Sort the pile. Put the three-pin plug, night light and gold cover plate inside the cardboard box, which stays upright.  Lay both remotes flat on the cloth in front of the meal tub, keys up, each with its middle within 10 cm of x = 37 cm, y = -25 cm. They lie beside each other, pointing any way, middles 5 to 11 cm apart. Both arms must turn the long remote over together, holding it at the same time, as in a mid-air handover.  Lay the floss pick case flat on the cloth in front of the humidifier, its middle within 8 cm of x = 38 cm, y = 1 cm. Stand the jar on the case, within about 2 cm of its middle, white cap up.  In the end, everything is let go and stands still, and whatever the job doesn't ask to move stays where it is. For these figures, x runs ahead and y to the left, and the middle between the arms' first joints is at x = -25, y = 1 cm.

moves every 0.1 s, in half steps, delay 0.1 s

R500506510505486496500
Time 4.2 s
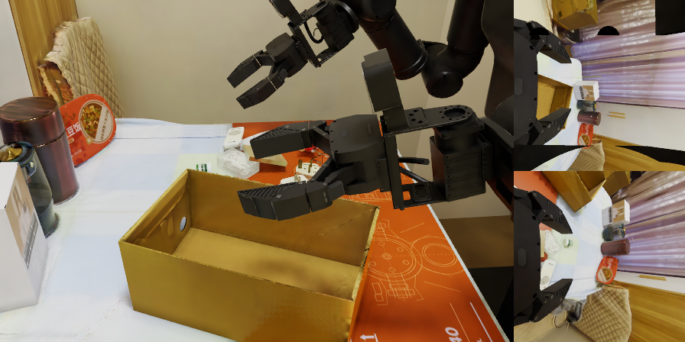C533 R486610481420557482479503598108e605603511 L492582368405529511511500599108e621609362

R504512519510472492500
R498512538513468492500
R498512535513468492500e484438625
R498512538515468493500e486424624
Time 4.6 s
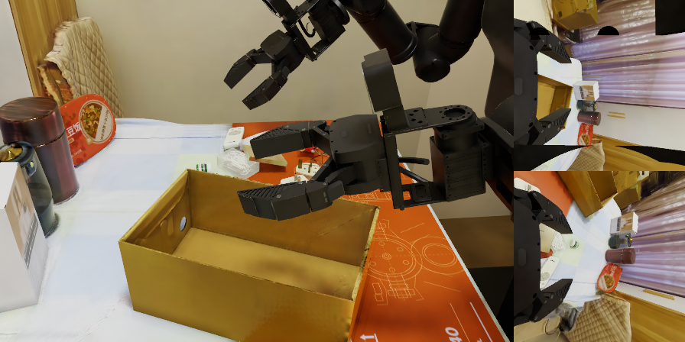C533 R487612484429563468458499591108e602596527 L492582368405529511511500599108e621609362

R501516537515466493500
R503522534514466490500
R505524535515468489500
R503520534514468490500
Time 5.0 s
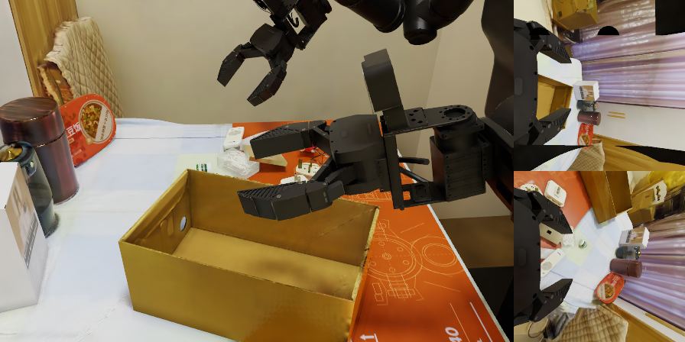C533 R488615489443570457436495577108e599580546 L492582368405529511511500599108e621609362

R502516533513466492500
R501518534513468492460
R501516534514468490460
R502516533514466490460
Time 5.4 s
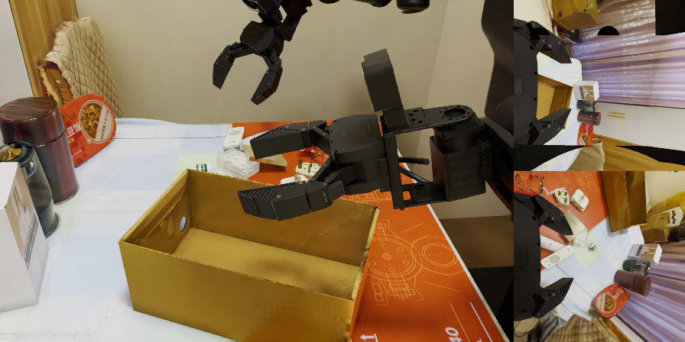C533 R489618495459577450419494558088e595566555 L492582368405529511511500599108e621609362

R499514533513468492464
R499514533513468492481
R498514530512466494490
R495510528512470494500
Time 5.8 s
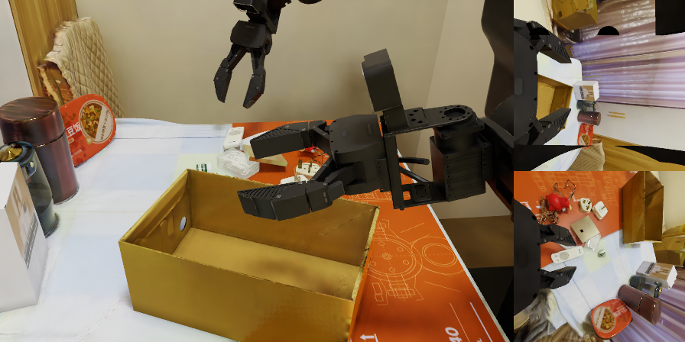C533 R490621500477583449406495535054e588559557 L492582368405529511511500599108e621609362

R499510523509476494500
R495504514505480496500
R496504509504490498500
R495504507504490498500
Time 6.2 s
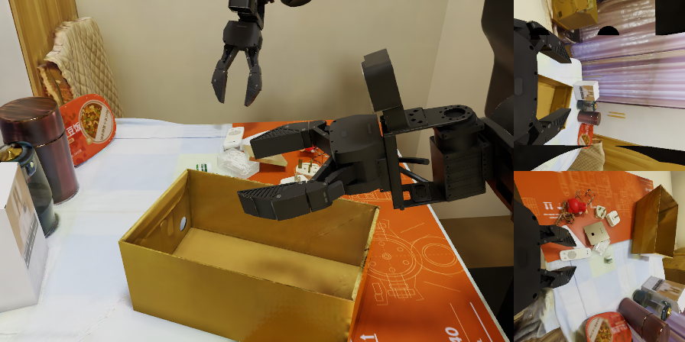C533 R490623504487586451402497522054e584559556 L492582368405529511511500599108e621609362

R502506508505486496500
R499506512505484496500
R498504513505484496500
R495502507501490498500
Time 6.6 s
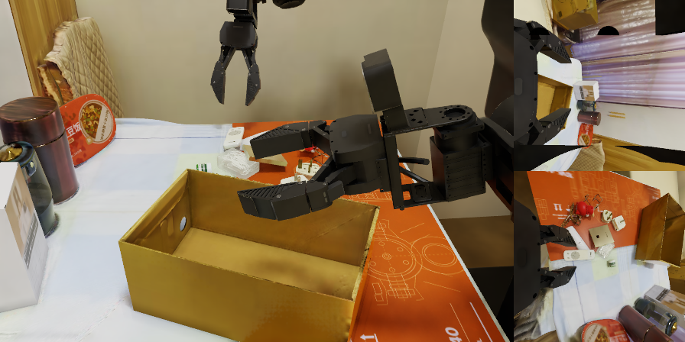C533 R490625507495588453401500511054e581560554 L492582368405529511511500599108e621609362

R496500499
hold
hold
hold
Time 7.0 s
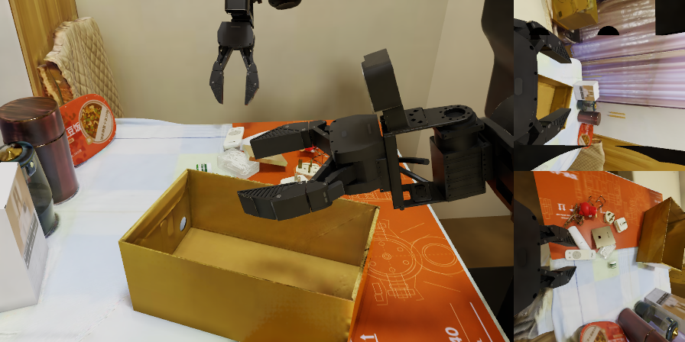C533 R490625507496588453400500509054e580561553 L492582368405529511511500599108e621609362

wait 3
R502528497
R503556495
R511574495502498497500
R512576494
R506560492
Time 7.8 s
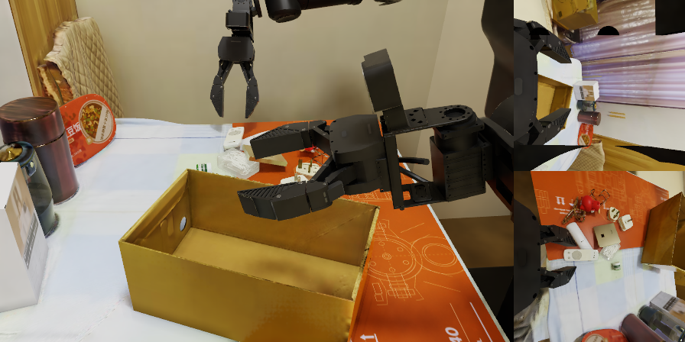C533 R490636506496588454400499508054e579564551 L492582368405529511511500599108e621609362

R507548493
R502524497500500500473
R503510499500500500473
R502504501500500500479
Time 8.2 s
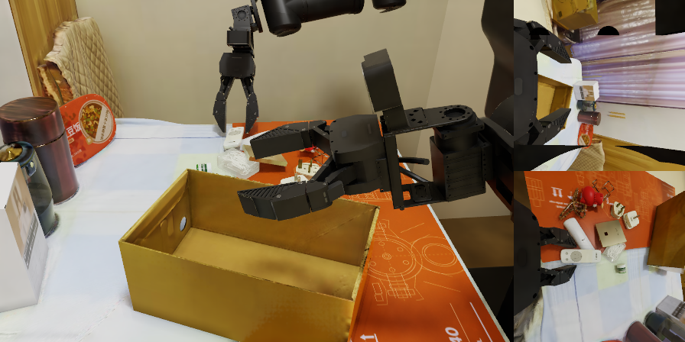C533 R491641505496588453400500508038e579567549 L492582368405529511511500599108e621609362

R502504501500500500489
R502502501501500498489
R502502501501500498489
R502484501
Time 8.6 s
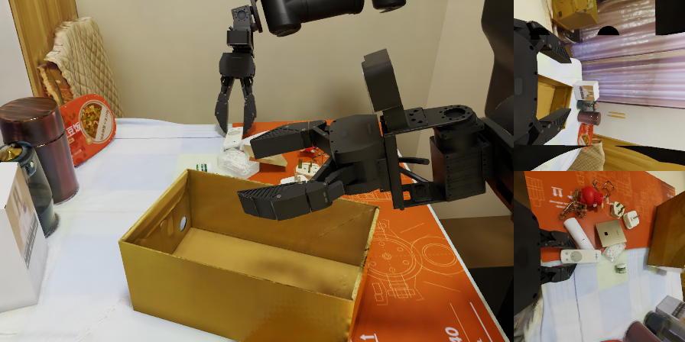C533 R491641505497588453400500508038e579566550 L492582368405529511511500599108e621609362

R502464501
R498432503
R495414504
R493442503
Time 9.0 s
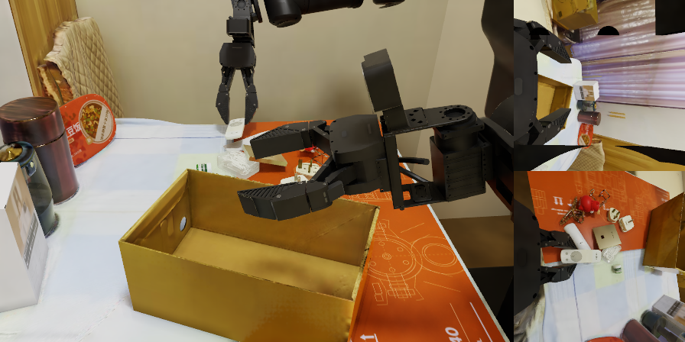C533 R491631505498589454400502508038e579564551 L492582368405529511511500599108e621609362

R496478502
hold
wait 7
R492502494500516500490 L502506518497506498500
R485502490501534498490 L505514535495510497500
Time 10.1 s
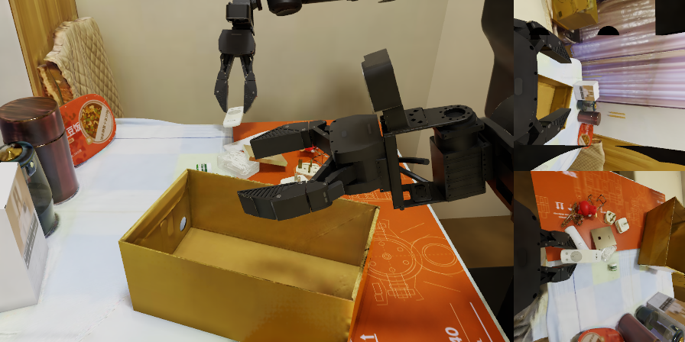C533 R490628505494589454401500513038e580562552 L493583369405529512512501599108e621609361

R486502485501538498490 L505518545493514495500
R485500483501536498490 L505518545492514494500e499492458
R485502480499536497490 L507520543493514493500e495490455
R483500479499536497490 L506518541492512494500
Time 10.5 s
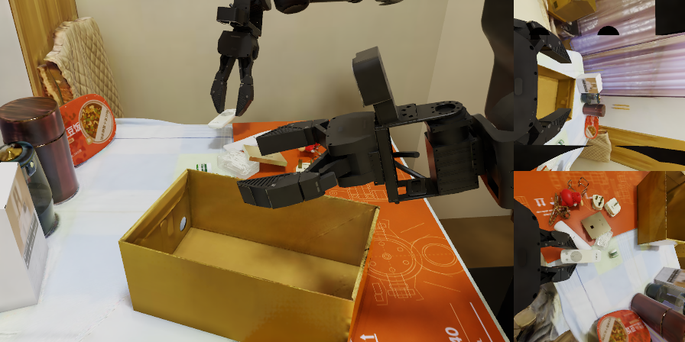C533 R486629503483590459409502541038e580565551 L494586379408533519522505597108e621608356

R483500479499536497490 L505518542493512495500
R481500478498536499490 L505518545493514495500
R479496478500536500490 L504518544493514495500
R480496479500538500490 L504516544493514495500e478490468
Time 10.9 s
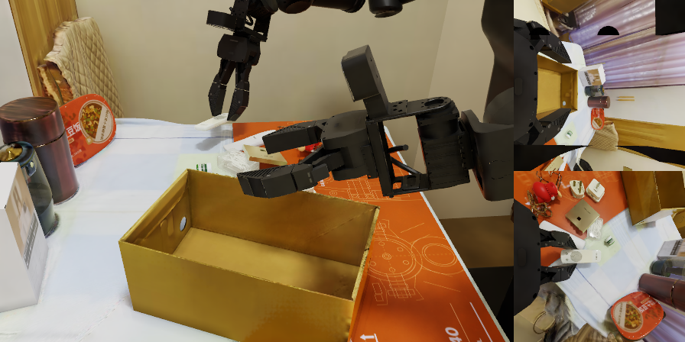C533 R483630501475591466424503564038e577571545 L495590387411537526531508595108e618607351

R480494476498536499490 L505518545493514493500e475490469
R479494478498536499490 L504518539492512494500
R476494479500538500490 L504516544493514495500
R477494477500538500490 L504518544493514495500
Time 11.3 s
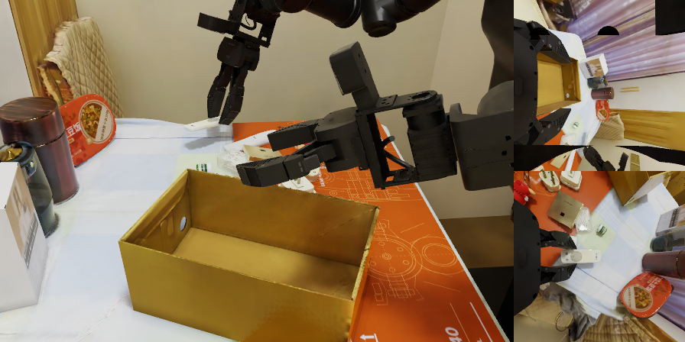C533 R480631497468591473441504581038e572577537 L496593396415542532540511591108e614605346

R475490490501546498490e461470493 L504518544493514495500
R472486491501554498490e461488476 L505518545492514494500
R472486484499558497490e462512450 L505518545492514494500
R474486477498562496490e466528433 L505514545493514495500
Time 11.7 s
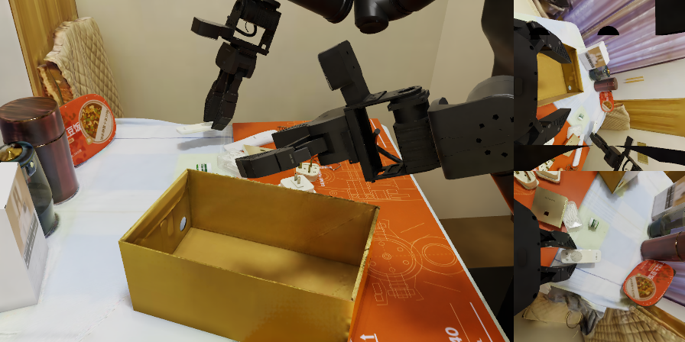C533 R477632496464591482459502591038e568576534 L497597405420547538549514586108e608604344

R474488477499564494490e470530431 L505518545493514495500
R477492477499564494490e475528437 L505518545493514495500e462486484
R480496479498564492490e480524445 L507518543492514494500e460486484
R485502480498558492490e484518453 L503516538492512494500
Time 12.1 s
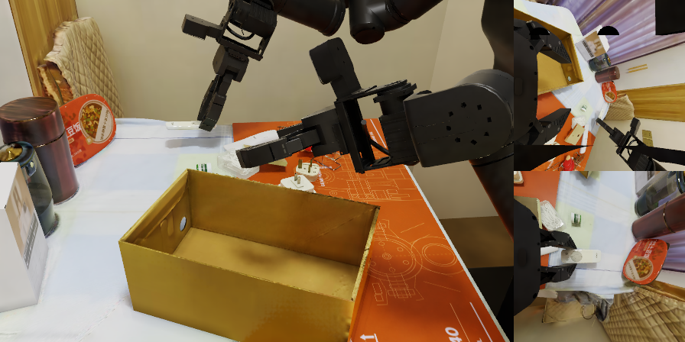C533 R472630494460592496494502600038e564580525 L499600414426552543558516580108e602602343

R487506477499546494490 L505516542493512495500
R485504480499538497490 L504518544493514495500
R483504479499536497490 L505518545493514495500
R482506480499538497490 L505518542492514494500
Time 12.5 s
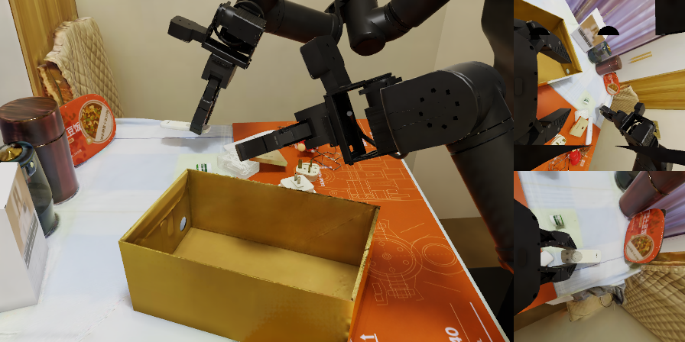C533 R469632492464593509526501597038e562583517 L499604422432556547565518574108e594600343

R480512479499538497490e483502464 L507518543492514494500e455482498
R484518481499534497490e484498470 L503514541493512495500e458482498
R490514490503520499490 L500508522497506498500
R495516489500508500490 L500506514497504498500
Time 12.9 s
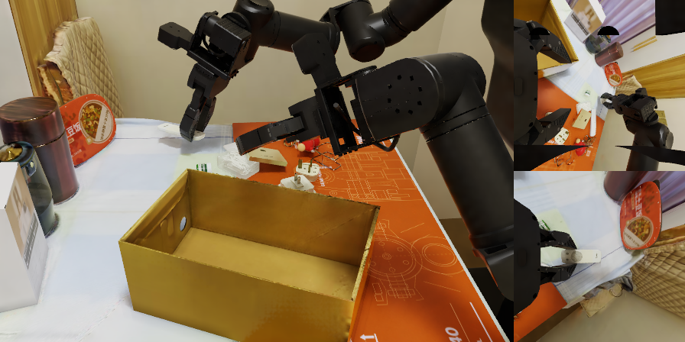C533 R466635489469593517547500588038e560584511 L501607430437560550571518568108e587598343

R496520495 L501506516497504498500
R498522496 L500504517498506499500
R501520496e498494511 L501504513e485488490
R501518496500502500490e499494512 L502504508498502499500
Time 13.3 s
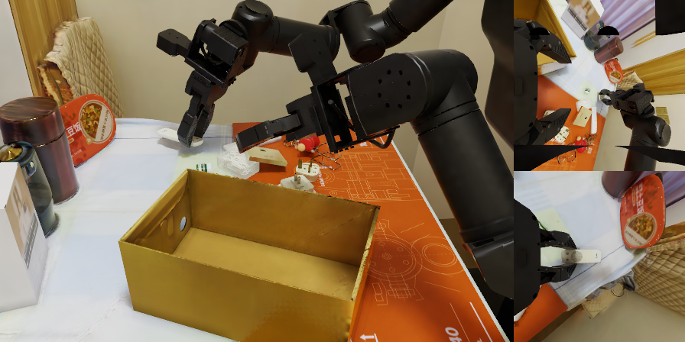C533 R466639488469594516548501588038e560584510 L501608433440561551574518565108e585597344

R499514502 L498504503497502501500
R496510499 L499504509498504499500
R497512501 L500506510
R498508499 L499502504
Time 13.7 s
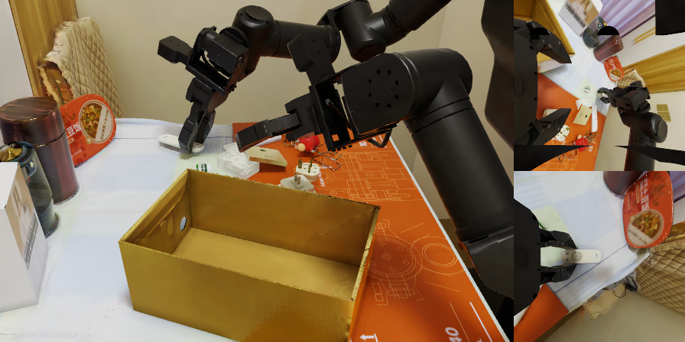C533 R466642488469593517549500587038e560584511 L501608434441562551575518564108e583595343

Le492492494
Le493492493
L496500495
hold
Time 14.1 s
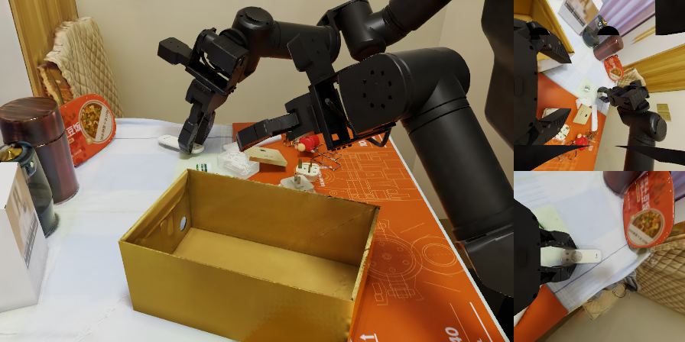C533 R466642489469593517549500587038e560584511 L501609434441562552575518564108e582595342

hold
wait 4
R500498500500500500519 L501510523495508497500
R500498500500500500519 L505518545492514494500
R500498500500500500515 L506522558492516494500
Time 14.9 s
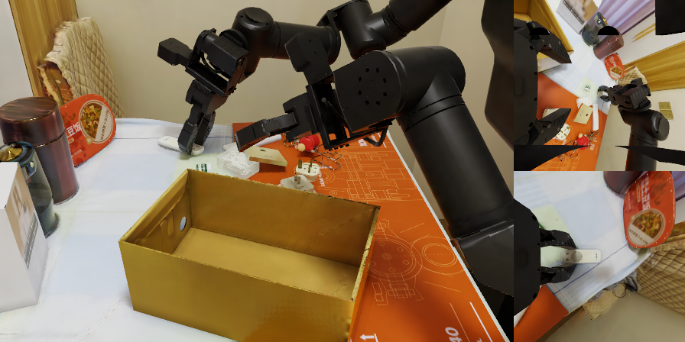C533 R466642488469593517549500587050e560584511 L502610438445565552578519560108e579593343

R500498500500500500506 L509522557492518494500
R503468502 L508520549492516494500e451472515
R508438503 L505514542493512495500e457472514
R503424507 L501514537493510495500
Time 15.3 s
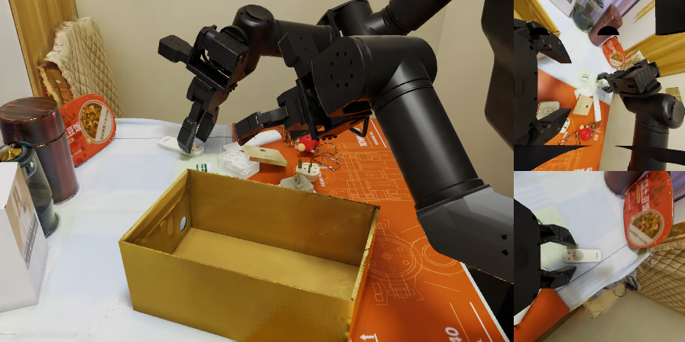C533 R467637488470594517549500587055e559582513 L503615448453570554585518550108e570589347

R494430527e480442571 L505516545493514495491
R488438553e480436571 L508518549492516494491
R489458548 L505512535493510495493
R488464543 L504514539493512495500
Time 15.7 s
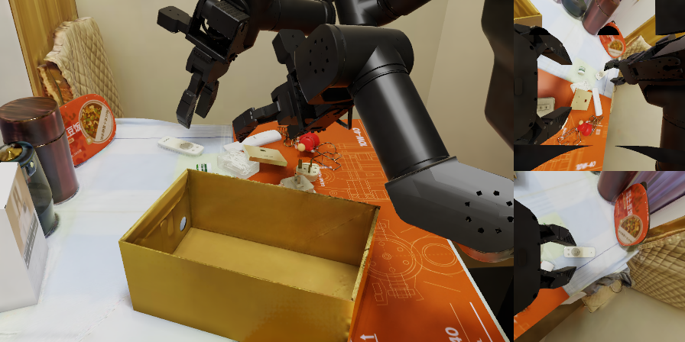C533 R466625494469593517549501587055e557574523 L504617456460574554589518542100e563584352

R489464548 L508520549492516494500e459462525
R489472541e493462532 L505512535495510497500e468468515
R490476536e493458534 L501510527494508498500
R492476536 L505516532495510497500
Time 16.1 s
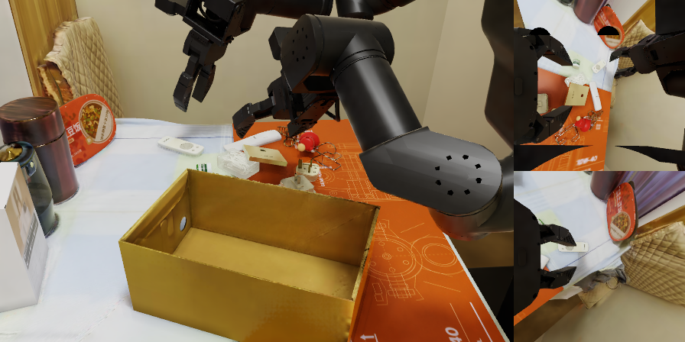C533 R465620501469594516549501587055e556569528 L505621462467577554593516534100e557579356

R489472541 L507512539495510497500
R493484524 L504510519497506498500
R494486520e496472519 L503506517497506498500e483476508
R495486518e497466522 L501508516497506498500e480472508
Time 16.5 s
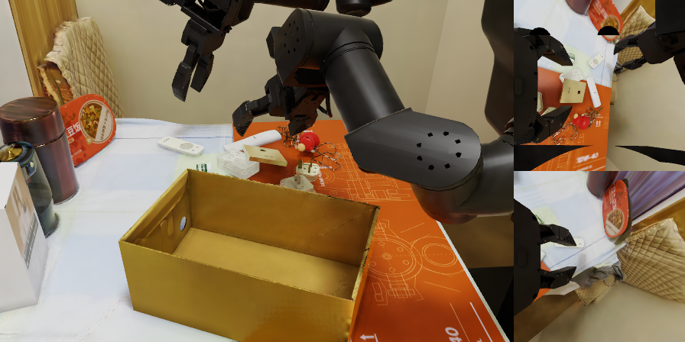C533 R464617505469594516548501587055e556564531 L506623468472579554595515528100e554576360

R494482527 L499506516
R496488519 L505506518498504499500
R497490515 L506506516497506498500
R496490517e498474513 L503504514
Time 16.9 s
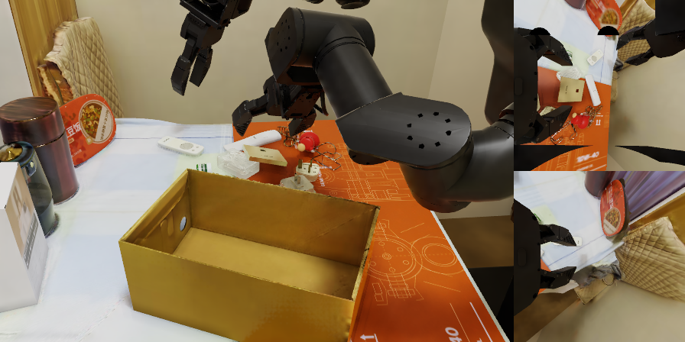C533 R463615509469593517549500587055e555560534 L506624471474581553596515525100e551573362

R496490517e497468515 L503504514498504499500
R496488519 L504504515e487480508
R498494511 L502502508e489482502
R499498504
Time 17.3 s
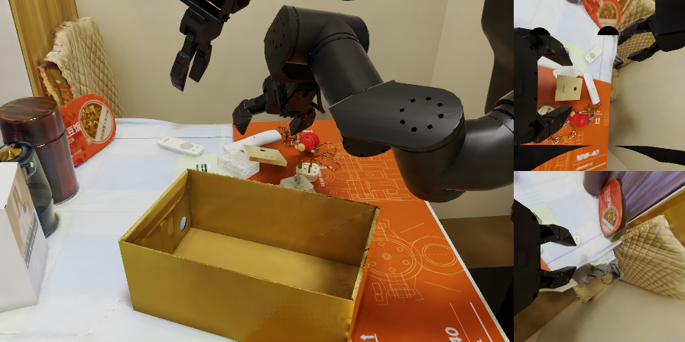C533 R462613511469593517549500587055e555557536 L506624473475581553596514523100e550571363

hold
hold
hold
hold
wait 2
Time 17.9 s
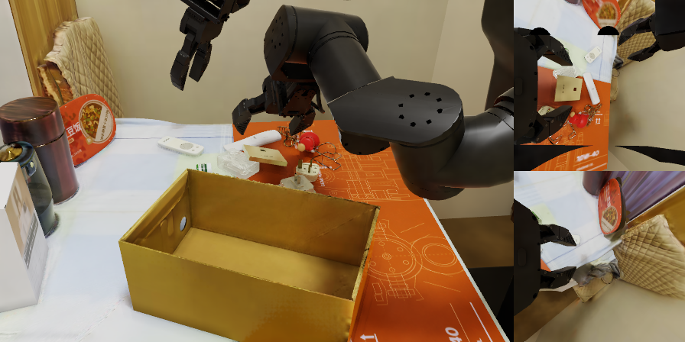C533 R462613511469593517549500587055e555556536 L506625473475581553596514523100e549570363

hold
L503518509498510511500
L506538519496520524500
L511558520496518517500
L506566519495510507500
L495556514
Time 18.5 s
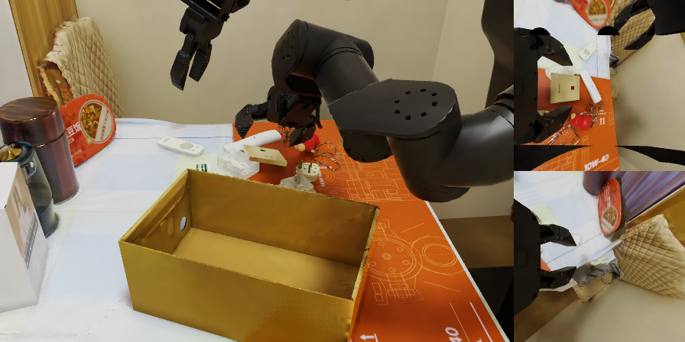C533 R462613511469593517549500587055e555556536 L505633476471579554595527513100e550570364

L503546514
L501524506500500500470
L505510503501500498470
L503500502501500498474
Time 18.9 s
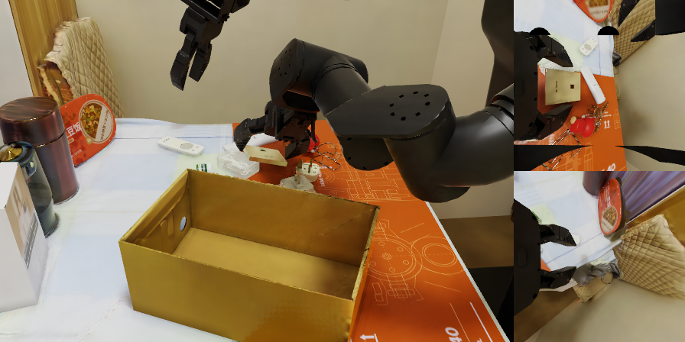C533 R462613511469593517549500587055e555556536 L505639478471579554596526513081e550572366

L502500501500500500489
L502502501500500500489
L502502501500500500489
L502482501
L502462501
L499430504
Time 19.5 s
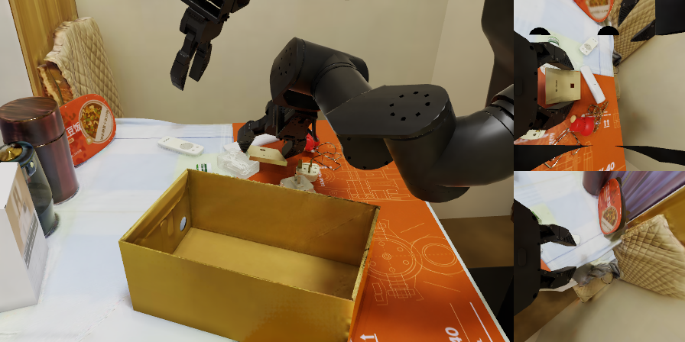C533 R462613511469593517549500587055e555556536 L506636478471580553596526513081e550571366

L498416503
L496408502
L498408503
L497442505
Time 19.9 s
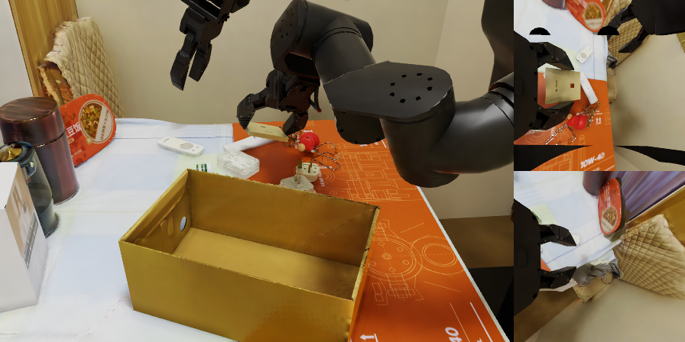C533 R462613511469593517549500587055e555556536 L506620477471580553596526513081e547566366

L498476506
L503500502
L503500502
L503500502
L504500501
L504500501
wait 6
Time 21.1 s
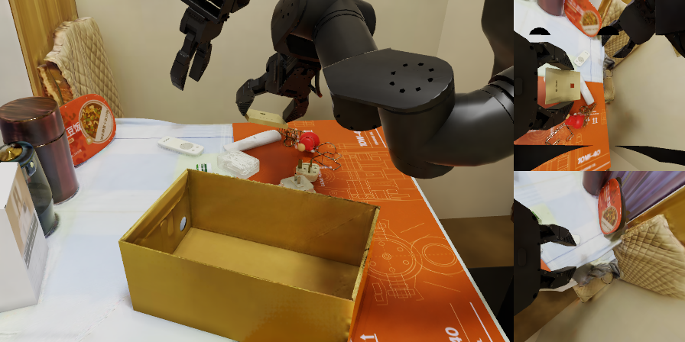C533 R462613511469593517549500587055e556557536 L506617478471579554596526513081e547565365

hold
R507502490502502501500 L491492474503490499490
R514506480 L483484447507480497490
R521514473502504501500 L475482430507476497490
R521514476 L478482434508476498490
R521514473502502501500e504494508 L479480435508476498490
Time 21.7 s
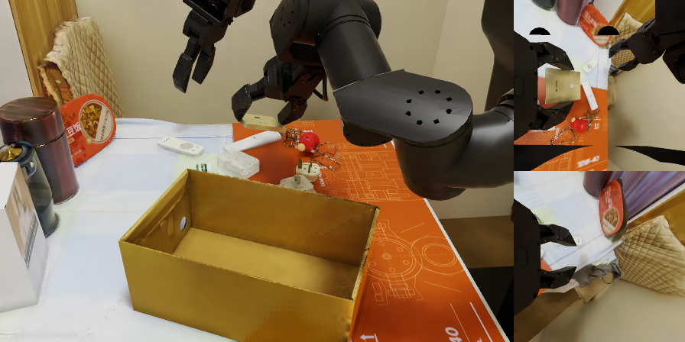C533 R465614507468593519551500586055e557558537 L502614466464577552593524528081e550569358

R521512473502504501500e503490509 L480482433509476497490e523516453
R521510476504504501500 L478480434508476498490e521510451
R520508475 L473480430507476500490
R519512472502502501500 L478480434508476498490
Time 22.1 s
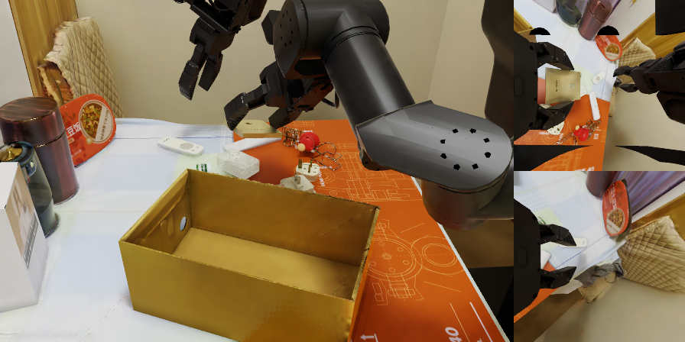C533 R469615502468592521554500584055e557558537 L498610453456575550587521545081e555572349

R522516471502502501500e501496503 L477482431508476498490
R523516470502502501500e499492504 L479484432508476498490e525502457
R520508478503502502500 L477484431507476497490e522494454
R519506476502504504500 L474486429507474497490
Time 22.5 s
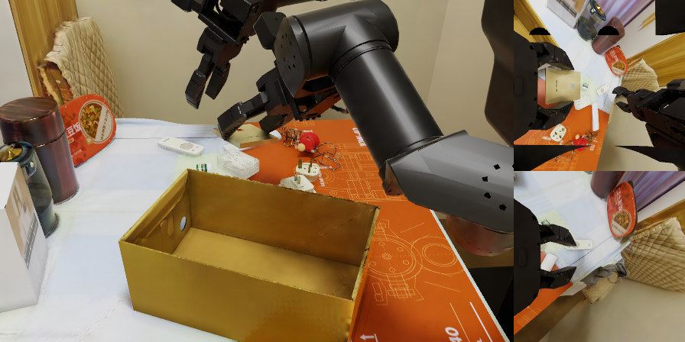C533 R473618497467591523556500583055e557558537 L494607439450573545578517560081e561575341

R521510473 L473488430508474498490
R523516470502502501500e493496495 L475494430508476498490
R522514471e490490493 L478492429508476498490e530492453
R519510472503502502515 L478494429508476498490e530488453
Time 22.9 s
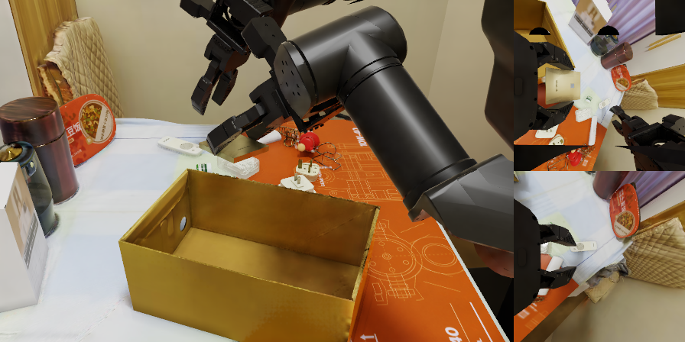C533 R477620492466591524558500582055e557559536 L489605425443572541567511574081e566575334

R517508475503504502515 L475496427506474499490
R522510469502502501511 L478496429507476497490
R522508471502502501500 L478494429508476498490
R519506472 L476496425508474498490
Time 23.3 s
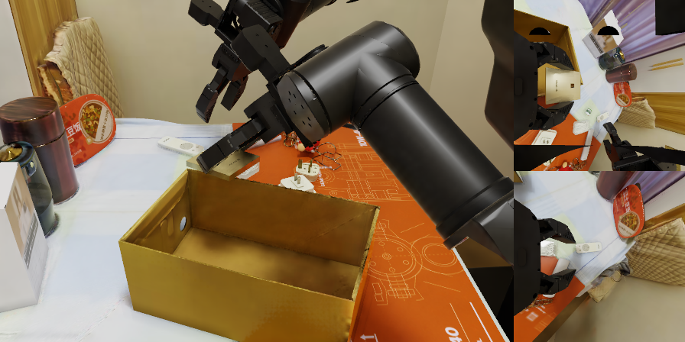C533 R480621487465590527560500580069e555557535 L484604411438570534553507585081e572574326

R519508472502502501500 L478498429507476497490
R519508472503504502500e475474483 L478508429507476497490
R519508472 L477520431507476497490
R518506471503500502500 L485546448504482498490
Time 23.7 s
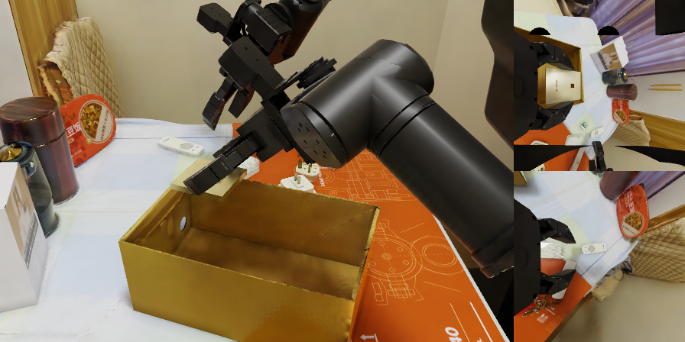C533 R484623482465589529562499578069e551553532 L480605397434570527539501592081e578575322

R518508471502502504500 L489562463503488499490
R520508470503502502500 L500574483502494497490
R519508472502502501500e475474473 L503578492
R516506472502502501500 L504578498e524530511
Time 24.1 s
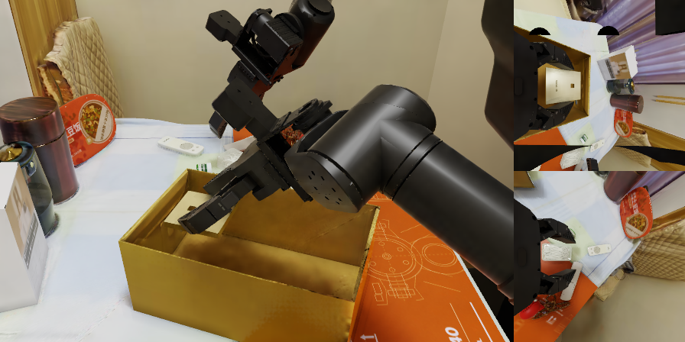C533 R488625477465588530564499577069e547550528 L478617392432569524533500594081e584579321

R516506472503502502500 L504580501e524532514
R518508474503502502500e477480467 L503572502
R516506477 L503560502
R511502481501500503500 L503550502
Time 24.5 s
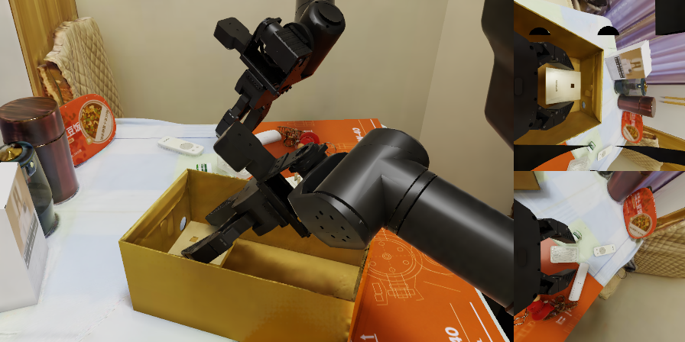C533 R491627472464587533566499575069e543546523 L479631392432570524533500594081e587583323

R508502488 L502530501
R507502490e485474480 L502524501
R506502492502502501500e483468476 L499522502
R502496489 L502526501
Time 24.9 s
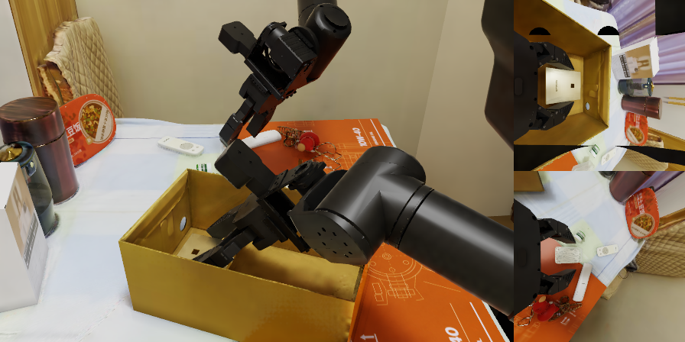C533 R493627471464587533567500574069e541544520 L479636392433570524533500594081e588584324

R504500491 L502522501
R505502493 L500518500
R505502493e488472479 L502518501
R506502492e486464474 L500518500
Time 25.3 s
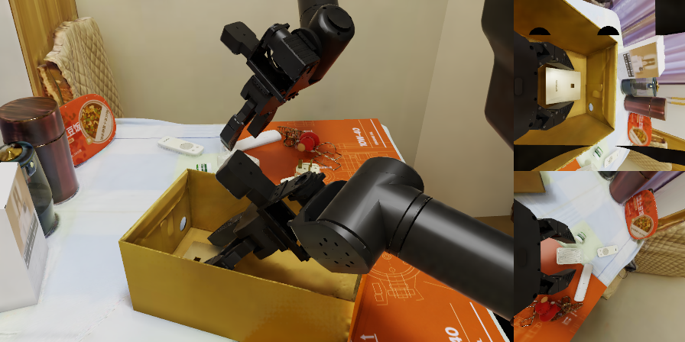C533 R494628469464587533567499574069e540541517 L479640392433570524533500594081e589585324

R502494494 L501518503
R501498496 L501512503
L501506503
Re495486487
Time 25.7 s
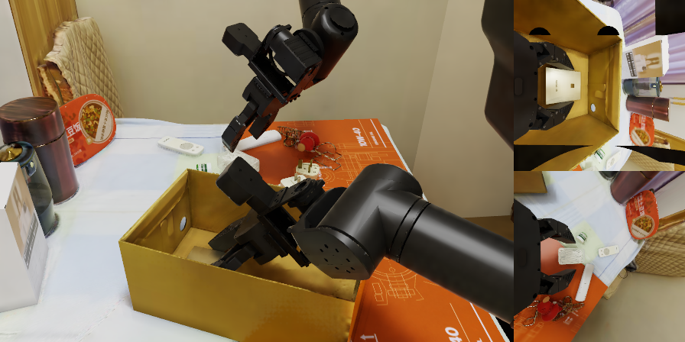C533 R494628469463587533567499575069e538537514 L479642393433570524533500594081e589586325

Re495486487
R499496497
hold
hold
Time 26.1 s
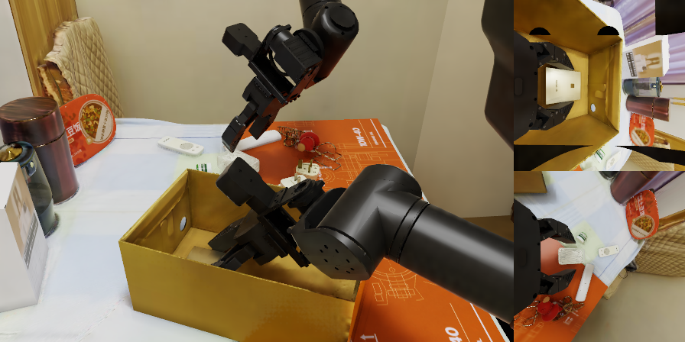C533 R494628468463587533567499575069e538536513 L479642393433570524533500594081e589586325

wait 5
R495522504 L500498500500500500514
R491546506 L500498500500500500514
R493562510 L500498500500500500512
R494562508500500500500e496522481 L500496500500500500505
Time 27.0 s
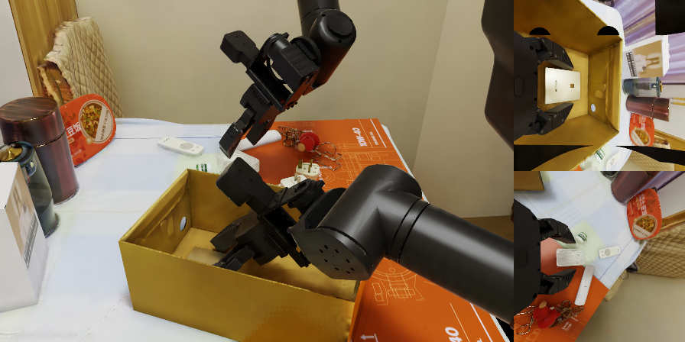C533 R492634469463587533567500575069e538539512 L479642393433570524533500594093e589586325

R497548508e495512482 L500474500
R499534509 L498452499
R497518505502500501470 L493436495
R502510504501500498470 L495436494
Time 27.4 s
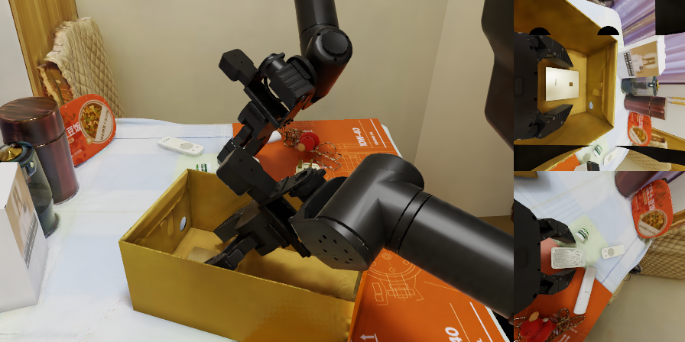C533 R491641470462586533567500575063e538541510 L480636393433571524533499594094e588584324

R503504499501500498477 L496438495
R502502501500500500488 L496438495
R502502501500500500488e496488492 L495438497
R502502501500500500488e497486491 L493438495
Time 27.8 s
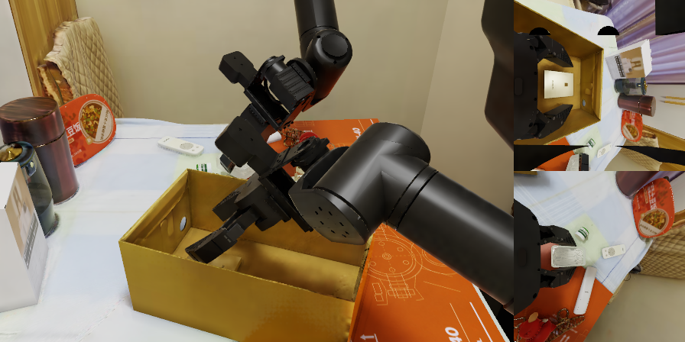C533 R491641470462586533567501574052e537541509 L480624393434571524533499594094e586582323

L493438495
L496438495e488496504
R502484501 L496438495e487496505
R502464501 L496436499
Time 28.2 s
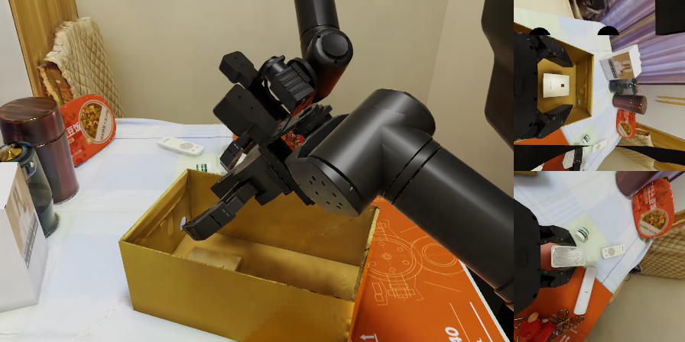C533 R492641470463586533566500575052e537538509 L480613393434571524533499594094e583580323

R497432501 L494436498
R496416499 L496436499
R492442497 L496460499
R494478498 L494482498
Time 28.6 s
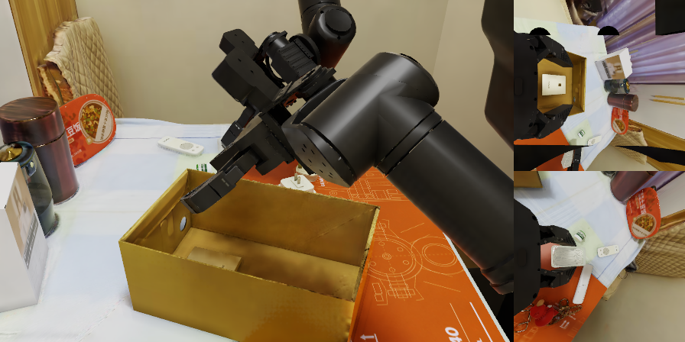C533 R491628470462586533566500575052e537532511 L479603393433570524533499594094e580578323

hold
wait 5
R481502485500484500490
R463502470500466500490
R451498466499462502490
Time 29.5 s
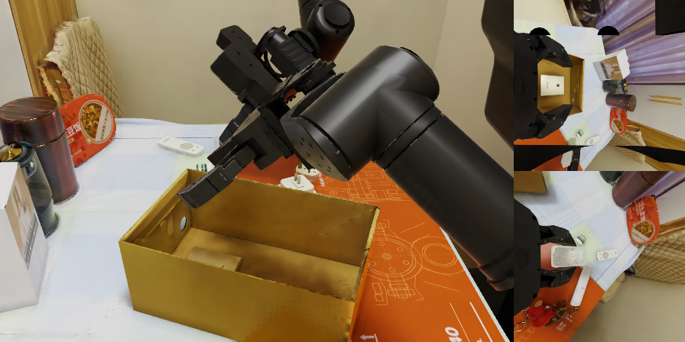C533 R489629466459587528556500583052e537530512 L479602393433570524533500594094e579577323

R451498469500462500490
R451500469502462501490
R449498468501462503490
R451500466499462502490
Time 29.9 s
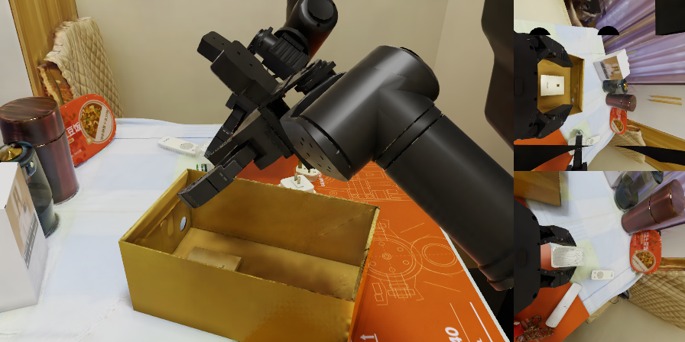C533 R480630459453587515531500595052e538527513 L479602393433570524533500594094e579577323

R451498466499462502490
R451498466501462503490
R451498466502462501490
R451500466502462501490e496502488
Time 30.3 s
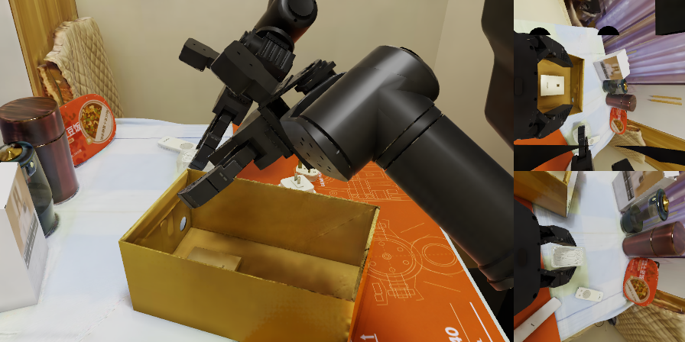C533 R471631451451587501503501600052e538525511 L479602393433570524533500594094e579577323

R448498467501462503490e495504487
R453502463499462502490
R454504464502462501490
R453502466502462501490
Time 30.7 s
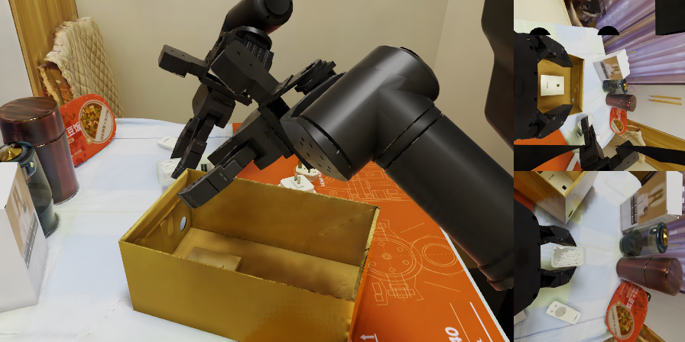C533 R462631444453587486474501597052e536525507 L479602393433570524533500594094e579577323

R451500466501462503490
R454510471501466503490
R463520477502472501490
R475526483503478499490e495536472
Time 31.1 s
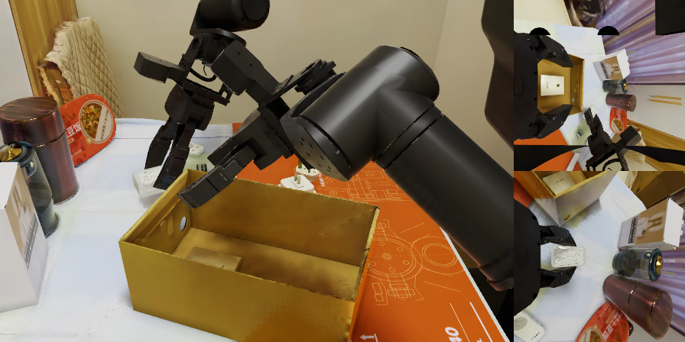C533 R454633437457587474451501587052e535527500 L479602393433570524533500594094e579577323

R487526491503490499490e498538489
R497526493
R503526495
R501520496
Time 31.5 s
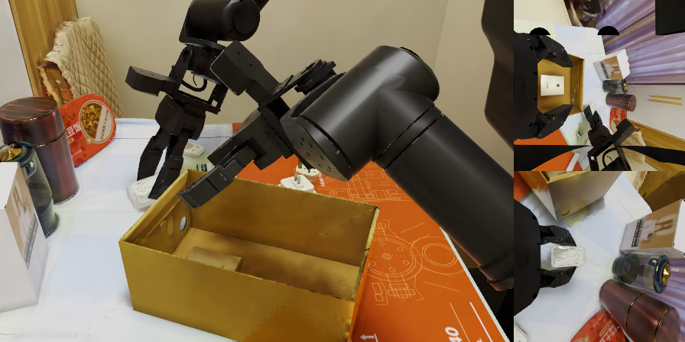C533 R452637437458587474447500585052e535532497 L479602393433570524533500594094e579577323

R499518494499498502490
R499518497
R502520497
R502518497
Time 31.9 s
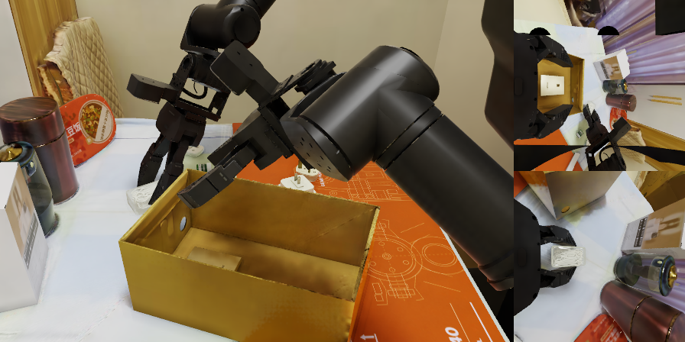C533 R451641436458587473447500585052e535534496 L479602393433570524533500594094e579577323

R502510497
R501504498e501514503
Re501512503
hold
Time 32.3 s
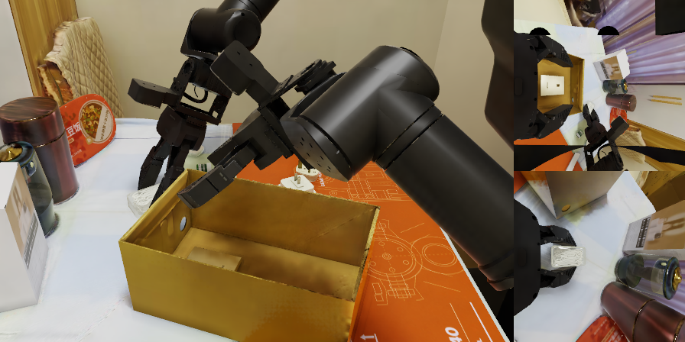C533 R452642436458587473446500584052e535536496 L479602393433570524533500594094e579577323

hold
hold
R500502500500498500518
R500502500501498498518
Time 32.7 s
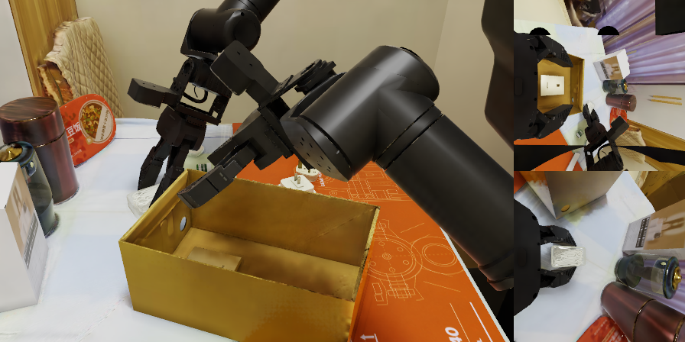C533 R452642436458586473446500584054e535536496 L479602393433570524533500594094e579577323

R500500500501500498515
R501498498500500500506
R514460507
R525422520
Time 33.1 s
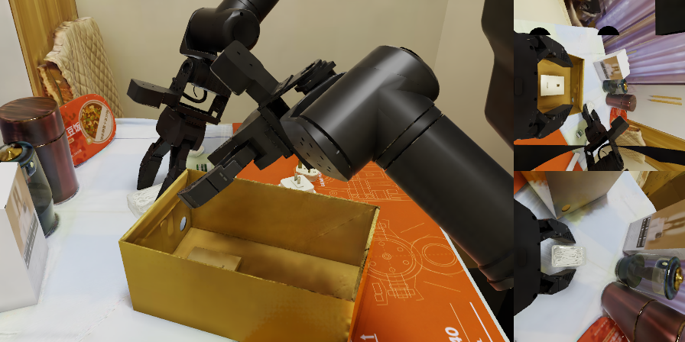C533 R454641437459587474446500584069e535535499 L479602393433570524533500594094e579577323

R525422534500500500500e511456576
R531450543e516476572
R540482547501500496500
R541490550501500496500
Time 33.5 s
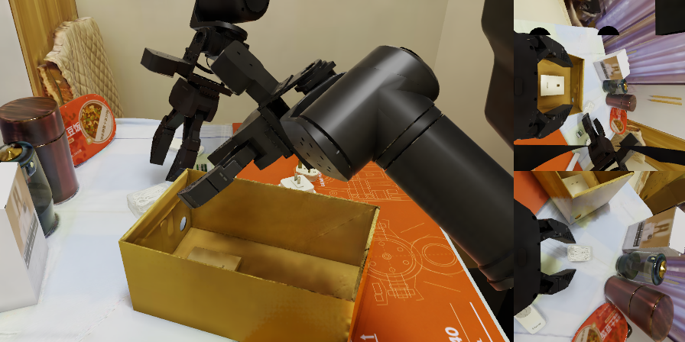C533 R460630445460588474446500584069e538528512 L479602393433570524533500594094e579577323

R539492553502500497500
R538496558502502497500
R540496554503500495500
R539496556
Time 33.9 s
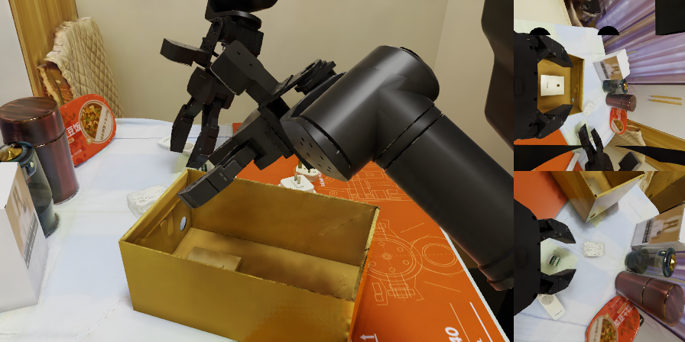C533 R469630456463590476447501585069e542526523 L479602393433570524533500594094e579577323

R538494555502500497486e531504558
R539494556502502497487e534506557
R540496552501502496489
R544498552503500495500
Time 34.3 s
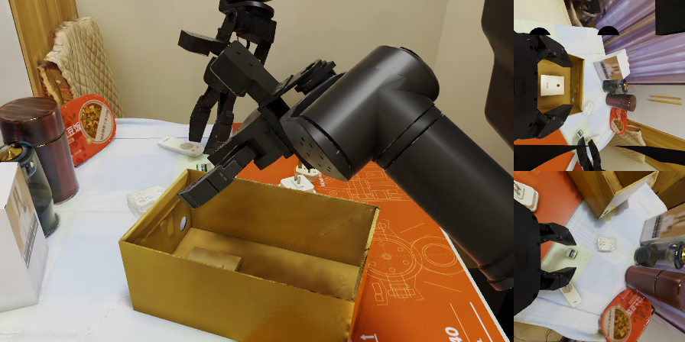C533 R477630467466591478447501585057e548525534 L479602393433570524533500594094e579577323

R539494556
R539494553502500497500
R539496556
R539494553502502497500
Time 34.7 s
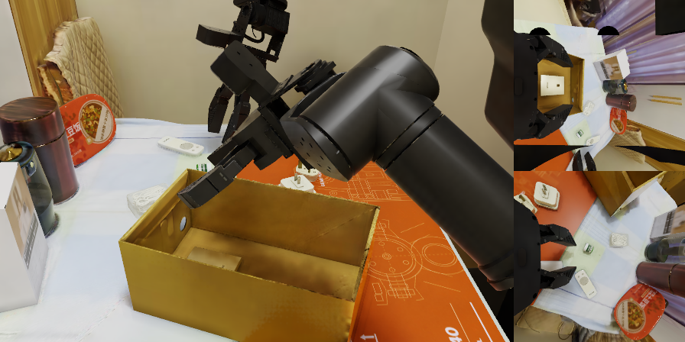C533 R485629478468592479447500585056e555525542 L479602393433570524533500594094e579577323

R538496550
R531496540502500497500e536510532
R523496533
R511496515
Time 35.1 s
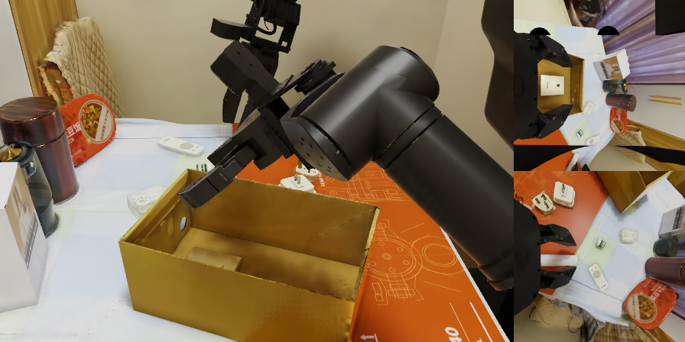C533 R491628487470593481448500585056e562526549 L479602393433570524533500594094e579577323

R513500513
R513498513501500498500
R513498516
R508496513
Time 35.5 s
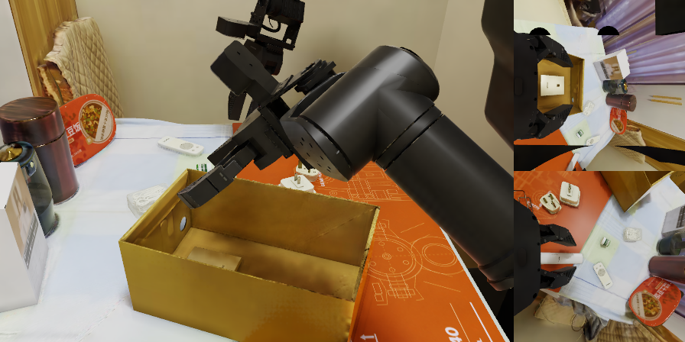C533 R494628490471594482448500585056e565526551 L479602393433570524533500594094e579577323

R508498513
R509498511
R509498511
R508498510501500498500
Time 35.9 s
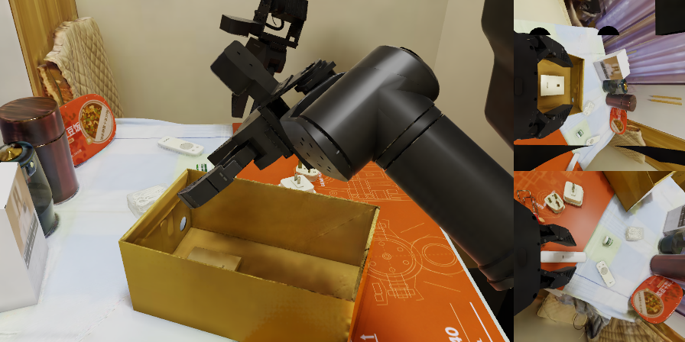C533 R496629493471594482448500585056e567527553 L479602393433570524533500594094e579577323

R504498505
hold
hold
hold
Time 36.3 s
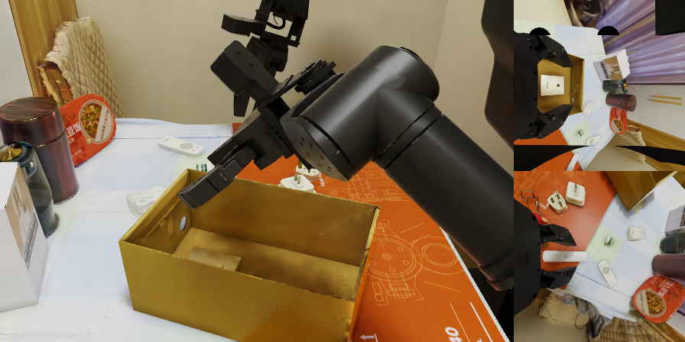C533 R497628493471594482448500585056e567527553 L479602393433570524533500594094e579577323

R494522498
R491546496
R498562496500502500500
R501564496
R502550497
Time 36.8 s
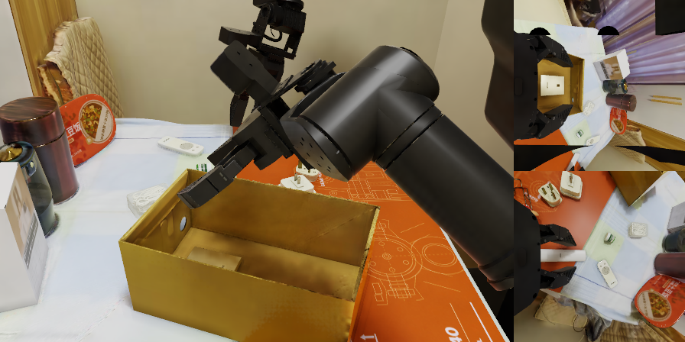C533 R494638493469594482449500586056e565529551 L479602393433570524533500594094e579577323

R501538496
R499520497499500497469
R503510499499500497469
R503502499500498500477
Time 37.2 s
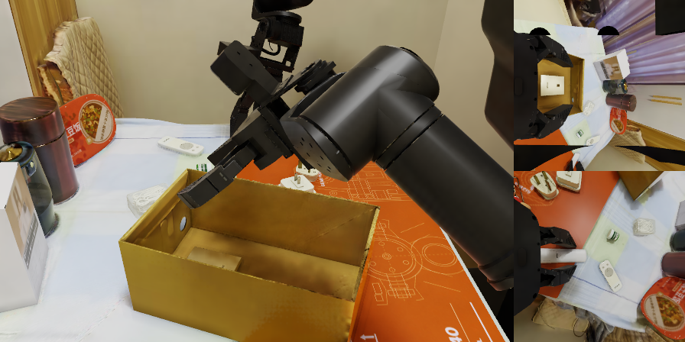C533 R494642493471594482449500586037e563531550 L479602393433570524533500594094e579577323

R504502498500498500489
R503502499500500500489
R503502499500500500489
R503482499
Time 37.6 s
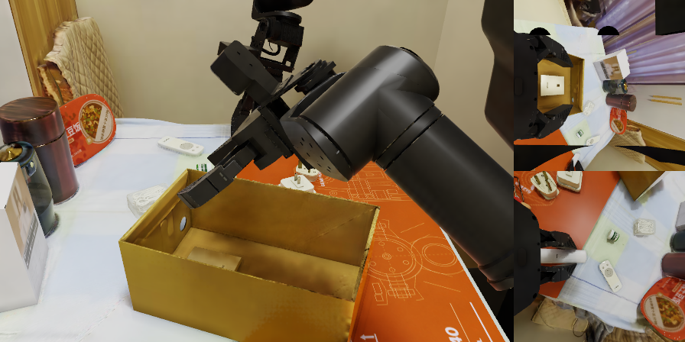C533 R494642492470594482449500586037e563530550 L479602393433570524533500594094e579577323

R503462499
R494432498
R492414497
R491440496e515494510
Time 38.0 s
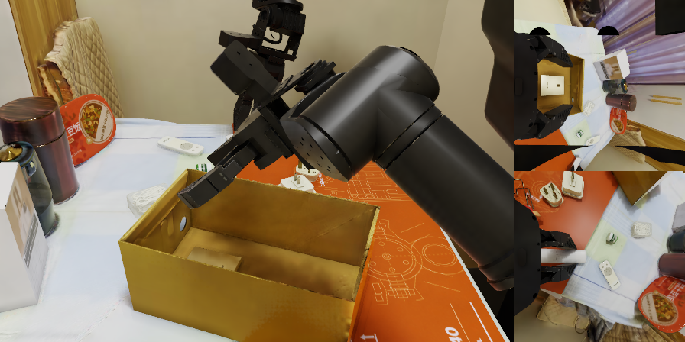C533 R495632493472594483449500586037e565528551 L479602393433570524533500594094e579577323

R491474496e507506505
hold
hold
hold
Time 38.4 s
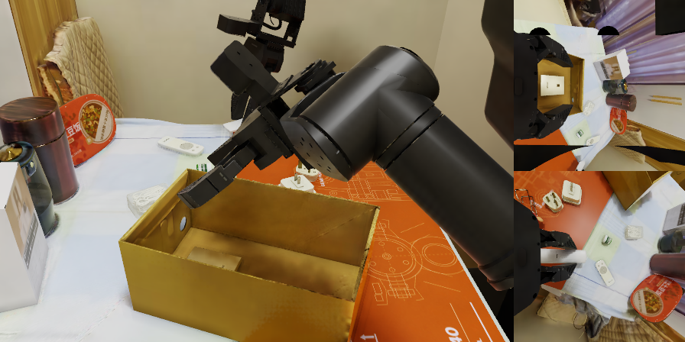C533 R494628492471594482449500586037e567528553 L479602393433570524533500594094e579578323

hold
R494492491484506499490 L504498515510500500500
R488482479469510496490 L508494530519498496500
R485478480462512496490 L510496538523498494500
R484476477462512496490 L508494537523498494500
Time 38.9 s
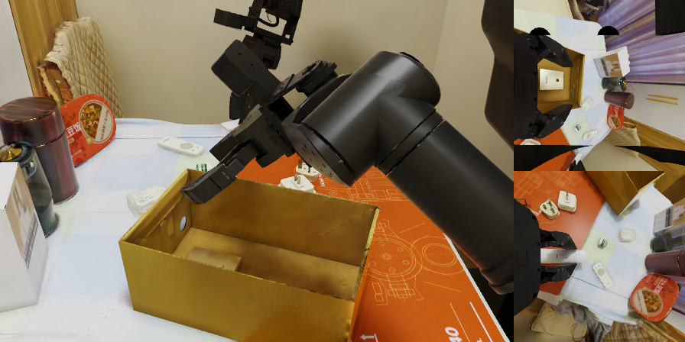C533 R492625488471590467453517587037e570529554 L480601398434568531532489594094e580580324

R485478480462512496490 L510496536523496494500
R484478477462512496490 L510494536523496494500
R486480478463512494490 L511494537523498494500
R486478478463512494490 L510494536525498495500
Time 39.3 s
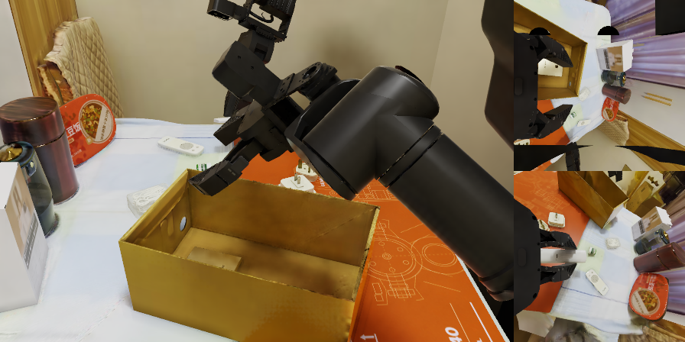C533 R490620483471579445461542582037e573531557 L482600405436565541530472591094e582584327

R485478480463512497490 L508494537525498495500
R485480480463512497490 L510494538523498494500
R489480478463512494490 L510494538523498494500
R486480478463512494490 L511494537523498494500
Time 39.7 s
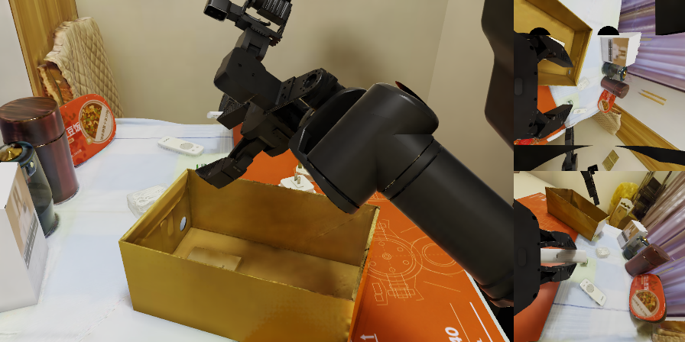C533 R486615478468562429469564570037e575533557 L483598413437559551527456585094e585588330

R486480478462512496490 L511494537523498494466
R488482479462512496490e501526498 L510492538525496495466e518532530
R490484476463510494490 L510494538525496495472e522532532
R487482477463510494490 L511494537523498494489
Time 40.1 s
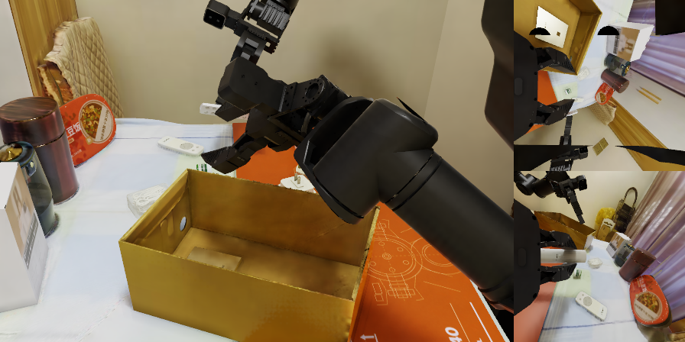C533 R483610474463541417476582552037e575537557 L485597421438552559524441577063e588593335

R486482474463510494490 L509494533523498494500
R486480474462510496490 L510492536525498495500
R488482475462510496490 L510496536523498494500
R488482475463510494490 L510494536523496494500
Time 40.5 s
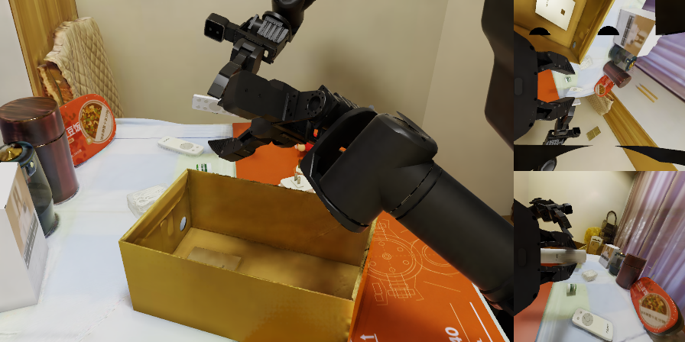C533 R480604469457518412482594528037e572541555 L487595428439544567521428566061e592598341

R488482475463510494490 L510494536523496494500
R488480475463510494490 L511496537523498494500
R489482473463510494490 L510494538523498494500
R488482472462510496490e488540482 L508496537523498494500
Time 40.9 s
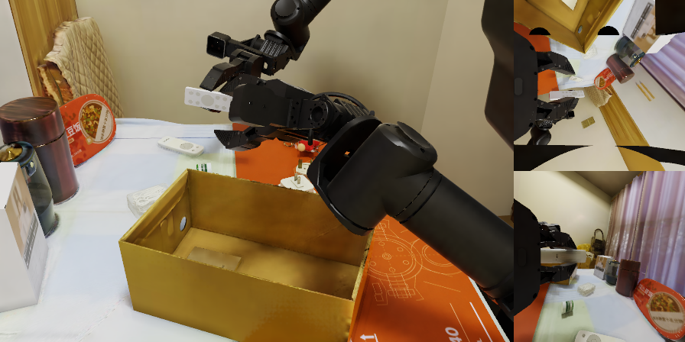C533 R477599465450496413487599503037e570546553 L489593436439534572517417553061e595602347

R494492481478506497490e495530489 L507502522515498496500
R496494485481506496490 L506504516512498496500
R490484486475508497490 L505498521515498496500
R495488479476506496490 L506498523513498495500
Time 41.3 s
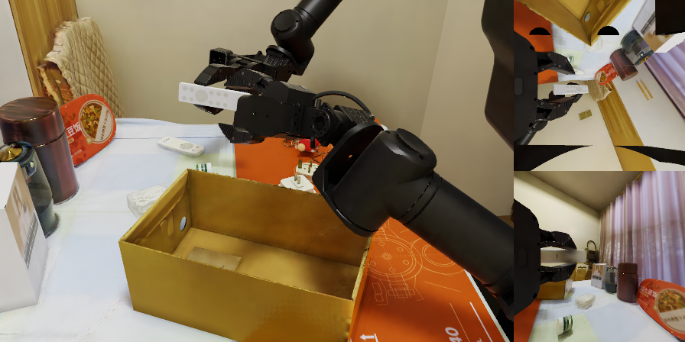C533 R475596462446482418488598485037e568551550 L490592441439527575514411543061e598605351

R496496488488502497490 L504502512507500497500
R497494491488502499490 L503502509507500497500
R494488491486504500490 L503502509508498498500
R497492486485504497490 L504500515509498497500e507500497
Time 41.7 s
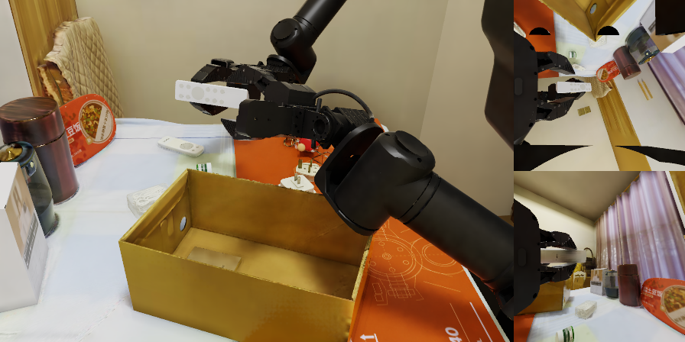C533 R474595460443475422490597476037e566554548 L490591443439523576512408538061e600606354

R496490488484504499490 L506500516509500497500e503498492
R497490486484504499490 L505500513508500498500
R497496491491502499490 L503502507
R499498494 L502504504
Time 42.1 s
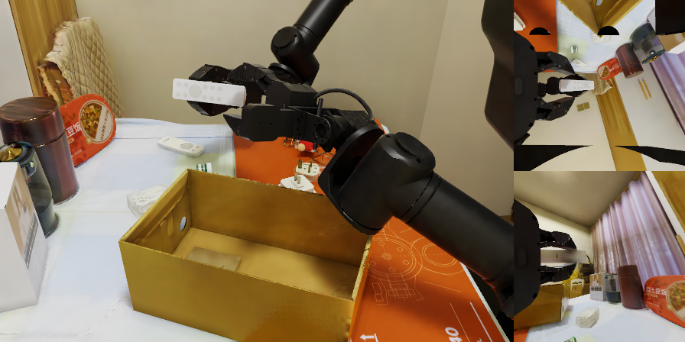C533 R473594458441469426490594468037e565556546 L491591446439520577511406533061e600606354

R499496497e506510499
R499496497e507510500
hold
hold
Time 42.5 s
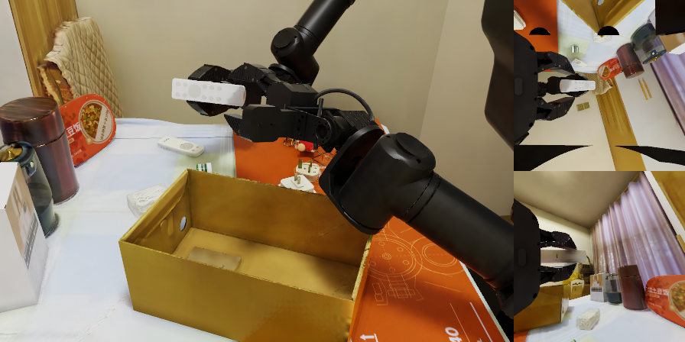C533 R473593458441468426490594468037e566557546 L491591446439520577511406533061e601606354

hold
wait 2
L488504514
L477506526
L475506529
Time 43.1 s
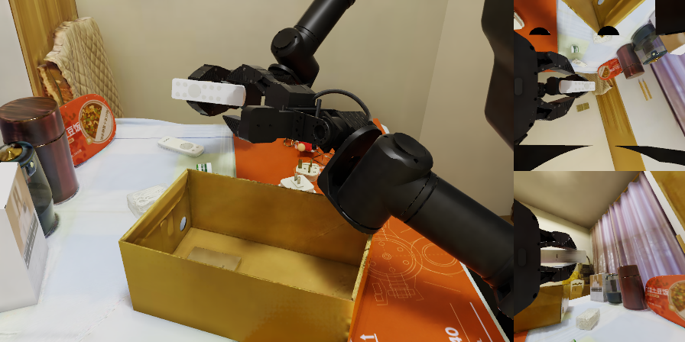C533 R473593458441468426490594468037e566557546 L489592449439520577510406533061e599606356

L484502516
L489502512e479492488
L487502513e477490484
L488506514500502500500
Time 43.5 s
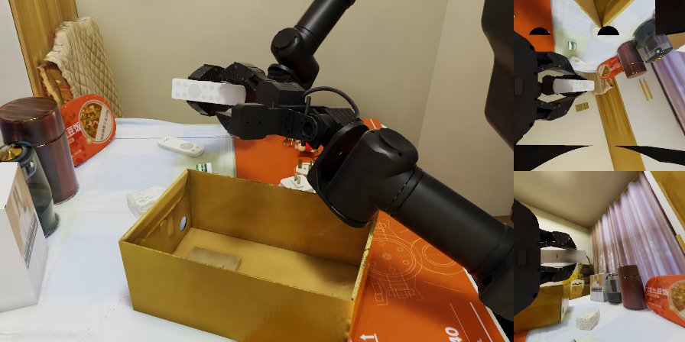C533 R473593458441468426490594468037e566557546 L486593452439520577510406532061e596606357

L489504512
L489502509
L490500510
L490502510e481492492
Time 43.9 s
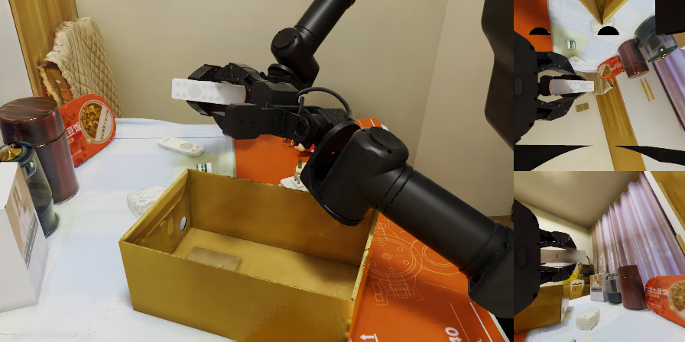C533 R473593458441468426490594468037e566557546 L485594454440520577510406532061e593605357

L493500507e481490485
L496502502498500499464
L498500499500500500464
L498500499500500500472
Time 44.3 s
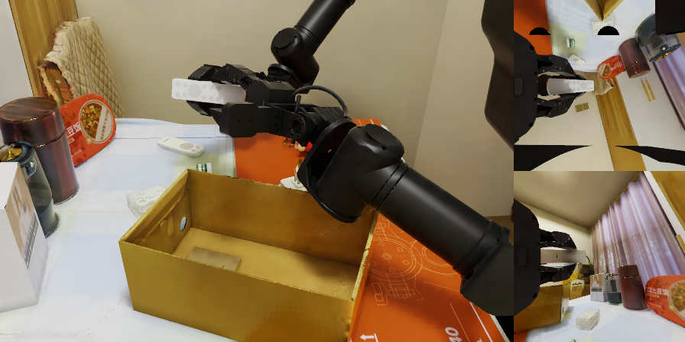C533 R473593458441468426490594468037e566557546 L484594455440519577510406532037e591604356

L498500499500500500488
L498500499500500500488
L499502497500500500488
L499502497
L498500499
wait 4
R500500500500500500522
R502500501500500500522
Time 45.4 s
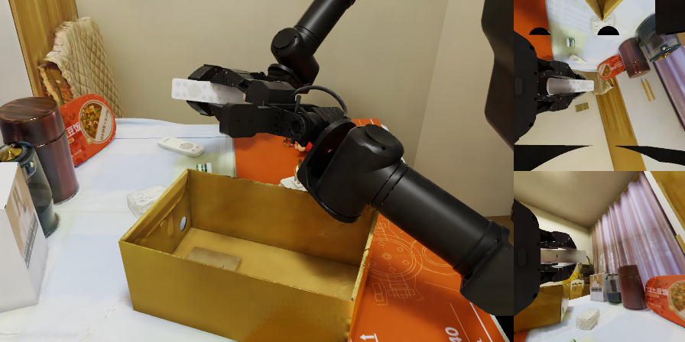C533 R473593458441468426490594468039e566557546 L484594455440519577510406531037e591604356

R502502501500500500518
R502502501500500500507
R519512522 Le493494485
R535522544 Le491492484
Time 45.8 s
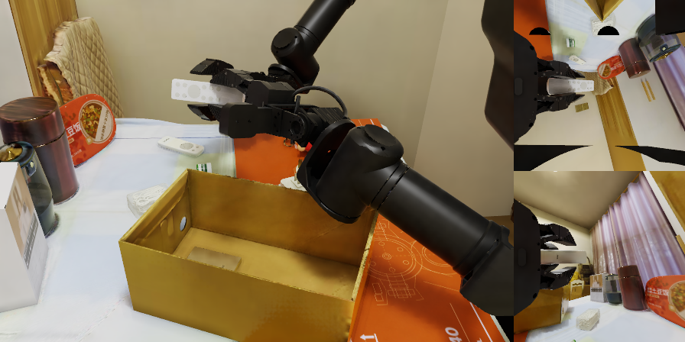C533 R474593459441467426489594467057e568557547 L483594455440520577509405531037e590603355

R541532557508502498500 L488514506485504507490
R541530557514502500500 L480528515474510514490
R527518550525504503500e549476538 L471536514468512515490
R515512542537504503500e551468540 L471536514468512515490
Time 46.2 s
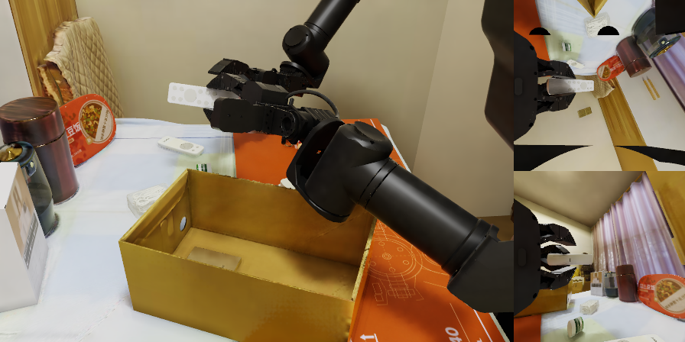C533 R482599470441475424489597477057e574553553 L480599457442527577518412544037e583600353

R505496532538506504500 L471534514467512516490
R498492528537506506500 L471536514468512515490
R495486518537504506500 L471536514468512515490
R492488519539506507500 L470534516468512515490
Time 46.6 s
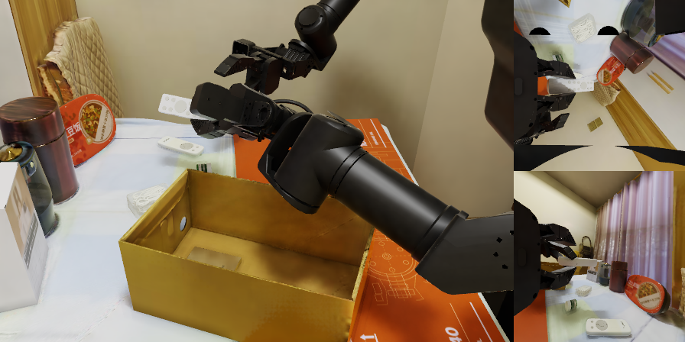C533 R482600475438496421486599506057e583547559 L474607459445539574531427561037e573594354

R490484518538506509500 L472532520468512515490
R493486517537504506500 L472534520468512515490
R493486517537504506500 L475534519470512516490
R490484518539504507500 L473534518470512516490
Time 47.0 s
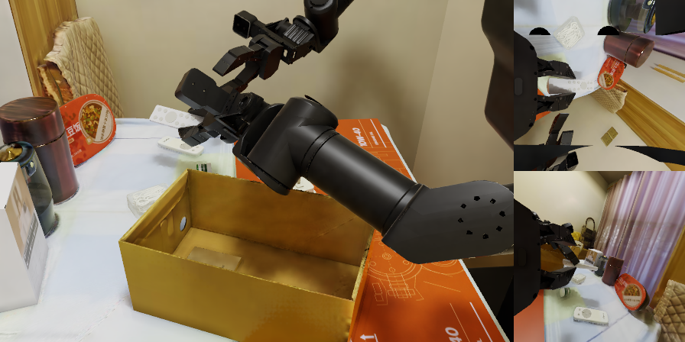C533 R481599479436516425483593534057e588541562 L468614462446549568544447573037e564587358

R491486516539504507500 L473536518468512515490
R490484518538506509500 L472534520468512515490
R493486517536506508500 L472534520468512515490
R493486517537504506500 L473534518468512515490
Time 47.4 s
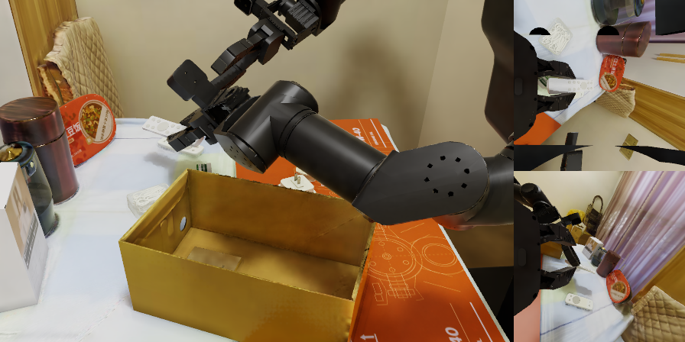C533 R480599483432533435481578559057e592537564 L462622465445558561554470578037e557581364

R491486516537504506500 L473536518468512515490
R491484516539504507500 L473540518468512515490
R493486514534504507500 L478544514473510511490e477466545
R492486512528502505500 L484544509480506508490e484474538
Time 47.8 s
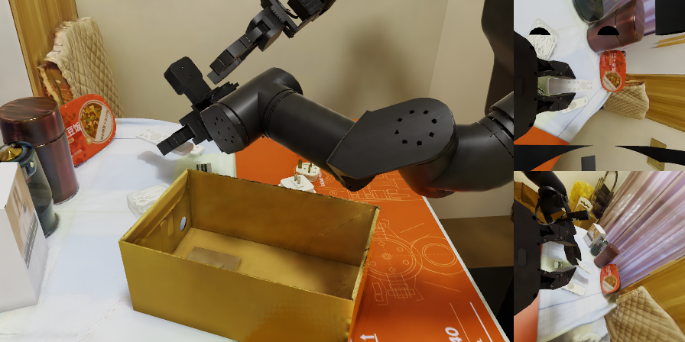C533 R479597486429547448481559579057e594536564 L457630469444564552563492577037e551575372

R494490508524502504500 L485538504483504508490
R495490504512502503500 L494522505491504503490
R497492501509500504500 L498516506
R497496505512502503500 L497518501
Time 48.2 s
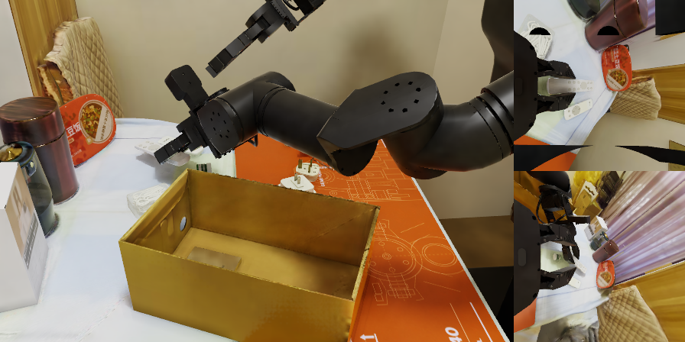C533 R479597488427552455481548586057e593535564 L455635469443566549564499576037e550572377

R496494502511502502500 L503522502
R498494499509500501500 L505520506
R497494501511500502500 L504518505
R494494501511500502500 L504518505
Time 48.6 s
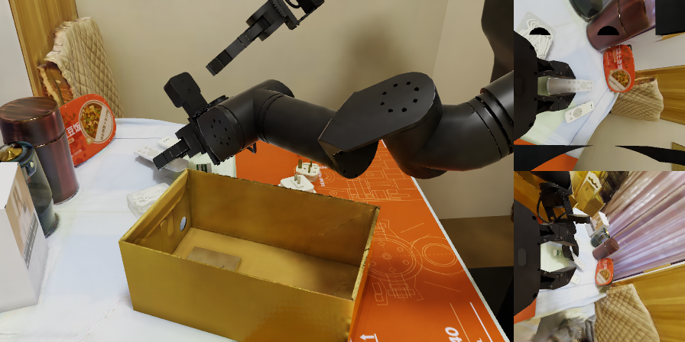C533 R478597490427555460482541589057e593535564 L455639469443566549564499576037e550573378

R496494499509500501500 L503518502
R496494502506500502500 L504516505
R498494499 L504508505
R498496499 L504504505
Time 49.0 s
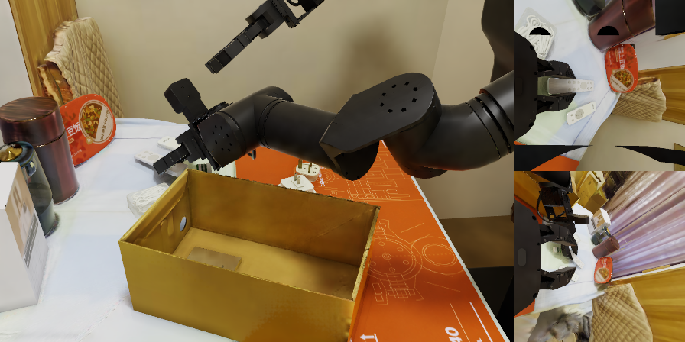C533 R478596490426556462481537591057e592535564 L455641468443566549564499577037e551573380

R497496501 L504502505
R497496501 L504502505
R497496501 L504502505
R497496501 L504502505
R497496501 L504502505
R497496501 L502500504
hold
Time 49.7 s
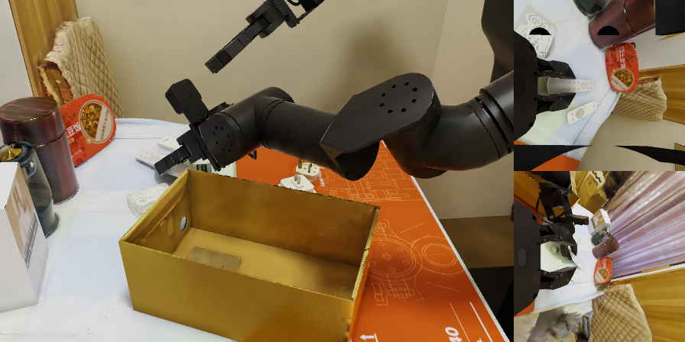C533 R478596490426556462481537591057e592535564 L455641469443566549565499576037e551574380

hold
hold
hold
L500500500499500502518
L500500500499500502518
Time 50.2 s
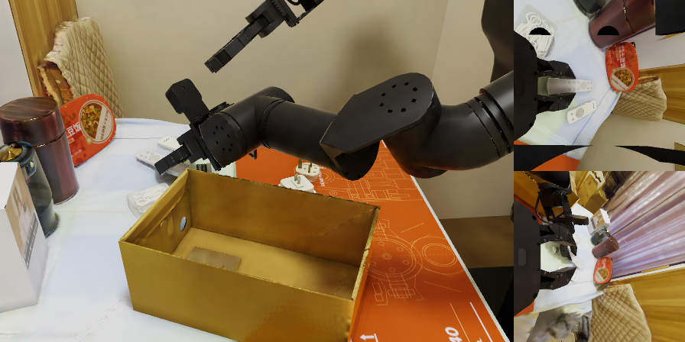C533 R478596490426556462481537591057e592535564 L455641469443566549564500576039e551574380

L502498501500500500516
L503500499500500500507
L520466489498502499500
L536432476498504499500
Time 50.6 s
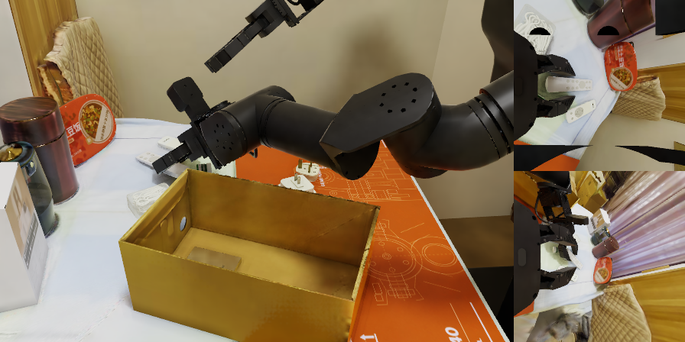C533 R478596490426556462481537591057e592535564 L457640469444567548565500576054e551573377

L546432478496516499500
L556454490491526499500
L562480494487530498500
L565490494487532498500
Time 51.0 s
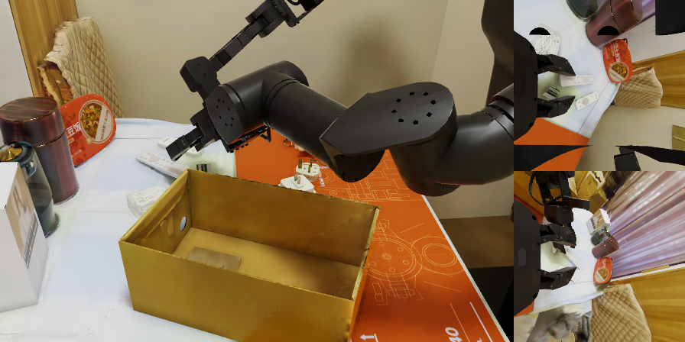C533 R478596490426556462481537591057e592535564 L468630466452570553576503565054e549570365

L565496494485532497500
L563498490484532499500
L563496493484532499500
L564498491485532497500
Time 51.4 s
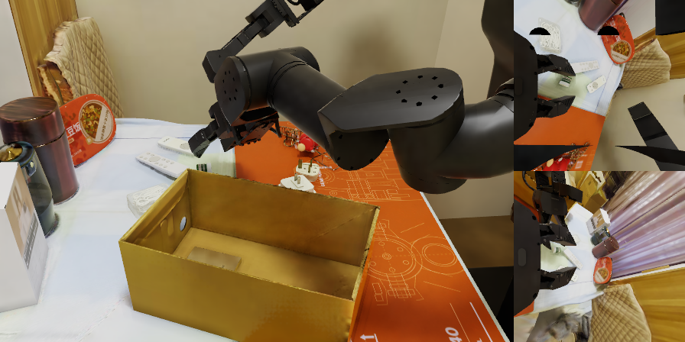C533 R478596490426556462481537591057e592535564 L482630465467577555589506545054e547564361

L564496491485534497510
L564498488484532499510
L563498490484532499508
L564498491485532497500
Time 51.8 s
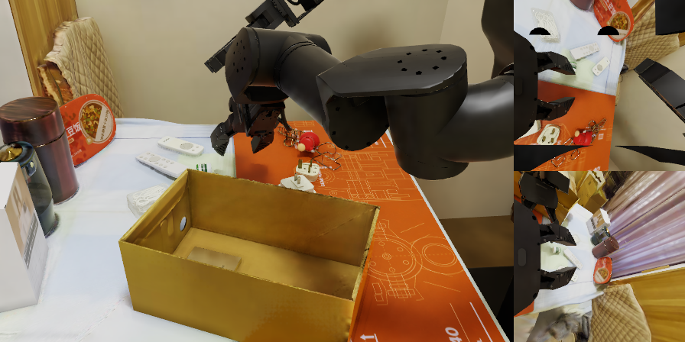C533 R478596490426556462481537591057e592535564 L496629465482583553597507522063e545557359

L563498490485532497500
L564498491484532499500
L565498494484534499500
L567498495485534497500
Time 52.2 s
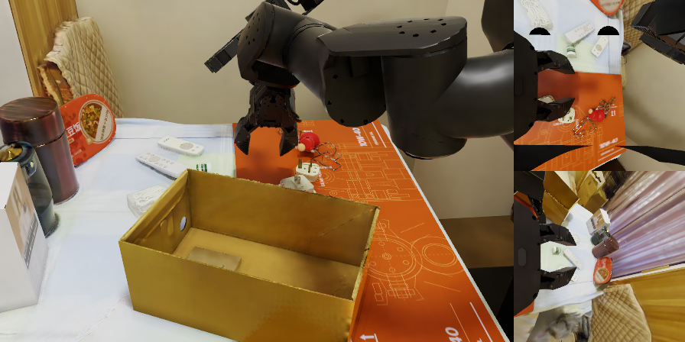C533 R478596490426556462481537591057e592535564 L510629463496588546600506498064e543551359

L537498496491518499500e497492508
L532498495491516499500e497496508
L542500495491520496500
L544498499491522499500
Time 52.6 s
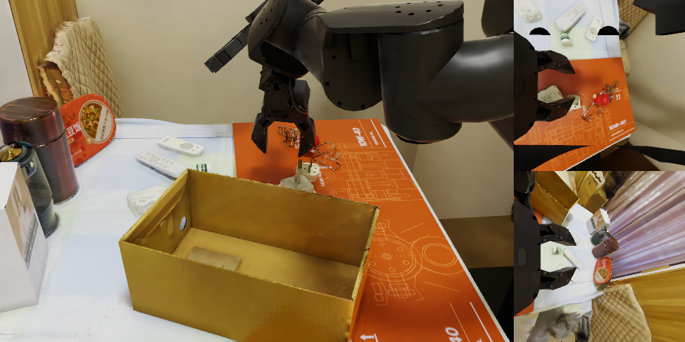C533 R478596490426556462481537591057e592535564 L519629462504592540598503482064e542548361

L521498498494512501500
L518498498496508499500
L519500496496510499500
L521500498496510499500
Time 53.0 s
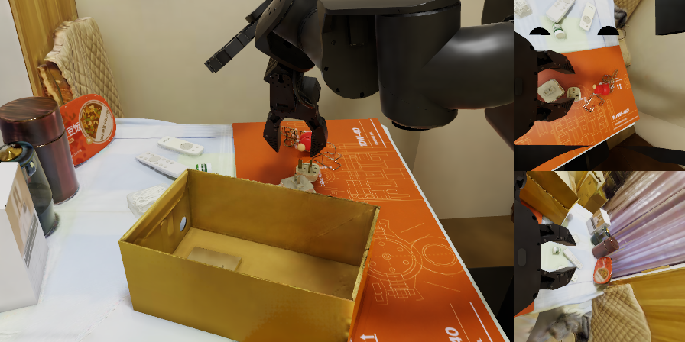C533 R478596490426556462481537591057e592535564 L523629462507593536597503474064e541546363

L517500497496508499500
L514498497496508499500
L514498497496508499500
L516498499496508499500e501504503
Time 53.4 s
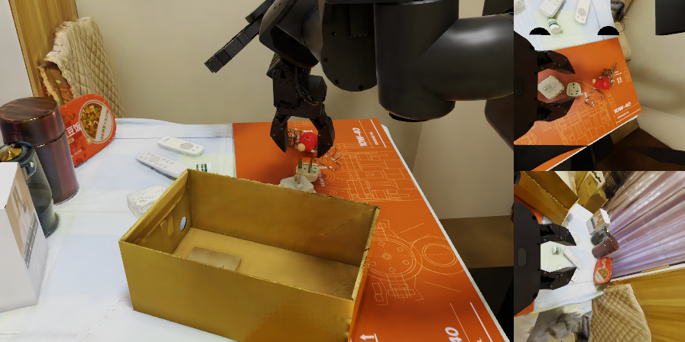C533 R478596490426556462481537591057e592535564 L527629462510594533595501469064e541544365

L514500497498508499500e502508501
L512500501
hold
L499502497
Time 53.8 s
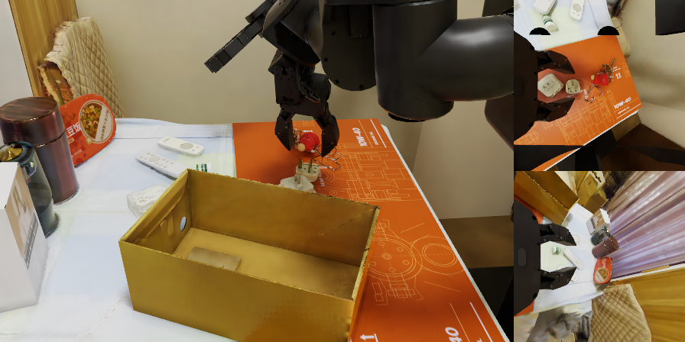C533 R478596490426556462481537591057e592535564 L528628462511594532594501465064e541545365

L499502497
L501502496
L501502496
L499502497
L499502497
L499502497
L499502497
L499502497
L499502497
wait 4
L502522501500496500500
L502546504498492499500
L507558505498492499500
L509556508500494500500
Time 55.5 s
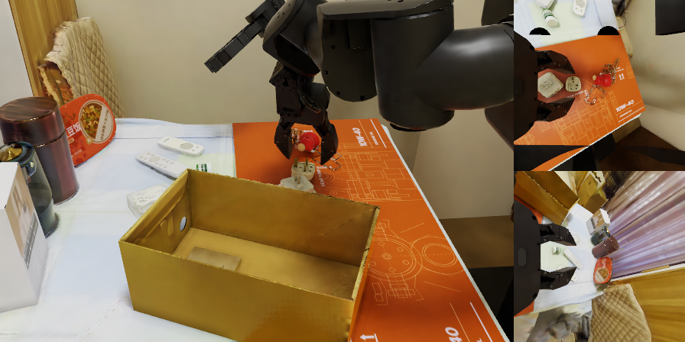C533 R478596490426556462481537591057e592535564 L528636462510594532595500469064e542549366

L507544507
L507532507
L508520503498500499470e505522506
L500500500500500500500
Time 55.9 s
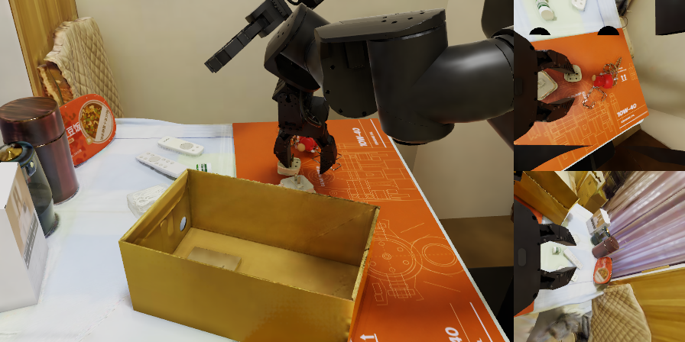C533 R478596490426556462481537591057e592535564 L527639464508594534596502471059e542553367

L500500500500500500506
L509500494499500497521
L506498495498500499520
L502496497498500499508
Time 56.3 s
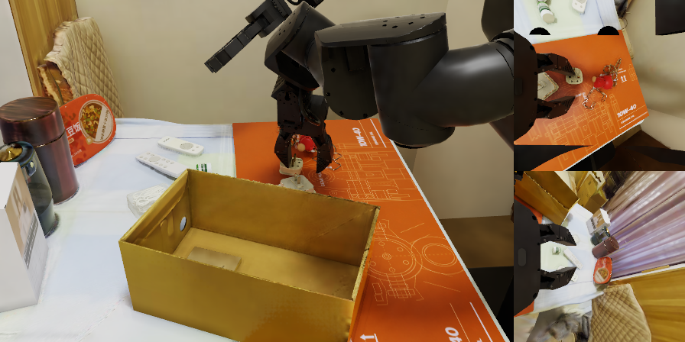C533 R478596490426556462481537591057e592535564 L527639463508594533596502471063e543553367

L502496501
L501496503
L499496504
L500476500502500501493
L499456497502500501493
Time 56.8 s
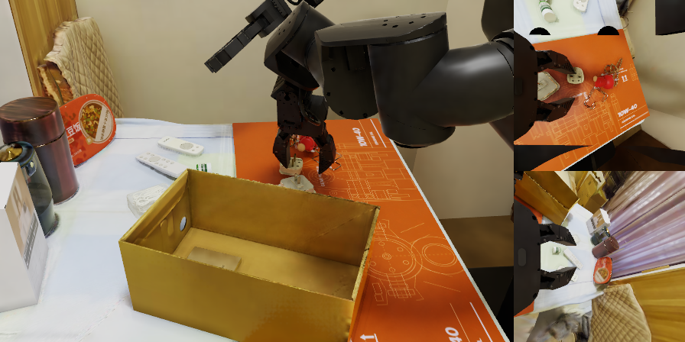C533 R478596490426556462481537591057e592535564 L528638463509594533596501471063e542552366

L487448501506498499494
L481454506509494497500
L470482518516488494506
L463508533520484492506
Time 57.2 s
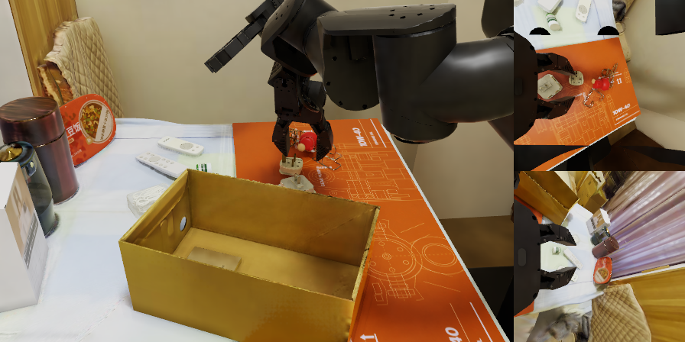C533 R478596490426556462481537591057e592535564 L524630464509591540597501475059e543552364

L480542525513488492505
L496556519505496496500e514550515
L506550516e510540517
L510536517
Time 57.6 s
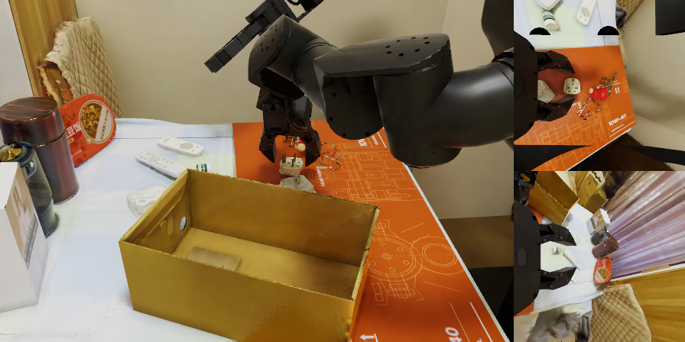C533 R478596490426556462481537591057e592535564 L522640468510589545598499480063e544559364

L503516509502500501470
L504504505500500500470
L502498504500500500477
L501498503500500500487
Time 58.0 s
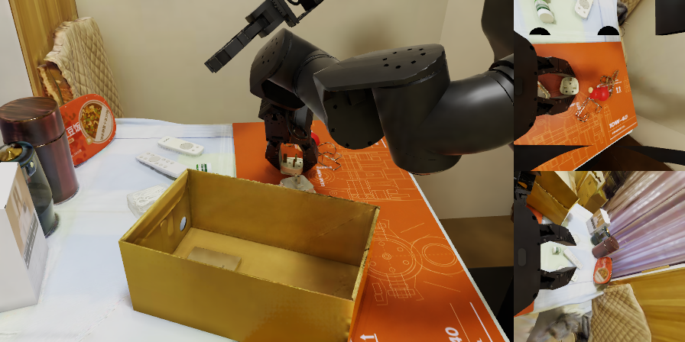C533 R478596490426556462481537591057e592535564 L522642469510589545598499480047e545561366

L501498503500500500487
L501498503500500500487
L501478503
L501458503
L498430506
L496416502
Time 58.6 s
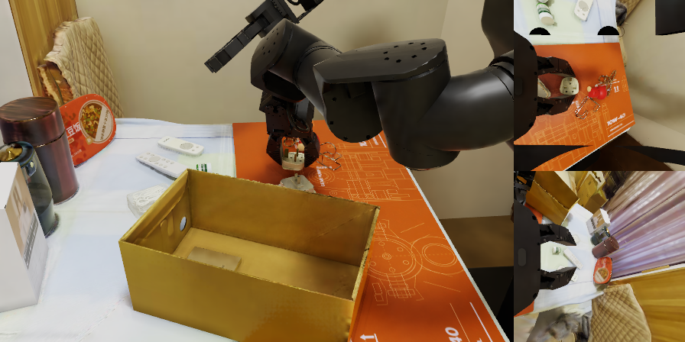C533 R478596490426556462481537591057e592535564 L522635469511589545598498480047e544558365

L495408504
L495408504
L495442504
L496476502e499500497
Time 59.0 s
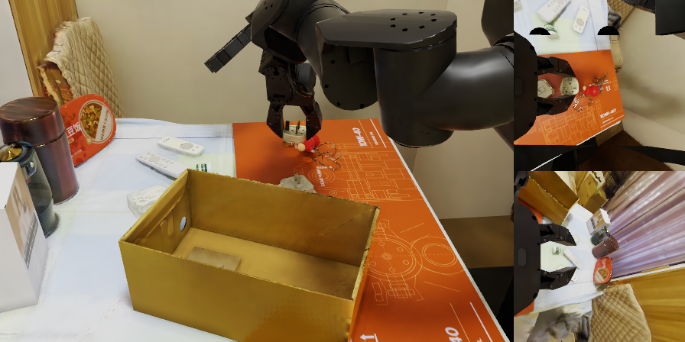C533 R478596490426556462481537591057e592535564 L522620469510589545598499480047e542552364

Le504510498
L503498502
hold
hold
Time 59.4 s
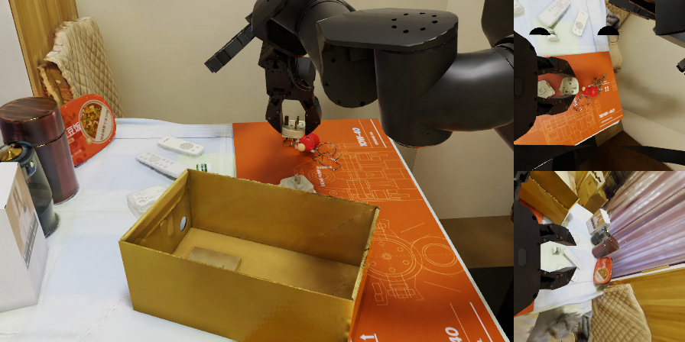C533 R478596490426556462481537591057e592535564 L522620469510589545598499480047e543552362

hold
L501488474502504501490
L503478446502508501490
L497474430499508502490
L501474435499510502490
L501474435501510503490
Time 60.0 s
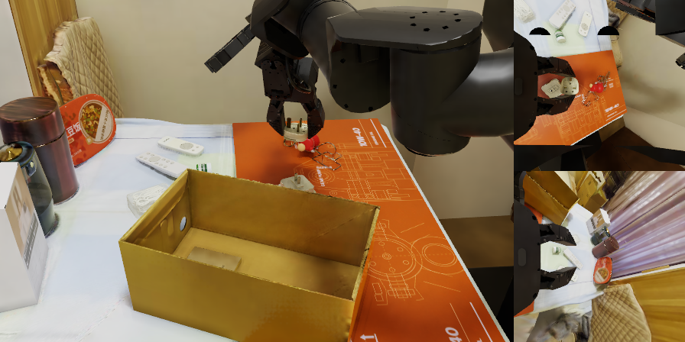C533 R478596490426556462481537591057e592535564 L522615457513589545597499474047e544548353

L500476432502510501490
L500478430502510501490
L500480430499508502490
L501480431499508502490
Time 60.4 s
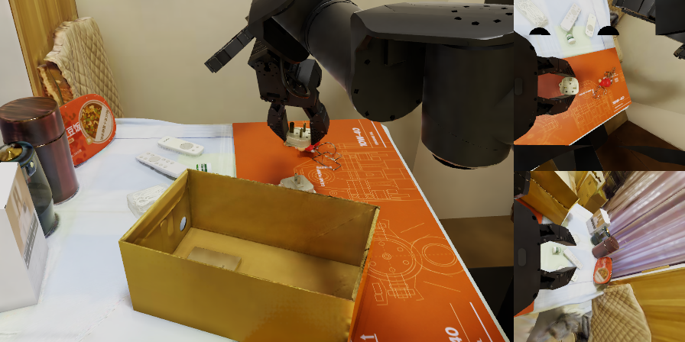C533 R478596490426556462481537591057e592535564 L522611443516588544595499468047e548545341

L502480433502510501490e528496449
L499484431502508501490e531500448
L502484433500508500490
L503484432500510500490
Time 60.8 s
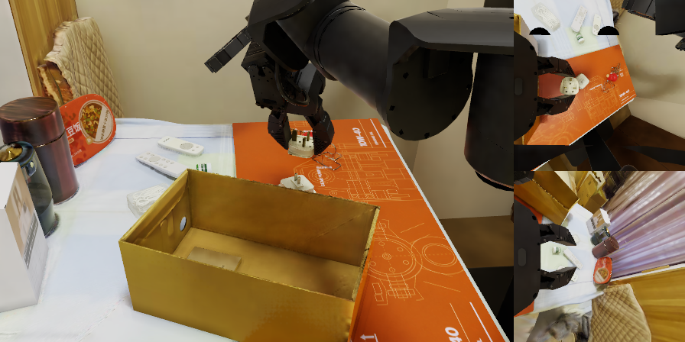C533 R478596490426556462481537591057e592535564 L523608429519588543592499462047e554543330

L500482432502510501490
L500486430501508503490
L501486431499508502490
L501486431500508500490
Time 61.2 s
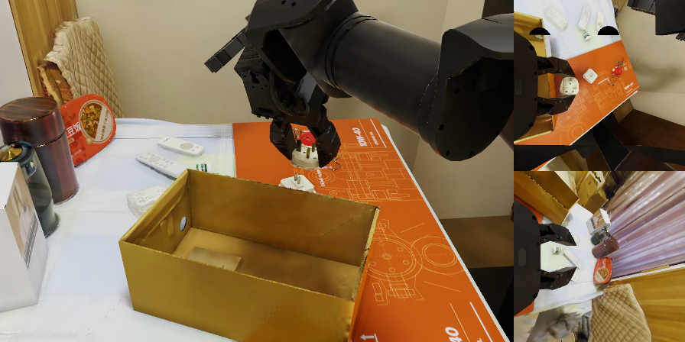C533 R478596490426556462481537591057e592535564 L524605414521588542590500455047e561541322

L499486431500508500490e534506468
L497488427500508500490e536508469
L500490432502508501490
L498504433502506501490
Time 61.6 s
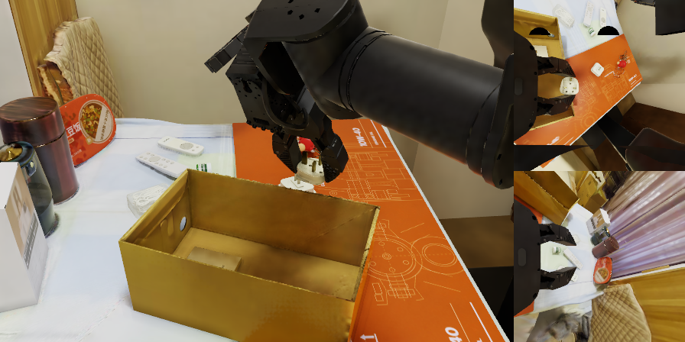C533 R478596490426556462481537591057e592535564 L524602400524588540586500449047e568542316

L499516438502506501490
L499544458
L501564477498502499490
L504574491
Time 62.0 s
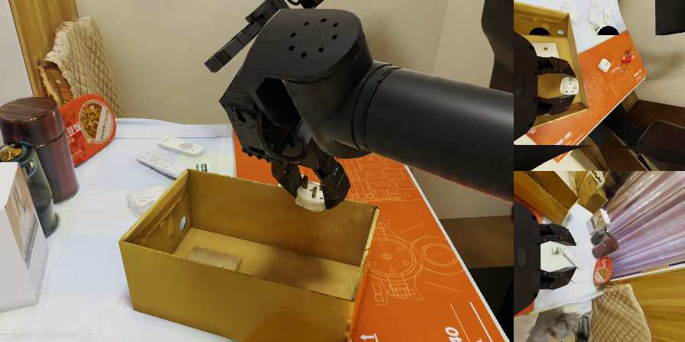C533 R478596490426556462481537591057e592535564 L524610391524588540585501447047e572544313

L501574498
L503574502
L503574502e497538512
L503568502e497538512
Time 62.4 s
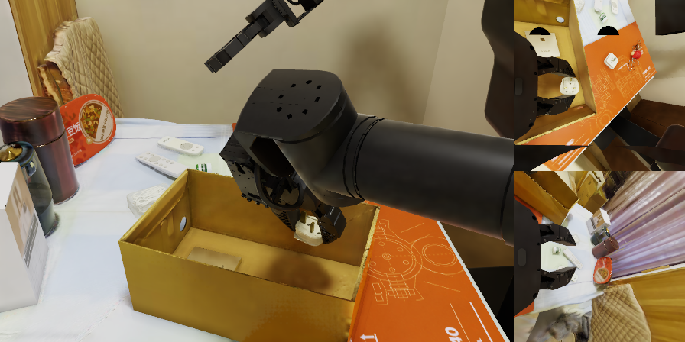C533 R478596490426556462481537591057e592535564 L523624390524589539584500446047e571549314

L502556504
L501544503
L501526503
L502522504
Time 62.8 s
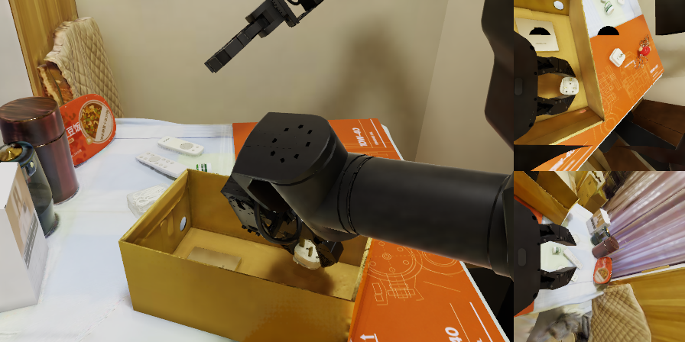C533 R478596490426556462481537591057e592535564 L524633390525588539585500447047e570554316

L499522504
L502522501
L502518501
L501516503
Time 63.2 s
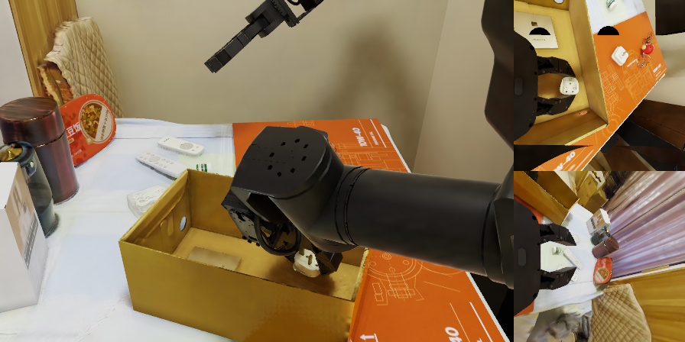C533 R478596490426556462481537591057e592535564 L524637390525588540585500447047e570555317

L501516506
L501516503
L501516503
L501510503
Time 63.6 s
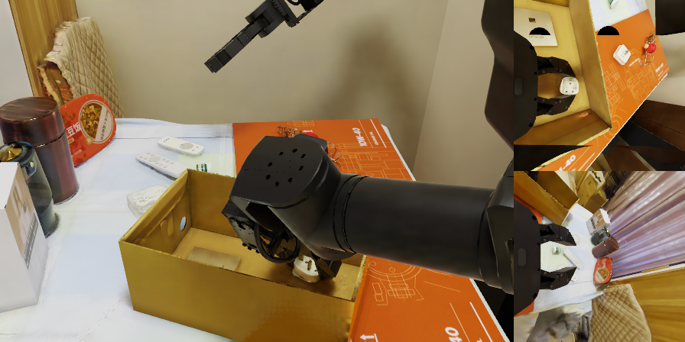C533 R478596490426556462481537591057e592535564 L523640390525588540585500447047e570556318

L501504503
hold
hold
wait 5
L502500501500500500514
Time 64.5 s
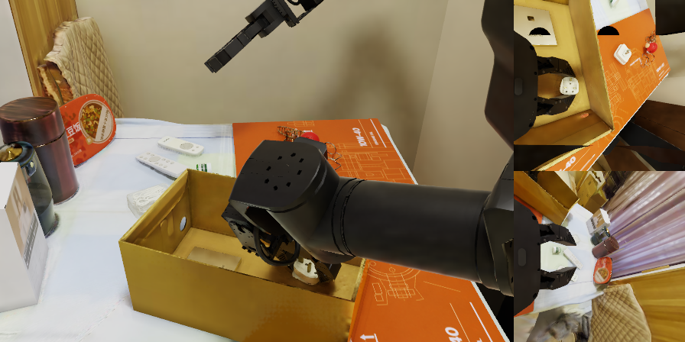C533 R478596490426556462481537591057e592535564 L524641391525588540585500447047e569557318

L500500500500500500512
L500498500500500500510
hold
L500452500
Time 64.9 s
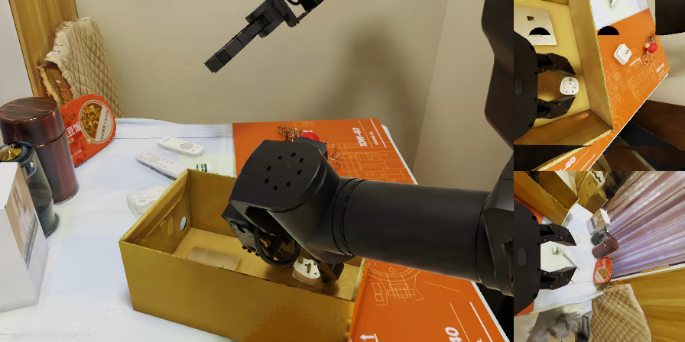C533 R478596490426556462481537591057e592535564 L524641391525588540585500447058e570555317

L500406500
L493380500
L493382500
L495384507501498503500
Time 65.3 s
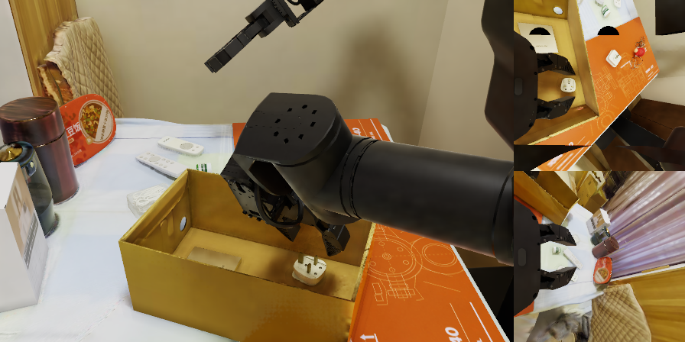C533 R478596490426556462481537591057e592535564 L524621391526588539584499446058e571550314

L495386511501496503500
L497416532499486502500e501484496
L495448553498476503500e495496504
L502480567499474502500
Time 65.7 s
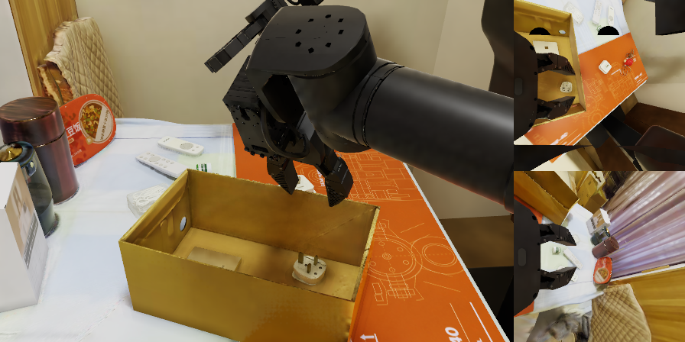C533 R478596490426556462481537591057e592535564 L523604396520589541590500456058e571545314

L506496569497474501500
L505508567497474501500
L505512567497474501500
L505518564496472499520
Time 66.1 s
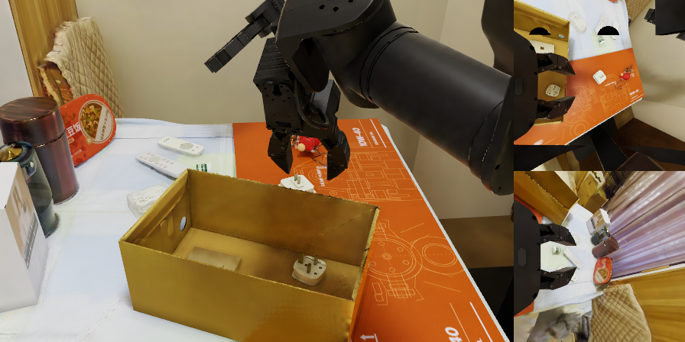C533 R478596490426556462481537591057e592535564 L523606410511590543597499476058e566547318

L506520565497474501520
L506524562498474499516
L505528559498472499506
L505530559498472499500
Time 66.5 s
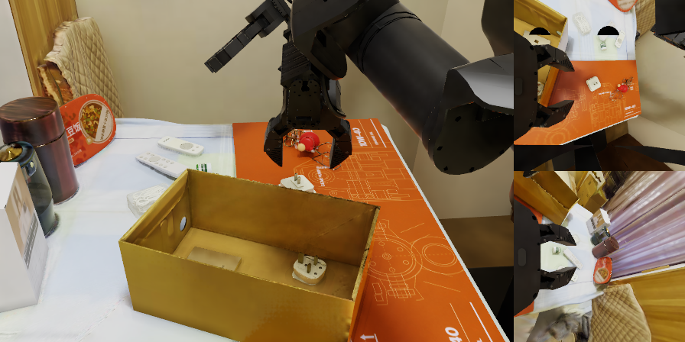C533 R478596490426556462481537591057e592535564 L522611423502591542600499498077e560554327

L507530561498474499500
L506534558497472498500
L505538557497472498500
L507536551499474497500
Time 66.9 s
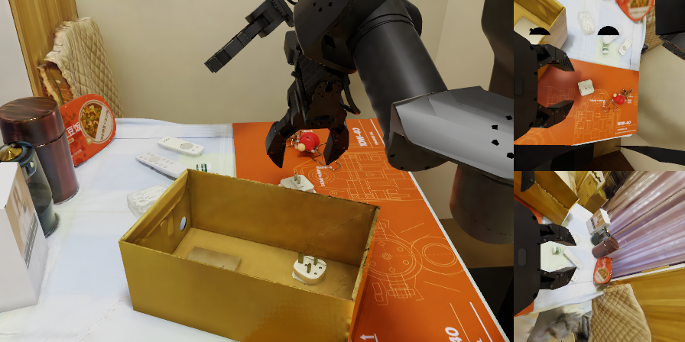C533 R478596490426556462481537591057e592535564 L524619435494592539599499517077e555565340

L495530535498476499500
L494528527498480499500
L497518515498490499500
L499514512498492499500
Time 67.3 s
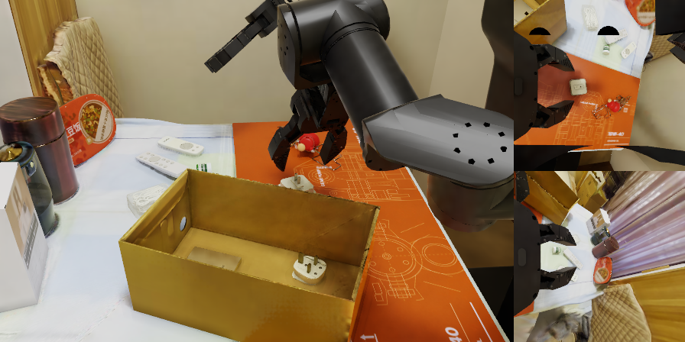C533 R478596490426556462481537591057e592535564 L523624441489592537596500530077e553568347

L501514513498490499500e494494508
L503514514499492497500e492490504
L495512507497492501500
L497510508499492502500
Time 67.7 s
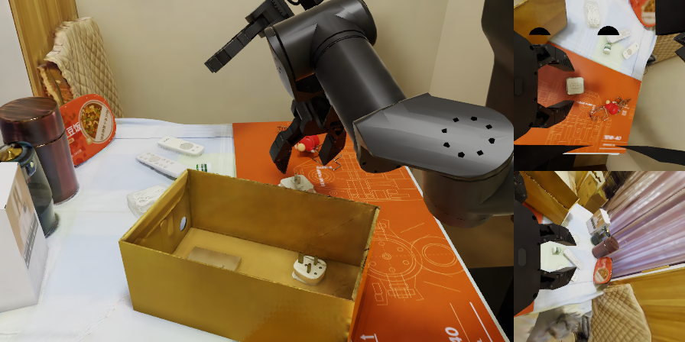C533 R478596490426556462481537591057e592535564 L523626443486592536593500536077e552568349

L504510512501494498500e492484497
L500510510501494498500e487474494
L493510500496494502500
L498506499
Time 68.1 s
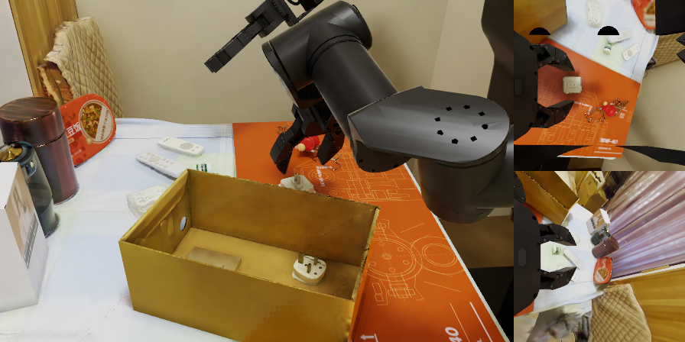C533 R478596490426556462481537591057e592535564 L523629445485592535592500540077e551567349

Le496490499
Le496490495
L498500496
L499500494
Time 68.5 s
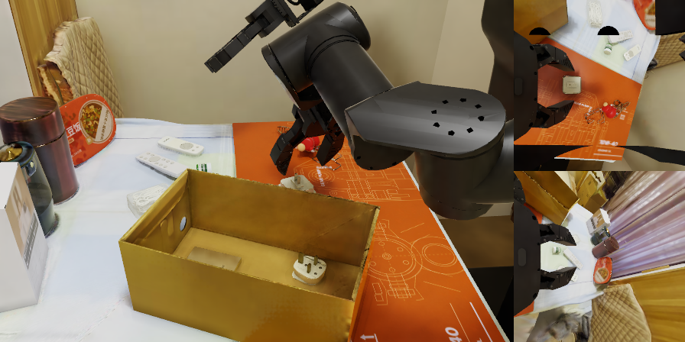C533 R478596490426556462481537591057e592535564 L523629446485592535592500540077e551566349

L498498496
L498498496
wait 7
L498524503
L495546507
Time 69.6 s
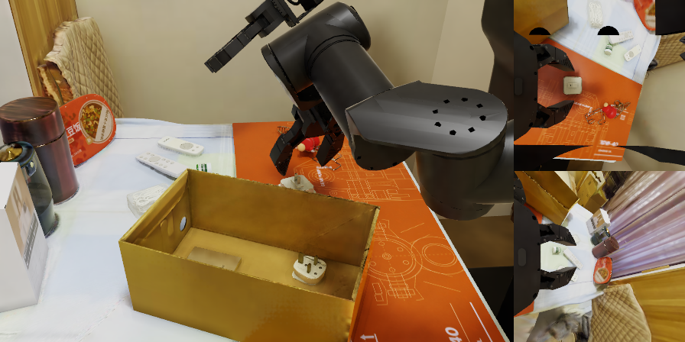C533 R478596490426556462481537591057e592535564 L522630446484592535592501540077e551566349

L502562508
L502562511e499504509
L503548509e495496507
L499536502
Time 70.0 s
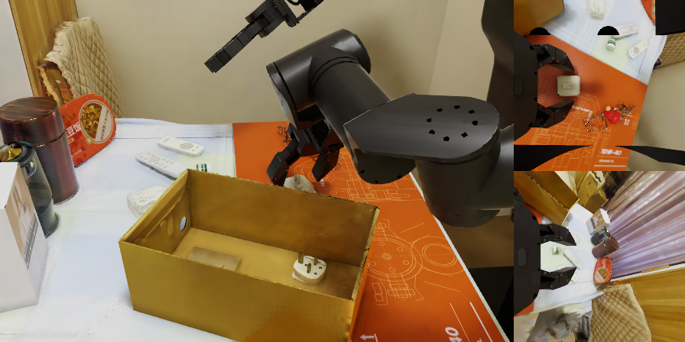C533 R478596490426556462481537591057e592535564 L522641448485592535592500540077e552568350

L496518502498498499471
L502506504498500499471
L502502504500500500477
L502502501500500500489
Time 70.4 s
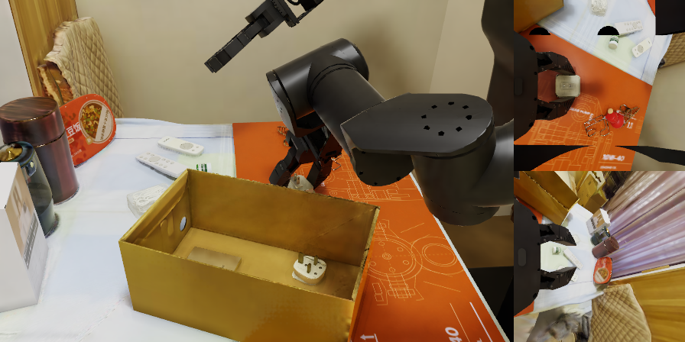C533 R478596490426556462481537591057e592535564 L521643448485593534591500540060e552568350

L502502501500500500489
L502502501500500500489
L502482501
L502462501
L498434503
L493418503
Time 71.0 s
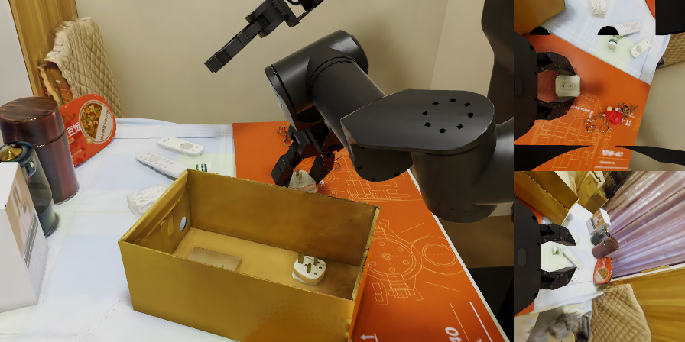C533 R478596490426556462481537591057e592535564 L522637447486593534591499541060e550565350

L492410504e477442499
L494410505e475432497
L491448499
L492484497
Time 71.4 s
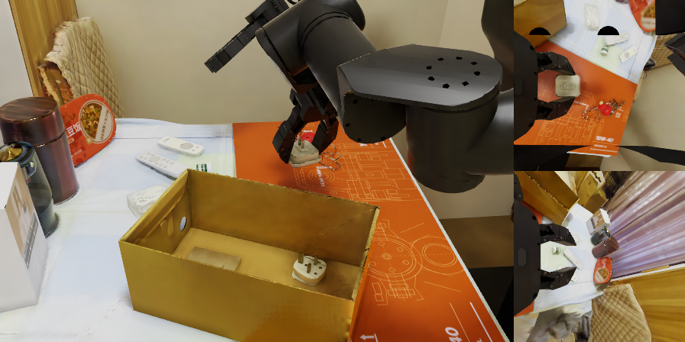C533 R478596490426556462481537591057e592535564 L522621448485593535591500540060e547557350

hold
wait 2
R500510493503502499500 L490486476500490500490
R502518487506502502500 L484472453500482500490
R506524477507500500500 L476464443499478502490
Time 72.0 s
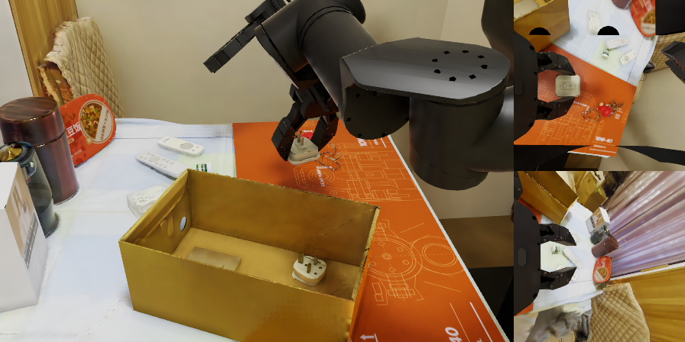C533 R477596489425556464482535592057e591536563 L521619443483593533589499546060e548554346

R508530478506500499500 L480462445500478500490
R506526477507500500500 L480462445502478501490e518466449
R508528481507500500500 L477464441501478503490e520466450
R508526478506500499500 L480464440499480502490
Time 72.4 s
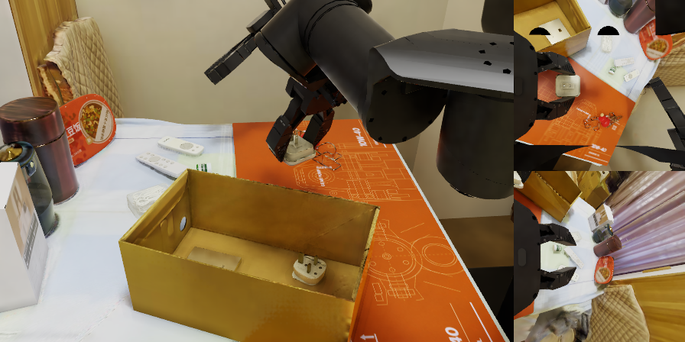C533 R478601485424557468482530594057e587538562 L517611431478593530580500560060e552549336

R505528482506500499500 L481466443500480500490
R505526479507500500500 L479468442500478500490
R505526482507500500500 L480470440499478502490
R506526480506500499500 L480478438499478502490
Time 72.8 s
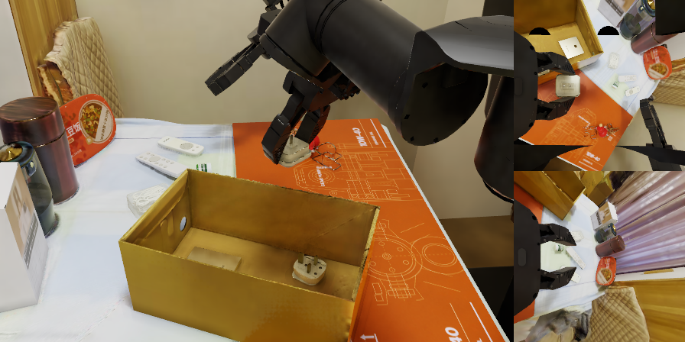C533 R478605481424558471483525595057e583540560 L513605419474593526570500572060e557545327

R507528483506500499500 L480488438500478500490
R505528482507500500500 L479496435500478500490
R505528482508500498500 L479498435500478500490
R506526480507500500493 L479498435502478501490
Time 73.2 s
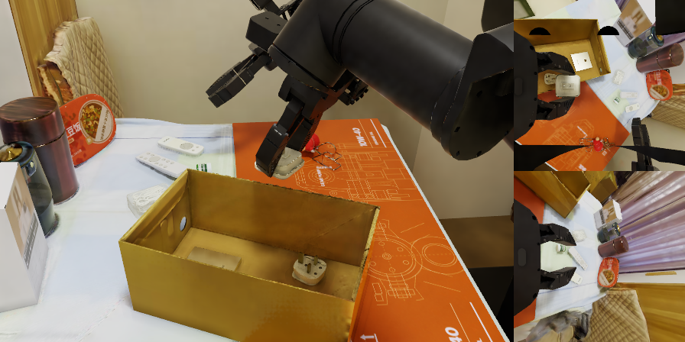C533 R479610478424559474483520596057e579543558 L509603406470593521558500582060e563543320

R505526482507500500493 L480500433502478501490
R507530483506502499494 L482502434500478500490
R505526482507502500500 L481502436500478500490
R505528482507500500500 L481516439500480500490
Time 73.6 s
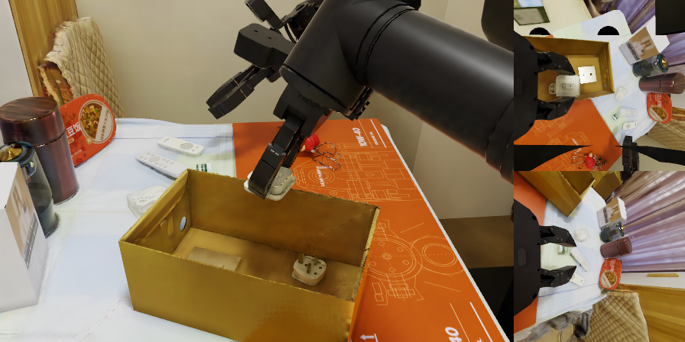C533 R479614475423560478484515598051e574546555 L505603392466593517545500590060e570543314

R506526480506500499500 L482530442500482500490
R504526483506500499500 L489550459501486498490e521528490
R505526482507500500500 L494560474501490498490e516534494
R504528483507502500500 L501570491
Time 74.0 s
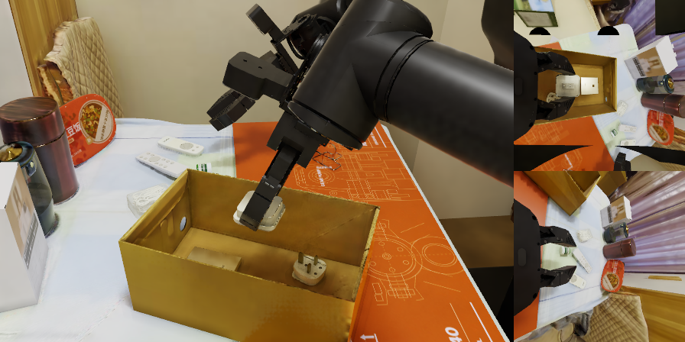C533 R479618471422560481484511598051e570550552 L502612383464592513535501593060e575546311

R506528480507500500500 L501572496
R505526482507500500500 L504574498
R507526483508500498500 L506574502
R507526483506500499500e491526482 L505568503
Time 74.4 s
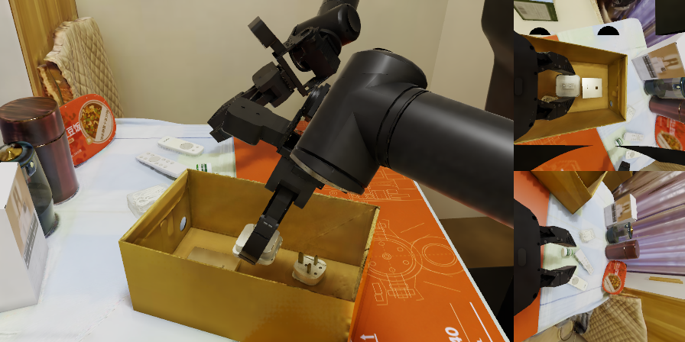C533 R480623468422561485485505599051e567553548 L501625382464592513534501594060e577551311

R505522486506500499500e494526484 L505558503
R504520491 L503548502
R500508493 L504528505
R501508496502502501500 L503524502
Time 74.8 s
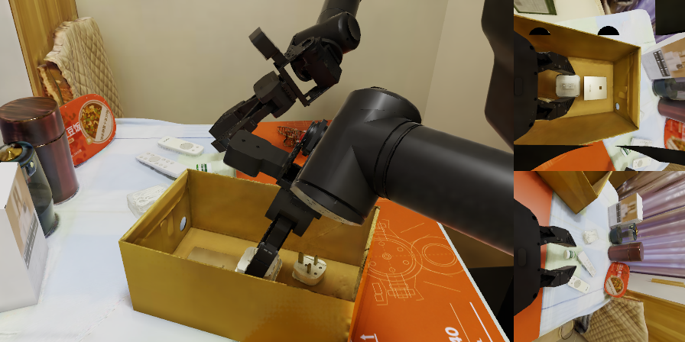C533 R481626465423562486484503599051e565556546 L502634383465593513535500594060e577555312

R502508497 L501522503
R505510493503500499500 L503526502
R504510498 L502522504
R502508497 L501518503
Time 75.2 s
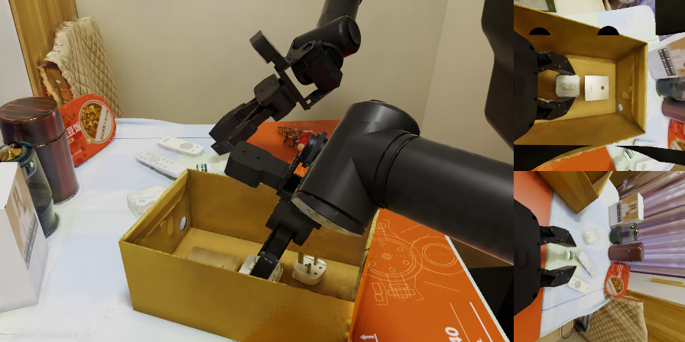C533 R481627464422561487485501599051e564558545 L502638382464593513535500594060e577556312

R502508497 L501518503
R502510497503500499500 L501518503
R502510497 L502518504
R503506499 L502510504
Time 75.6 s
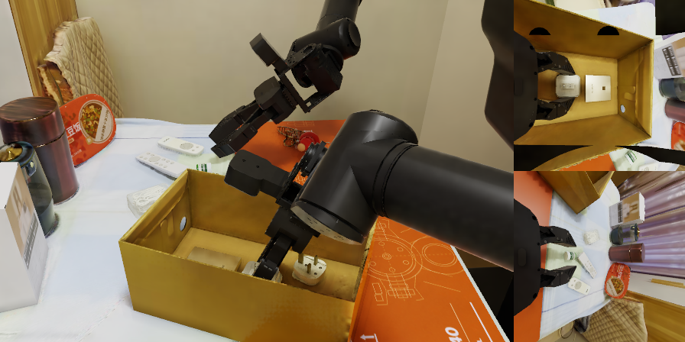C533 R481627463422561488485500599051e564558544 L502641382464593513535500594060e577557313

R504504501 L501506503
R503504502
R502504501
R502504501 L502502504
R503504502 L502502504
R503504499
R503504499
R503504499
R503504502
R503504502
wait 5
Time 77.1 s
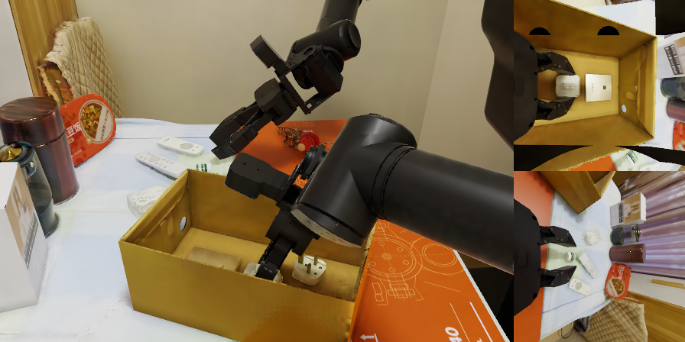C533 R481628463422562488485500599051e563559543 L502642383465593513535500594060e577558313

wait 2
R491522499 L500500500500500500514
R480542498500502500500 L500498500500500500514
R478556497501504498500 L500498500500500500512
R477554494 L498498499500500500505
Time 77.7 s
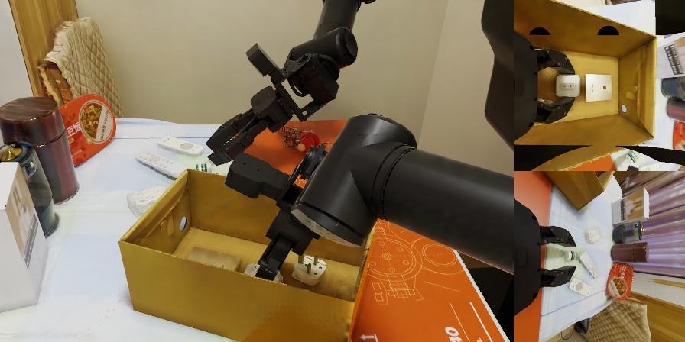C533 R478635464422562490487500599051e563561541 L502642383465593513535500594072e577557313

R482542495 L498476499
R486532495 L498454499
R492516497500502500467 L492440497
R498506496500500500467 L493442493
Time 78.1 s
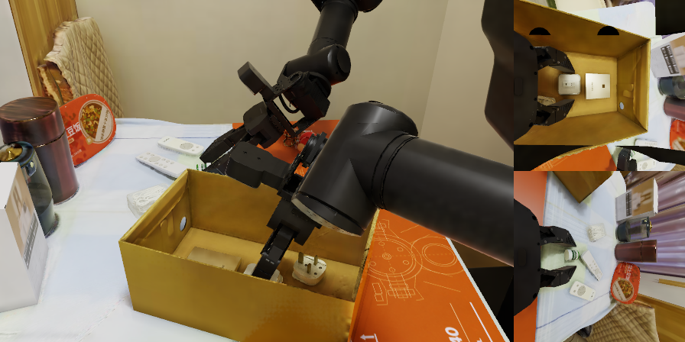C533 R475641463422562490487499599044e561564538 L503635384466593513535499594073e577555312

R499500497500500500474 L495442494
R499498497500500500488 L495442494
R499498497500500500488 L493440495
R499498497500500500488 L493442495
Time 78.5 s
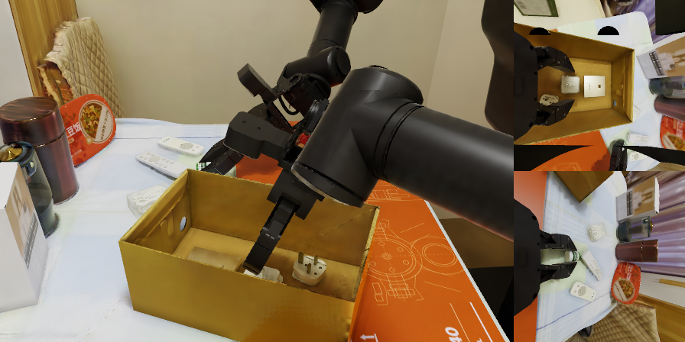C533 R475641463422562491488499599030e561565537 L503624383466593513535499594073e576551311

L493442495
L496442495
R498478496 L495440494
R498458496 L493440495
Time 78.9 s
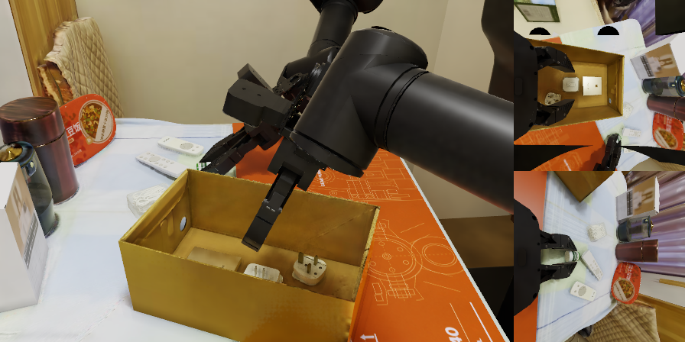C533 R476641463423563491487499599030e561564538 L503613384466593513535499594073e575548311

R494428498e506480519 L493442495e494490501
R493412500e507474522 L493442495e494490501
R493440500 L494466498
R493474500 L495486497
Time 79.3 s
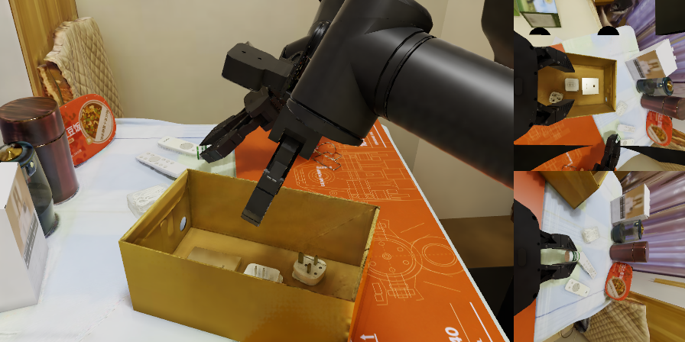C533 R475628463422562490487499599030e561561540 L502604383465593513535500594073e575546311

R497494501 L498498496
R497496501 L498498496
R497496501 L498498496
R497496501 L498498496
R497496501 L498498496
R497496501 L497498498
R497496501
R497498501
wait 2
R493498495494512491490
R488498489488524482490
R483490479486526481490
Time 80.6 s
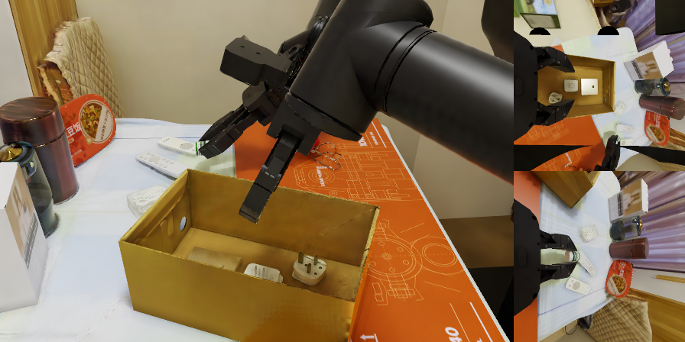C533 R475628463426567495496503600030e560561538 L502603383465593513535500594073e575545311

R483492479486528481490
R482494480485528480490
R482496480485526480490
R482494483486528481490
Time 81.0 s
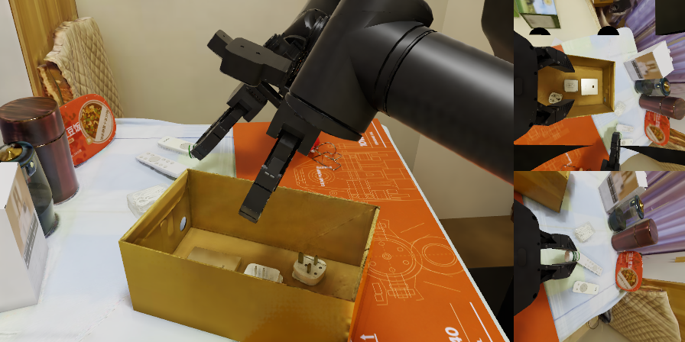C533 R472628460437578502518512598030e554562530 L502603383465593513535500594073e575545311

R484494481485528480490
R485494480485528480490
R482494483484528481490
R483494479481526482490
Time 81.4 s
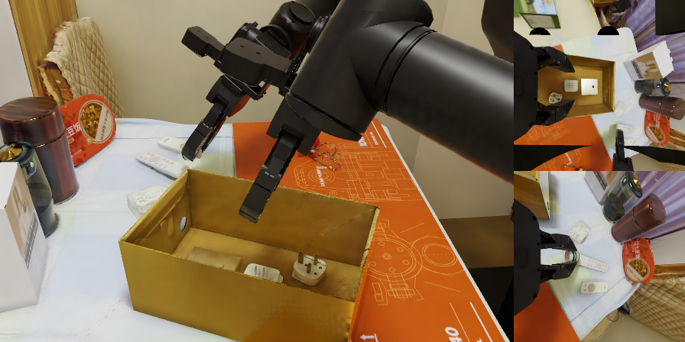C533 R470628457451587504540518590030e550563523 L502603383465593513535500594073e575545311

R484496484482528480490
R482496483484528481490
R485496480481528482490
R486496481480528484490
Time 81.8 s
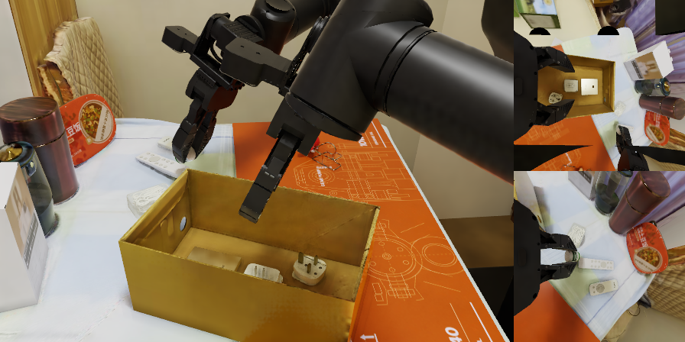C533 R467627453464593501559522577030e546563515 L502603383465593513535500594073e575545311

R485496483480528484490
R485498483480528484490e484486470
R485496483480528484490e483482471
R481494485481526485490
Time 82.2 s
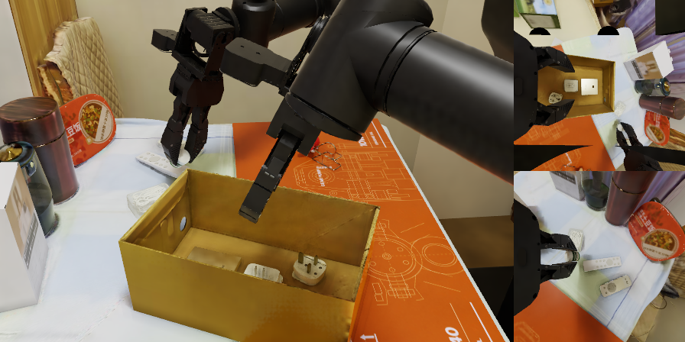C533 R464627451475597494577524560030e544562509 L502603383465593513535500594073e575545311

R484496481479526485490
R484496481479528485490
R486498481477528484490
R488498479477528484490
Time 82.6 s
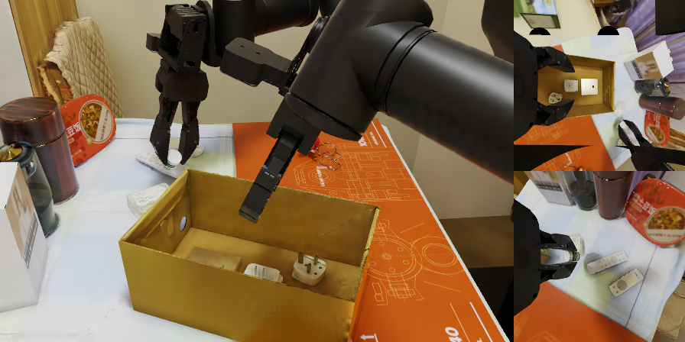C533 R462626447484597482589522540030e542561504 L502603383465593513535500594073e575545311

R485498483477528487490e492488480
R486498481477528487490e492490483
R483496486479528488490
R484496481476528489490
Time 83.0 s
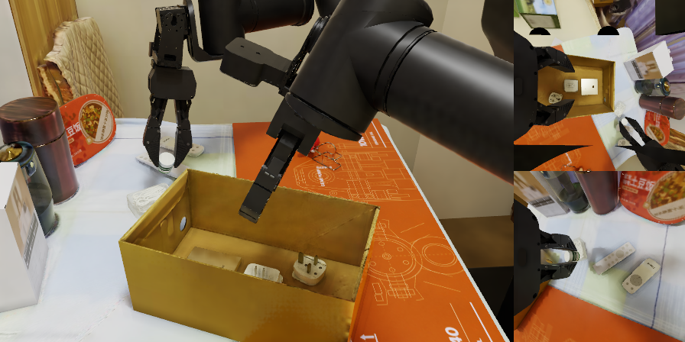C533 R459626444489595470597517518030e541560500 L502603383465593513535500594073e575545311

R486498481475528490490
R488502482475528490490
R491504482475528490490
R491504482475528490490
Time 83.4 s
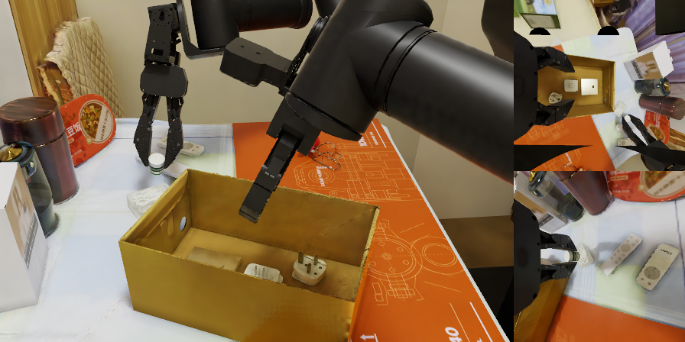C533 R455624441487589456599512495030e541562497 L502603383465593513535500594073e575545311

R491506482475528490490e512528479
R491512482475528490490e514532476
R494520477472528488490
R497526486481518492490
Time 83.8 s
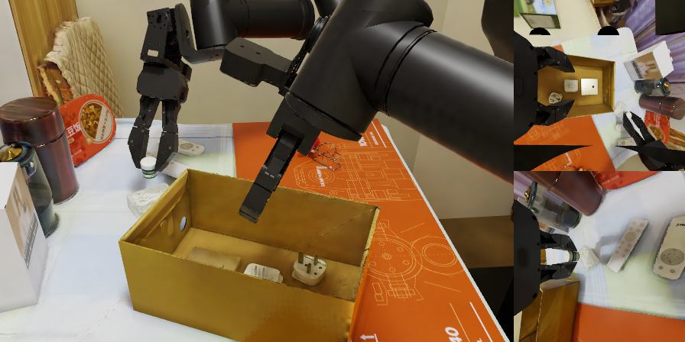C533 R452626438482581444596504474030e543565495 L502603383465593513535500594073e575545311

R500528493492508497490
R502526494
R503522495498502499490
R502518497e505510482
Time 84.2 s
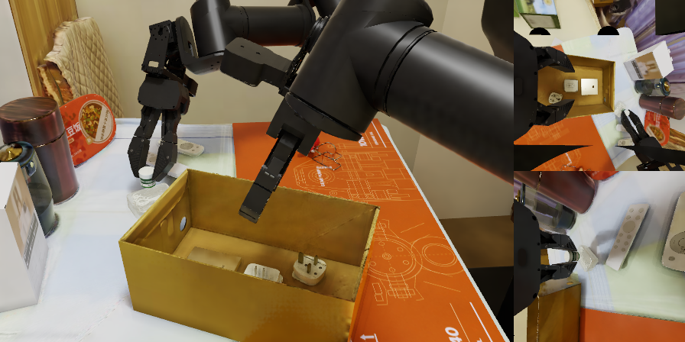C533 R452630437480579442595502470030e544567493 L502603383465593513535500594073e575545311

R503520495498502496490e505510482
R507520490495502497490
R503516495
R502510497
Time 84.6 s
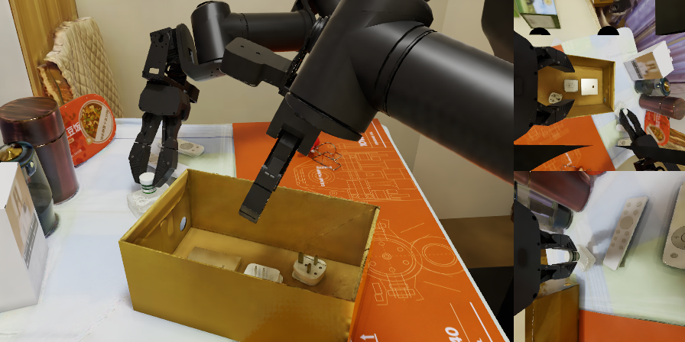C533 R452632437480578441595501469030e544568491 L502603383465593513535500594073e575545311

R501506498
R502504497
R502502497
R501502496
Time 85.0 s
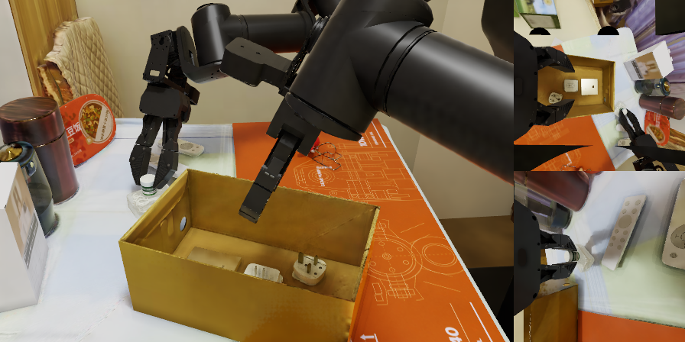C533 R452633437480579441595500468030e544569491 L502603383465593513535500594073e575545311

R502502497
R502502497
hold
R501504498
R501504498
R502502497
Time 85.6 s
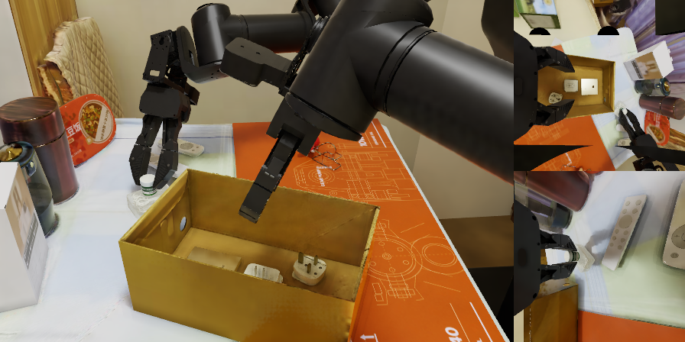C533 R452633437480579441595500468030e544569491 L502603383465593513535500594073e575545311

R501500496
R502500497
R502502497
hold
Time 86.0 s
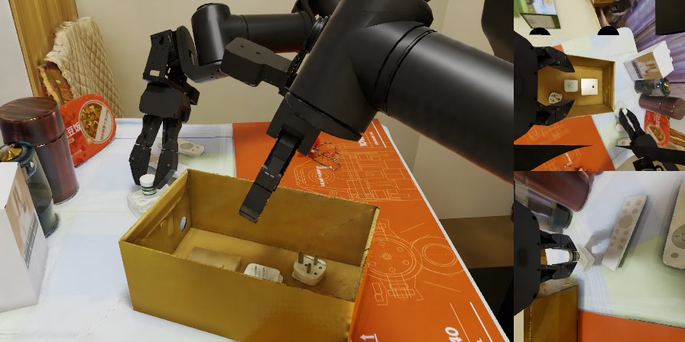C533 R452633437480578441595501469030e544569491 L502603383465593513535500594073e575545311

R501504498
R501504498
R502502497
R501500496
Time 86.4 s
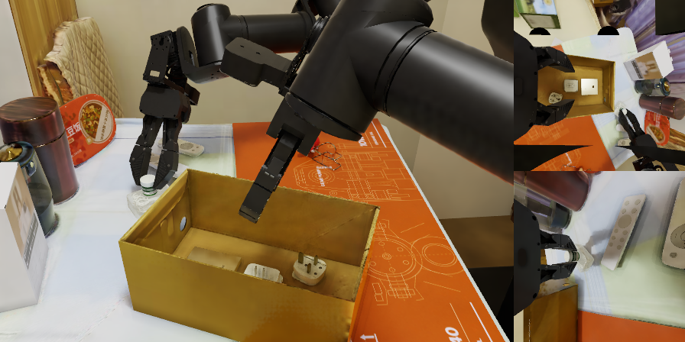C533 R452633437480579441595500468030e544569491 L502603383465593513535500594073e575545311

R502500497
R502502497
hold
R501504498
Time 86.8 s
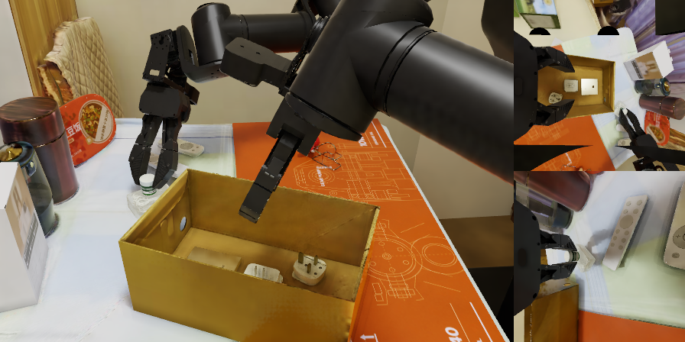C533 R452633437480578441595501469030e544569491 L502603383465593513535500594073e575545311

R501504498
hold
R501500496
R501500496
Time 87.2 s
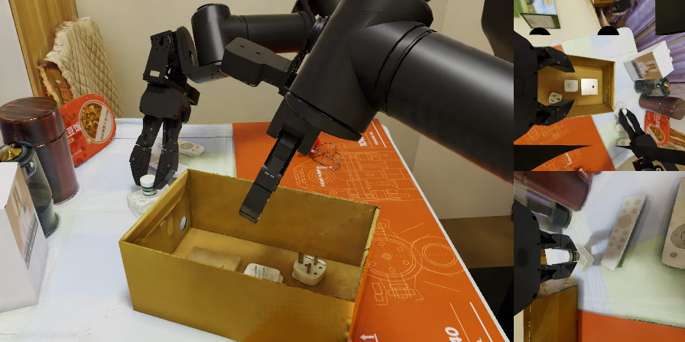C533 R452633437480579441595500468030e544569491 L502603383465593513535500594073e575545311

hold
hold
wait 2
R500500500500500500521
R502500501500500500521
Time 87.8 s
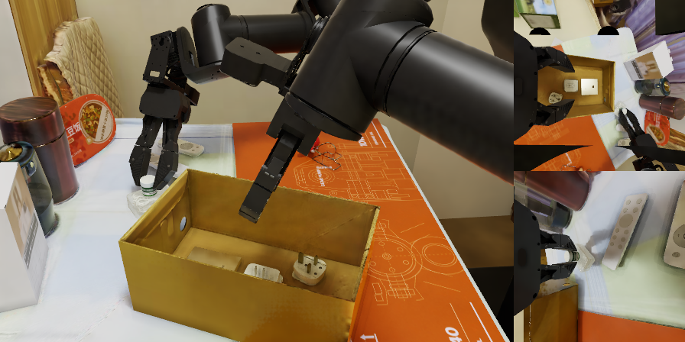C533 R452633436480578441595500469032e544569491 L502603383465593513535500594073e575545311

R502500501500500500518
R502502501500500500507
R502504504
R502504504
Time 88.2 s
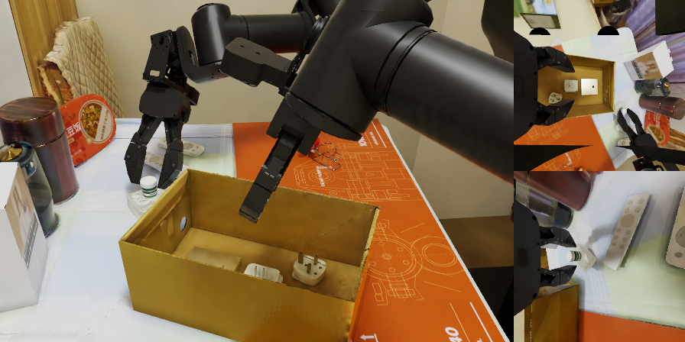C533 R452633436480578441595501469049e544569491 L502603383465593513535500594073e575545311

R499504504
R501504506
R504486515
R508466527
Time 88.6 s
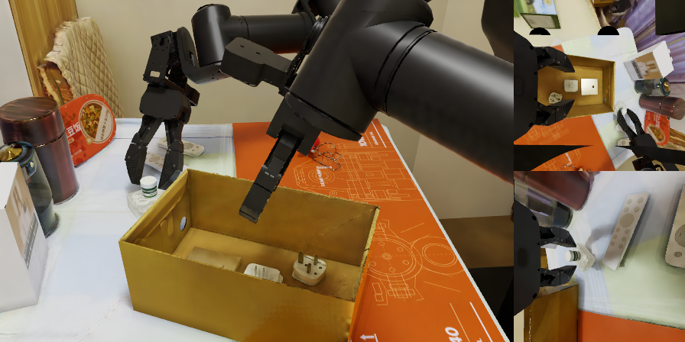C533 R453632436480578441595500469049e545569493 L502603383465593513535500594073e575545311

R508444535
R509428533
R507414529
R504410529
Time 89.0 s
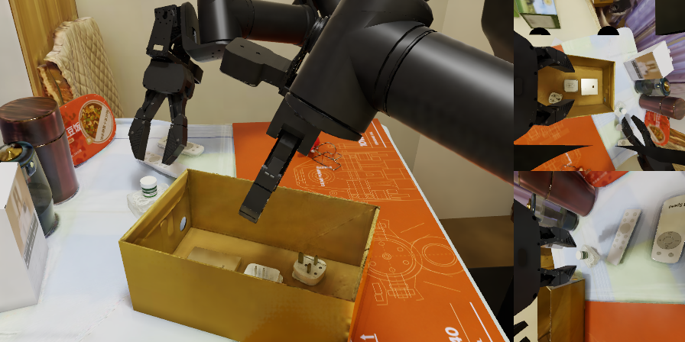C533 R455619442481578441595499469049e545569498 L502603383465593513535500594073e575545311

R499442519
R496480509
R501504506
R501504506
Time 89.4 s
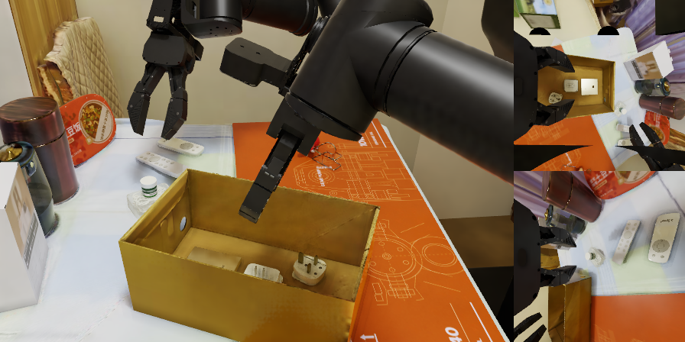C533 R455611444480578441595501469049e545567501 L502603383465593513535500594073e575545311

R502504504
R502504504
R501502503
R501502503
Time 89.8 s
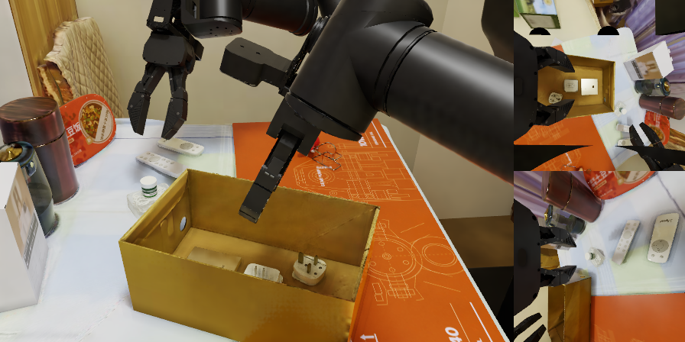C533 R455611444480578441595501469049e545567501 L502603383465593513535500594073e575545311

R501502503
hold
hold
hold
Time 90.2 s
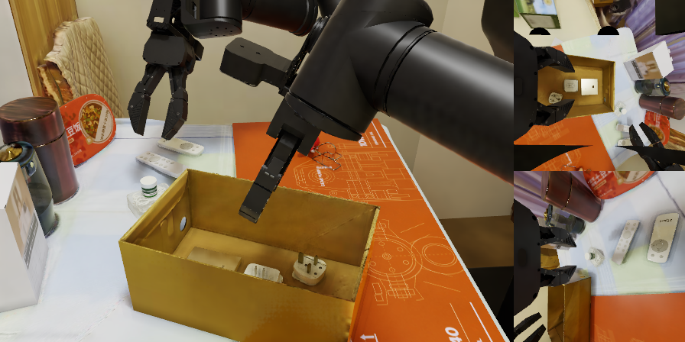C533 R455611444480578441595501469049e545567501 L502603383465593513535500594073e575545311

hold
hold
hold
hold
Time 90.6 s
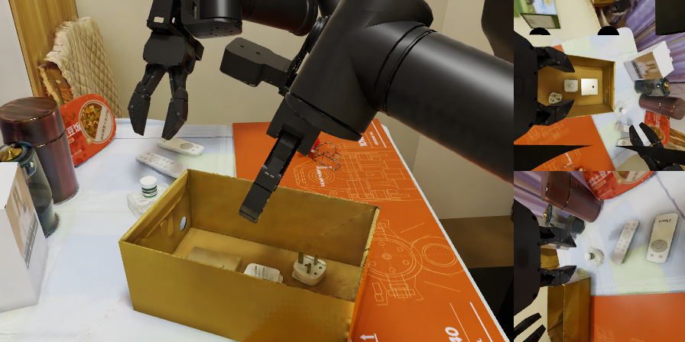C533 R455611444480578441595500469049e545567501 L502603383465593513535500594073e575545311

done
